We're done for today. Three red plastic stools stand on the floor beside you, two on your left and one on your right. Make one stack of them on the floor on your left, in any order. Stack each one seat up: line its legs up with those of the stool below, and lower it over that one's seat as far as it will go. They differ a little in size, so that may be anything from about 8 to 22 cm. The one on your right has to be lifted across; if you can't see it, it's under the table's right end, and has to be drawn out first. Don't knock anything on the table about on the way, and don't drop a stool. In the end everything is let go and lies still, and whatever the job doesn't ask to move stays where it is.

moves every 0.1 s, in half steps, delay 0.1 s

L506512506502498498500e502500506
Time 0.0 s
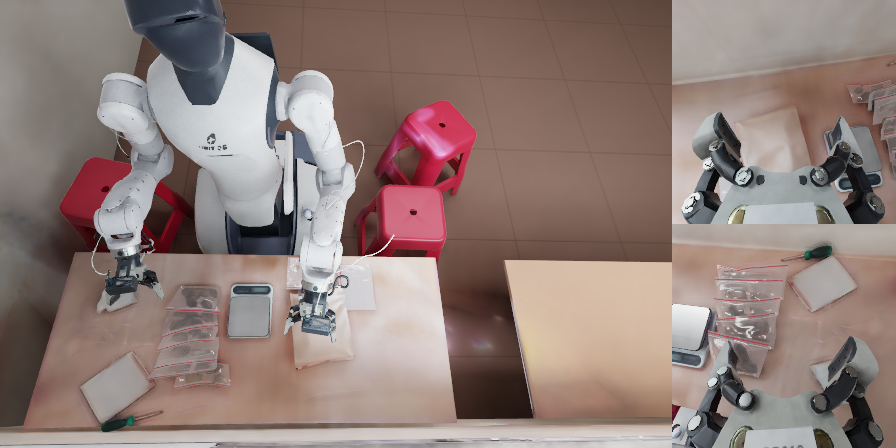C565 R376775313514559421401502484127e363769434 L495763287490557418401498511126e514755412

L524546526510494492500e510502520
L547594558522486484500e520504542
L569634595532480474500e529502564
L583658631540478468500e535498582
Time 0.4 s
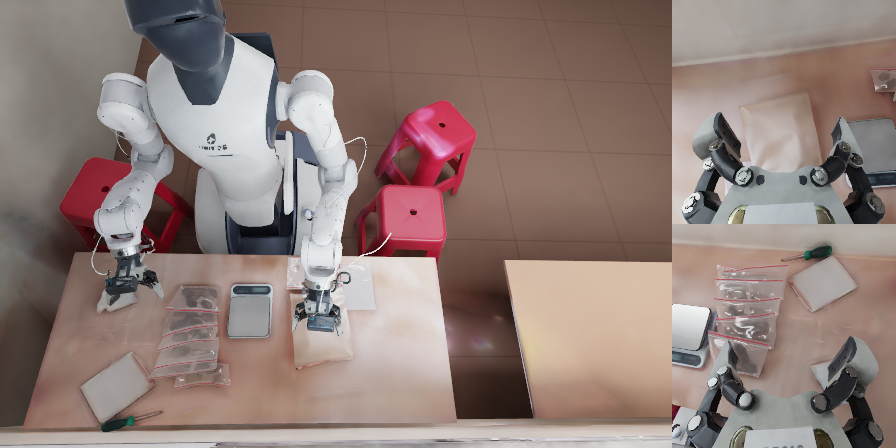C565 R376775313514559421401502484127e363769434 L505779297504567426400508501126e517755420

L596666669546478462500e541490598
L606660701548478456500e545480608
L608644729548478454500e549466614
L606636765552480452500e551452618
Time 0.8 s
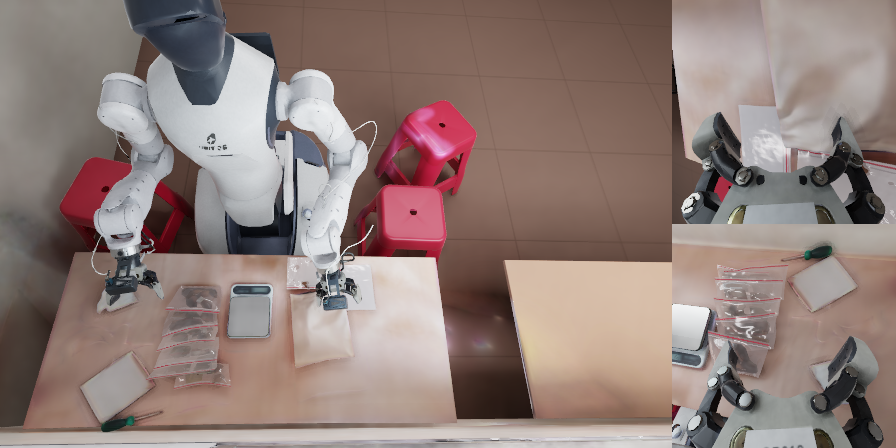C565 R376775313514559421401502484127e363769434 L523800325533577445406534490127e524753435

L564630699542490472500e529466588
L558628707540494472500e521458588
L500500500500500500500
L500500500500500500500
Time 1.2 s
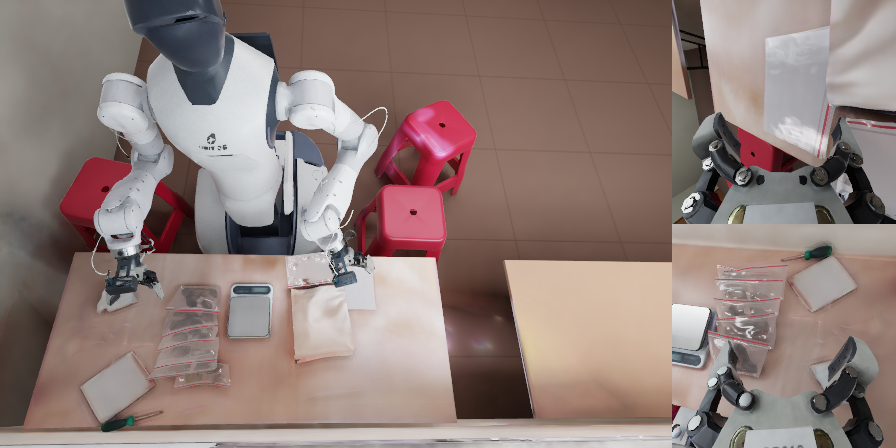C565 R376775313514559421401502484127e363769434 L534802343552572453415551485126e530748446

L506520518510498500500
L500514512508498500500
L498498496
hold
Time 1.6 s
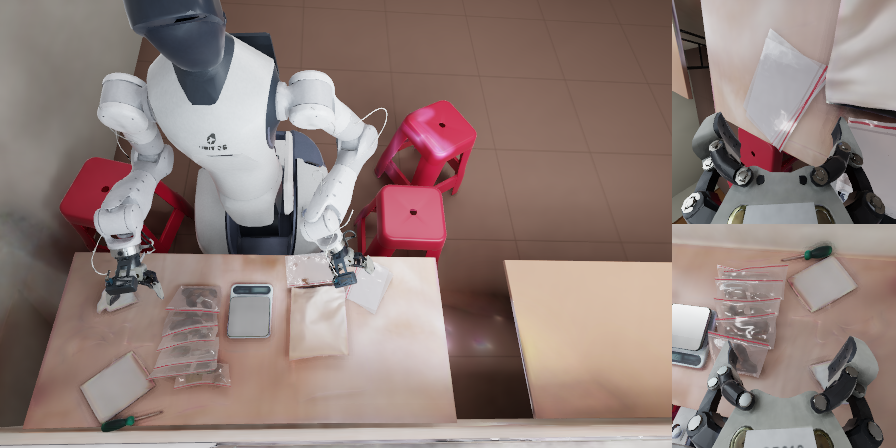C565 R376775313514559421401502484127e363769434 L535804345553573457416552486126e530748445

hold
hold
hold
hold
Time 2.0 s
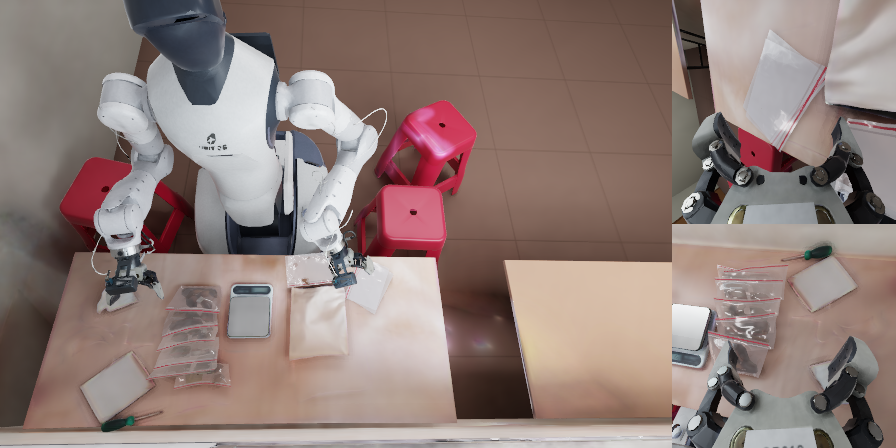C565 R376775313514559421401502484127e363769434 L535804345553574457416552486126e530748445

hold
L500494500
L500488500
L500468498
L504452498
L490442490498512500500e504494510
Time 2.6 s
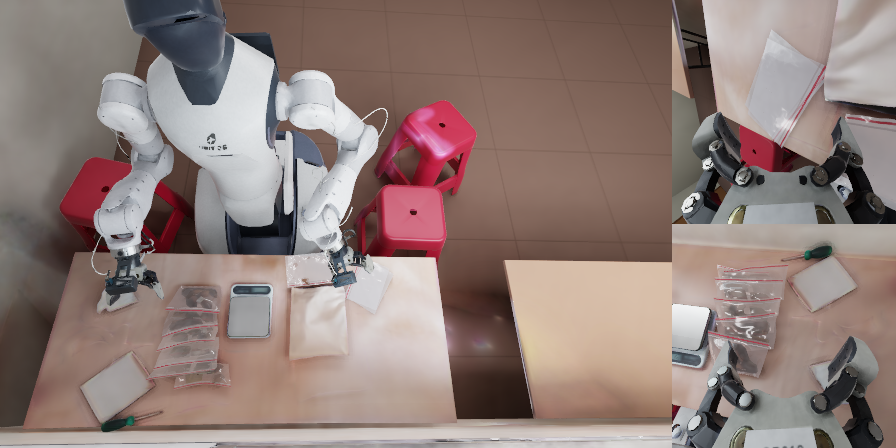C565 R376775313514559421401502484127e363769434 L534801346552574458416552486126e531748445

L474440486498524500500e506492512
L454466482498536500500
L442488475498546500500
L436502479500550500500
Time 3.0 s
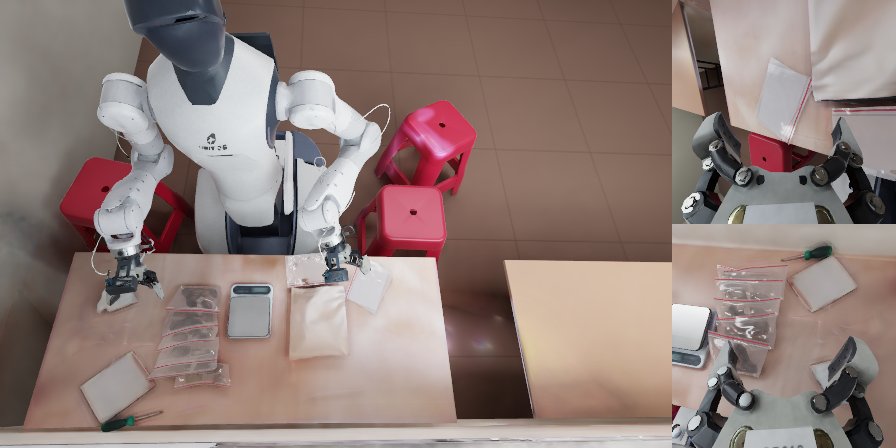C565 R376775313514559421401502484127e363769434 L527792342543573447415552503126e533745446

L438502479500550500500
L438504479500550500500
L438502477500548500500
L436502477502548500500
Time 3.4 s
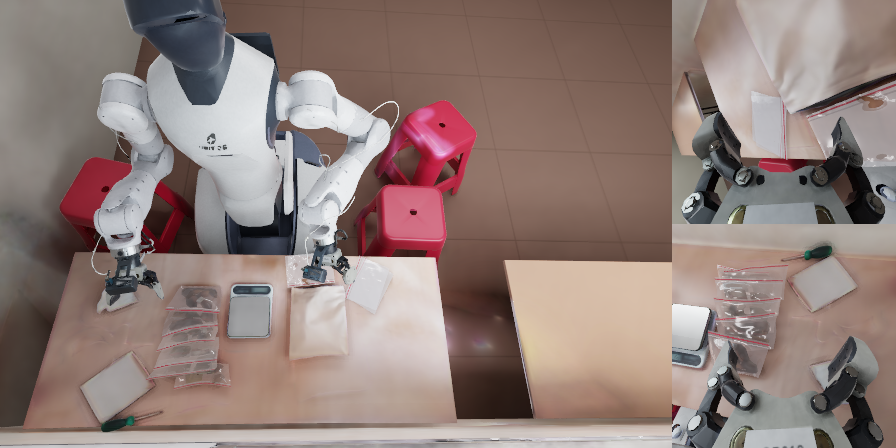C565 R376775313514559421401502484127e363769434 L514793337521574436421552533126e539741446

L438502475500550500500
L438504475500550498500
L440510477500548498500
L458526480500532500500
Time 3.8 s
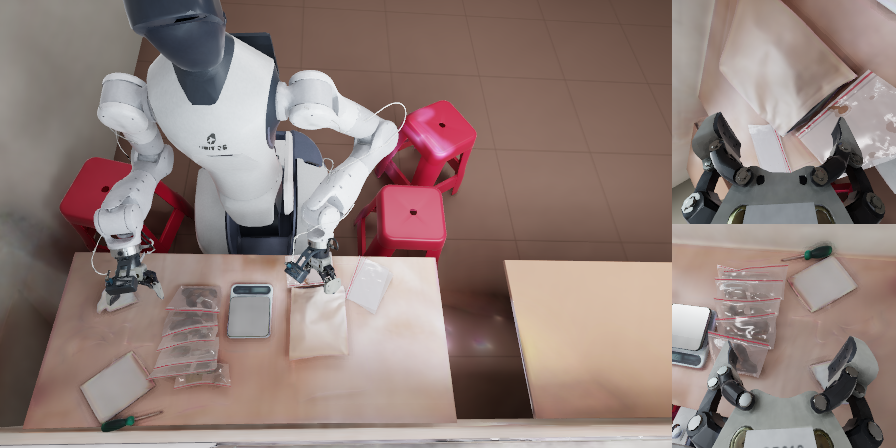C565 R376775313514559421401502484127e363769434 L500793333497574433438552559126e544738441

L482546484500516500500
L494548484500508500500
L498540484
L500520478
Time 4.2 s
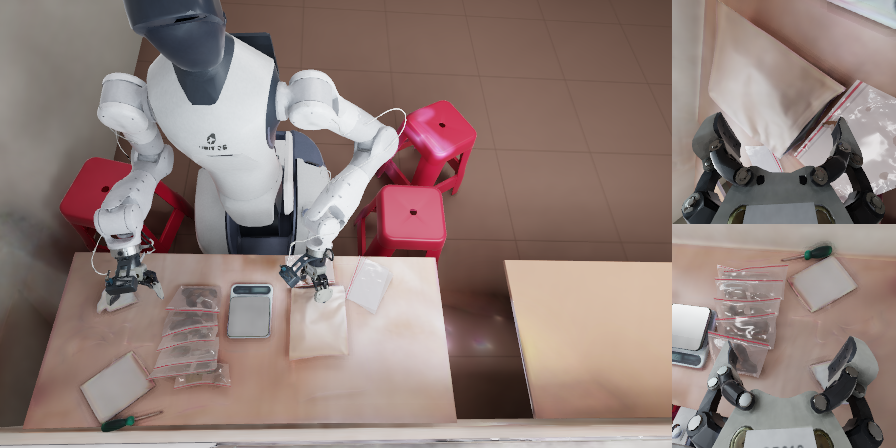C565 R376775313514559421401502484127e363769434 L496801329489574433446552566126e544739437

L500506476
L500498472
L498498472
L498500474
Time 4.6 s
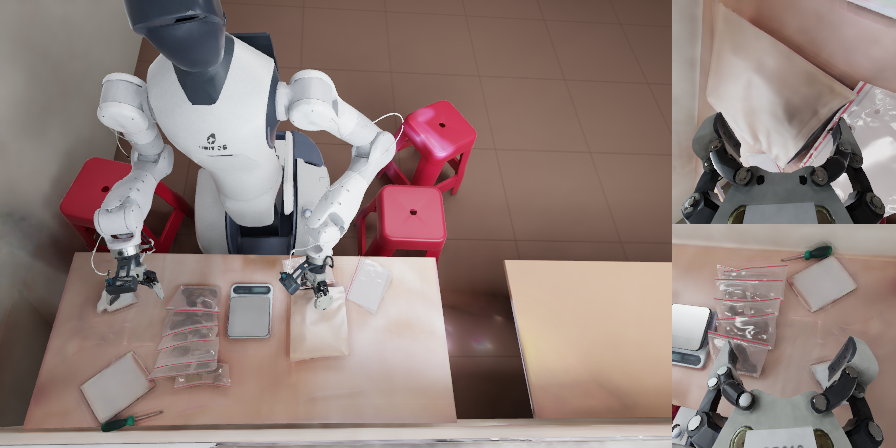C565 R376775313514559421401502484127e363769434 L496803324489574433446552567126e542741433

L500500474
L500500478
L500498482
L500500490
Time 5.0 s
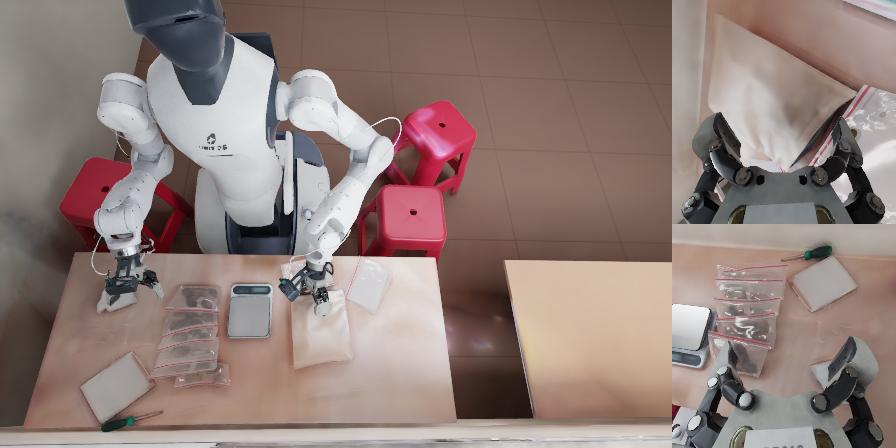C565 R376775313514559421401502484127e363769434 L496803320489574433446552566126e541742430

L500500494
L500494500
L502486504
L506468512
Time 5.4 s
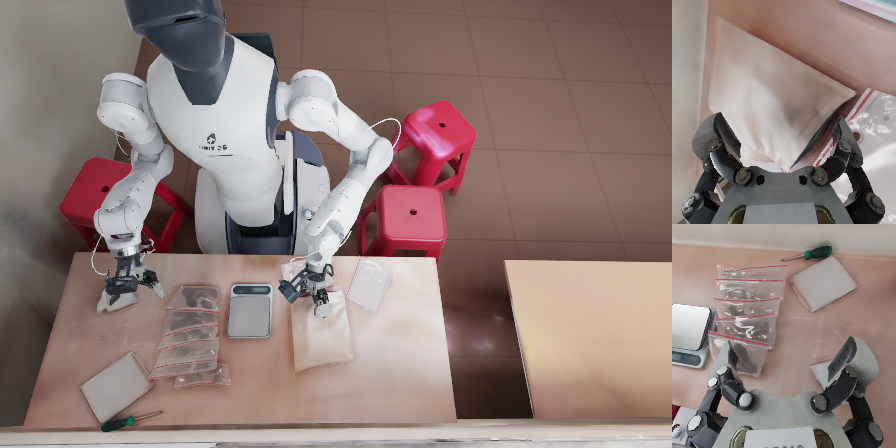C565 R376775313514559421401502484127e363769434 L496802319489574433446552567126e541742429

L510454518
L532444522500494500500
L552444526500490500500
L590464525498484498500
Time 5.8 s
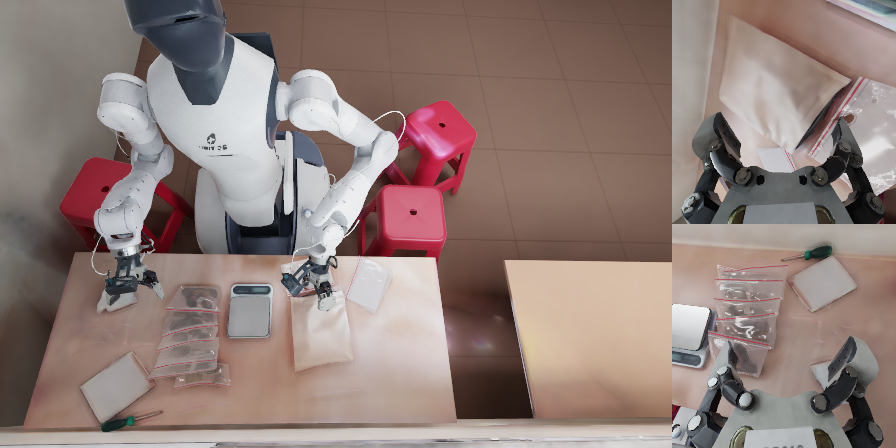C565 R376775313514559421401502484127e363769434 L500794323490574434444551566126e545738433

L614486525498478500500
L628500525500474498500
L630502525500474498500
L630502525500476498500
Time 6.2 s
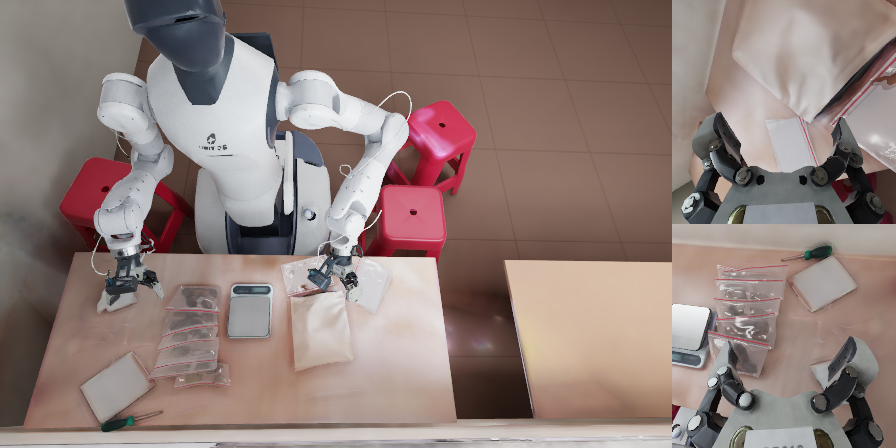C565 R376775313514559421401502484127e363769434 L521791327500574432435552556126e551729442

L632502525500476498500
L630500523500474498500
L630500523500474498500
L630500523500474500500
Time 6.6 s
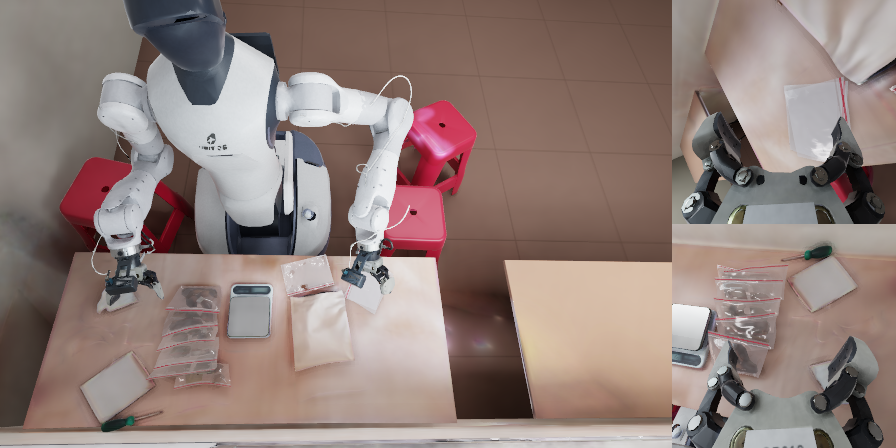C565 R376775313514559421401502484127e363769434 L550791333513574434426552542126e553723449

L630500525500474500500e494496520
L630500525500474498500e494502514
L628502525500474500500
L602518519500480500500
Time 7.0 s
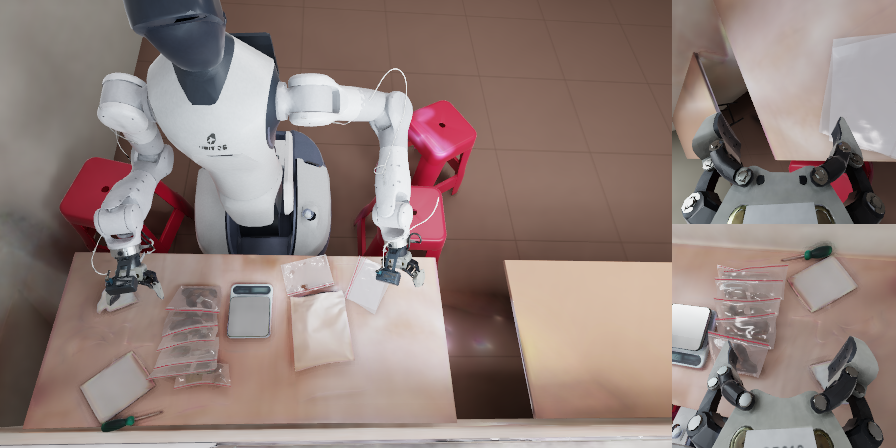C565 R376775313514559421401502484127e363769434 L572792337524574437420552531126e552722452

L576534513500484500500
L536546506500492500500
L510550502
L498536500
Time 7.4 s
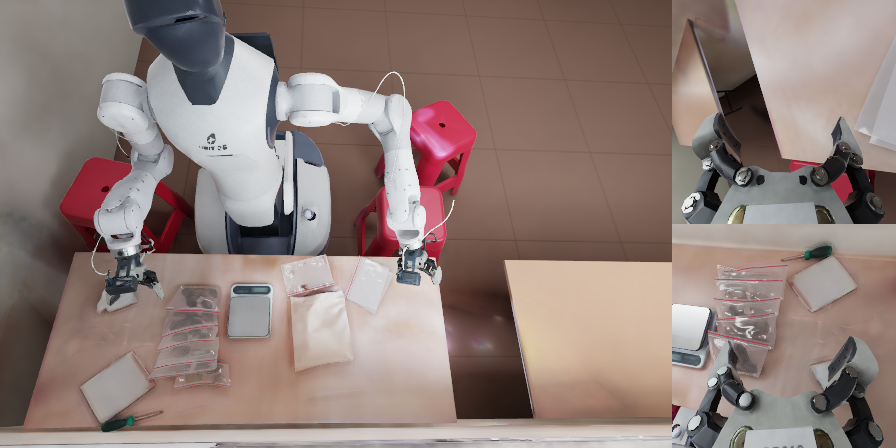C565 R376775313514559421401502484127e363769434 L584800339529574439418552524126e552724450

L498520500
L500508498
L500510498
L500508498
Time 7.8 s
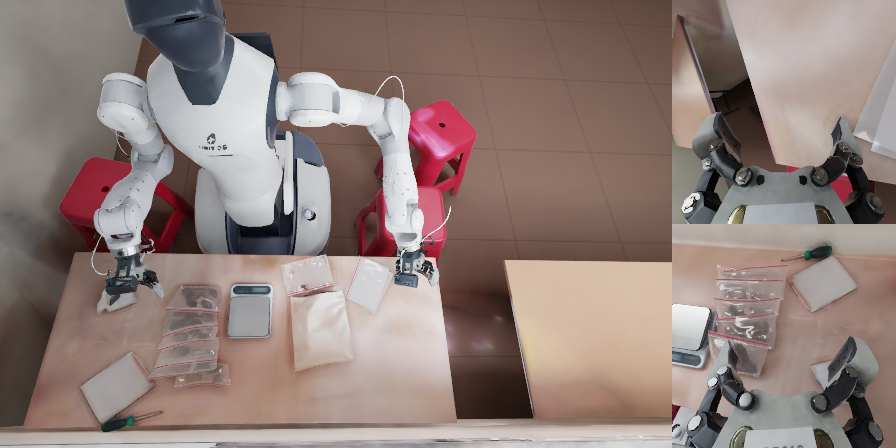C565 R376775313514559421401502484127e363769434 L584803339529574439418552524126e551726449

L500506498
hold
L500502500
hold
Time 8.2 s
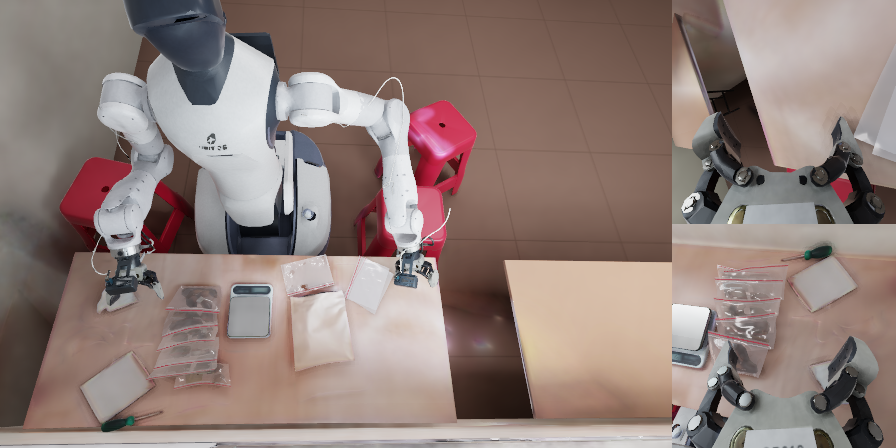C565 R376775313514559421401502484127e363769434 L584804339529574439418552524126e551726449

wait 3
L498500500
L496500500
L488500500
L482502500
L476502500
L474502502498500500500
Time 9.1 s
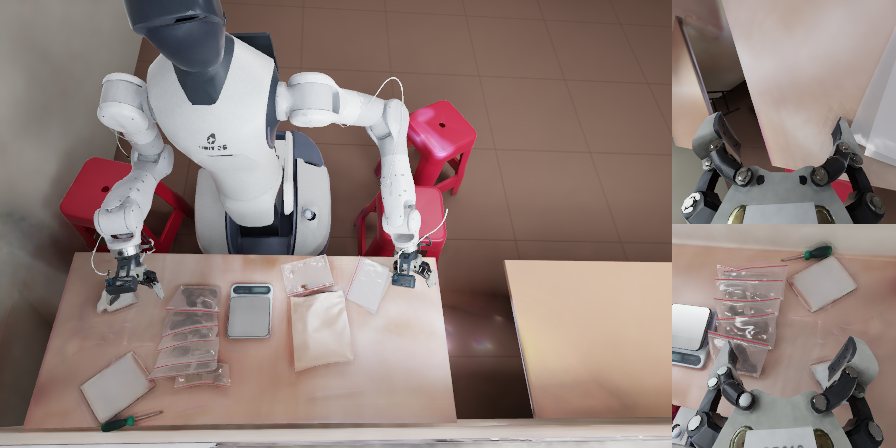C565 R376775313514559421401502484127e363769434 L582804339529574439418552523126e550727449

L470502504
L468502510
L468500512
L470502514
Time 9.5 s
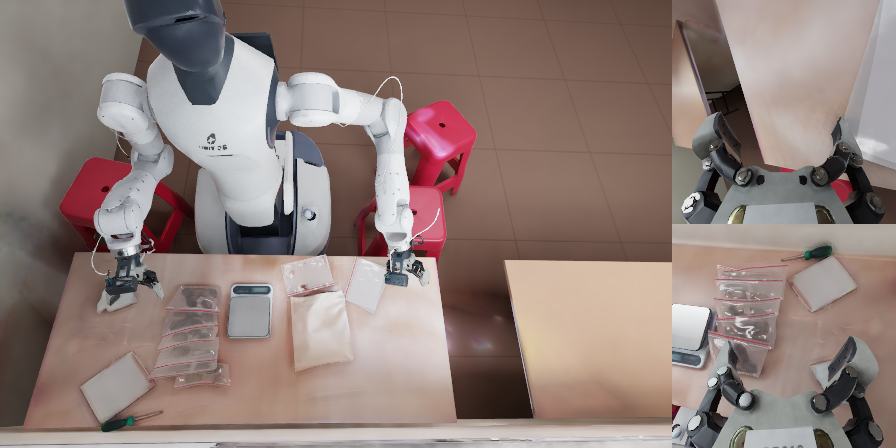C565 R376775313514559421401502484127e363769434 L576804340530573438418552523126e549728451

L470502514
L470502514
L468502514
L468502514
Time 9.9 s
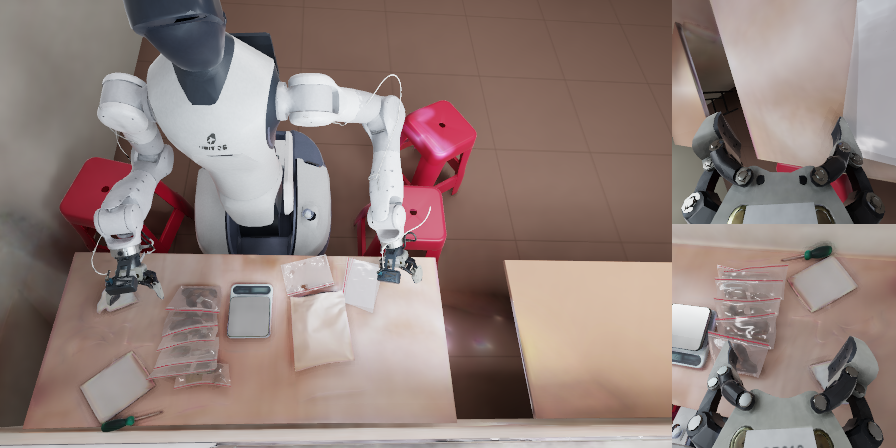C565 R376775313514559421401502484127e363769434 L571804342530573438418553522126e548728454

L468502514
L470502514
L474502512
L478502510
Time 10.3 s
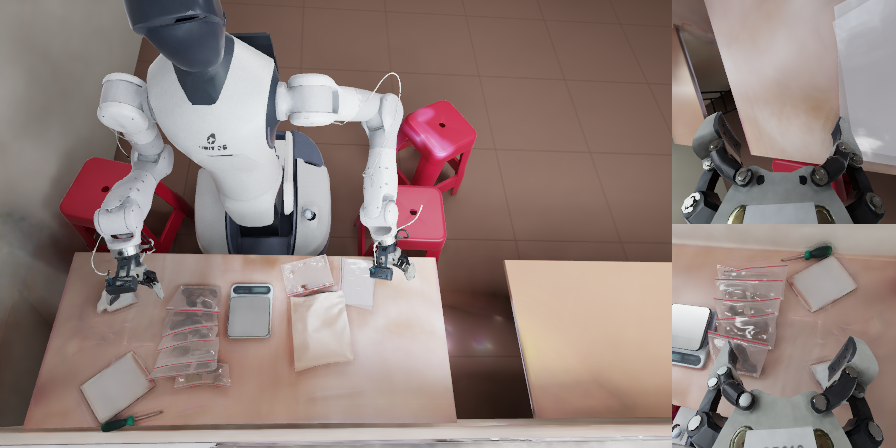C565 R376775313514559421401502484127e363769434 L565804345530573438418553522126e547728456

L486502506
L490502504
L494502504
L496502502
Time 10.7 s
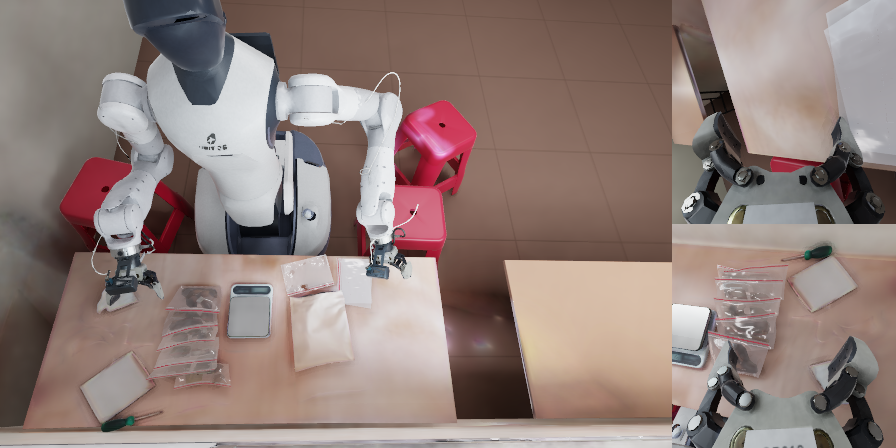C565 R376775313514559421401502484127e363769434 L563804346530573438418552523126e546728457

hold
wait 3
L500494502
L502488502
L508470500
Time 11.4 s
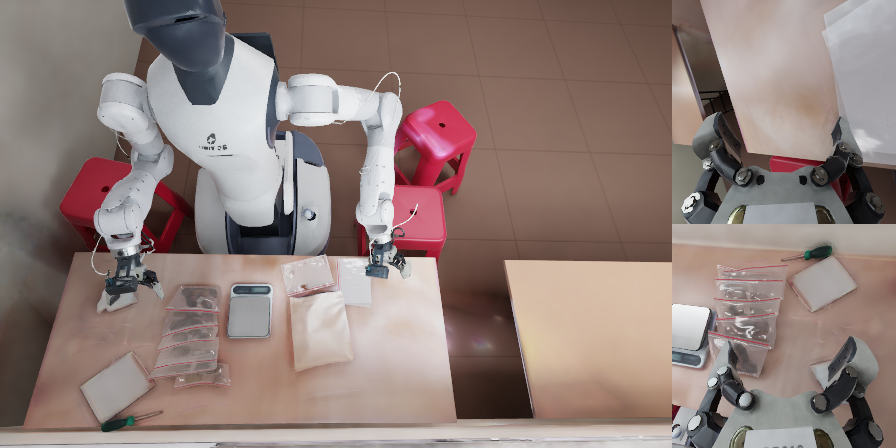C565 R376775313514559421401502484127e363769434 L563804346529573439418552523126e546727458

L514452496500502500500
L482456502500522500500
L448468508498538500500
L428486515500544500500
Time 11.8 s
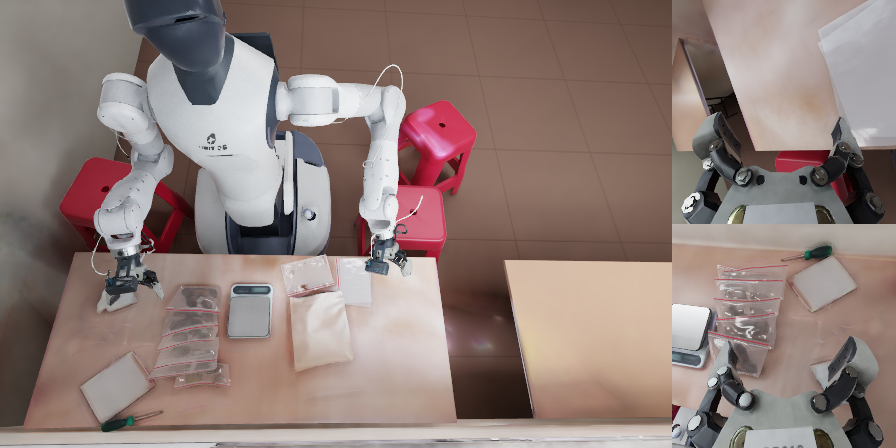C565 R376775313514559421401502484127e363769434 L560798347522574436420551531126e549722460

L426492515500546498500
L424496515500548498500
L422496515500546500500
L436510513500538500500
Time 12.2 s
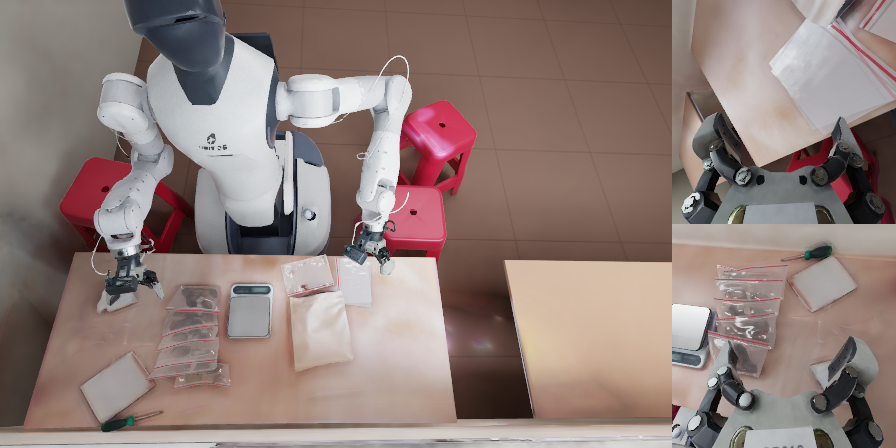C565 R376775313514559421401502484127e363769434 L543797350500574433435551556126e551715462

L450524510500530500500
L474532508500516500500
L492528500
L502520496
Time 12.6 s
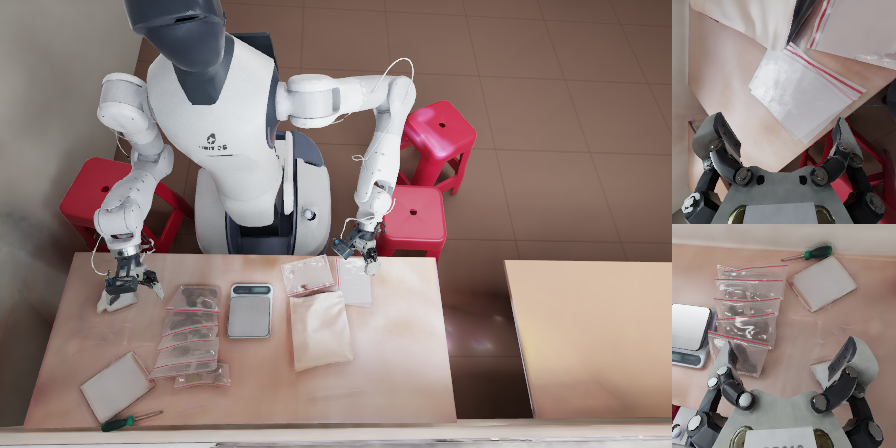C565 R376775313514559421401502484127e363769434 L535802352488574434445551566126e553713460

L502514496
L504506488
L506502480
L508498474
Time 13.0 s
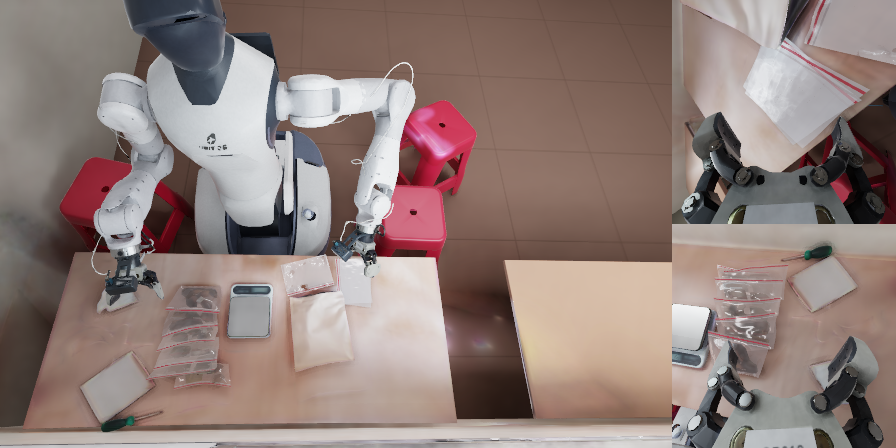C565 R376775313514559421401502484127e363769434 L535805351488574434445551566126e553715459

L508498474
L508498478
L506498482
L506498486
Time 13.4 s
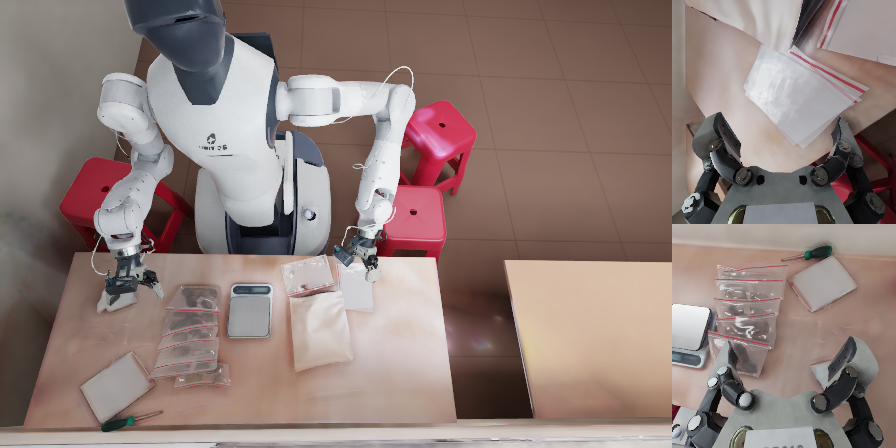C565 R376775313514559421401502484127e363769434 L536805347488573433445551566126e554717456

L504498490
L502490496
L500484500
L494464502
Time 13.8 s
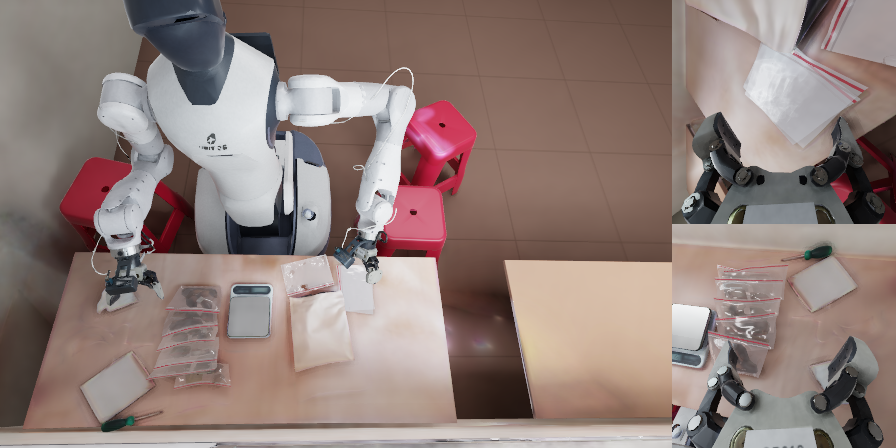C565 R376775313514559421401502484127e363769434 L536804346488574433445551566126e554717456

L488450504
L444454495498512498500
L406466489498520498500
L376480483500526500500e502524470
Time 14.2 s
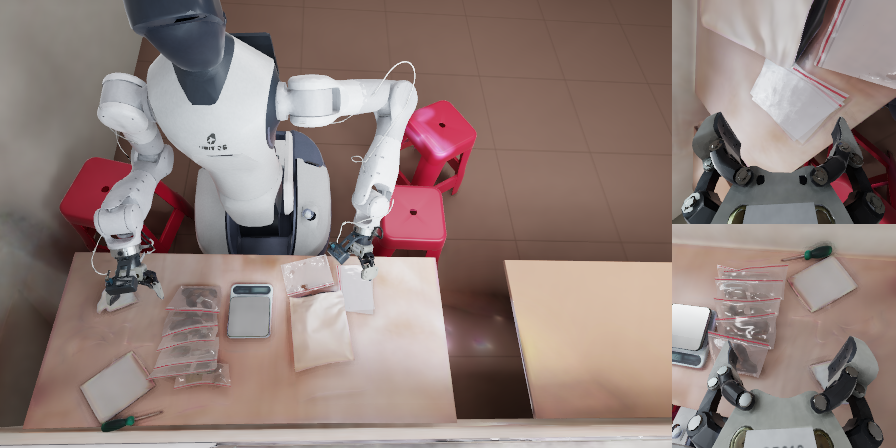C565 R376775313514559421401502484127e363769434 L529797347486574434448551568126e554714456

L370490479500528502500e496540460
L366492475498528502500
L366492477498528502500
L364490477498528502500
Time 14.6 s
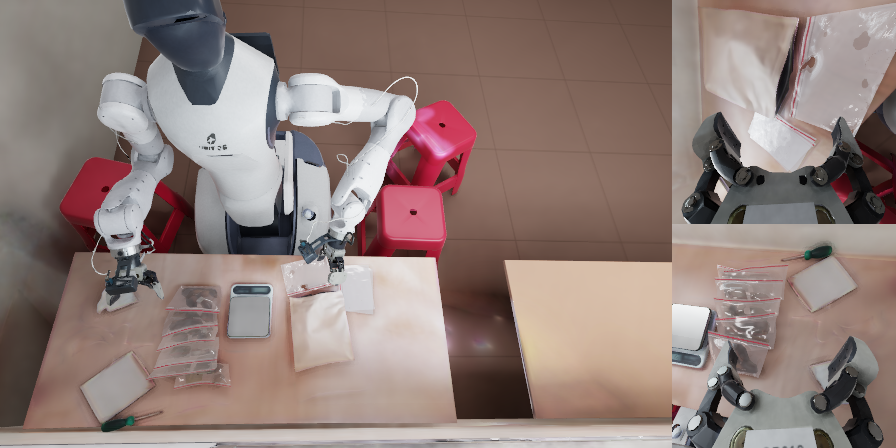C565 R376775313514559421401502484127e363769434 L504796344474575439462551577126e553722449

L366490477496526502500
L366490477496526502500
L366492477498528502500
L388506477498524502500
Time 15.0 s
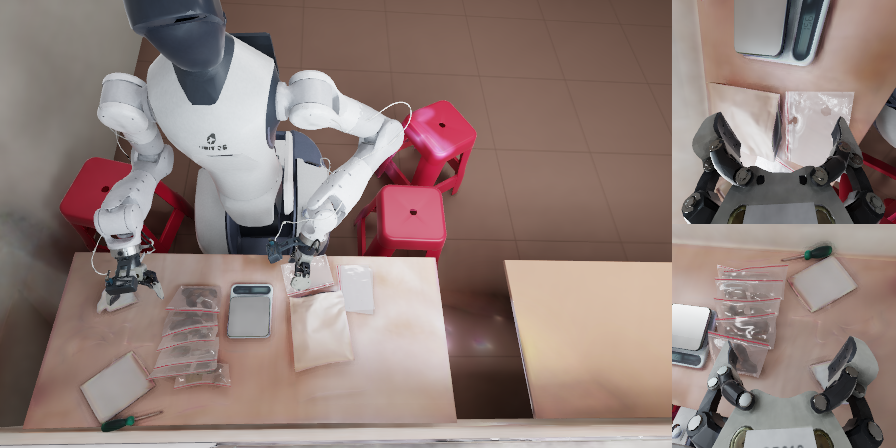C565 R376775313514559421401502484127e363769434 L477795341463574444478551583126e547735439

L410518481498518502500
L454534492500508502500
L484536496
L504530498
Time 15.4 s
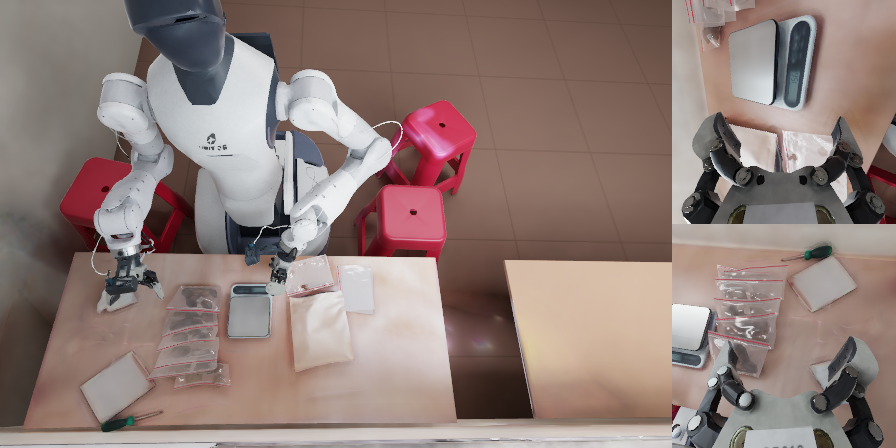C565 R376775313514559421401502484127e363769434 L462800338456573448486552584126e539743431

L502518498
L508510496
L512508498
L522504500
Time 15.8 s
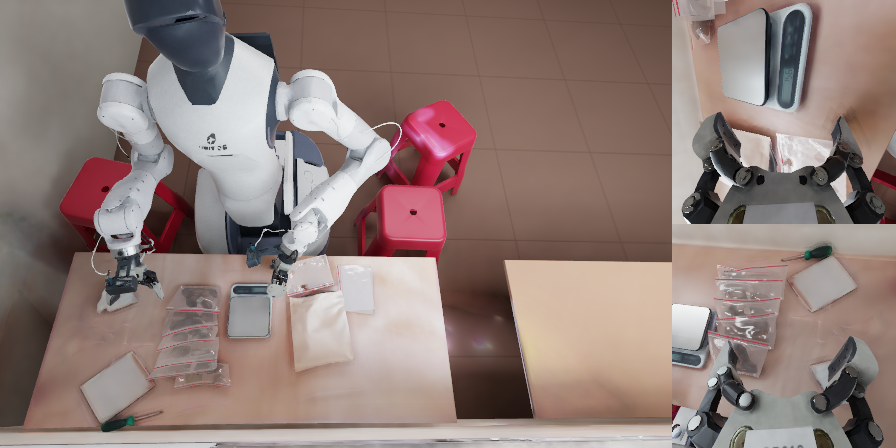C565 R376775313514559421401502484127e363769434 L462804338456573448485551585126e539743432

L530502504
L530498508
L526496514
L522498518
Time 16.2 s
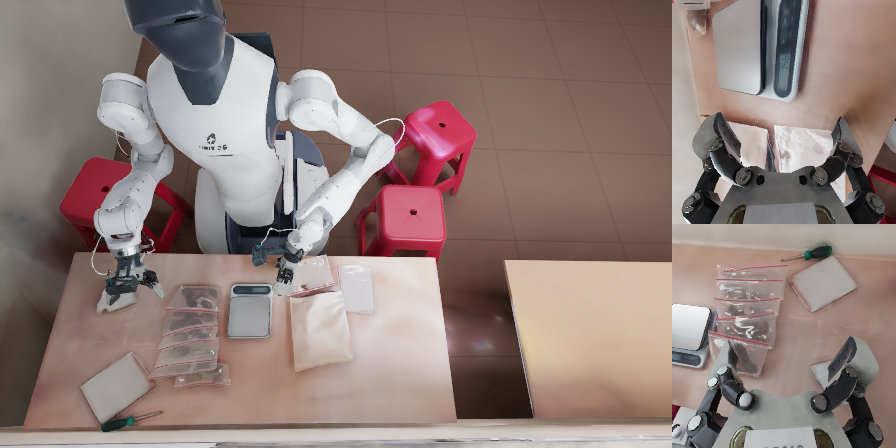C565 R376775313514559421401502484127e363769434 L467804340456573448486551585126e542741434

L520498518
L516498516
L514496512
L512496506
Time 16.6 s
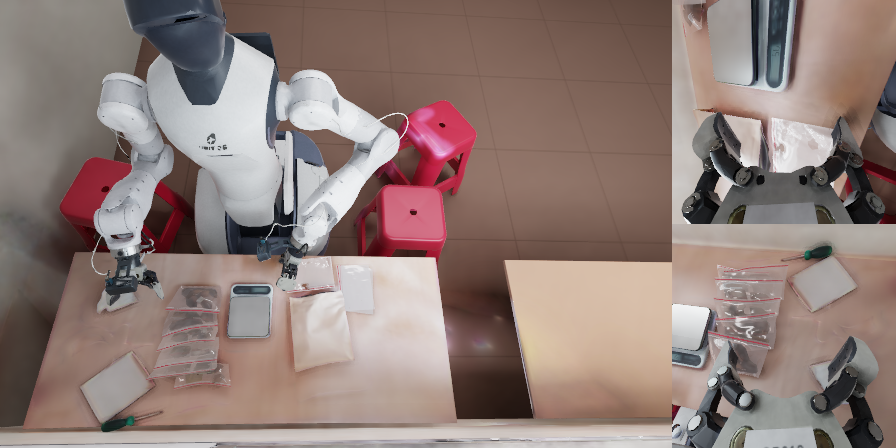C565 R376775313514559421401502484127e363769434 L470804345456574448485551585126e545738437

L508496502
L506496498
L504498496
L504498496
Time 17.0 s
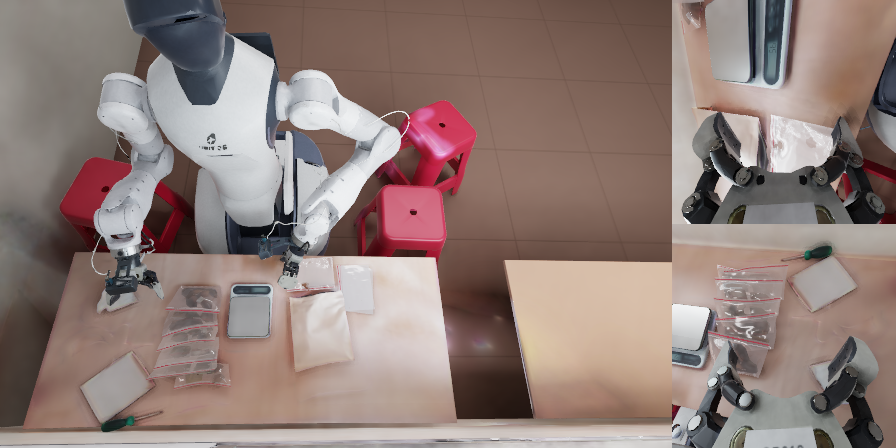C565 R376775313514559421401502484127e363769434 L470804345456574448485551585126e546737437

L504498496
L504498496
hold
hold
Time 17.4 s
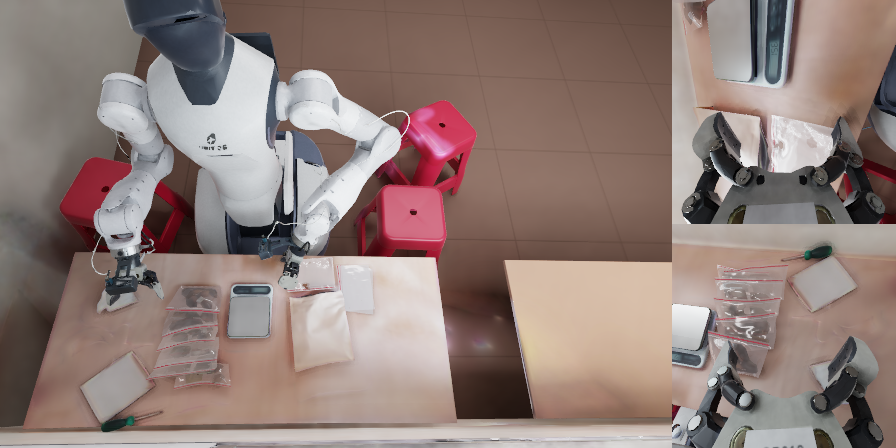C565 R376775313514559421401502484127e363769434 L471804345456573448485551585126e546736437

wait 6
Le516484480
Le532468460
Le536460448
L500502504e535456444
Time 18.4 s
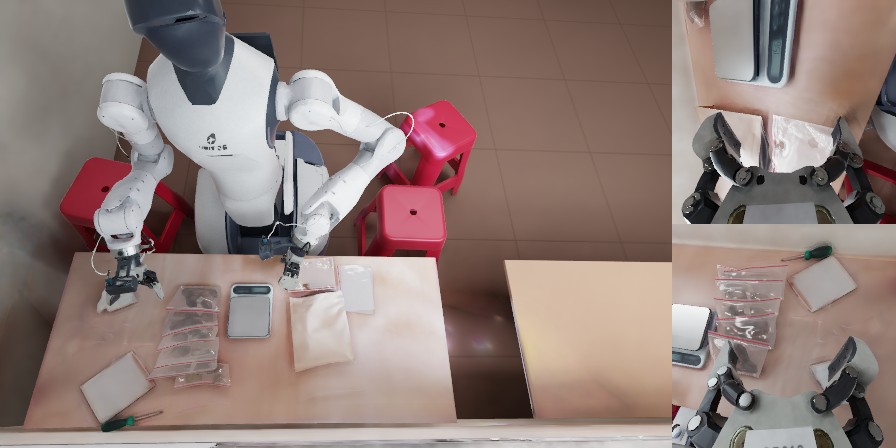C565 R376775313514559421401502484127e363769434 L471804344456573447485552584126e549733433

L504502502e533450440
L508502502e531446436
L512504502
L514504502
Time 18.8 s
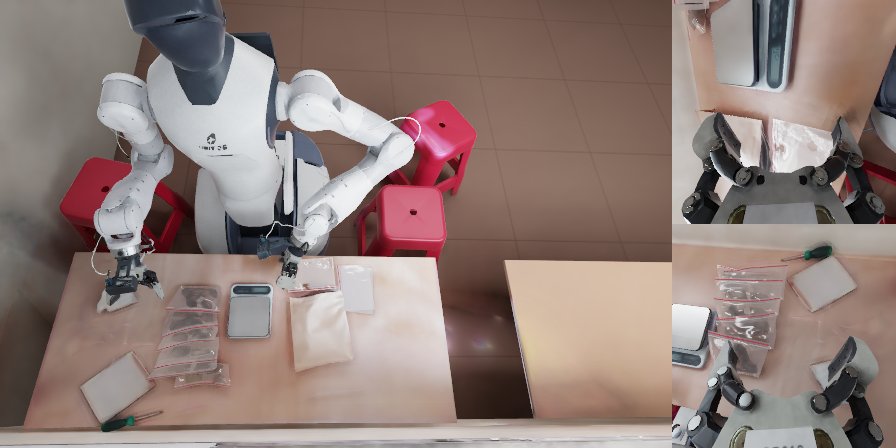C565 R376775313514559421401502484127e363769434 L469804345455573448486552584126e554727424

L512504500
L510502498
L506502500
L504502502
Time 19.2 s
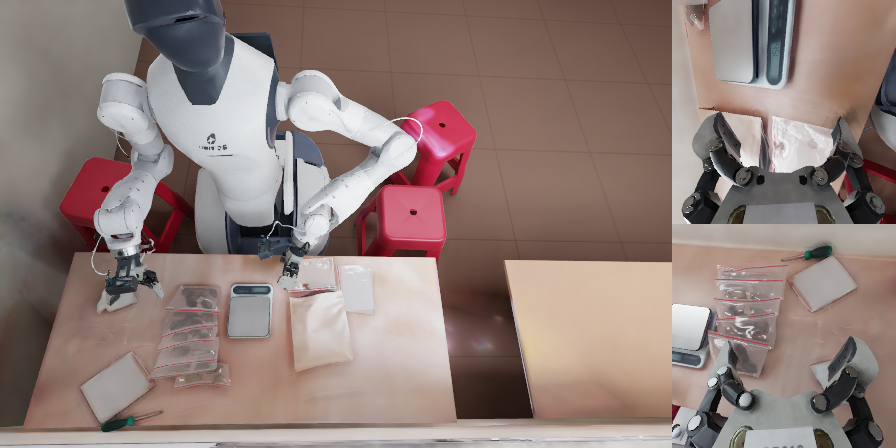C565 R376775313514559421401502484127e363769434 L471804345456573448486552584126e555725422

hold
hold
hold
hold
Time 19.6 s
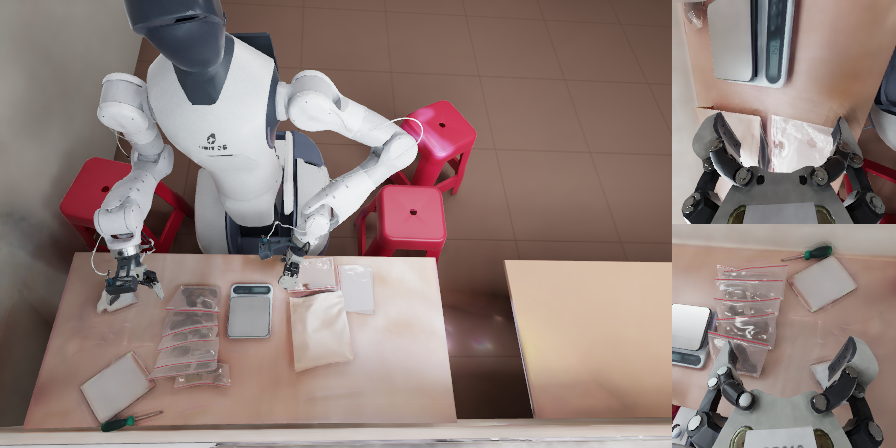C565 R376775313514559421401502484127e363769434 L471804345456573448485552584126e555724422

L500492500
L500482500
L500460498
L500442498
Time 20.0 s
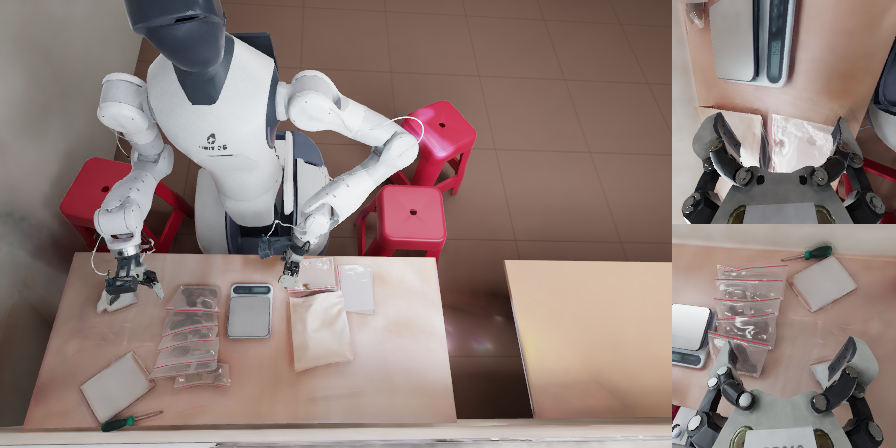C565 R376775313514559421401502484127e363769434 L471802345457574448485551585126e556722422

L516428502494502500500
L532422508490502498500
L566428519486500498500
L586432527482500500500
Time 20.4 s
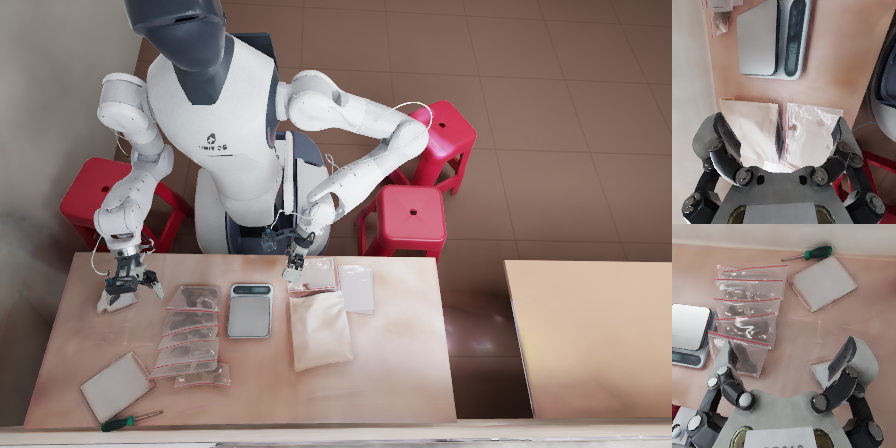C565 R376775313514559421401502484127e363769434 L476788346457571445485555582126e561709424

L604442535482500496500
L600444537482500496500
L602452541484494494500
L606456543486490494500
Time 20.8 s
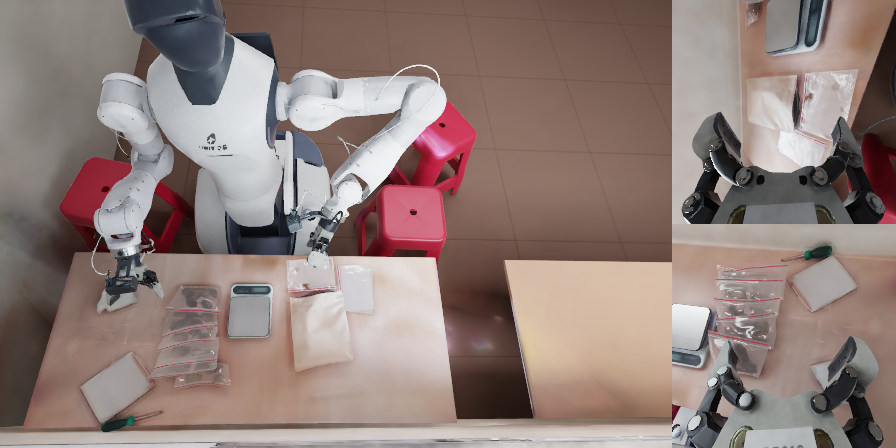C565 R376775313514559421401502484127e363769434 L496774351458562433484567572126e564678428

L606462547486482494500
L610468549488476492500
L606476553492468494500
L608478551492462494500
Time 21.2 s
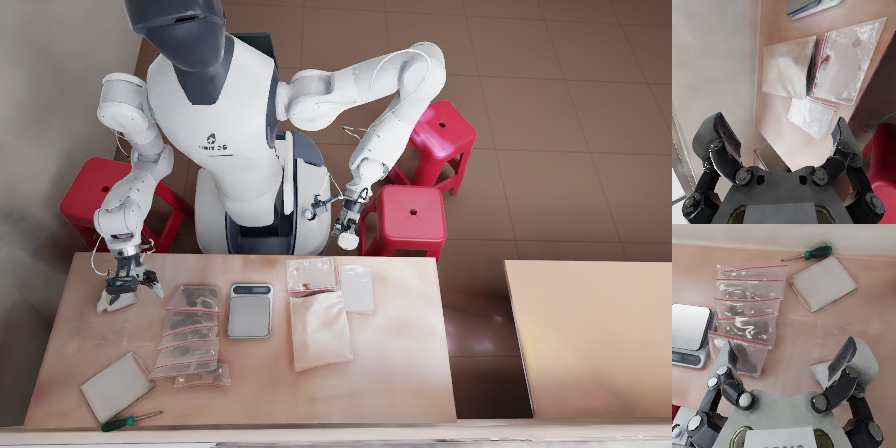C565 R376775313514559421401502484127e363769434 L518765359471555421477576561126e558658428

L596486549492462496500
L588490545494460496500e496494532
L580494543496460496500e500502540
L578494539494458496500
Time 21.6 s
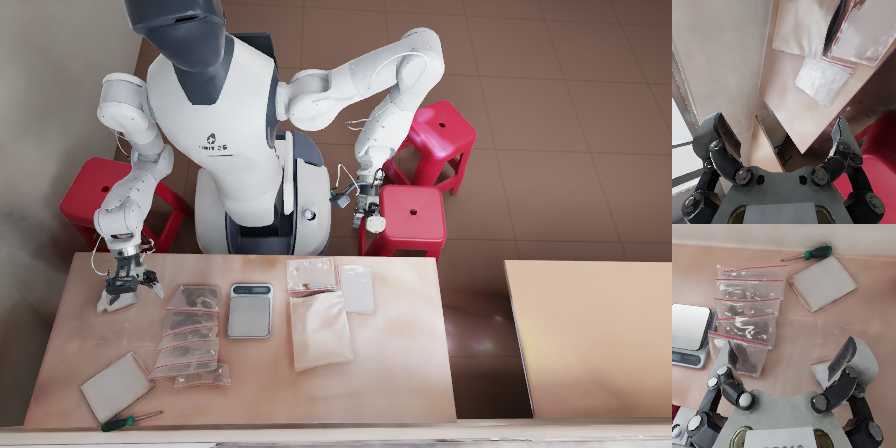C565 R376775313514559421401502484127e363769434 L537762367497550414465580548126e556653432

L574496539494458496500
L572496537494458498500
L572492535492458498500
L574492535492458496500
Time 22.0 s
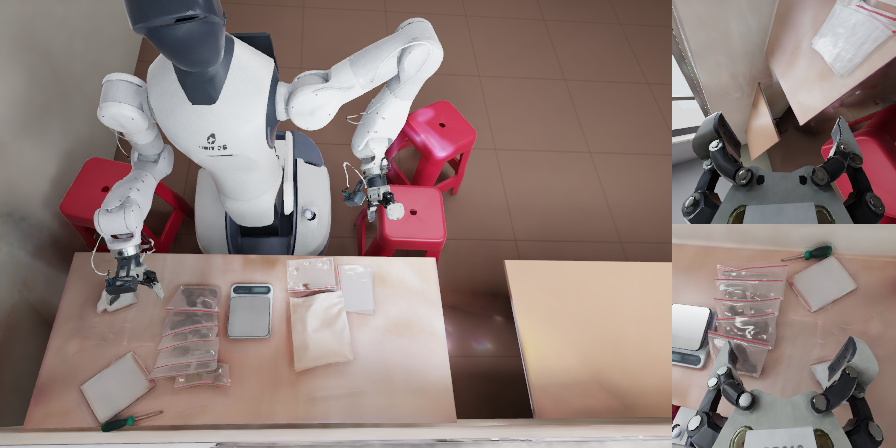C565 R376775313514559421401502484127e363769434 L553761375524547415455583533126e555655444

L572494537494458498500
L570496537494460498500
L566502541496460496500e485538568
L560510545496458496500e487548568
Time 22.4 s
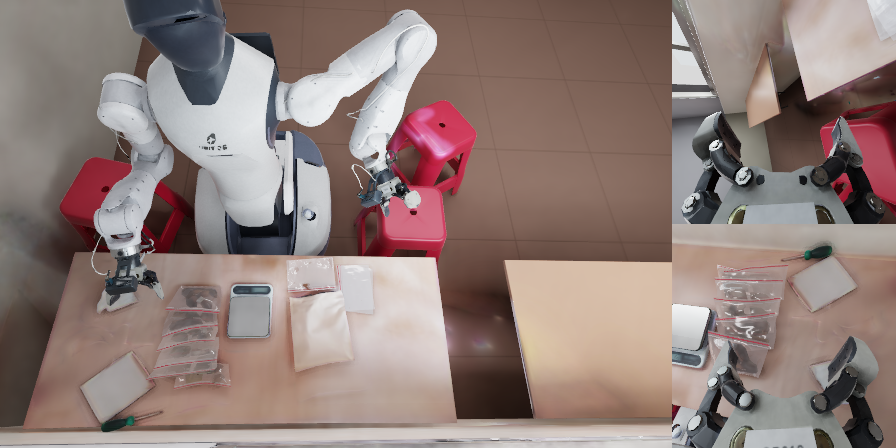C565 R376775313514559421401502484127e363769434 L570760384553543427450586514126e553662458

L548524552498458496500
L537536556502460496500
L515560564508464498500
L495576568510466500500e494596538
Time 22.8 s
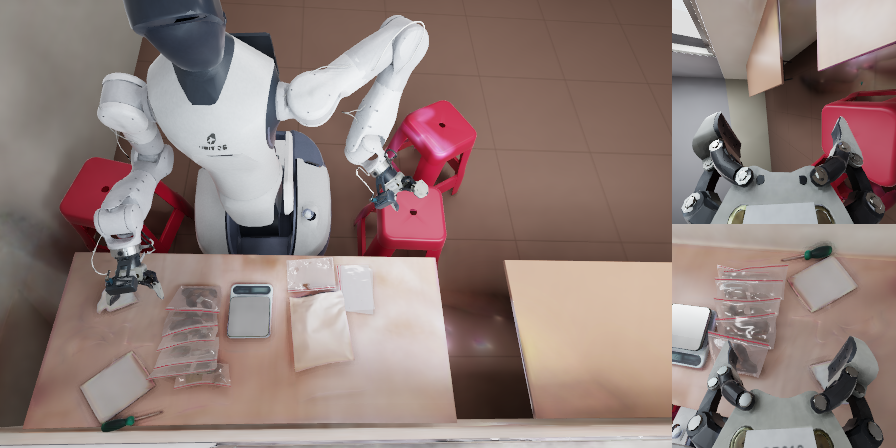C565 R376775313514559421401502484127e363769434 L578765395572541444451587502126e552672467

L471588568514474502500e496594526
L457588562516482504500
L451590558516486504500
L449588556516488504500e452594550
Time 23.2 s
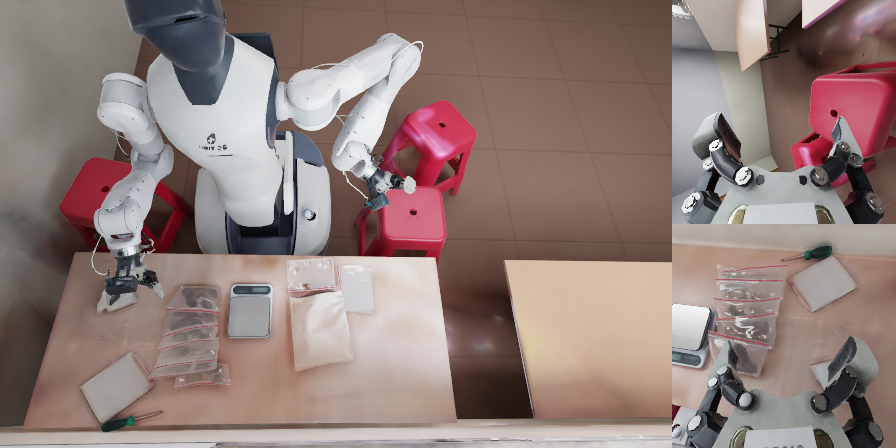C565 R376775313514559421401502484127e363769434 L573782409580546461451587502126e550690473

L449590558518488504500e425594565
L449590562516486504500
L453584556514486502500
L456580554516488502500e416572537
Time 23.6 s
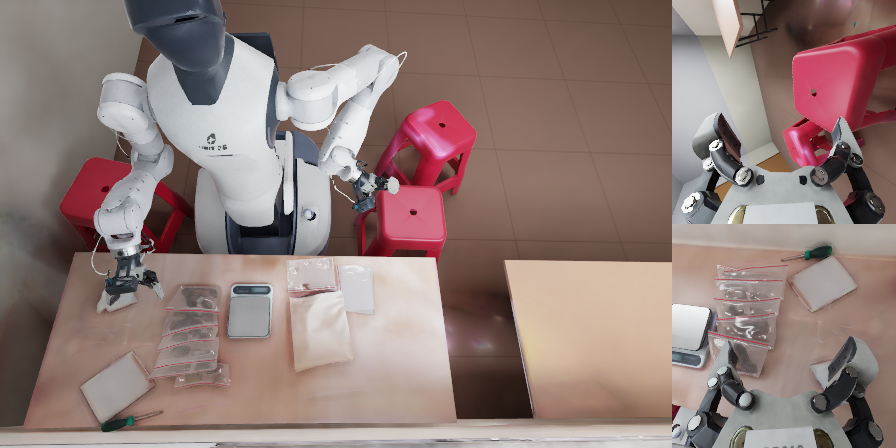C565 R376775313514559421401502484127e363769434 L564799421582551474449586508126e539707481

L464564542512492502500e414556537
L472552538510490502500
L484532522506494500500
L490520512504498500500e452518516
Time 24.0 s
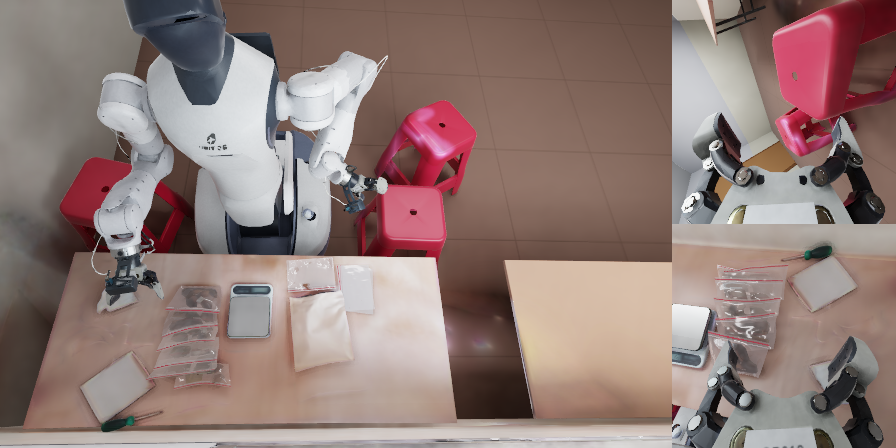C565 R376775313514559421401502484127e363769434 L557811429583554485447584512126e525717487

L496510506e458510516
L502502508
L504498502
hold
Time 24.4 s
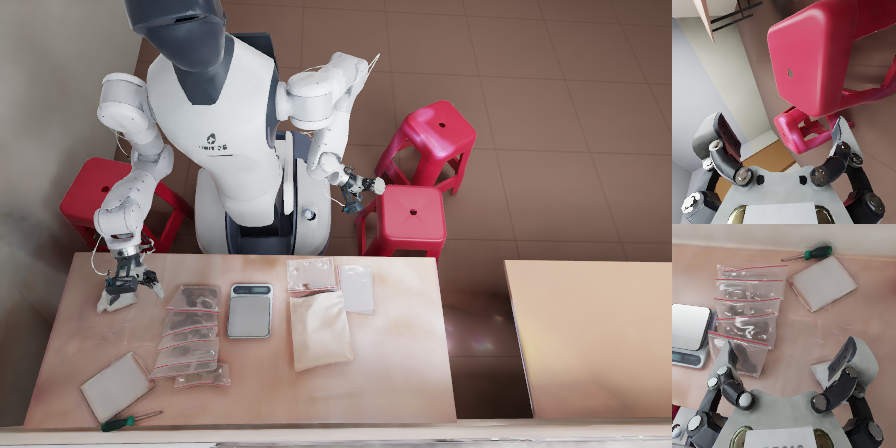C565 R376775313514559421401502484127e363769434 L556813430583554485447584512126e520719488

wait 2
L504510500500498498500
L504520500500498496500
L508544500498494492500e456548490
L510566502496492490500e440568479
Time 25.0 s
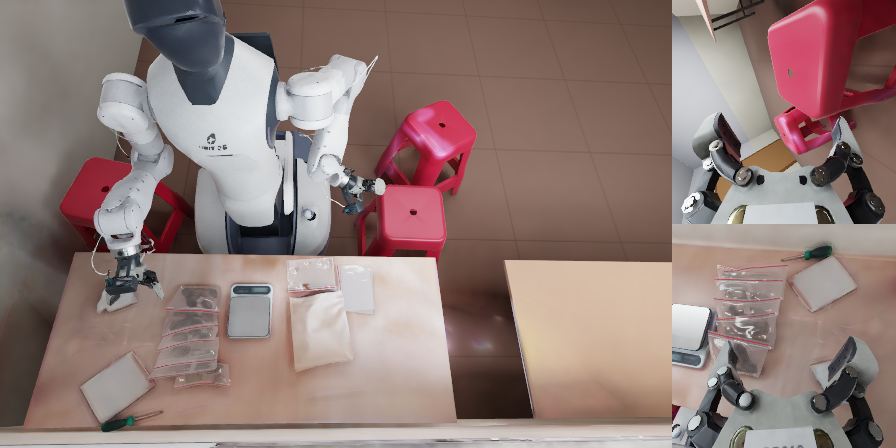C565 R376775313514559421401502484127e363769434 L557816430584552486449585512126e518723487

L514590506496488486500
L518602504496486482500
L518610500496486482500
L518610500498488484500e439596397
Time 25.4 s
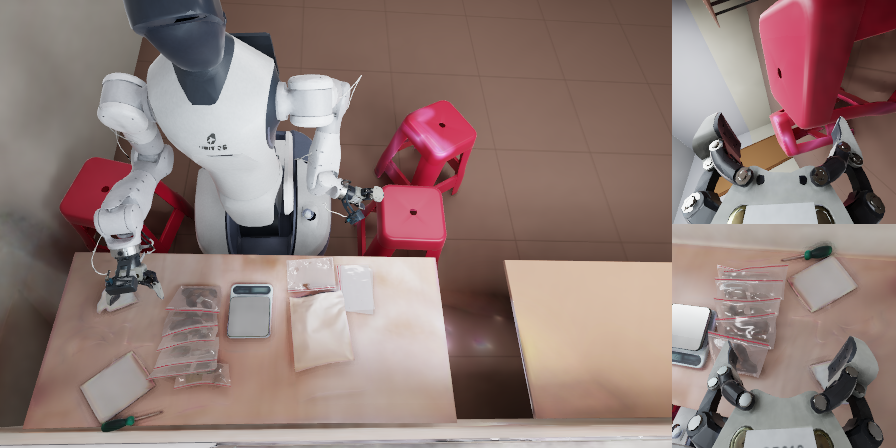C565 R376775313514559421401502484127e363769434 L560833432590542492458591505126e508739478

L530594500498490488500e449580396
L542578508498488490500
L558548503500492492496
L560528497
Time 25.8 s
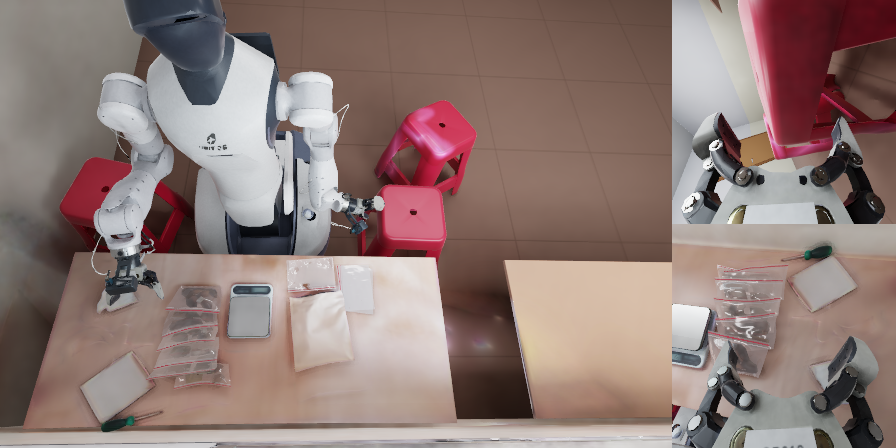C565 R376775313514559421401502484127e363769434 L567851432594535497465594500126e501753459

L558514497500498496495e506516454
L552508498e502512460
L532508504
L522504504
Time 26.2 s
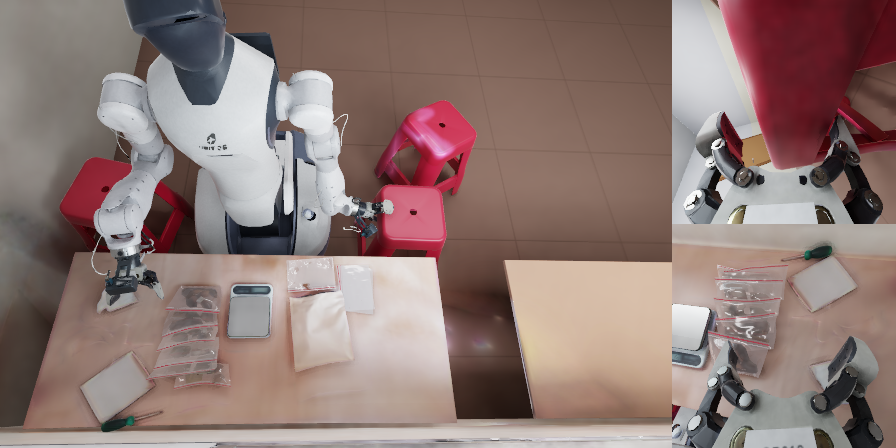C565 R376775313514559421401502484127e363769434 L577854431594533497467594500121e502757449

L514500500500500500460
L508498500500500500460
L504498500500500500460
L504498500500500500460
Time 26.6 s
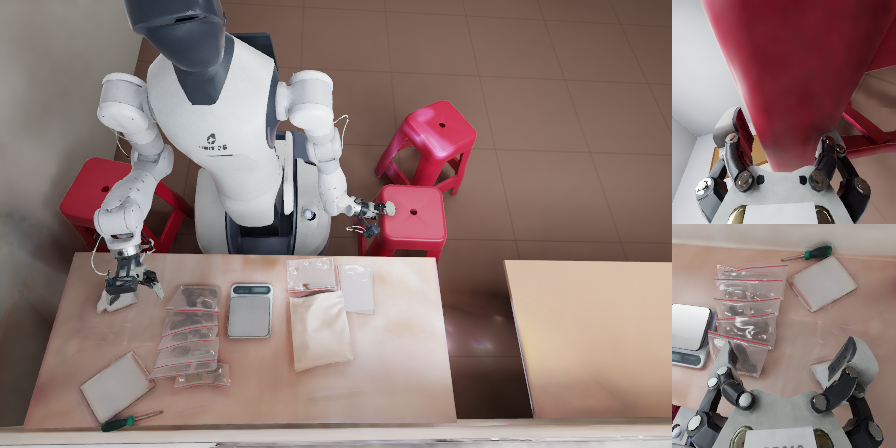C565 R376775313514559421401502484127e363769434 L578855432594534498466594501085e503757447

L504496500500500498460
L504496498500500498460
L504498498500500500460
hold
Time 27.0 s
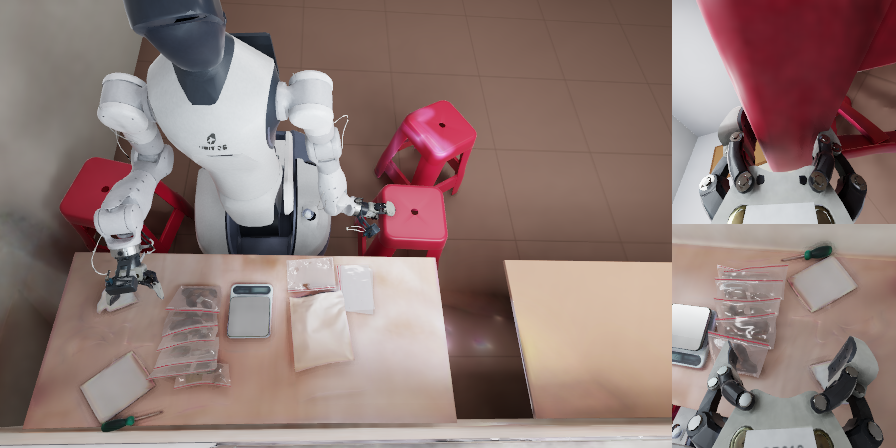C565 R376775313514559421401502484127e363769434 L579855432594534498466594501080e503757447

hold
hold
hold
L504494500500502498490
L510488500
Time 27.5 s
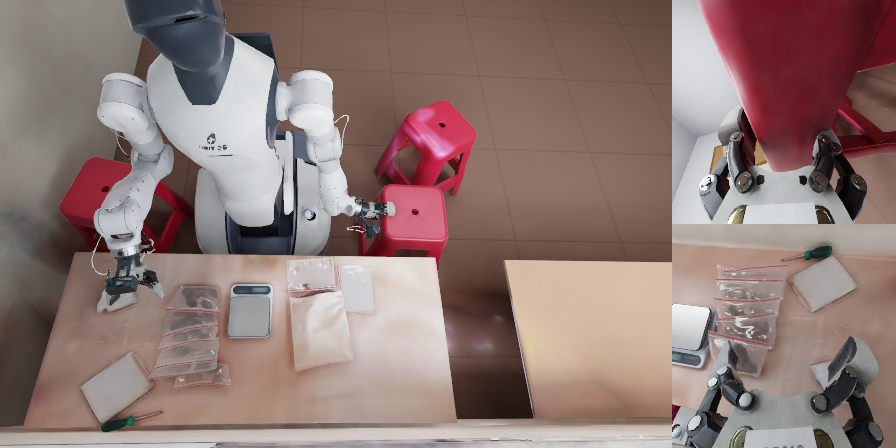C565 R376775313514559421401502484127e363769434 L579855432594534498466594501080e504757448

L524472500500504494490
L536458498498508490490
L548444498498510488460e502486542
L556434499500510488460e500482546
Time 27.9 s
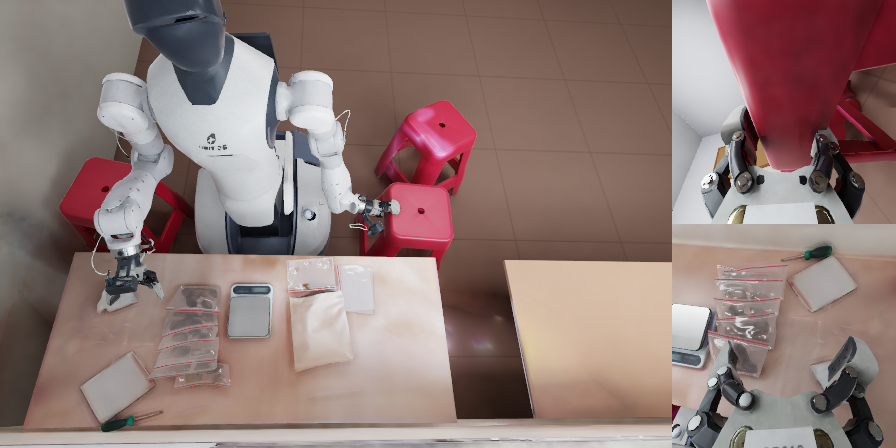C565 R376775313514559421401502484127e363769434 L584849431595529493471596502073e505755453

L560424505498506488460
L560416505498508486460
L556404503496510488460
L554394504496508492460
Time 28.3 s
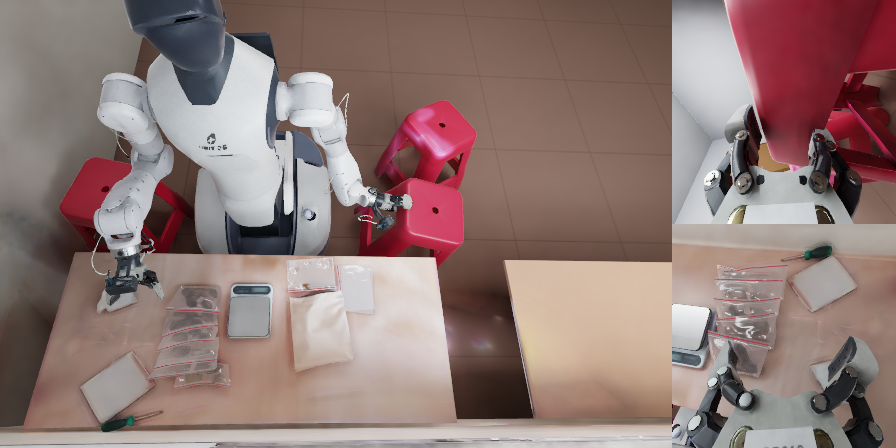C565 R376775313514559421401502484127e363769434 L595835431596523487477597504066e506750464

L554378506496506492460e493448576
L552370508498504492460e489446570
L548364510496502490490
L546360512496500490490
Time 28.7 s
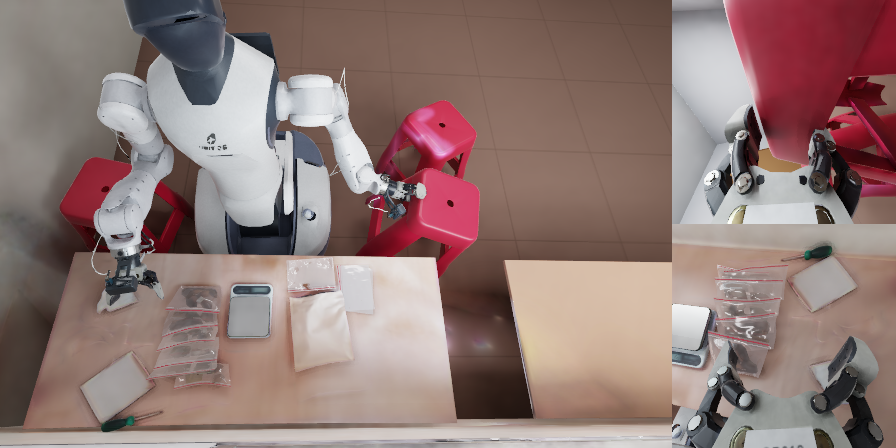C565 R376775313514559421401502484127e363769434 L603814433596521483480598504066e507739478

L544354508496500492490
L542350508498500492490
L540346508498500490490
L540344510496498488490
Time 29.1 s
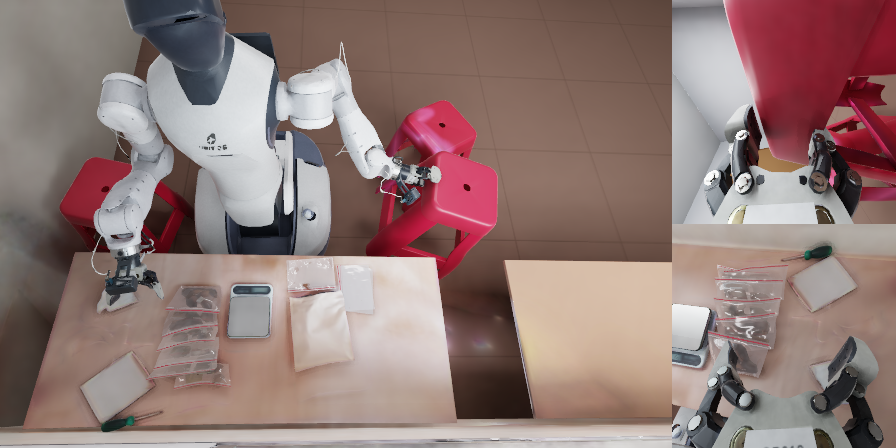C565 R376775313514559421401502484127e363769434 L610789435597519484482598503066e507726489

L536344514496496488490
L534342516498496488490e508420532
L530342520498494486490e504418528
L528342522498494484490
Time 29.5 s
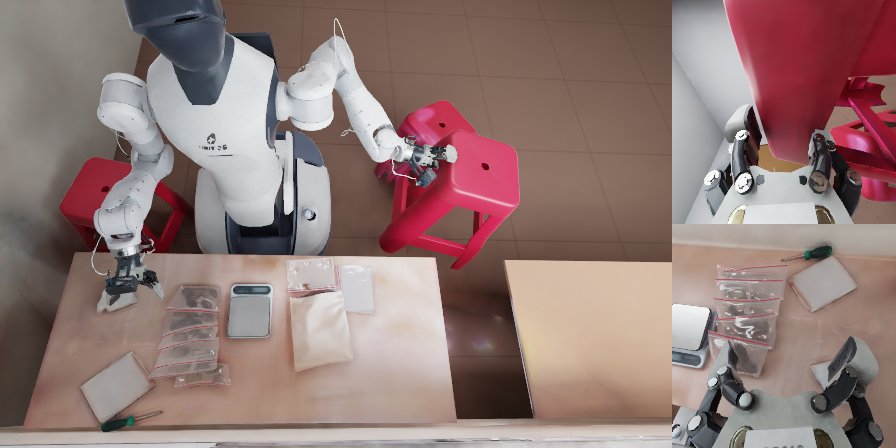C565 R376775313514559421401502484127e363769434 L616762439598514487486599501066e507712496

L524346534498492484490
L522350548498490484490
L519368578500482486490
L517382596502478488490
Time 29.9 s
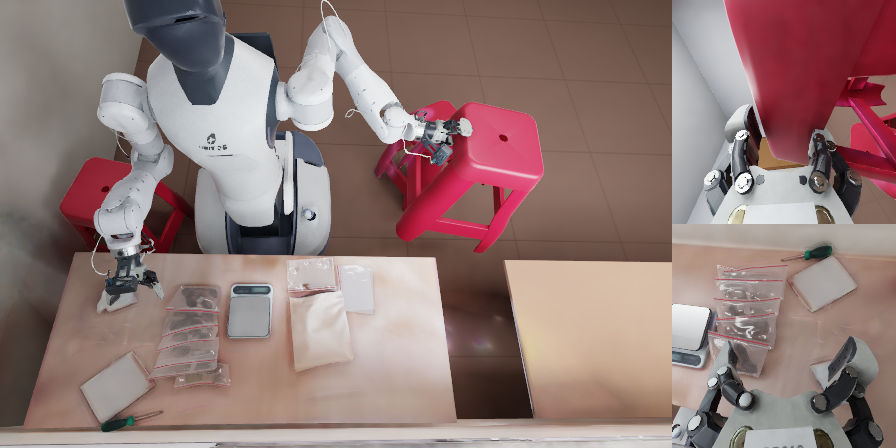C565 R376775313514559421401502484127e363769434 L620736448600508494492600499066e504699499

L511414620502474492490e464446508
L509438634504472492490e466454506
L505462642504470494490
L501472646502468494490
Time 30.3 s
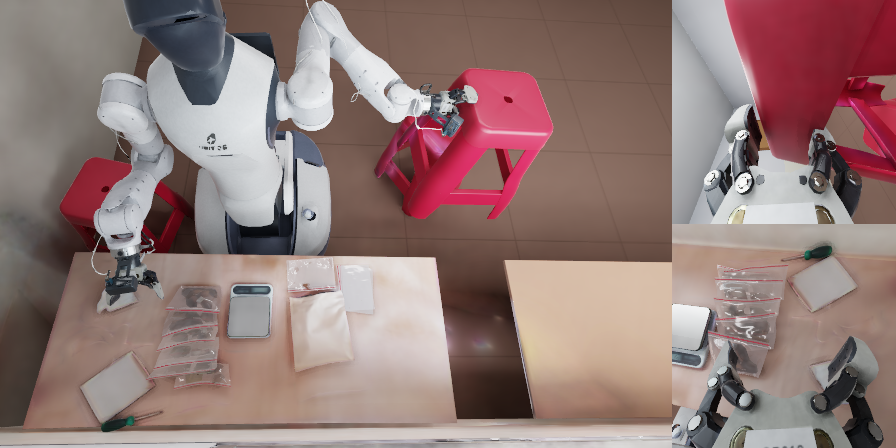C565 R376775313514559421401502484127e363769434 L622725471599506512494600499066e498691501

L497480644502470492490
L497484644502472490490
L493490642502472490490
L491492640504472490490
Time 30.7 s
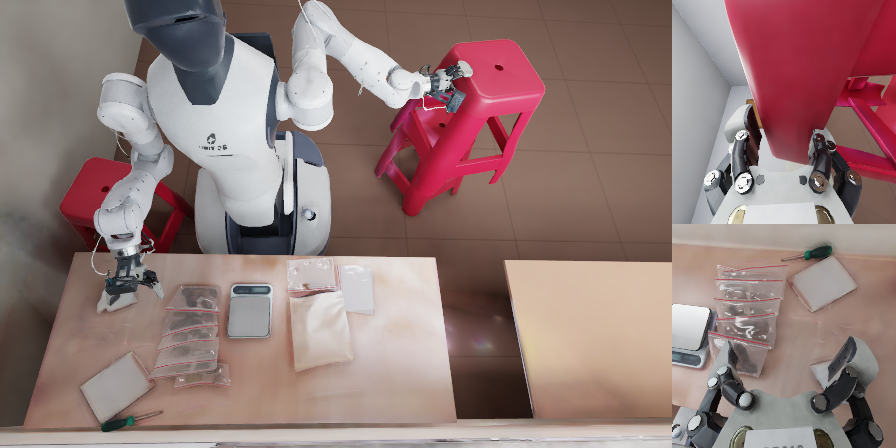C565 R376775313514559421401502484127e363769434 L621725499595504532496600499066e493691501

L491492624504476490490e500504500
L491492610504480490490e504504500
L493492584504484492490
L493490568502486492490
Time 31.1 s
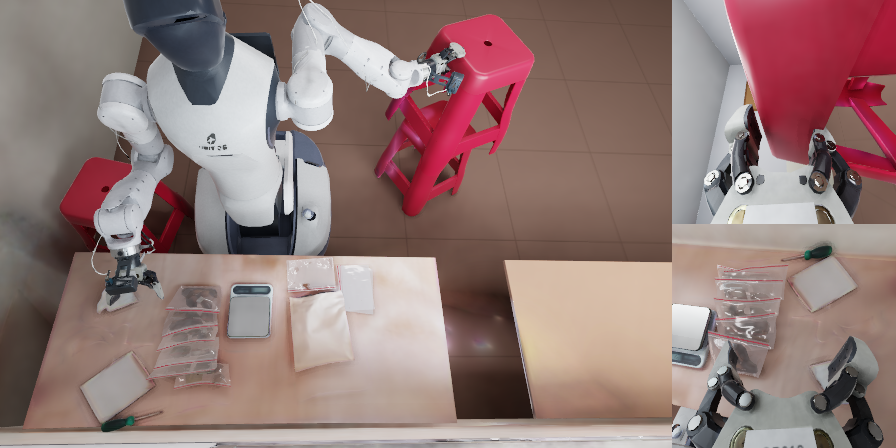C565 R376775313514559421401502484127e363769434 L619727523588500547500600500066e493693501

L498488544502492492490
L500484530502496492490
L502480512502498494490
L502480504
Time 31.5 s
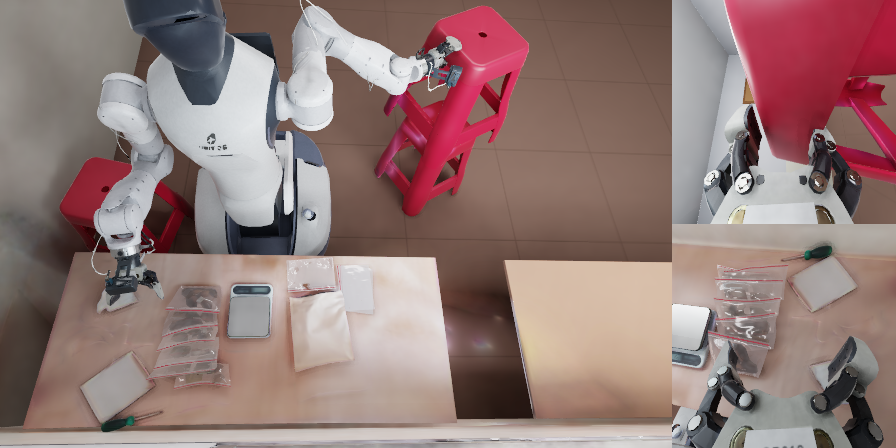C565 R376775313514559421401502484127e363769434 L618728531585498552501600501066e493694501

L504480502
L504480502
L502480502
L502482502
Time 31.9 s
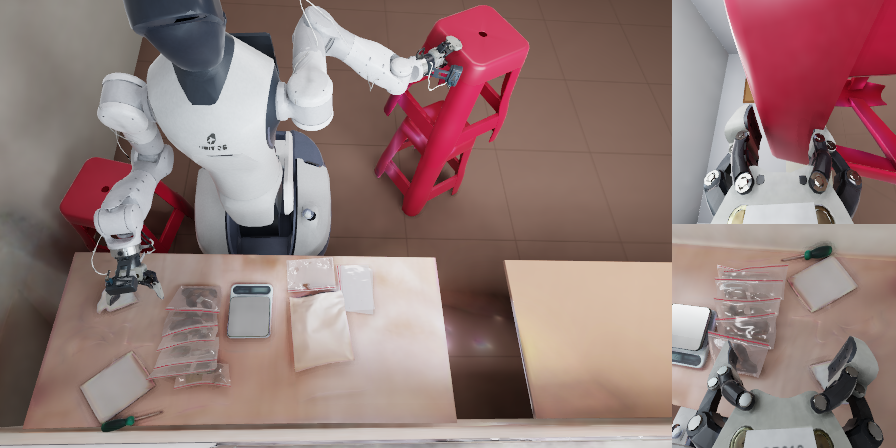C565 R376775313514559421401502484127e363769434 L618728531585498552502600501066e493694501

L500488502
L500494502
hold
hold
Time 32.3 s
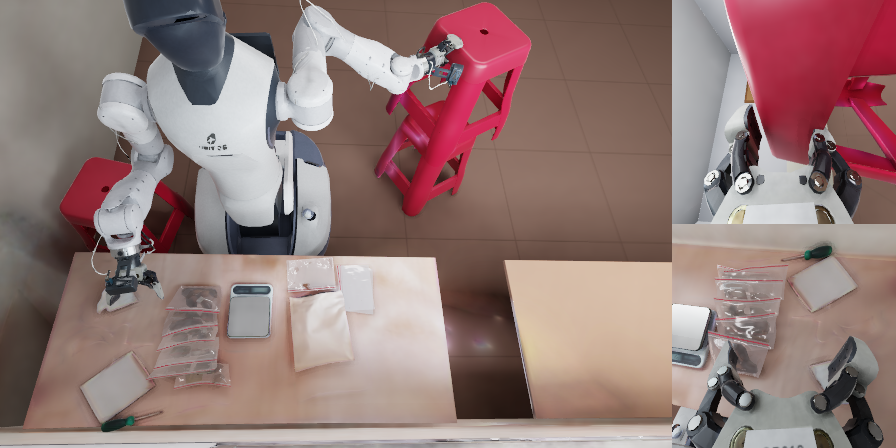C565 R376775313514559421401502484127e363769434 L618726531585497552503600501066e493694501

L500506500
L502514500
L504540498
L506562496
L508582494498498502490
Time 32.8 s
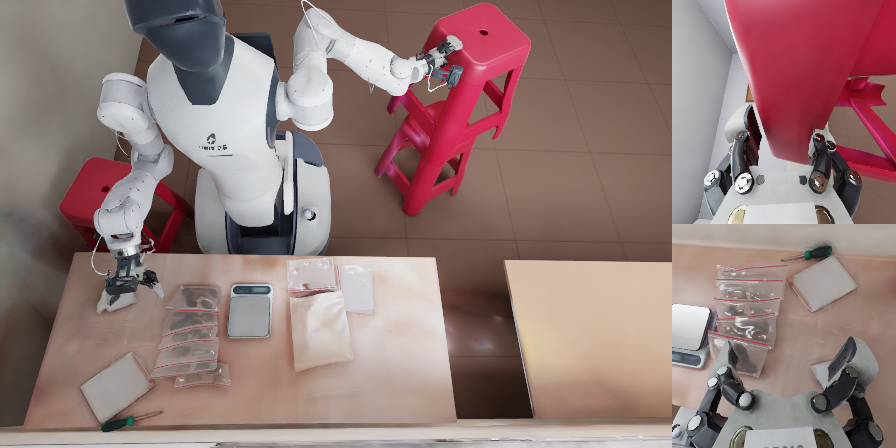C565 R376775313514559421401502484127e363769434 L619729531585495552504600502066e495697501

L508590494
L506598494498498502490
L504602496
L502606496
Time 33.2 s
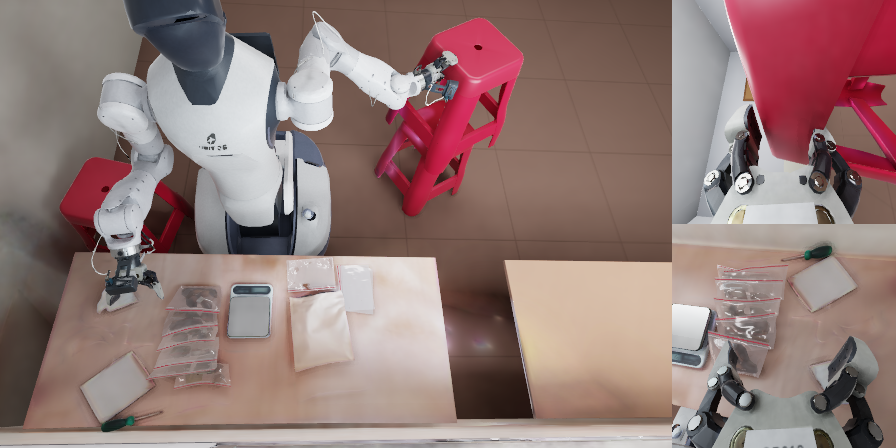C565 R376775313514559421401502484127e363769434 L620745531584495554505600502066e500707498

L502604494
L500604494
L502602494
L502604494
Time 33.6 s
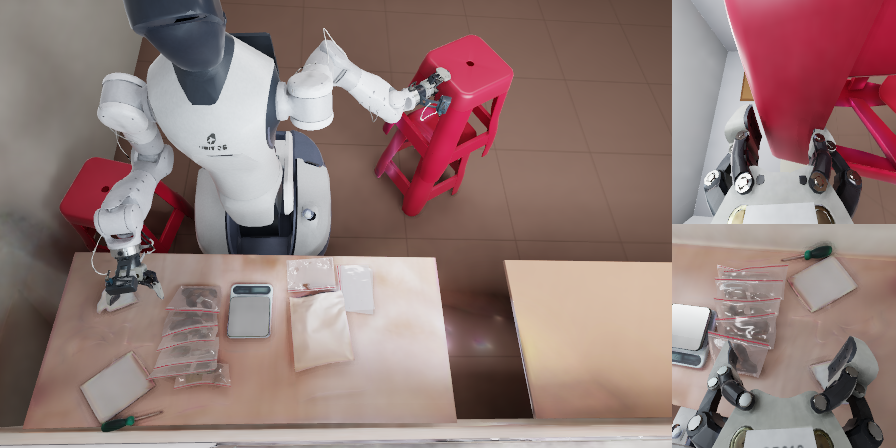C565 R376775313514559421401502484127e363769434 L620764532584495554505600502066e504719493

L502602492
L502596492
L502590492
L502568494
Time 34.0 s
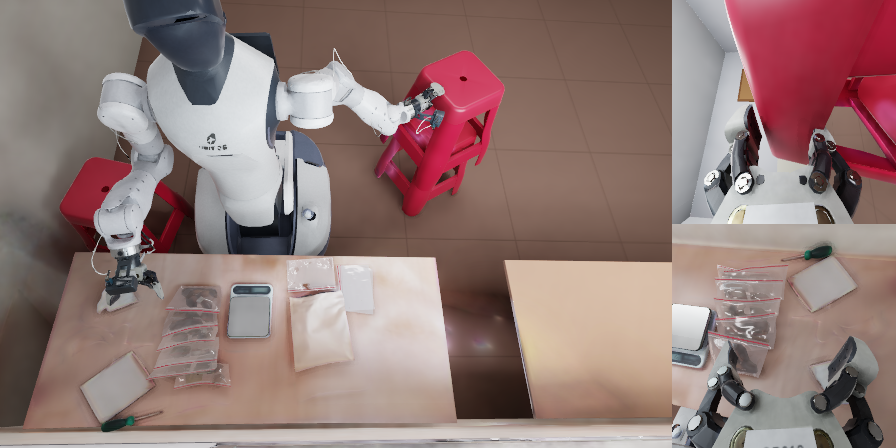C565 R376775313514559421401502484127e363769434 L620782532584495553504600502066e510730485

L502548494e516540458
L504526494e508528470
L500520496
L500512498
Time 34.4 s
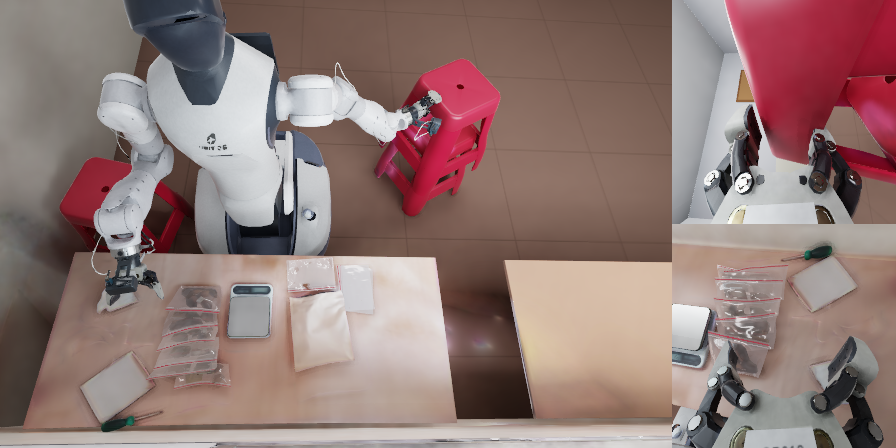C565 R376775313514559421401502484127e363769434 L620790531585496553504600502066e514737478

L504506496
L504504496
L502504496
L502504496
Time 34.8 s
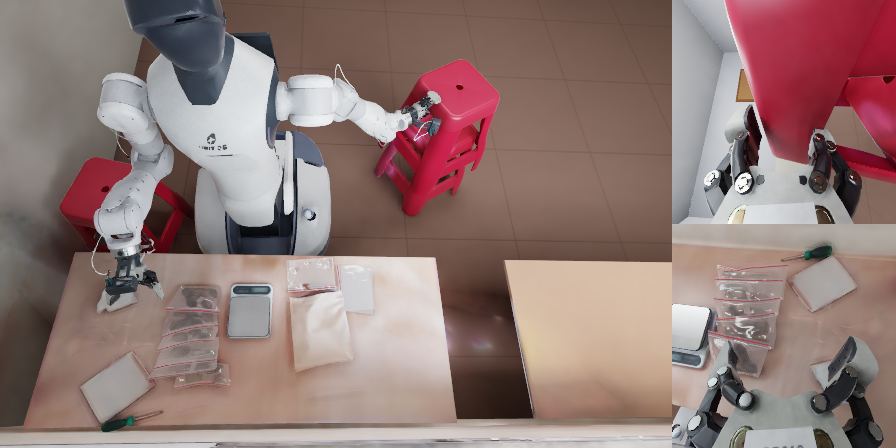C565 R376775313514559421401502484127e363769434 L620791531584496553504600502066e514738477

L502504496
L502502496
L502502496
L502502496
L502502496
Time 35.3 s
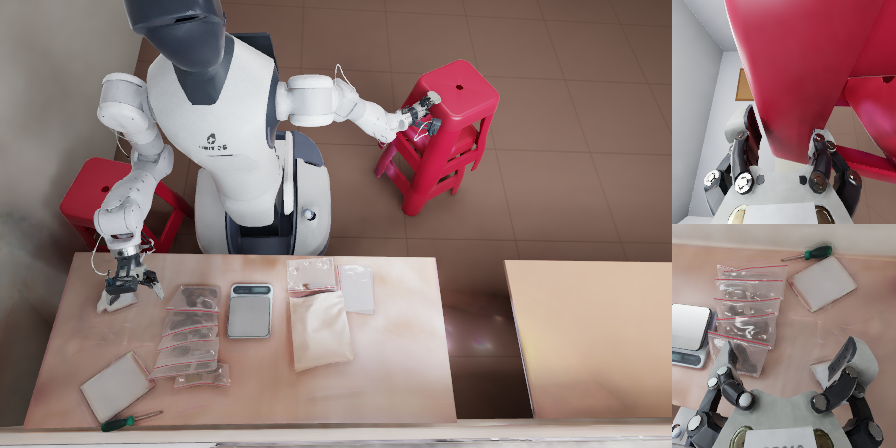C565 R376775313514559421401502484127e363769434 L620791531584496554504600502066e514738477

L502502496
L502502496
L502502496
L502502496
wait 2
L502500498500500500540
L502500498500500500540
L498504500500500502536
L492508506500498504517
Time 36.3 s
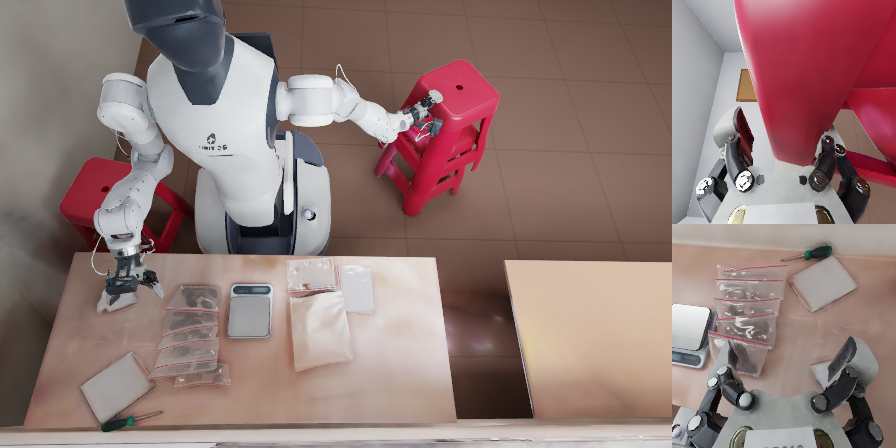C565 R376775313514559421401502484127e363769434 L621790530585495553505600502096e515738477

L492506506
L496502504
L496502504
hold
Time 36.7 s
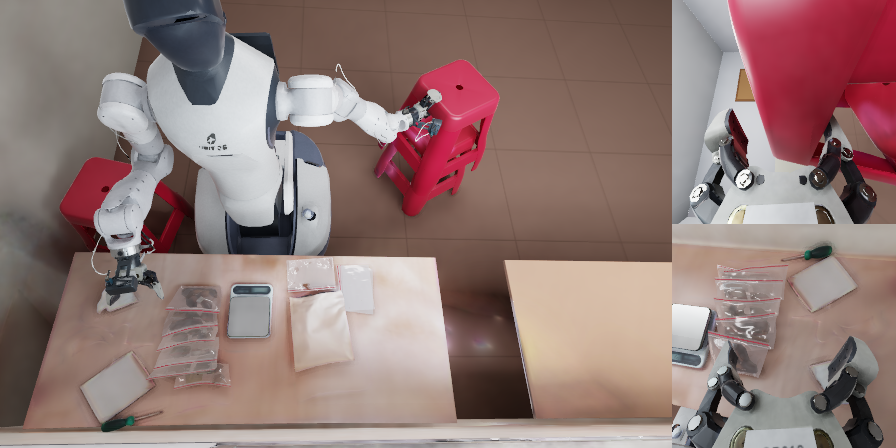C565 R376775313514559421401502484127e363769434 L621791531584496554504600502106e514738477

L490500496
L482498488
L460498472
L442496461
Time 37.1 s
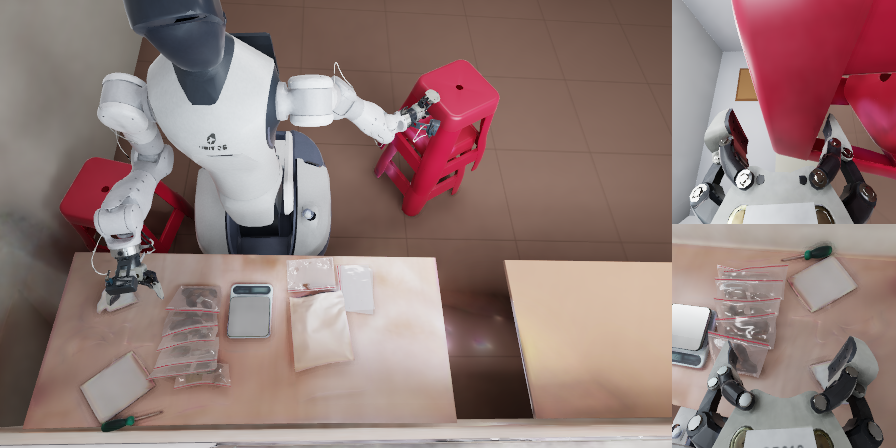C565 R376775313514559421401502484127e363769434 L618791529584496554503600502106e510737479

L434496455e420500517
L436494455e420504509
L452494472
L472494480
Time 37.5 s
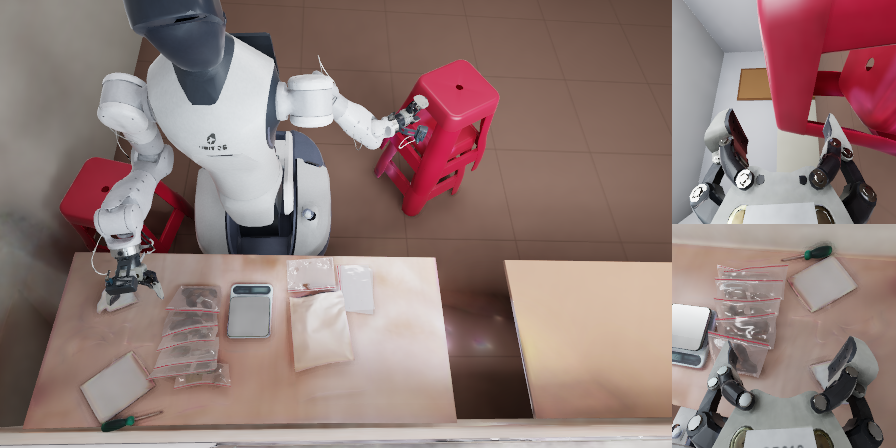C565 R376775313514559421401502484127e363769434 L605790521584496554503600502106e497737483

L488496490
L494500496e490506496
hold
hold
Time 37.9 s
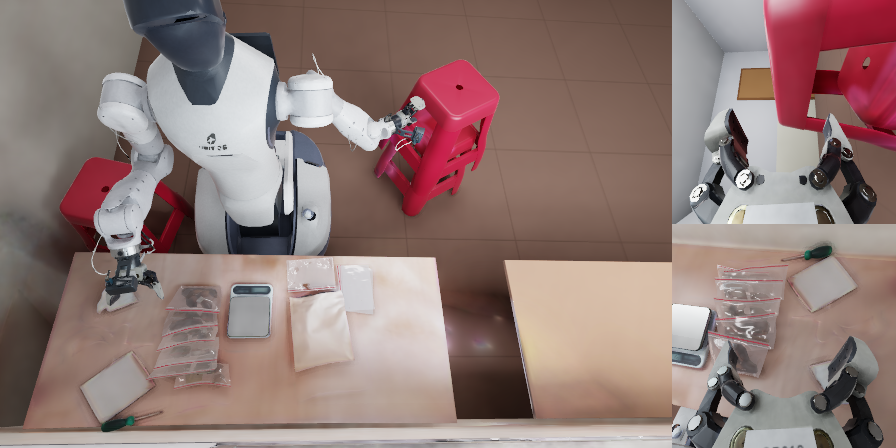C565 R376775313514559421401502484127e363769434 L602790519584496554503600502106e493736483

hold
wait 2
R504496498e498500498
R512488494498494500500e490500492
R528474488494488502500e478498484
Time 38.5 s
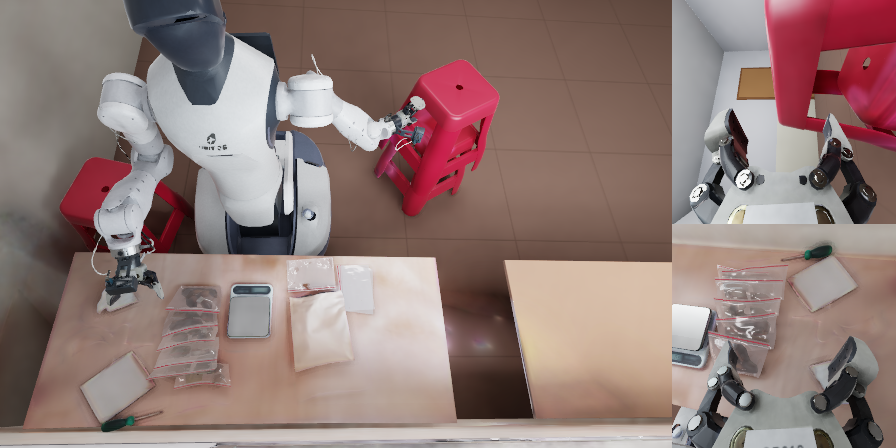C565 R377775312515559421401502484127e362769434 L603790519584496554503600502106e493737482

R540464482490482502500e466496478
R556454481488476502500e456492470
R564450485488472504500e444488461
R572450491488468506500e436482455
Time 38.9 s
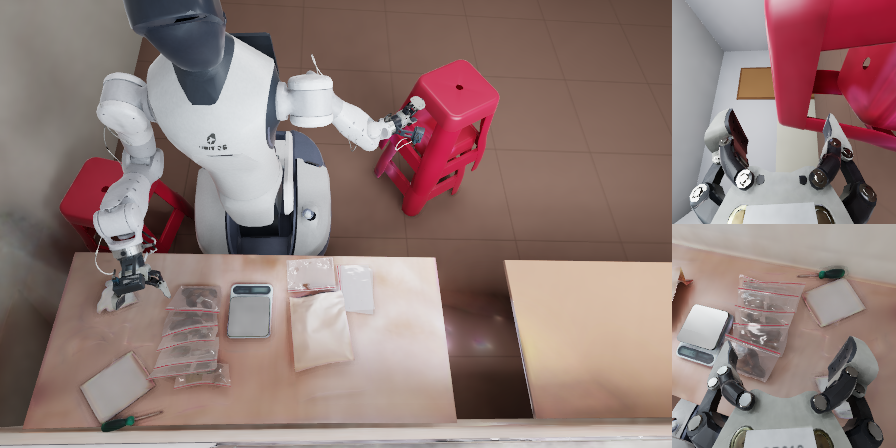C565 R386768310525555420405500470127e355767429 L603790519584496554503600502106e493737482

R576452499488466508500e428474451
R576460509492464510500e422464447
R570474519496462512500e416454445
R558488529498464514500e412442449
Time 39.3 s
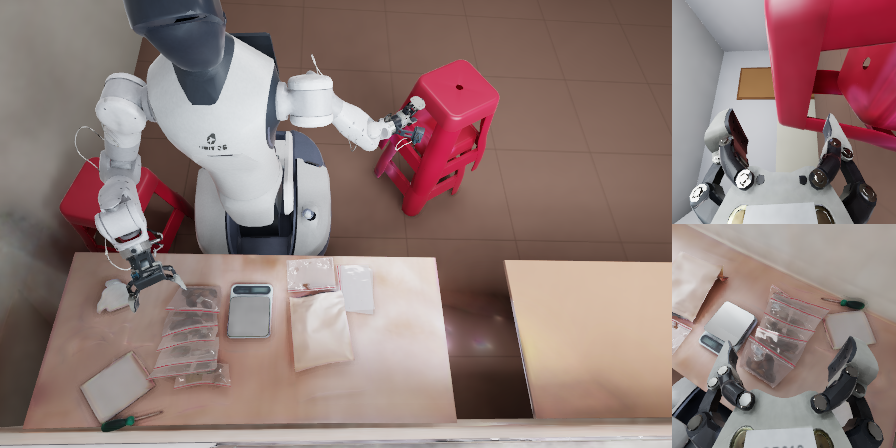C565 R401760311542552426415494448127e341761419 L603790519584496554503600502106e493737482

R540506536504466518500e410430453
R518524546512468520500e412418459
R490538548516476522500e414406469
R460550550520484524500e416394483
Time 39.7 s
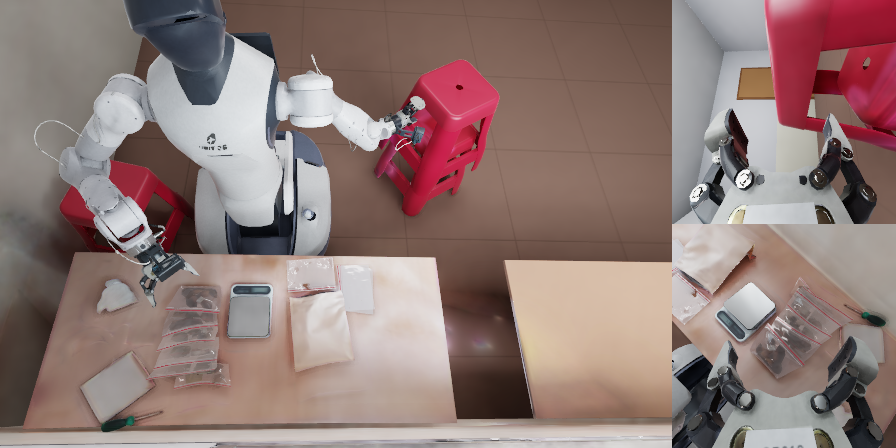C565 R408762319552561440431489429127e323746411 L603790519584496554503600502106e493737482

R432556553526492524500e422386497
R402556553530502522500e430380513
R375552555532512520500e438378531
R353544557534522518500e450380552
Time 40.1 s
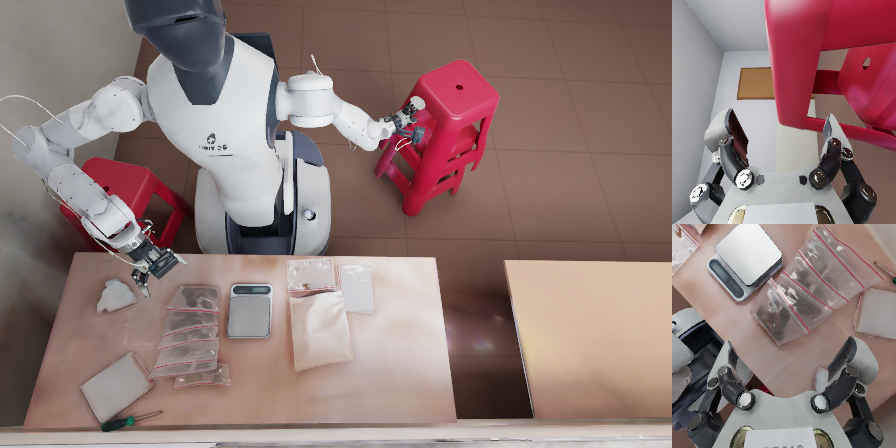C565 R393773331544579456435495425127e308724412 L603790519584496554503600502106e493737482

R341532563534532514500e461384568
R337520567532544508500e475390584
R339510573530554502500e489400600
R347500581526560496500e503414612
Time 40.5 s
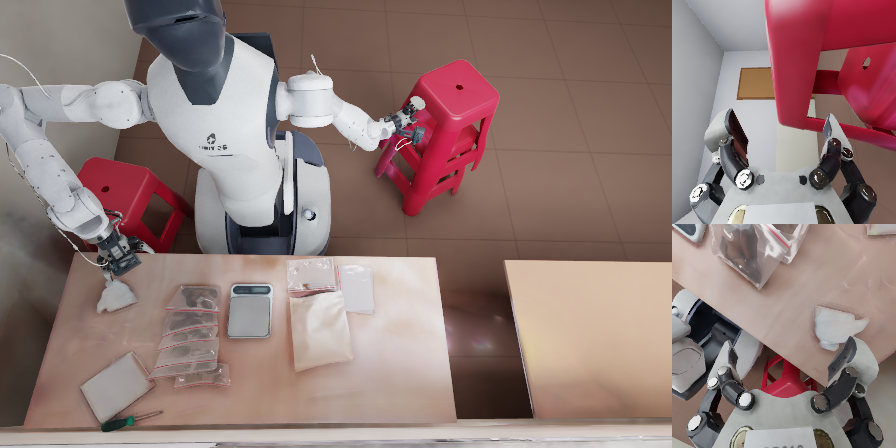C565 R362779344529590469418507444127e301701427 L603790519584496554503600502106e493737482

R361492585520566490500e517430620
R379488587516572482500e531446626
R399486587512574476500e543464626
R417486583506576472500e555480625
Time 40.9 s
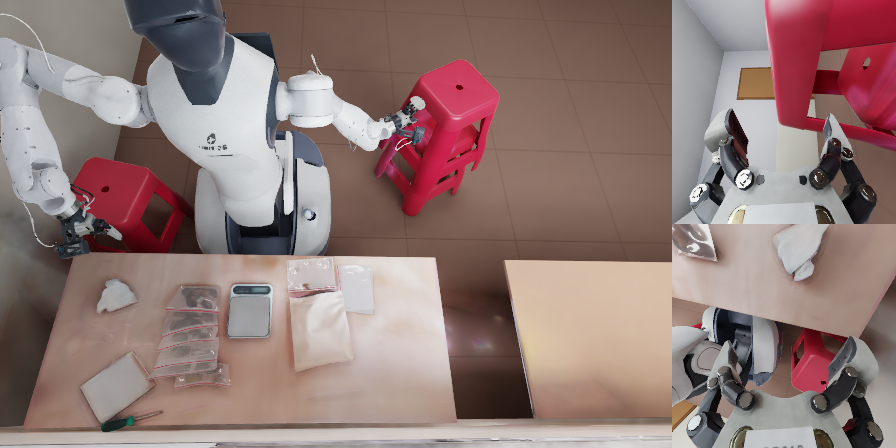C565 R336778362524592470403522490127e305688450 L603790519584496554503600502106e493737482

R437488577502578468500e563494619
R457490572498576464500e571508611
R473492562494572462500e575520601
R484496550490568460500e579528589
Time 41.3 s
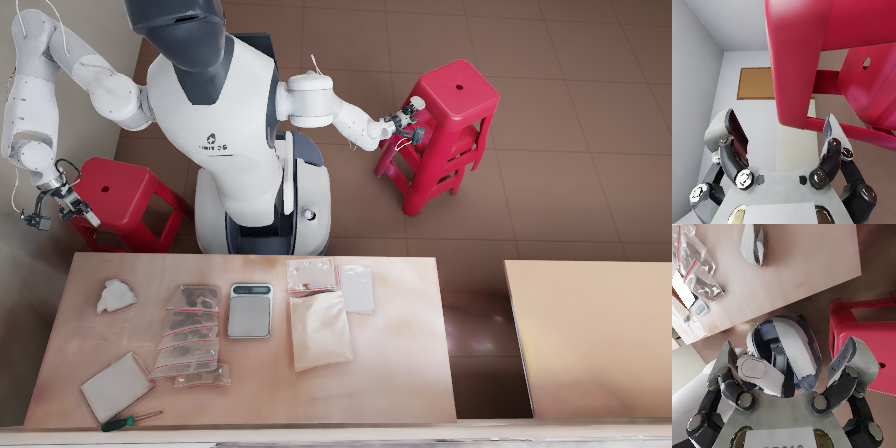C565 R324775377526587458420544540127e318686473 L603790519584496554503600502106e493737482

R494498540486564460500e579534577
R500500532486558460500e579538567
R506500526486552462500e576540555
R508500516486546466500e570538543
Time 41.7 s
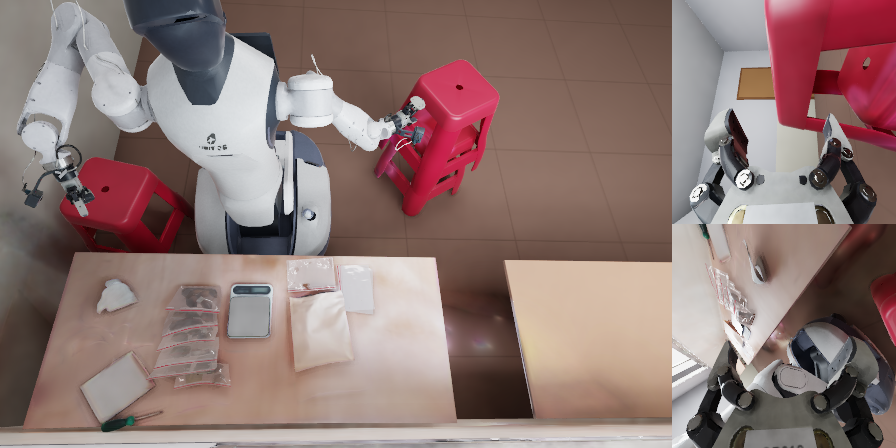C565 R323774385527574439459566563127e333692488 L603790519584496554503600502106e493737482

R510500512486542468500e564536535
R512500506486534472500e554532524
R510502504490526478500e542526518
R508500500492518484500e530520510
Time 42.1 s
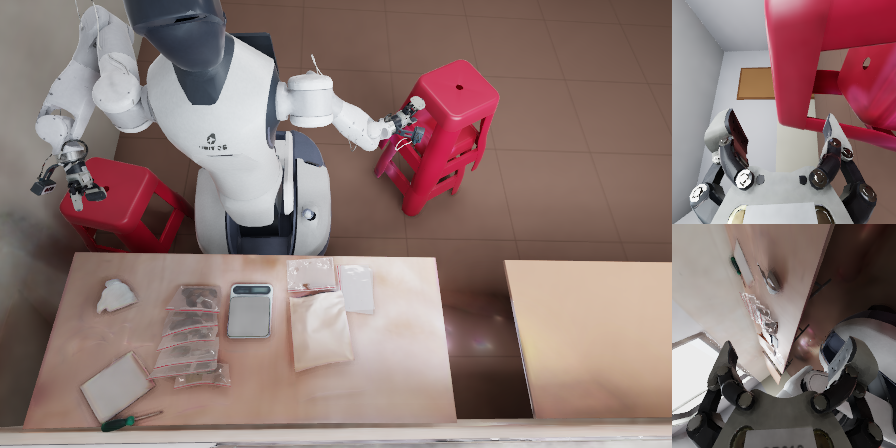C565 R325774387523562425495578562127e346699495 L603790519584496554503600502106e493737482

R506500500496510490500e518512506
R502500500498504496500e508506502
hold
hold
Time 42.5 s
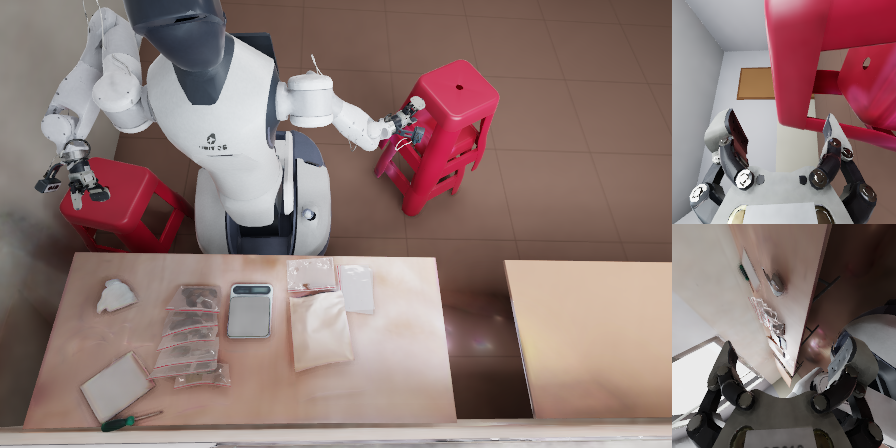C565 R325774387522560423500579561127e349701496 L603790519584496554503600502106e493737482

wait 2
R498506496500504504500
R494514492502508508500
R486530482506518518500
R478544476510524528500
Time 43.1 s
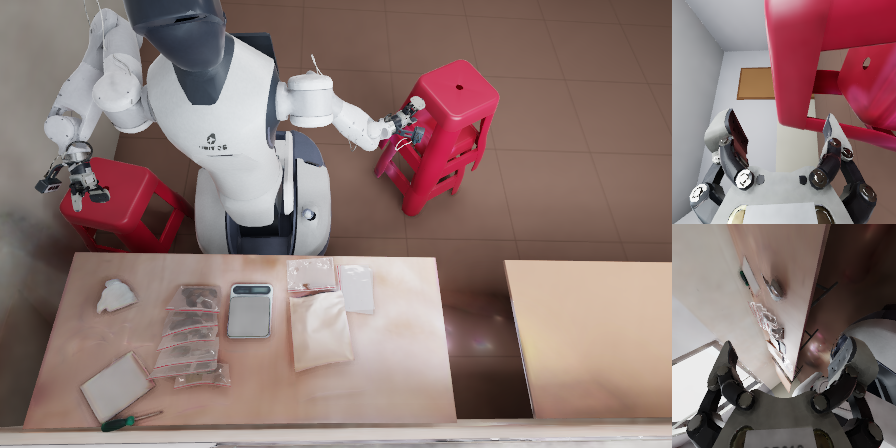C565 R324777386514562423499578562127e349703496 L603790519584496554503600502106e493737482

R478552470510530532500
R476558464510534536500
R480562464510534536500
R482562464510534534500
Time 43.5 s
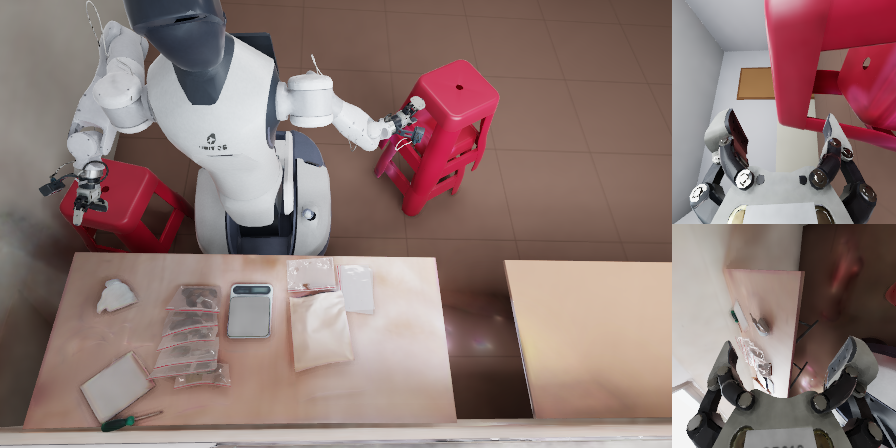C565 R316788381478567429495571570127e351713495 L603790519584496554503600502106e493737482

R486566482508540530500
R490570498504544526500
R502578534502548518500
R507580556498550514500
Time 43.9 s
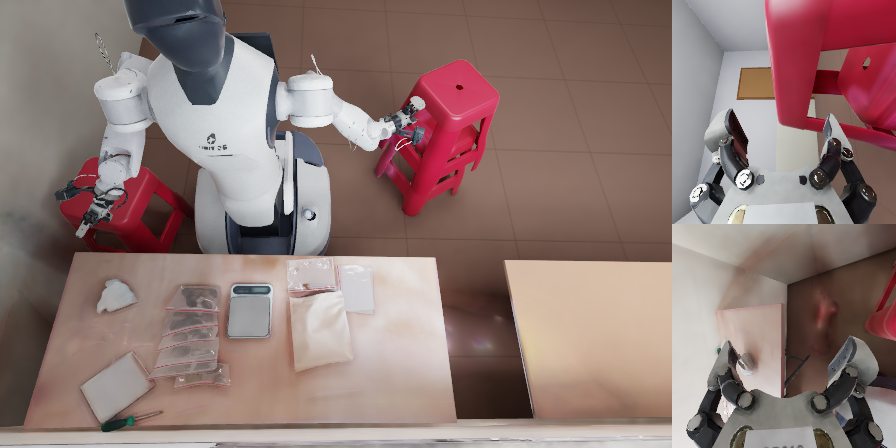C565 R310802382440560448503567574127e360733489 L603790519584496554503600502106e493737482

R513580584494550506500
R519576598490550502500
R517570612490550500500
R521568612488548498500
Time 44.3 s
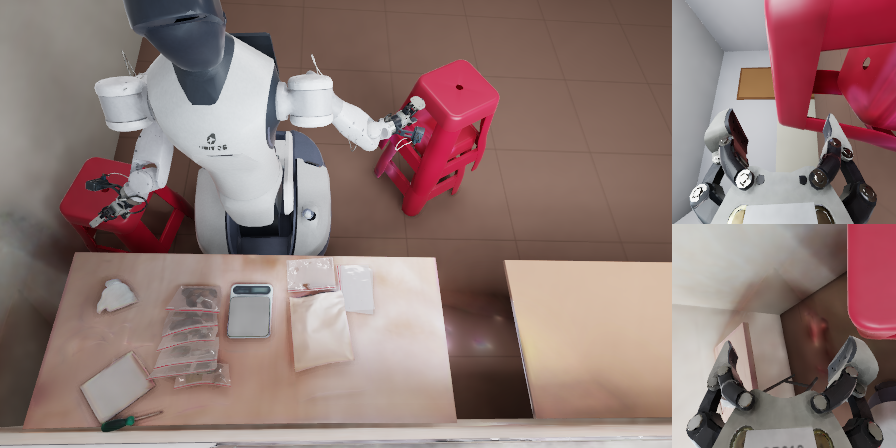C565 R312815398424555466523572566127e376740486 L603790519584496554503600502106e493737482

R517564610488546500500
R517564610490546500500
R511552594492540500500e514508490
R509542578494532500500e494508496
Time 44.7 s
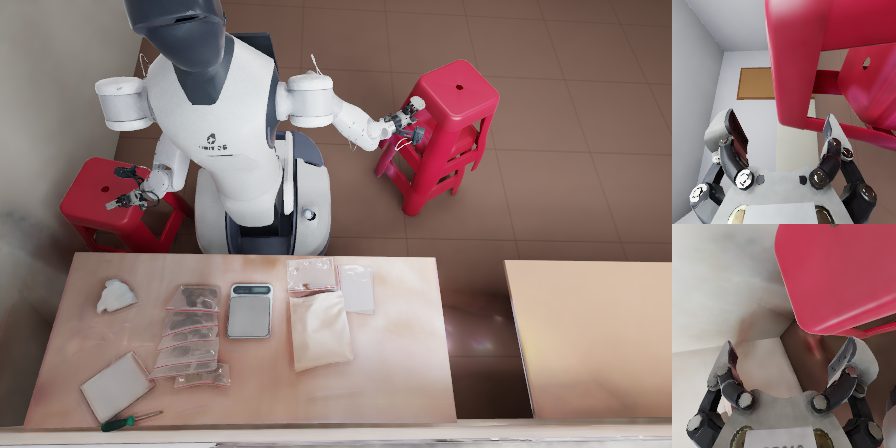C565 R316829422416553491544578545127e389741483 L603790519584496554503600502106e493737482

R506526546496518502500
R506518530498512500500
R502508514e486502502
R496502508e484500504
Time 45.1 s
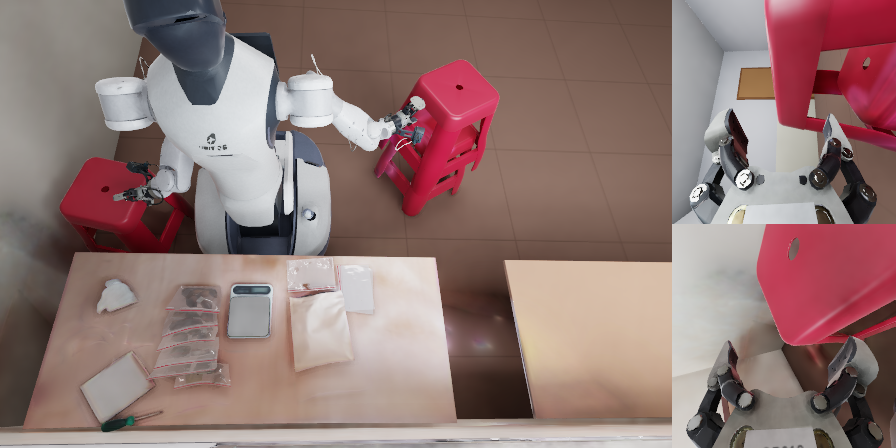C565 R317833428415553497548579539127e388742483 L603790519584496554503600502106e493737482

hold
R500500504
hold
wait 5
R502506504498502502500
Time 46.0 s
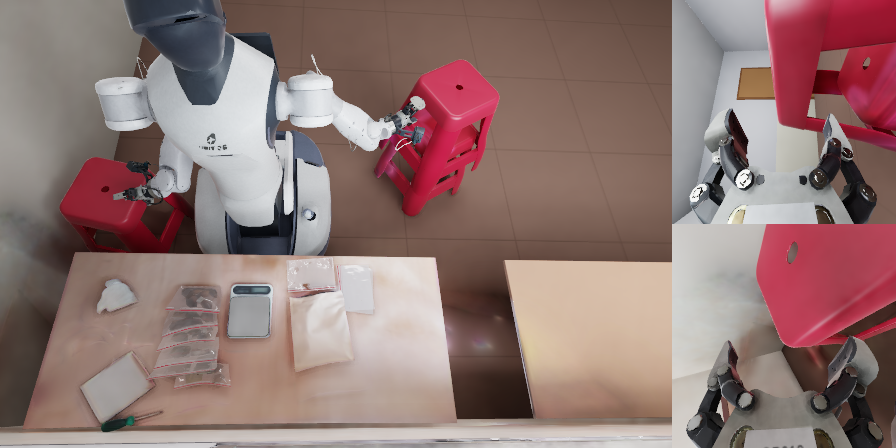C565 R317833429415553498548579539127e387742483 L603790519584496554503600502106e493737482

R504510506496506504500
R510524512490514508500
R512532516482522510500e494530476
R516544526478528512500e492538464
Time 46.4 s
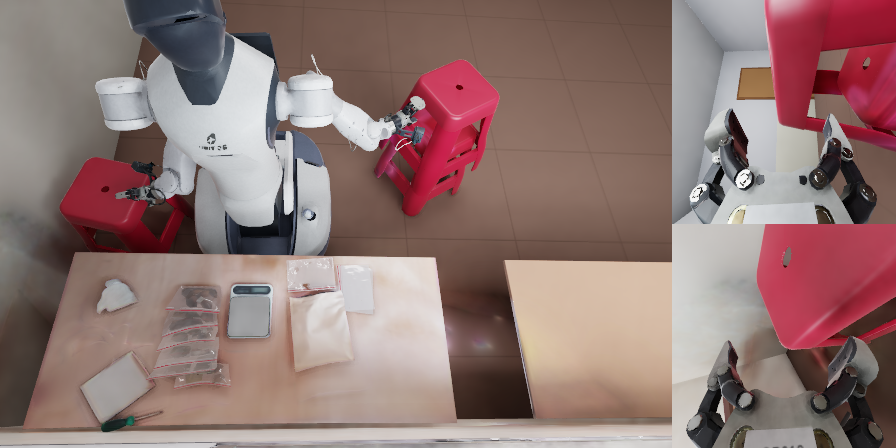C565 R318835431413549501547583530127e388745480 L603790519584496554503600502106e493737482

R518550522476528516500
R524556526476532516500
R522556528476534516500
R496552528482528512500
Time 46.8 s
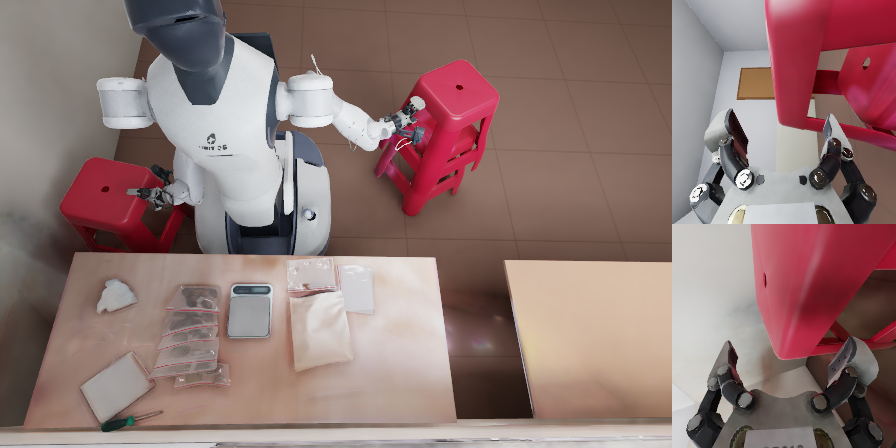C565 R322844437409539512540592505127e388753471 L603790519584496554503600502106e493737482

R472548524486520510500
R448530518492510508495
R444520511498504502495
R448510510500502500495
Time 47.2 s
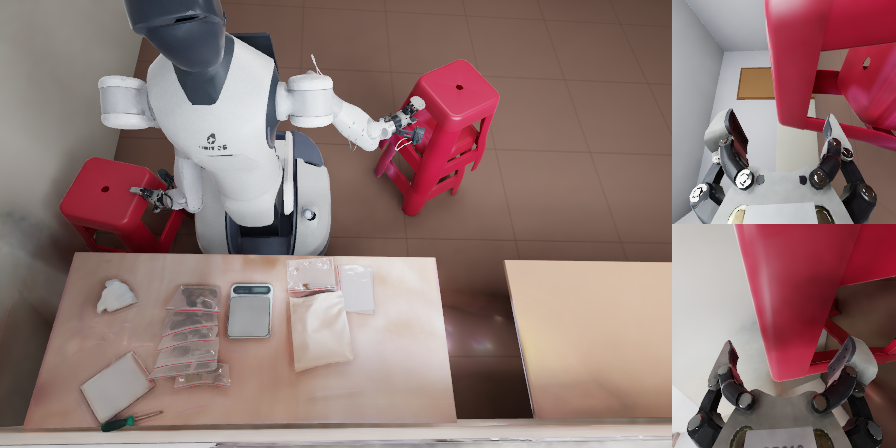C565 R316853442409536520535593493124e385760463 L603790519584496554503600502106e493737482

R456508506e496508488
R472506502e510506486
R484504506
R494502504500500500460
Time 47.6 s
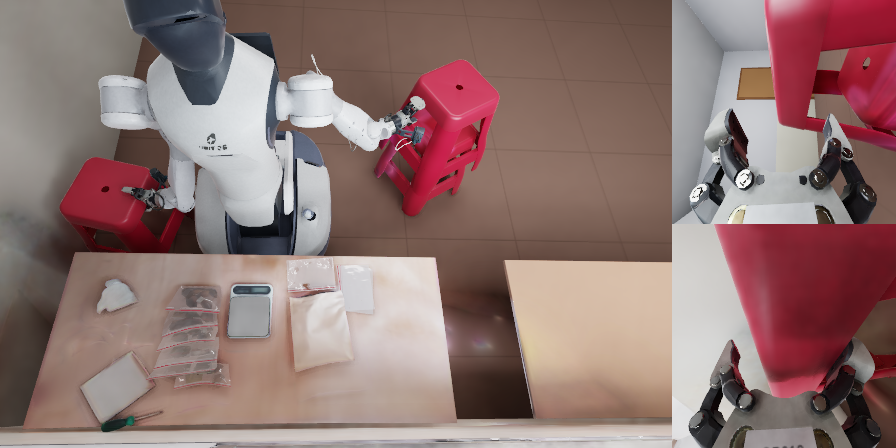C565 R309854443409536520535593493121e383761461 L603790519584496554503600502106e493737482

R498500500498500500460
R498500500500500500460
R496498500500500502460
R496498500500500502460
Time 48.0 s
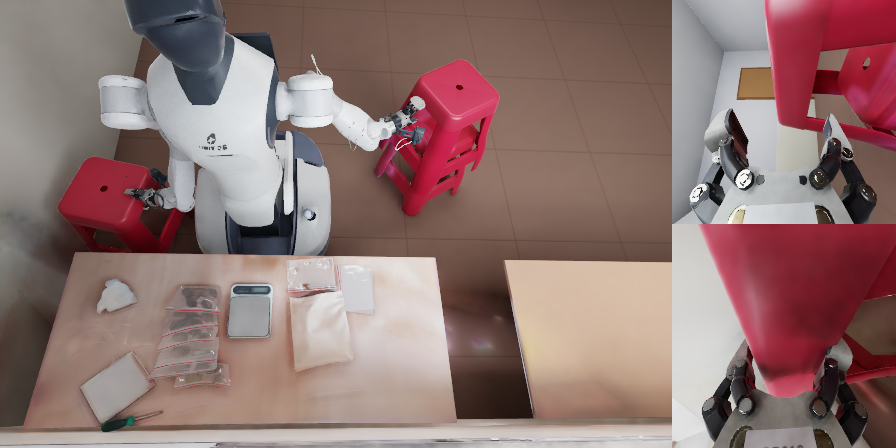C565 R309855443409536520535593492083e383761461 L603790519584496554503600502106e493737482

R496500498500500500460
R496498498500500500460
R498498498
hold
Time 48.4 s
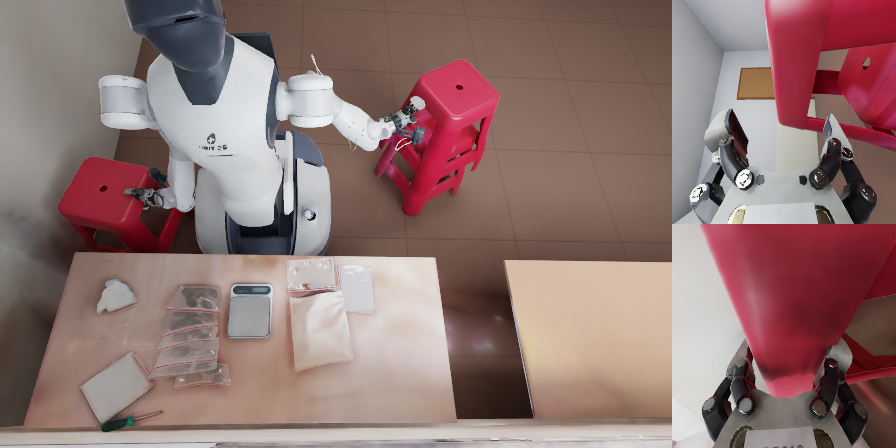C565 R308855443409536520535593493083e383761461 L603790519584496554503600502106e493737482

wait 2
R496494498500498502490
R490488498500496504490
R478472496500490510490
R468458492500484514460e510488518
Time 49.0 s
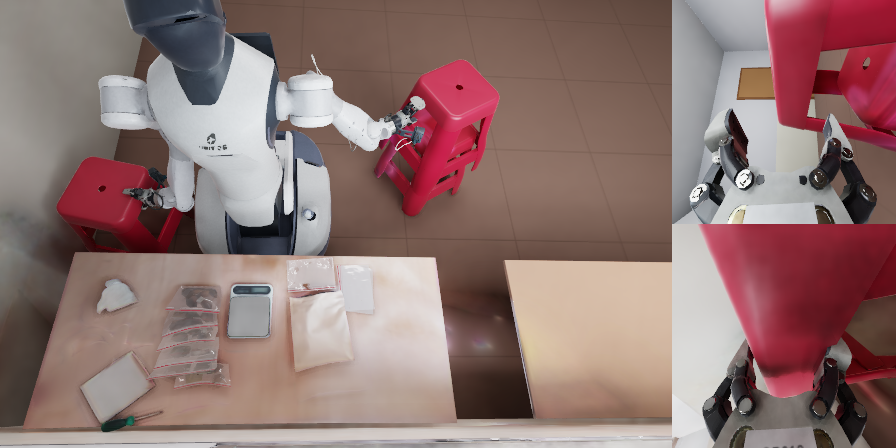C565 R307853443408534518533594493080e383760462 L603790519584496554503600502106e492737482

R460442486502476516460e512482528 Le492512488
R456434486502476516460 Le490514488
R458422480502472514460 L498500504
R462414468500468512460
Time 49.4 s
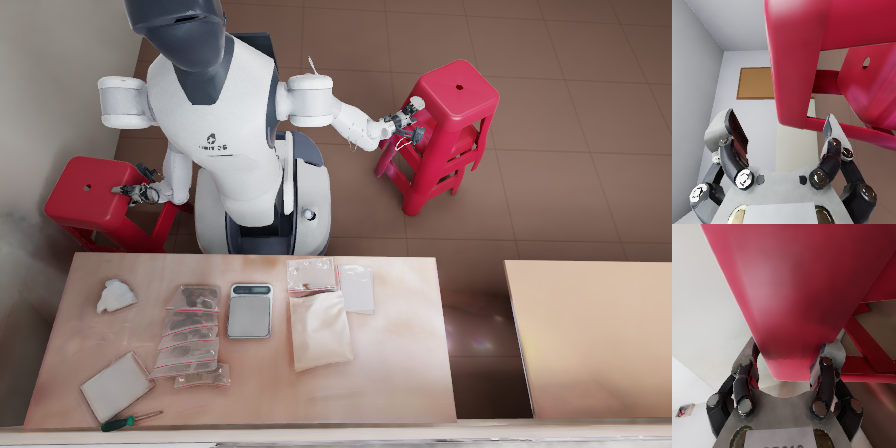C565 R299841439403524503524597499069e384757468 L602790519584496554503600502106e491738481

R480406456498466506460
R492400450498468502460e515438564
R500392450498472500460e519434560
R500388454500478500460 Le492512488
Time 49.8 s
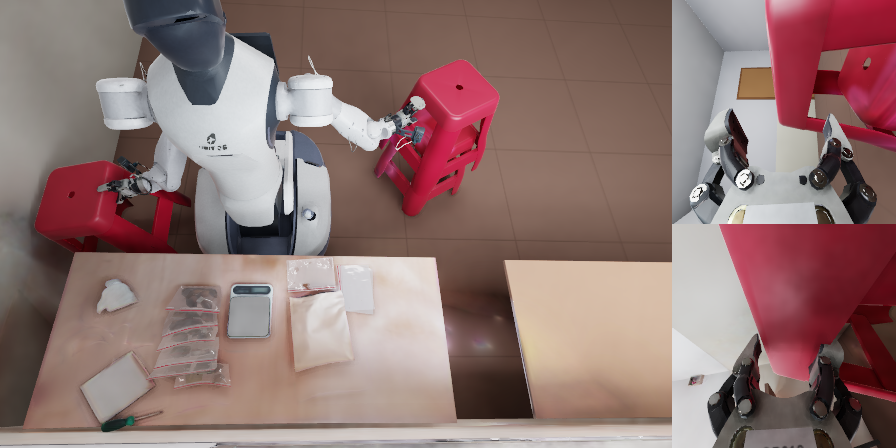C565 R297825430405523481523597504066e384746480 L603790519584496554503600502106e491738481

R498382456500482502490 Le492512488
R500380454498486500490 L498502504
R496374460498492498490e484428546
R494372468496496498490e478424544
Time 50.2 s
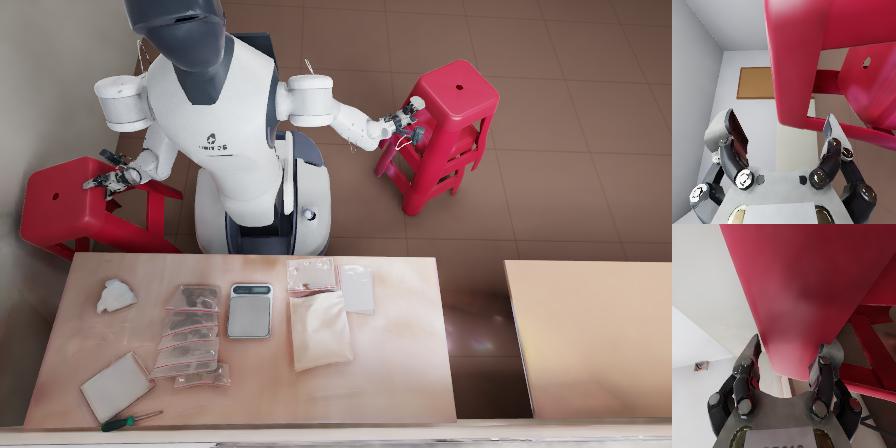C565 R297804421408526471524597508066e385733489 L602790519584496554503600502106e490739480

R492368484494494496490
R490366500490494494490
R488388518498484496490
R492412526504474498490e466354528
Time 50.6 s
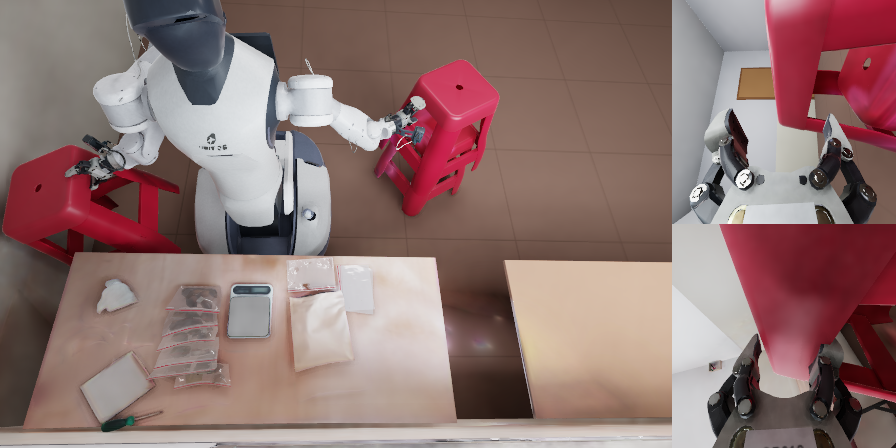C565 R296781419411530466531595505066e382715497 L603790519584496554503600502106e490740480

R494436530510466500490e456352514
R492444530514464502490 Le494508492
R488444528514464502490 L502498488500506498500e490506494
R484442530514466502490 L504494478500510498500
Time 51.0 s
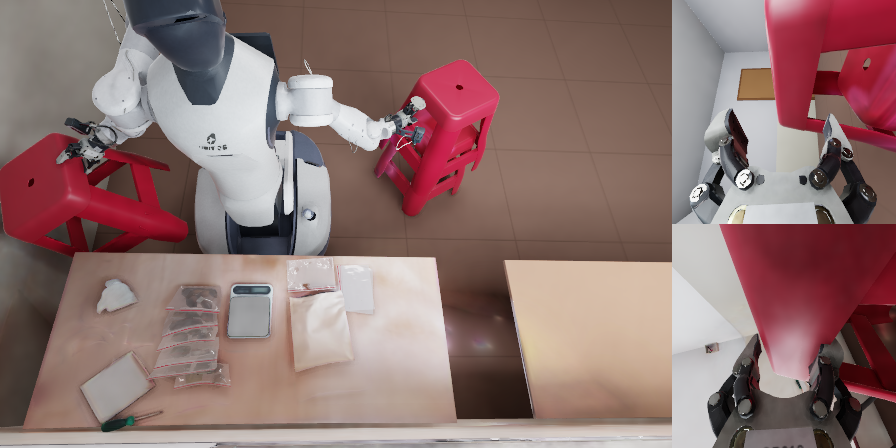C565 R296770424422536448531593517066e376688499 L603790519585496553503600502106e490740479

R478436522512468502490 L514484450500526498500
R474432518512470502490 L523476424502538498500
R472426508510468502490 L521468402504548498500
R470422504510468502490 L521462386504554498500
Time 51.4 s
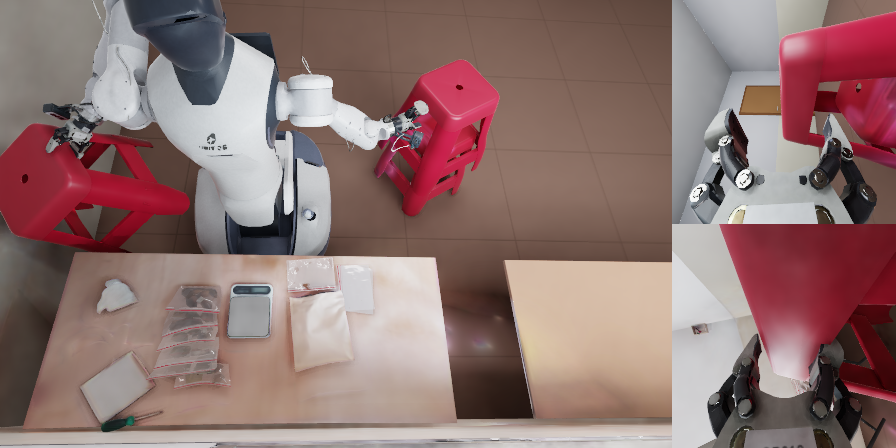C565 R293759427437541434528591531066e371669494 L606786507594495534505600501106e487738481

R468416494508468502490 L513458380504556498500
R468412488508468500490 L505454376502556498500
R472400474504466500490 L495450374502556498500
R474392466504464500490 L487448372502556498500
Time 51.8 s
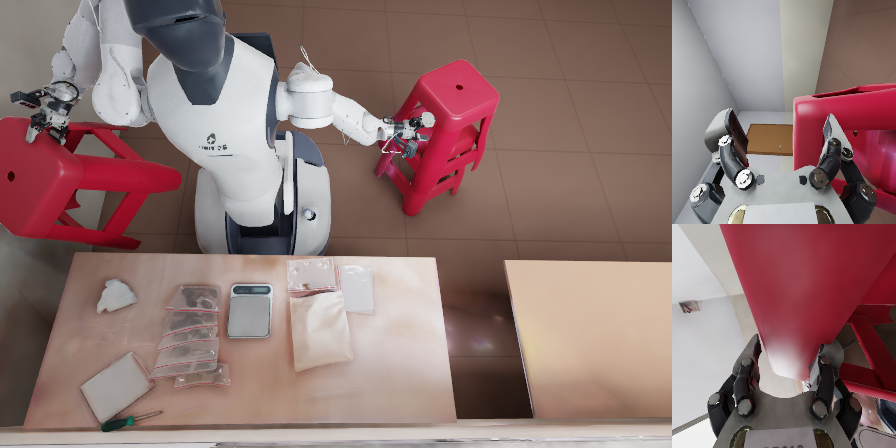C565 R289743425456546423522589541066e368657487 L609778482600493495507600501106e485731487

R476378456502464502490 L479446372502556498500
R478370450500464502490 L475444370502556498500
R487362442498464504490 L469442370502556498500
R493362440498466504490 L463442372502556498500
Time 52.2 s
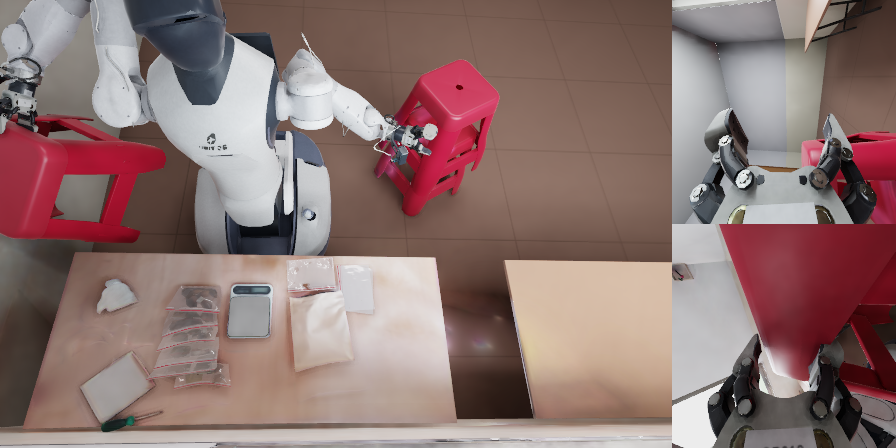C565 R287721416480548414513588546066e366649481 L604767455590492456508600498106e486723492

R499362436498468504490 L459442374502556498500
R503364434498470504490 L455442376502554498500
R511366430496472504490 L451442376502554498500
R517368428494474502490e480492486 L447440378500554498500
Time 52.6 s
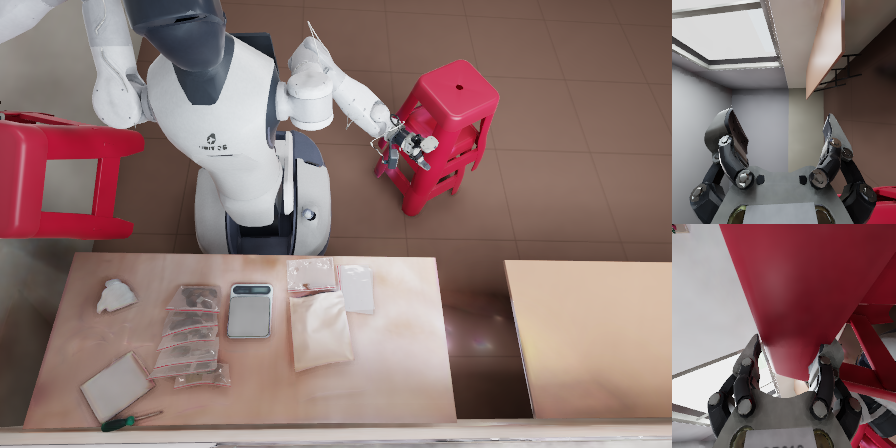C565 R289696403500547412503588547066e362645476 L595756430566492426508600496106e491715496

R525372422490474502490e476498492 L443440379500554498500e544478506
R529370418486474502490 L441438381500554498500e552478504
R537378408482474500490 L439434383500554498500
R541392402482474500490e454504488 L433436385500554498500
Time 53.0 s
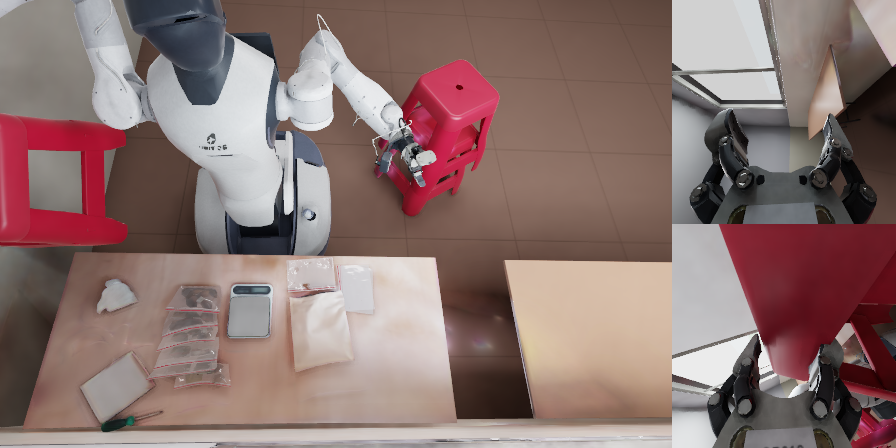C565 R295673387517542411496591542066e356643472 L583744406534491406506600493106e501710497

R551408394478470498490e440514489 L429436389500554496500
R557412391476468498490 L427436389498554496500
R567428385478466496490 L425436393498554498500
R571448383482464498490e422514455 L423434395498554498500e598476465
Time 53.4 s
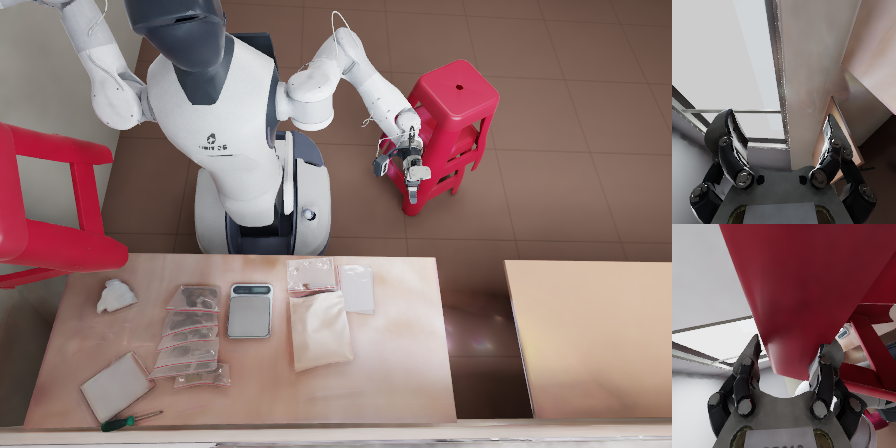C565 R305657366537531412491595529066e345644467 L569732384497491400504599490106e517706495

R579464385484462496490e416520449 L419432397498554496500e602476455
R587468389486462496490 L415436401500554496500
R597478393488462496490 L413432405500552496505
R599488397490462496490e441514413 L411430407498552496505
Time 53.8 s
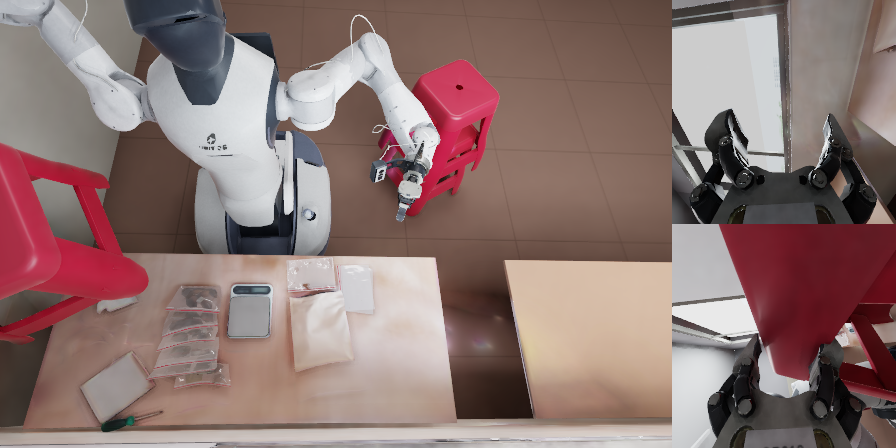C565 R321653343560523423487597520066e330646454 L553720364461490408500599489107e536702485

R607494405490462494490e445520409 L409428411498552496500
R611494411490464494490 L409428415498550496500
R619496419492464494490 L407426419500546496500
R621500425492466492490 L405426423500546496500e569456381
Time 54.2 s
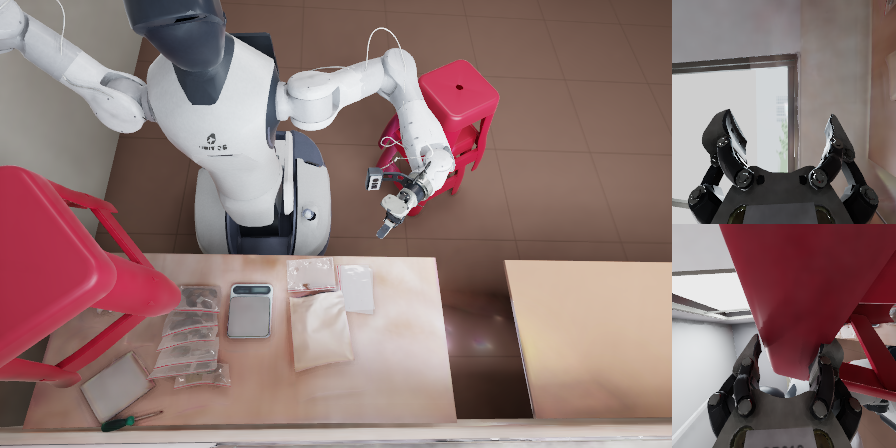C565 R342656325578519440485598512066e321648435 L534706346431491428497599490111e553699466

R629502437492466490490e489514404 L403424427500546496500e557448373
R633500445494468490490e499514404 L401430427504544494500
R636498457494468490490 L401426431504540492500
R638498465494470488490 L399424435502538494500
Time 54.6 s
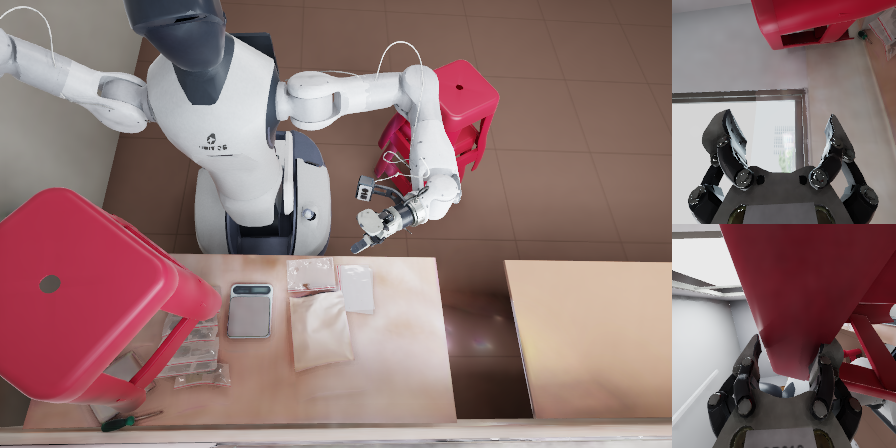C565 R368659313590515459487599507066e321650416 L515691331412494452496600494111e564690441

R638504473494470488490 L397424439502536494500
R636506477496470486490 L395426441502536494500
R606502489496468484490 L396424445502532494500
R576498499496466482490 L398430447504528494500
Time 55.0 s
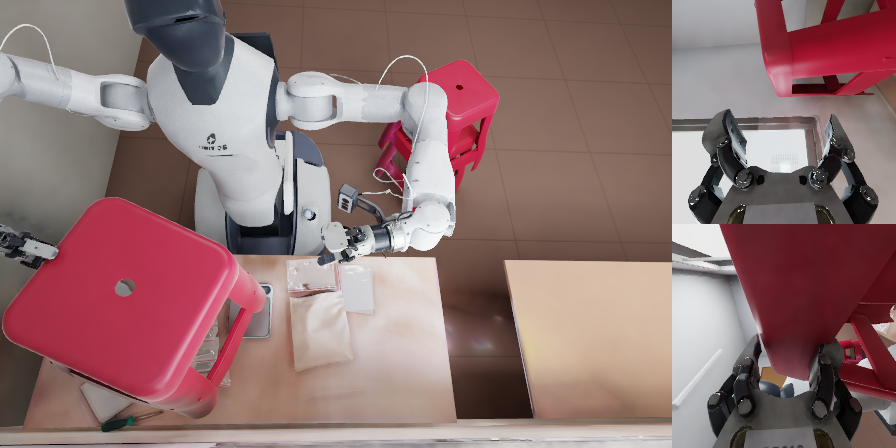C565 R394663308598508479493600503066e327651399 L494677319403497476498600497111e562679414

R540494500496474484490e509540440 L414440459502522496500
R522490502496480486490e500542454 L426450467502518498500e459480422
R508482502496486488490 L452466480502512498500e470494448
R504480500496490490490 L468478488500508500500
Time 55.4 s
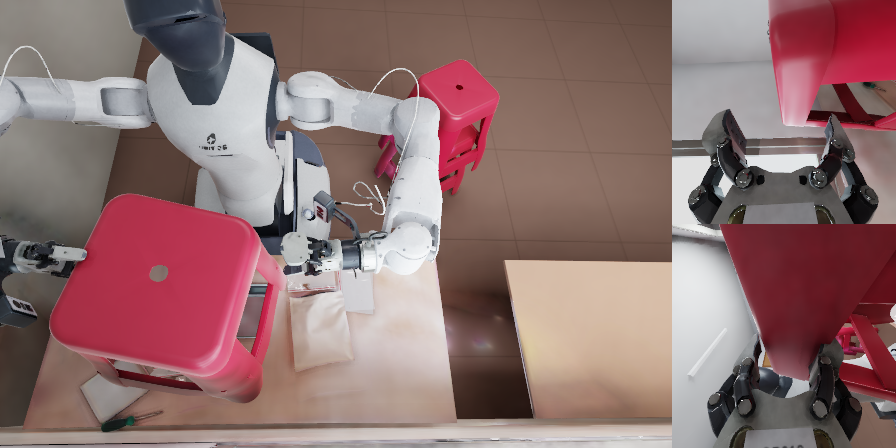C565 R402665309600501498499600502066e329657388 L478666311401500490500600500111e555671396

R502480498498496492490 L488490496
R500480500498500494490e494508498 L494496500
R500478500498500494490e492506502
R500478500498500494490
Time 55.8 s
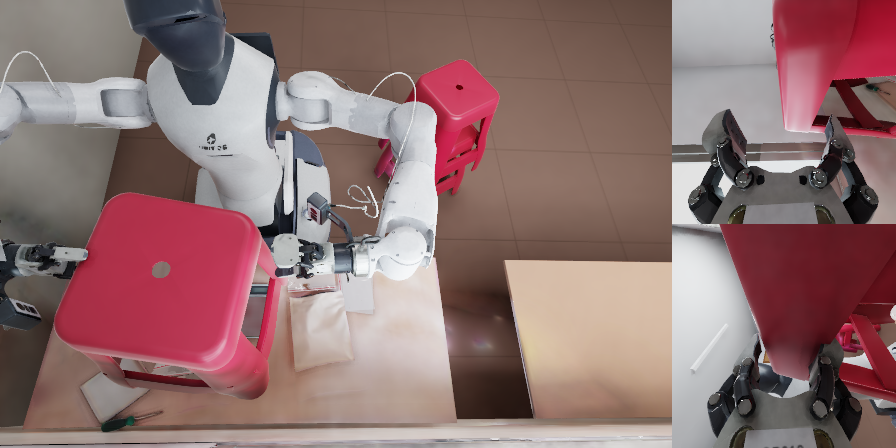C565 R403665309600500501500600501066e330659386 L475664310400500492500600500111e553671393

R500478500498500494490 L498498504
R500484500 L498498504
R500488500
R500492500
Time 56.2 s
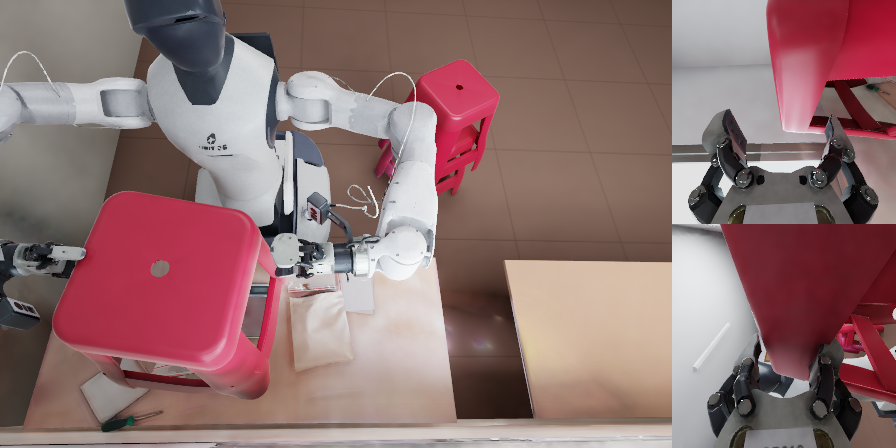C565 R403663309600498501502600501066e329659386 L475664310400500492500600500111e553671393

R498496500
hold
hold
hold
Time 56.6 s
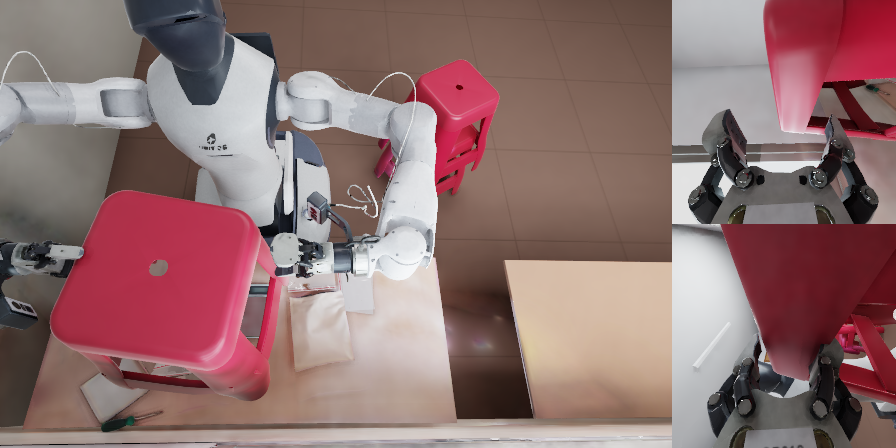C565 R402663309600497501503600501066e329659386 L475664310400500492500600500111e552671392

hold
L498500496500502500500
L494502490500506500500
L484506478500510502500
L476510470500514504500
L468514460500520504500
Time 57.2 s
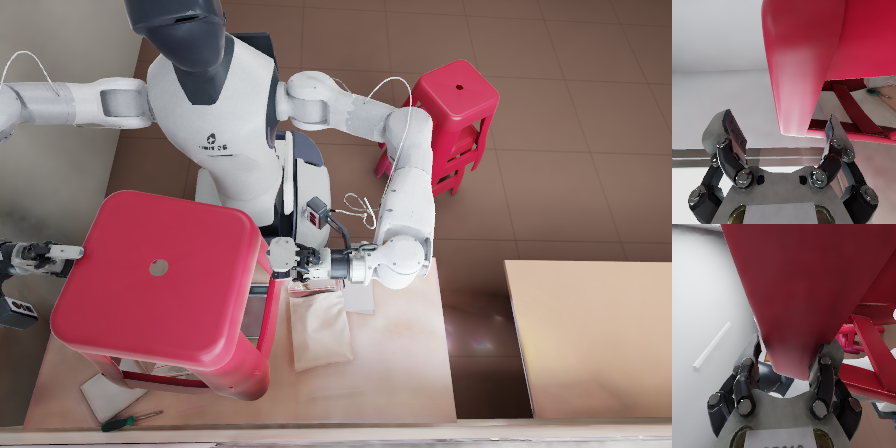C565 R403663309600497501503600501066e329659386 L473664308400499499499600500111e548671387

L464516454498522504500
L452514462498516504495
L446510472500510504495
L450502490500506502490
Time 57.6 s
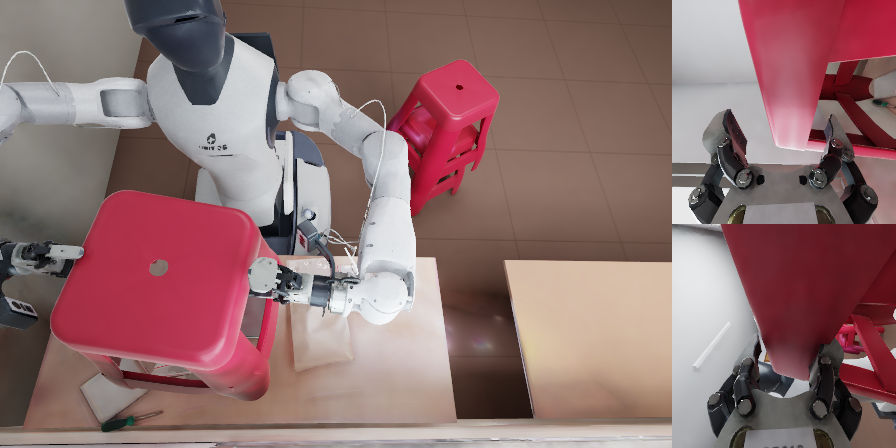C565 R403663309600497501503600501066e329659386 L464667302401497512497600499108e536673373

L458496500500502502493
L472496502500500500494
L482498504
L492498500500500500460
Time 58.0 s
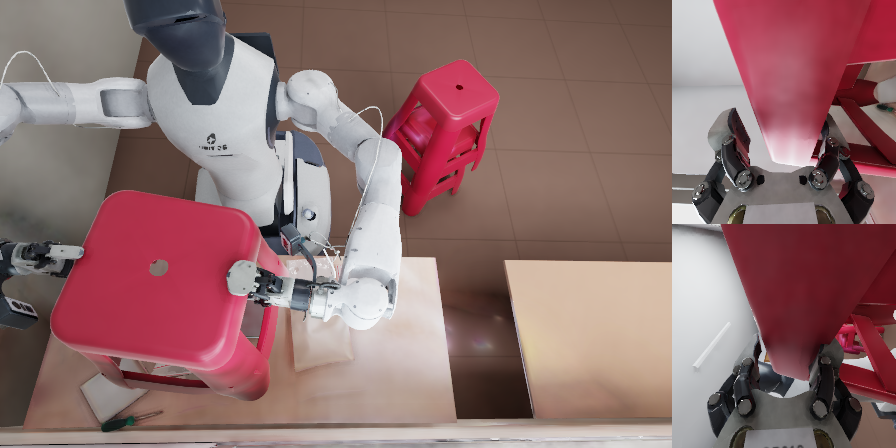C565 R403663309600497501503600501066e329659386 L457667301401496514496600500100e532675370

L496498500500500500460
L498498500500500500460
L498500500500500500460
L498500500500500500460
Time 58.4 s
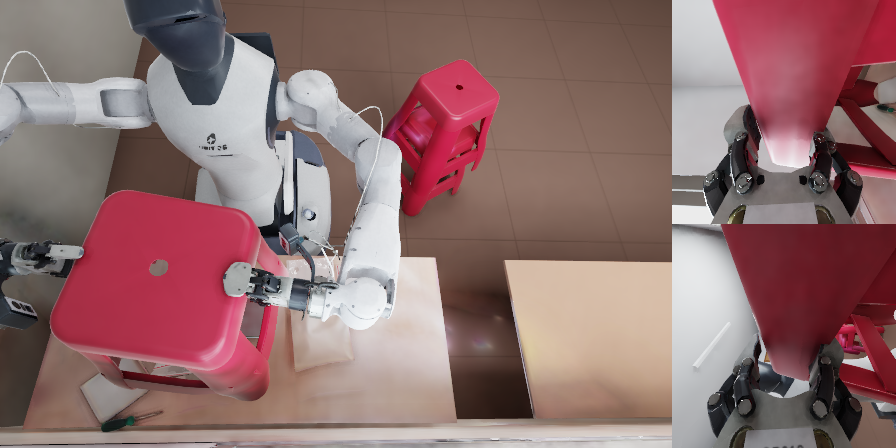C565 R402663309600497501503600500066e329659386 L457667301401496514496600500068e532675370

L498500500500500500460
L498500500500500500460
hold
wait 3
R502500500500500500540
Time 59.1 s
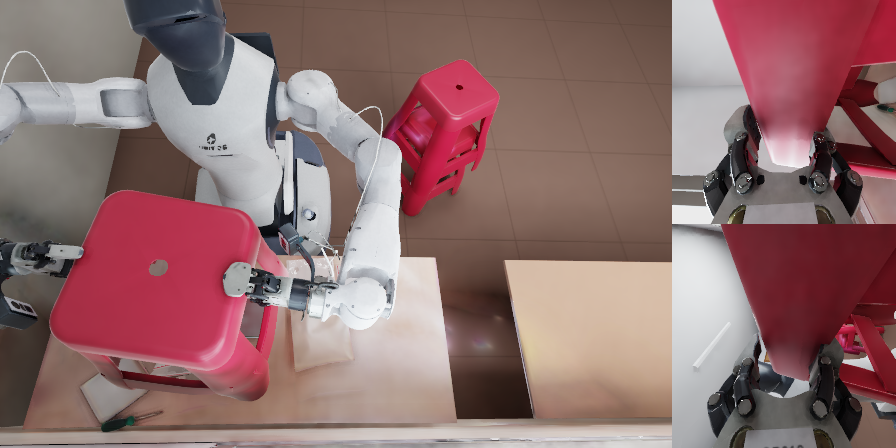C565 R402663309600497501503600500066e329659386 L457667301401496514496600500068e532675370

R502500500500500500540
R502504500500500502540
R500510498500500502529 L502496500
R500510498500500502515 L504494500
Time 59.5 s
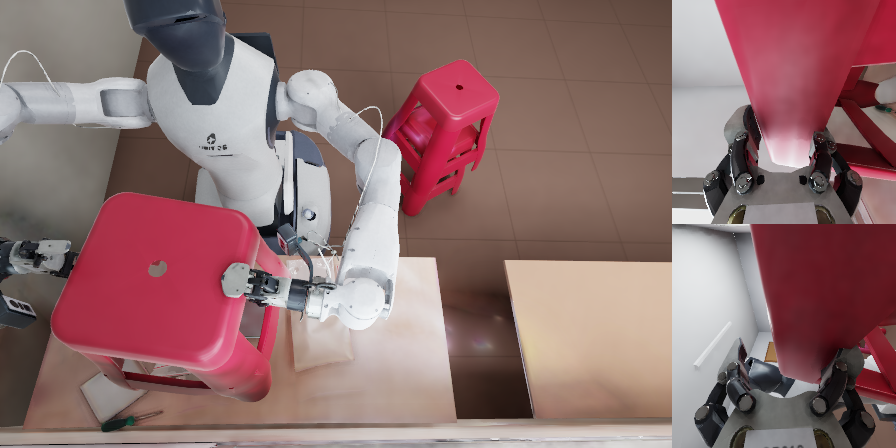C565 R403661309600496501504600500109e329659386 L456668301401497514497600500067e532675370

R498508498502500502507 L504494500
R498506498 L504494500
R498506498 L504494500
R498504500 L502496498
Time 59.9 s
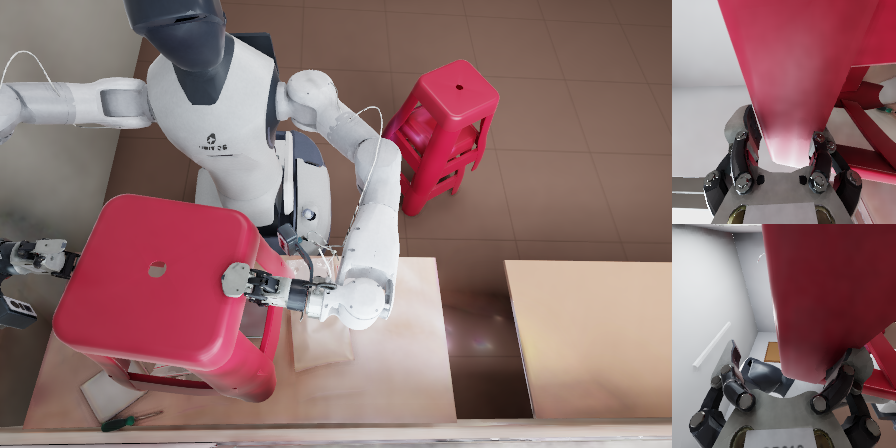C565 R403662309600497501503600500120e329659386 L456668301401497514497600500066e532675370

R500504500 L502496498
R484504500
R470502500
R438502505500512500500 L504498504
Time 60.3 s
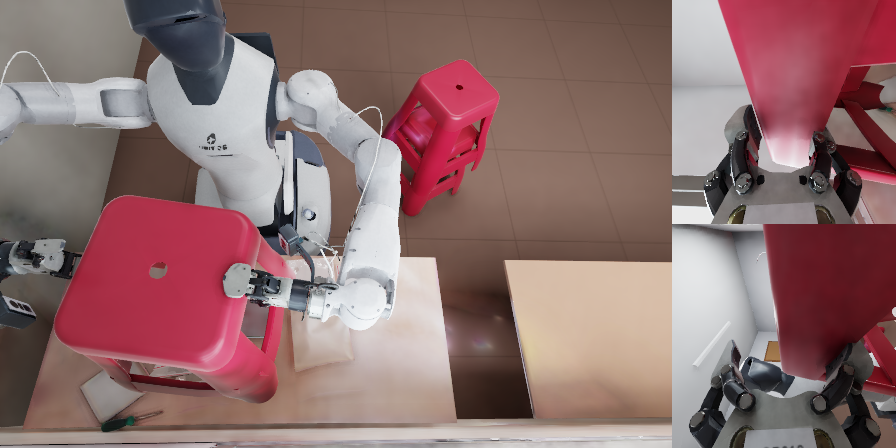C565 R401662309600497501503600500120e328660387 L457668301401497514497600500066e532675370

R416502513500520500500e437518561 L510498506500498500490
R418496523500528500500e425520587 L526498514500494500490
R434490529498532498500 L540496518500490498490
R460490530498522498500 L562498531500486496490
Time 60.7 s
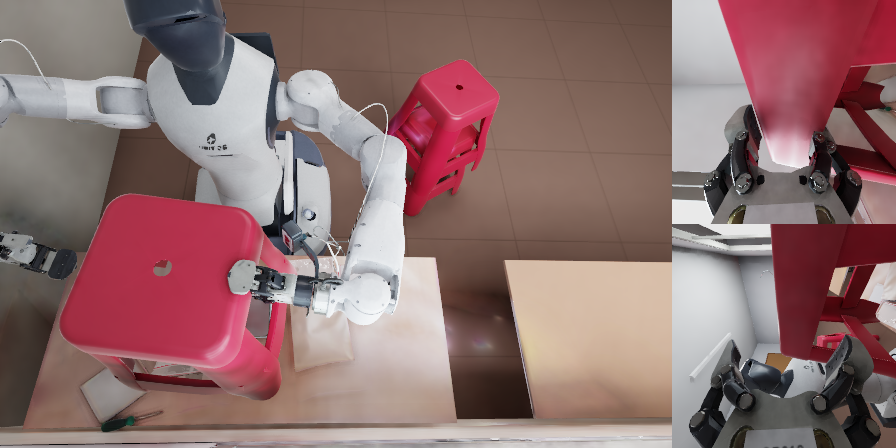C565 R386663311599498485502600500120e318663397 L460667303401497511497600500066e537675374

R474492522500512498500 L574500539500482496490
R490496510 L592500553500478498490
R496498504 L599500561500476498490e583520611
L601500567500476498490e573526623
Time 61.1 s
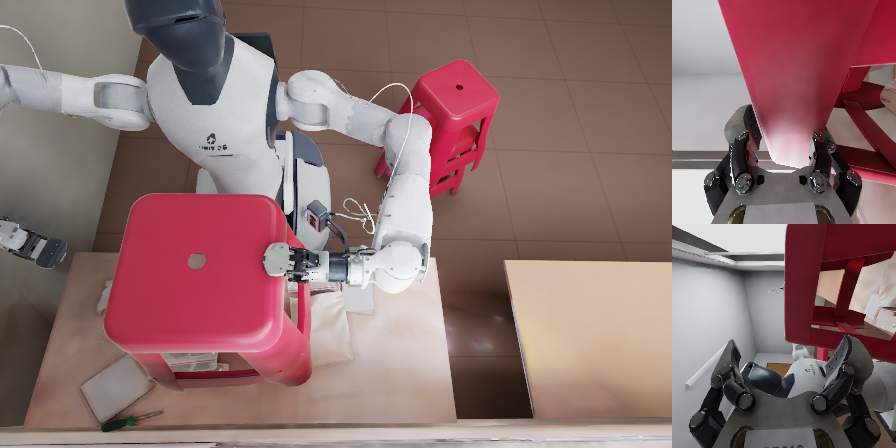C565 R381662315597497477503600500120e313664407 L476667311400499497499600500066e552675391

L599498567498474500490
L595498571498470500490
L595498571498468500490
Re494512502 L593498575498468500490
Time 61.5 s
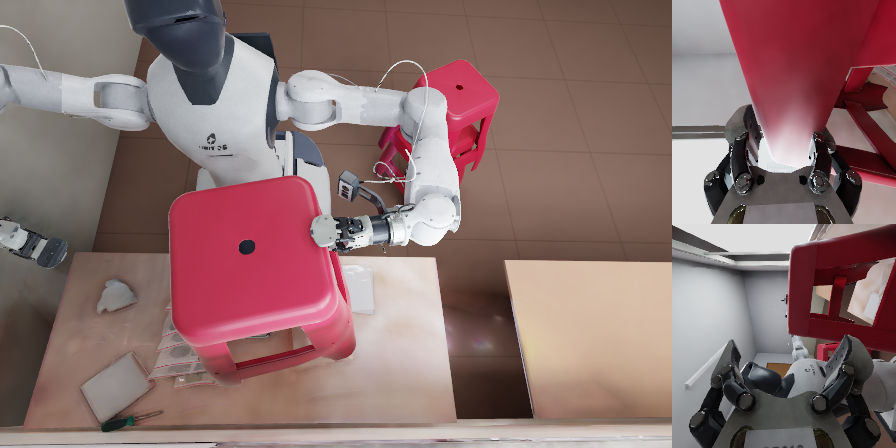C565 R381662315597497477503600500120e312665407 L496667324403499477499600501067e563681417

Re492512502 L591500575498466500490
L589500577498462500490
L589498577498460500490
L585498581498458498490
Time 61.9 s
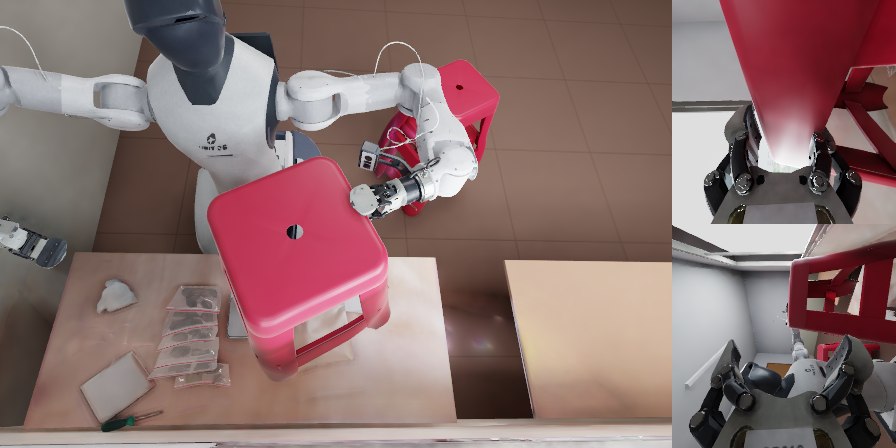C565 R381662315597497477503600500120e312666407 L515667339412499453498600501067e563688445

L583498583500456498490e443524633
L581500583500456496490e431518627
L577504581502456496490
L573506579504454496490
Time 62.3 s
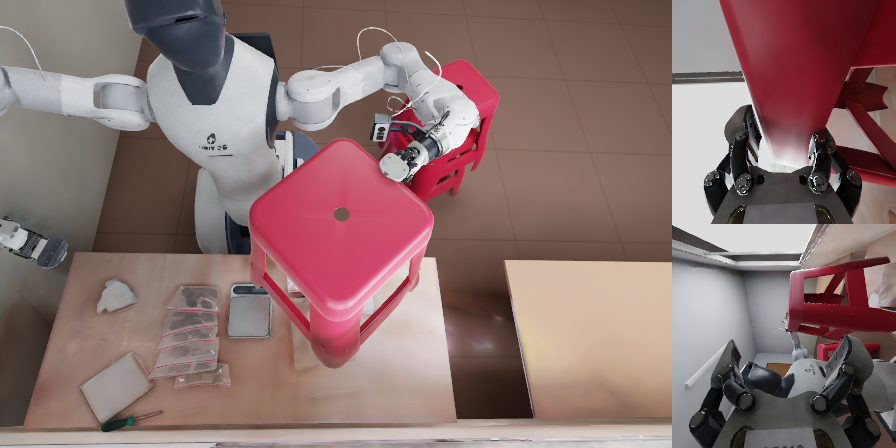C565 R381662315597497477503600500120e312666407 L532667355430500429499600501067e551694470

L569506577504454496490
L567504577504454494490
L565502577506454496490
L565500577506454496490
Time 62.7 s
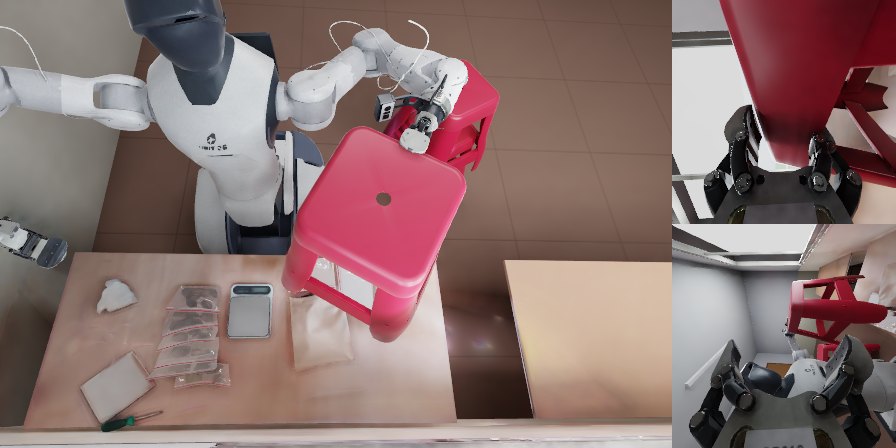C565 R381662315597497477503600500120e312666407 L546668371456504410501600505067e534698487

Re494512500 L563500577504454496490
Re494512500 L563500577504454496490e406496541
L563498579504454498490e408490533
L561496581504454500490
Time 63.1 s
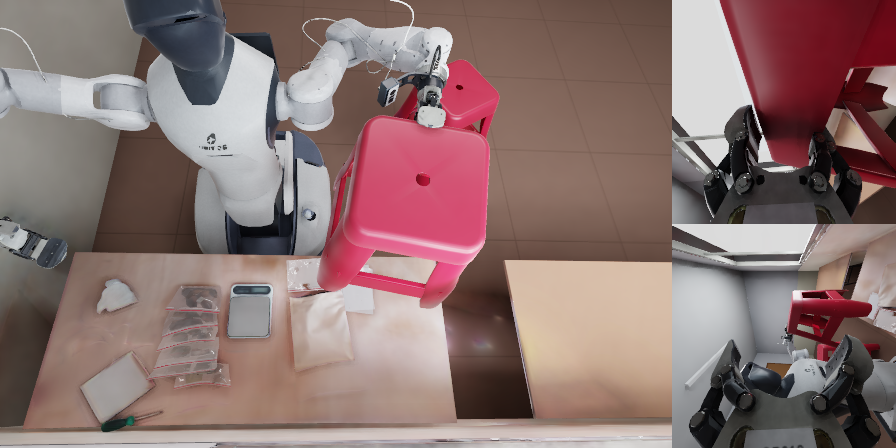C565 R381662315597497477503600500120e311667407 L559667387487508401500600508067e516699497

L561496583504454500490
L559494585504454498490
L559492587504454498490
L559492589502454498490
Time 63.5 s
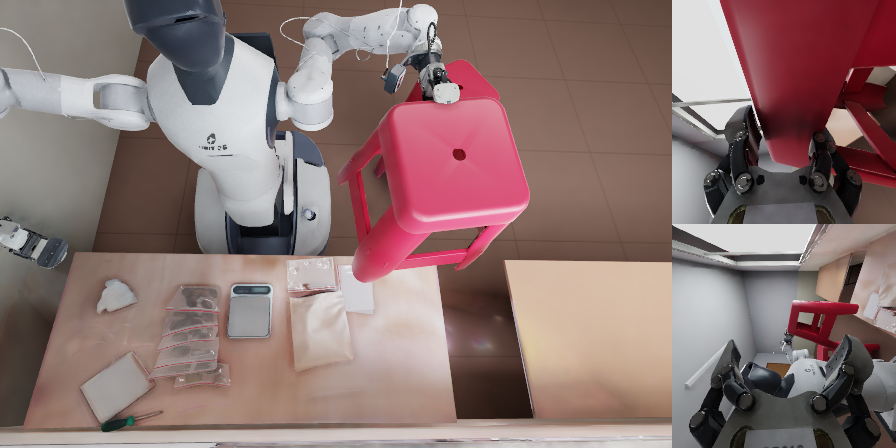C565 R381662315597497477503600500120e311667407 L572666404520511403496599510067e500698500

L559490593502454500490
L559490597502454500490
L559488599502454498490
L557488603500454498490
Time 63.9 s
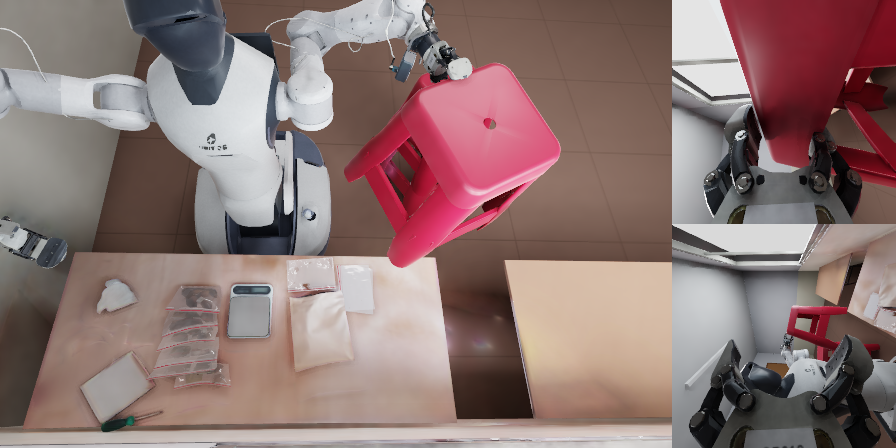C565 R381662315597497477503600500120e311668407 L583665422549512414492599510067e489698500

L555486607500454498490
L553486608500454496490
L553486612500452494490
Re496510500 L551486614500454494490
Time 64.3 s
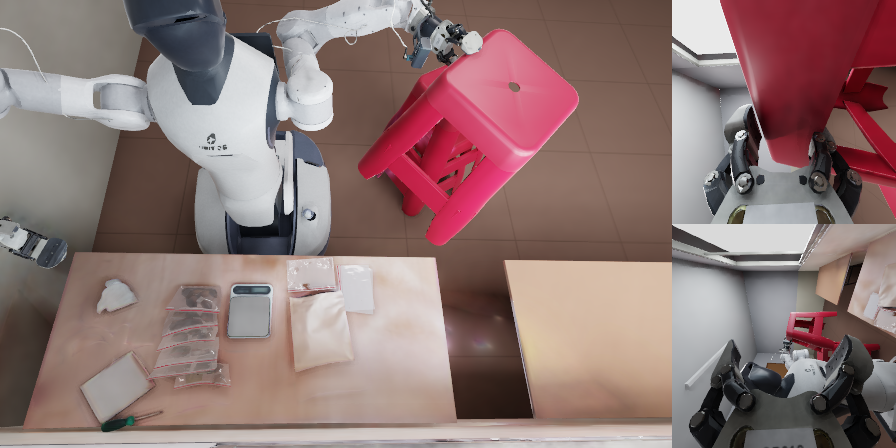C565 R381662315597497477503600500120e311668407 L595663443575511434490599506067e482698500

Re494510500 L549486614500454494490
L545486616500454494490
L541486618500454492490
L539488618500454490490
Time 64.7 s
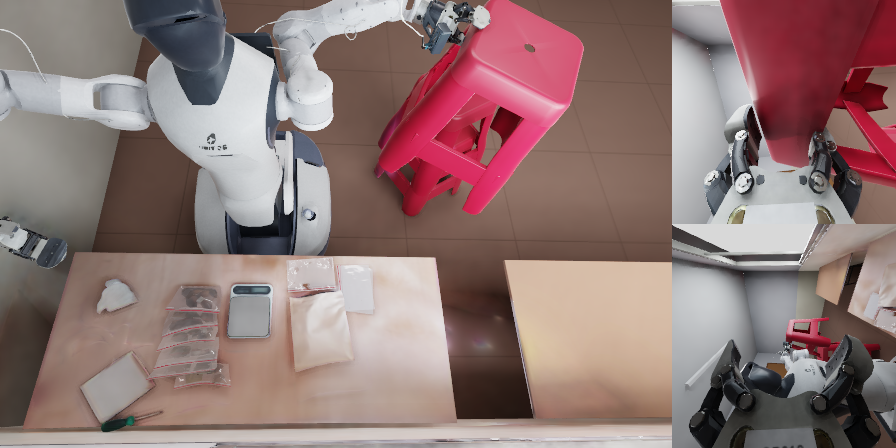C565 R381662315597497477503600500120e310669407 L604661467592509462491600502067e480698499

L537488618502454490490
L535496616502456492490
L533498612502456490490e526522500
L531502612502456490490e530526500
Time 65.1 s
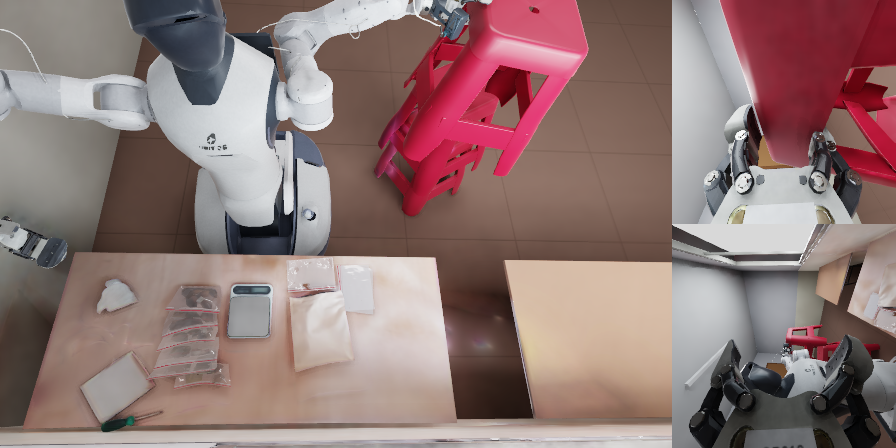C565 R381662315597497477503600500120e310669407 L611661491600504494496600499067e481700499

L527504610502456492490
L523506604504456492490
L521508598506458492490
L515506582506464492490
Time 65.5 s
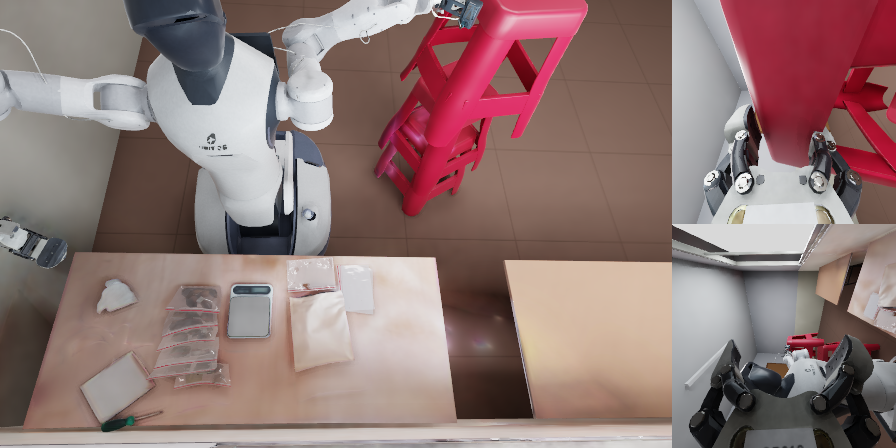C565 R381662315597497477503600500120e310669407 L616664515597501525500600499067e487704499

L511504568506468492490
L510500550506474494490
L508496538506480494490
L506492522506486494490
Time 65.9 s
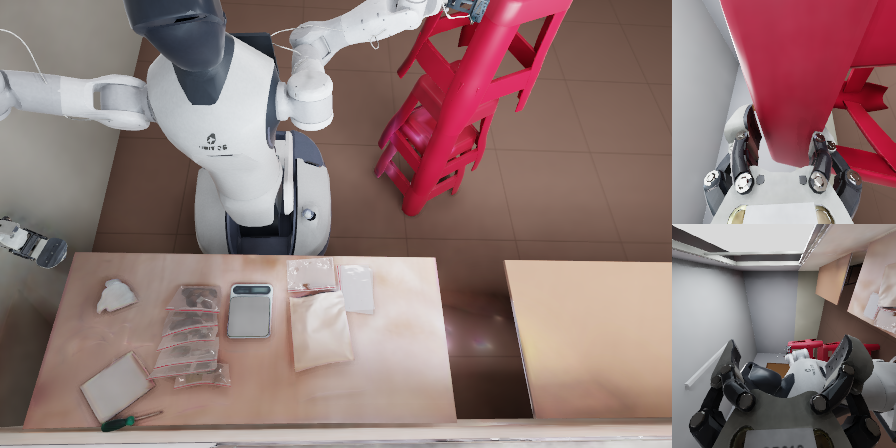C565 R381662315597497477503600500120e310669407 L618667529589498545503600500067e492706499

L504488514506490496490
L504486502506496498490
Re496510500 L502484496506498496490
Re496510500 L500484496508500496490
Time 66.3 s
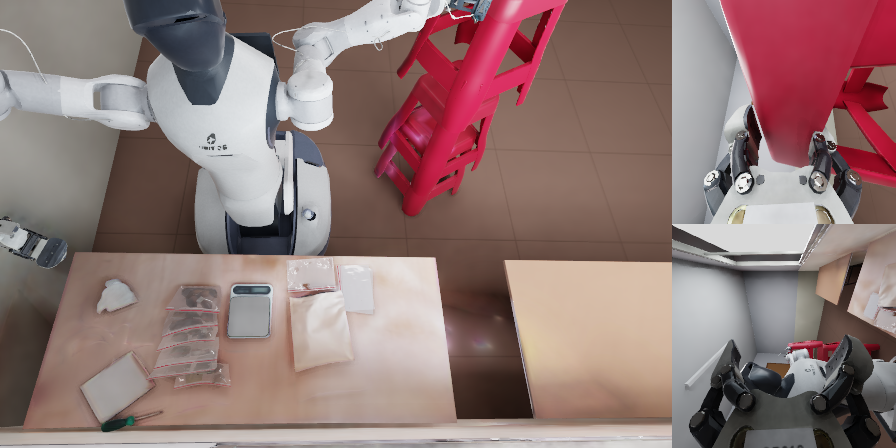C565 R381662315597497477503600500120e310669407 L618668532587497550503600499067e494706499

L500484496508500496490
L500482496506500498490
L500482498506498498490
L500486496
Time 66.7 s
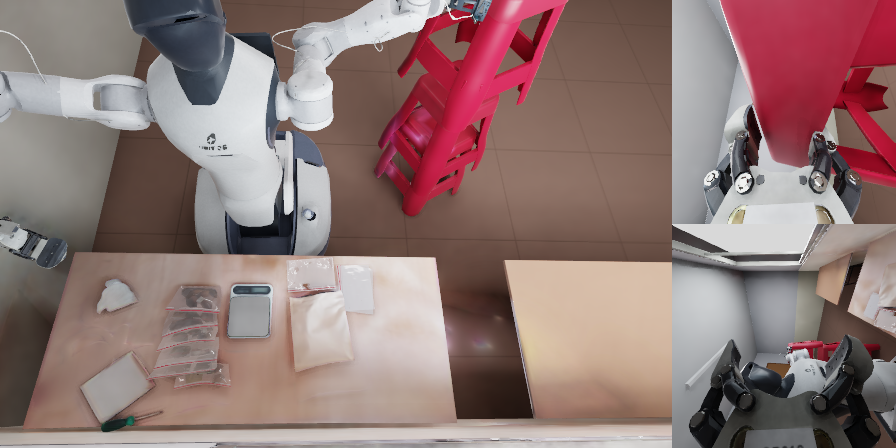C565 R381662315597497477503600500120e310670407 L618667532587496550504600501067e494706499

L500490496
L500494498
hold
hold
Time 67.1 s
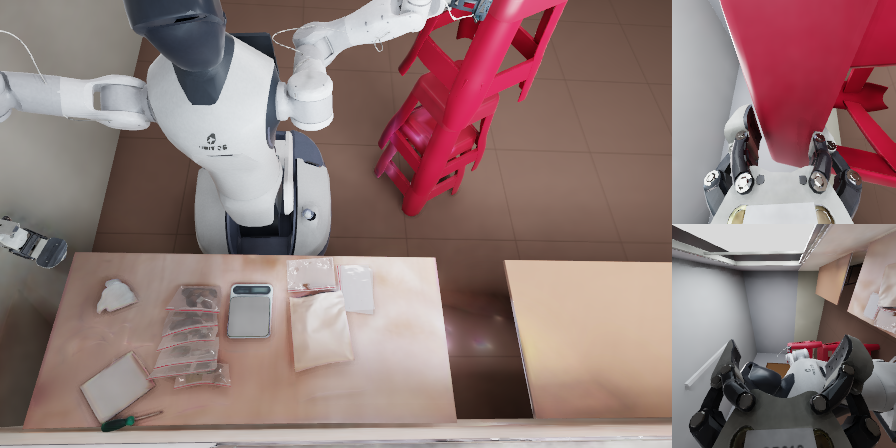C565 R381662315597497477503600500120e310670407 L618666531586495550504600502067e494706499

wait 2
L500508500
L502516500
L504544500
L506566500498502502490
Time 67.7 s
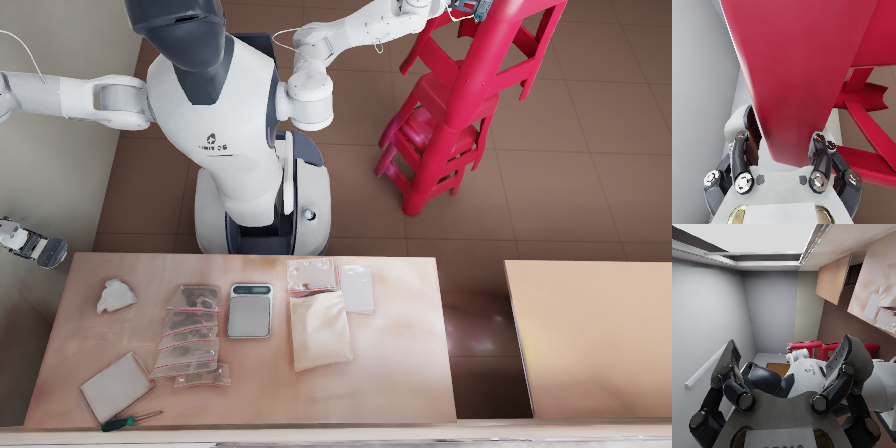C565 R381662315597497477503600500120e310670407 L619667531586493550506600503067e493707499

L506588500
L506596498
L504604498
L502608498
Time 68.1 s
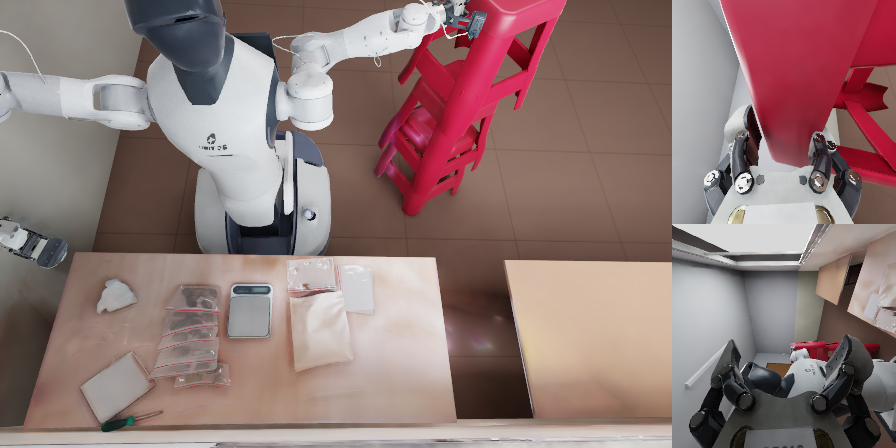C565 R381662315597497477503600500120e310670407 L620682532586493550506600503067e491713497

L500608498
L500608498
L500608498
L500608498
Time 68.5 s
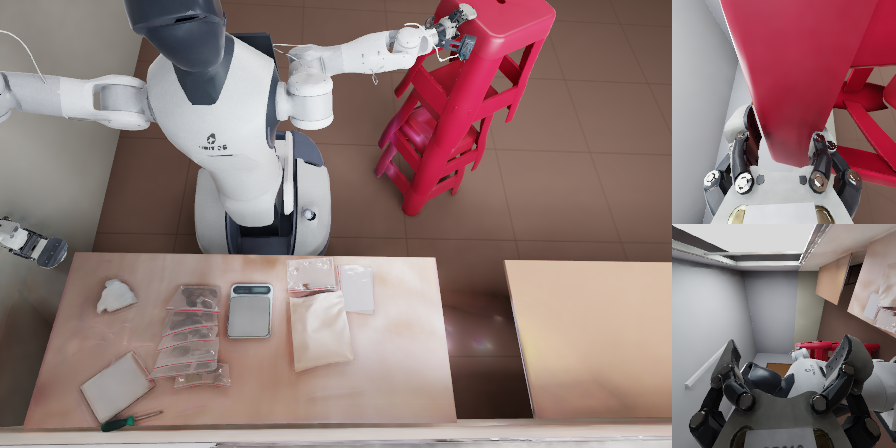C565 R381662315597497477503600500120e310670407 L620701531587493550506600503067e488721493

L500604500
L500600498
L500576498e496512492
L500556496e498506496
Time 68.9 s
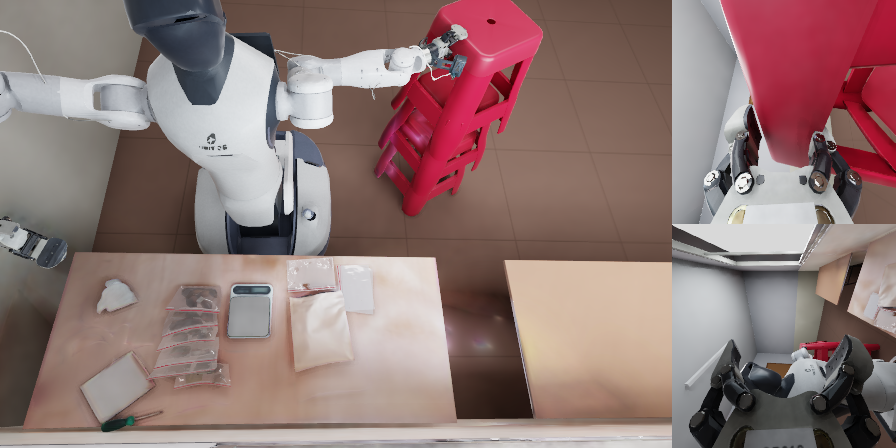C565 R381662315597497477503600500120e310670407 L620719532587494550505600503067e487727490

L502532498
L500522498
L502514496
L502508496
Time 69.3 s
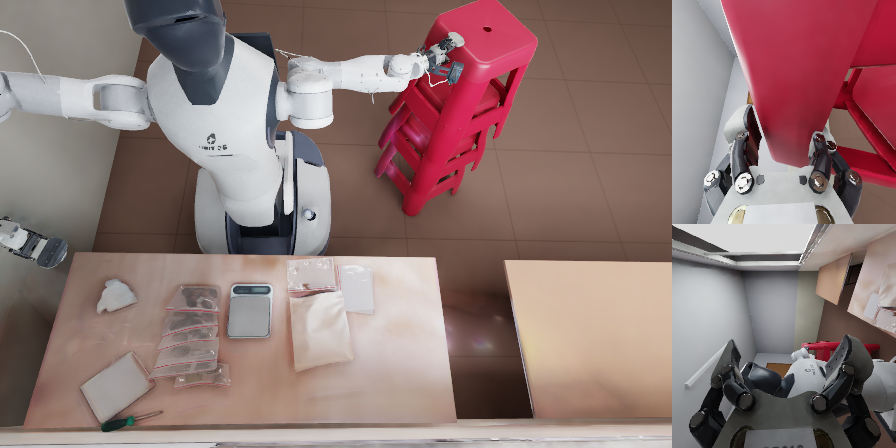C565 R381662315597497477503600500120e310670407 L620724532587494550505600503067e486727489

L502508496
L502508496
L502508496
L502508496
L500508496
L500506496
L500506496
L500506498
L500506498
L500506498
L500504498
L500504498
L500504498
L500504498
L502504498
L502504498
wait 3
L500502500498502502540
L500502500500502502540
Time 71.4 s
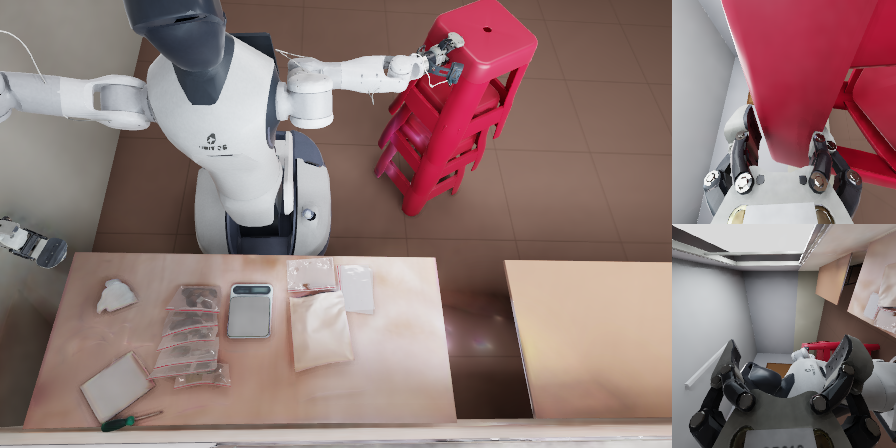C565 R381662315597497477503600500120e310670407 L620725531587495549505600502069e486728489

L498500504502498502535
L496494510502496500515
L496494508
L496494506
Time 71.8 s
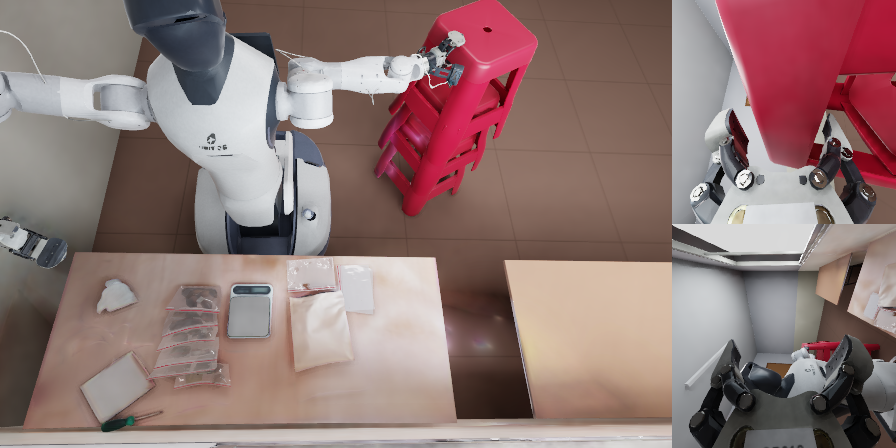C565 R381662315597497477503600500120e310670407 L620726530587496549504600502106e487728489

L498498504
L498498504
L490498496500496500500
L482498490500492500500
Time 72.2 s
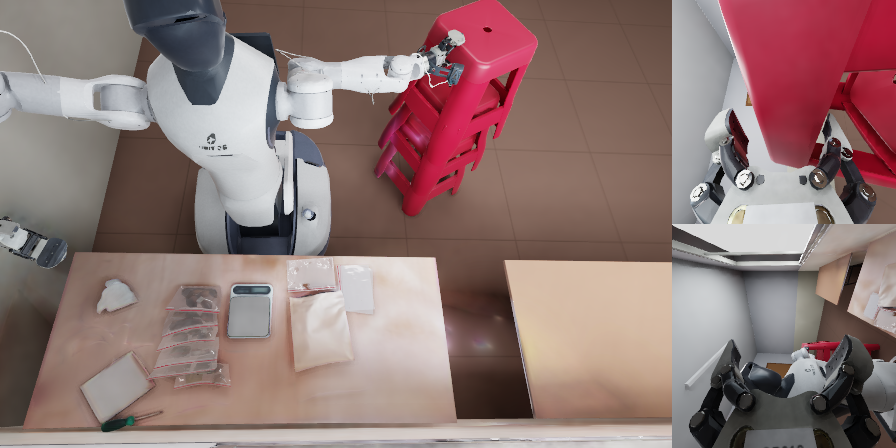C565 R381662315597497477503600500120e310670407 L619725531587495550504600502106e486728489

L464498472500484500500
L448498458500476500500
L444500445498474500500
L444498445498476500500
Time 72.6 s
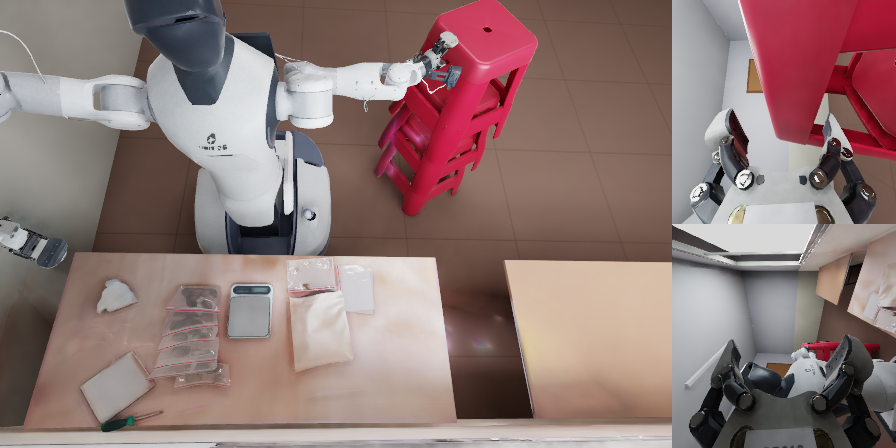C565 R381662315597497477503600500120e310670407 L611724527578495563503600504106e483731487

L460500458498484498500
L476502470498490498500
L490504486
L498504492e500496504
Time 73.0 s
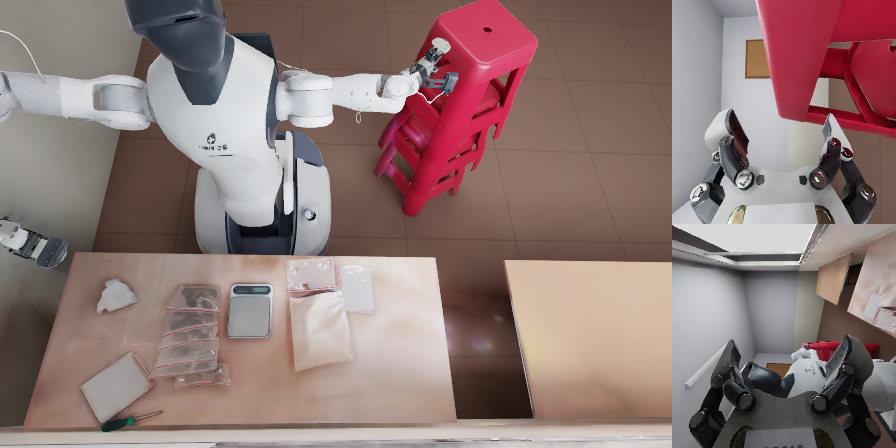C565 R381662315597497477503600500120e310670407 L603723520570495571504600503106e481734483

Le500492506
hold
hold
hold
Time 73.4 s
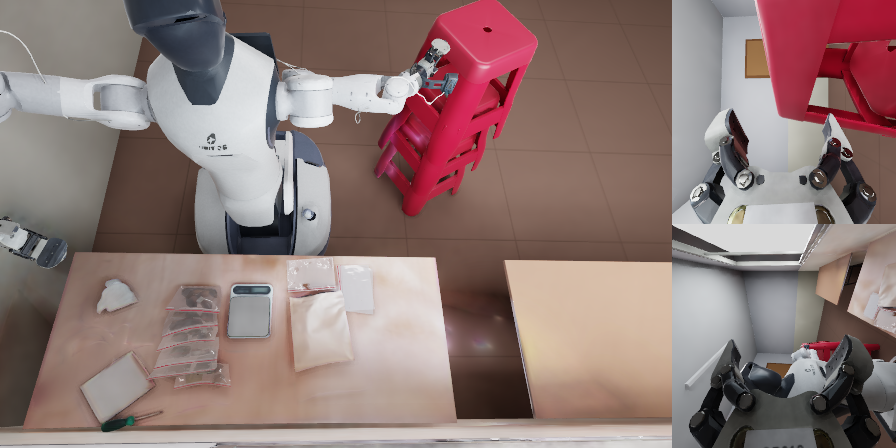C565 R381662315597497477503600500120e310670407 L603724520570495571504600503106e481734484

hold
hold
hold
hold
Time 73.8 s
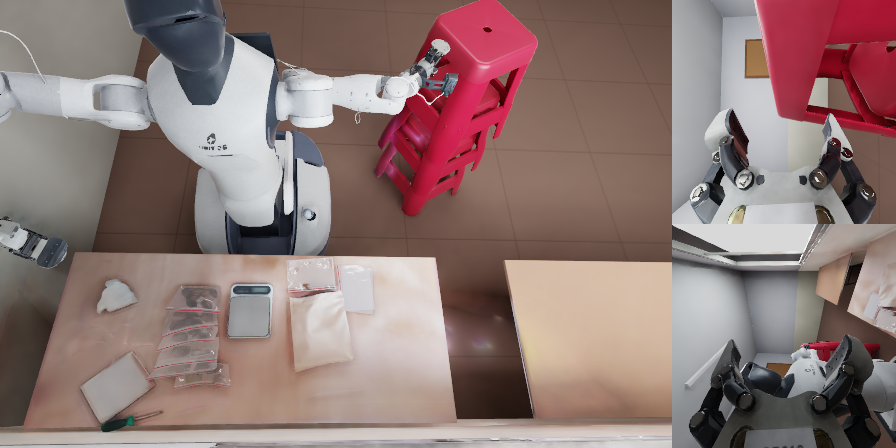C565 R381662315597497477503600500120e310670407 L603724520570495571504600503106e481734484

hold
hold
hold
hold
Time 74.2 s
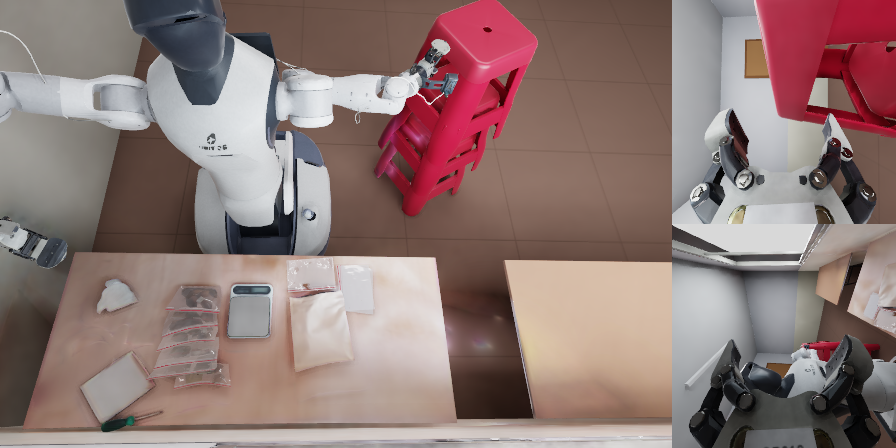C565 R381662315597497477503600500120e310670407 L603724520570495571504600503106e481734484

hold
hold
hold
hold
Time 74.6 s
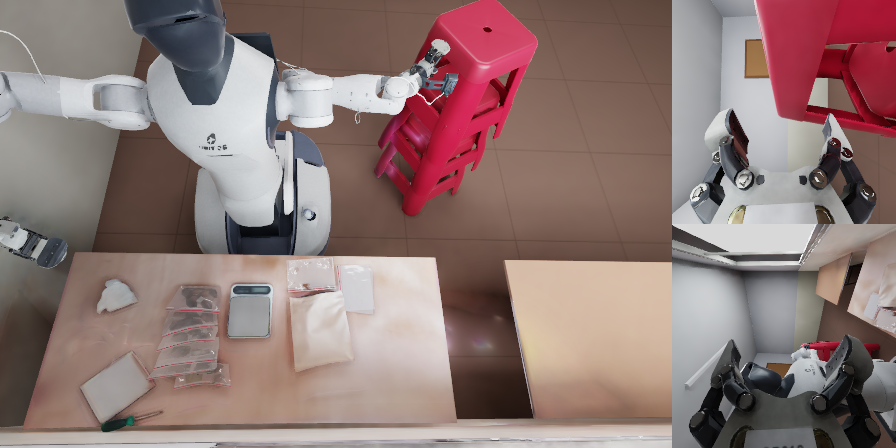C565 R381662315597497477503600500120e310670407 L603724520570495571504600503106e481734484

done
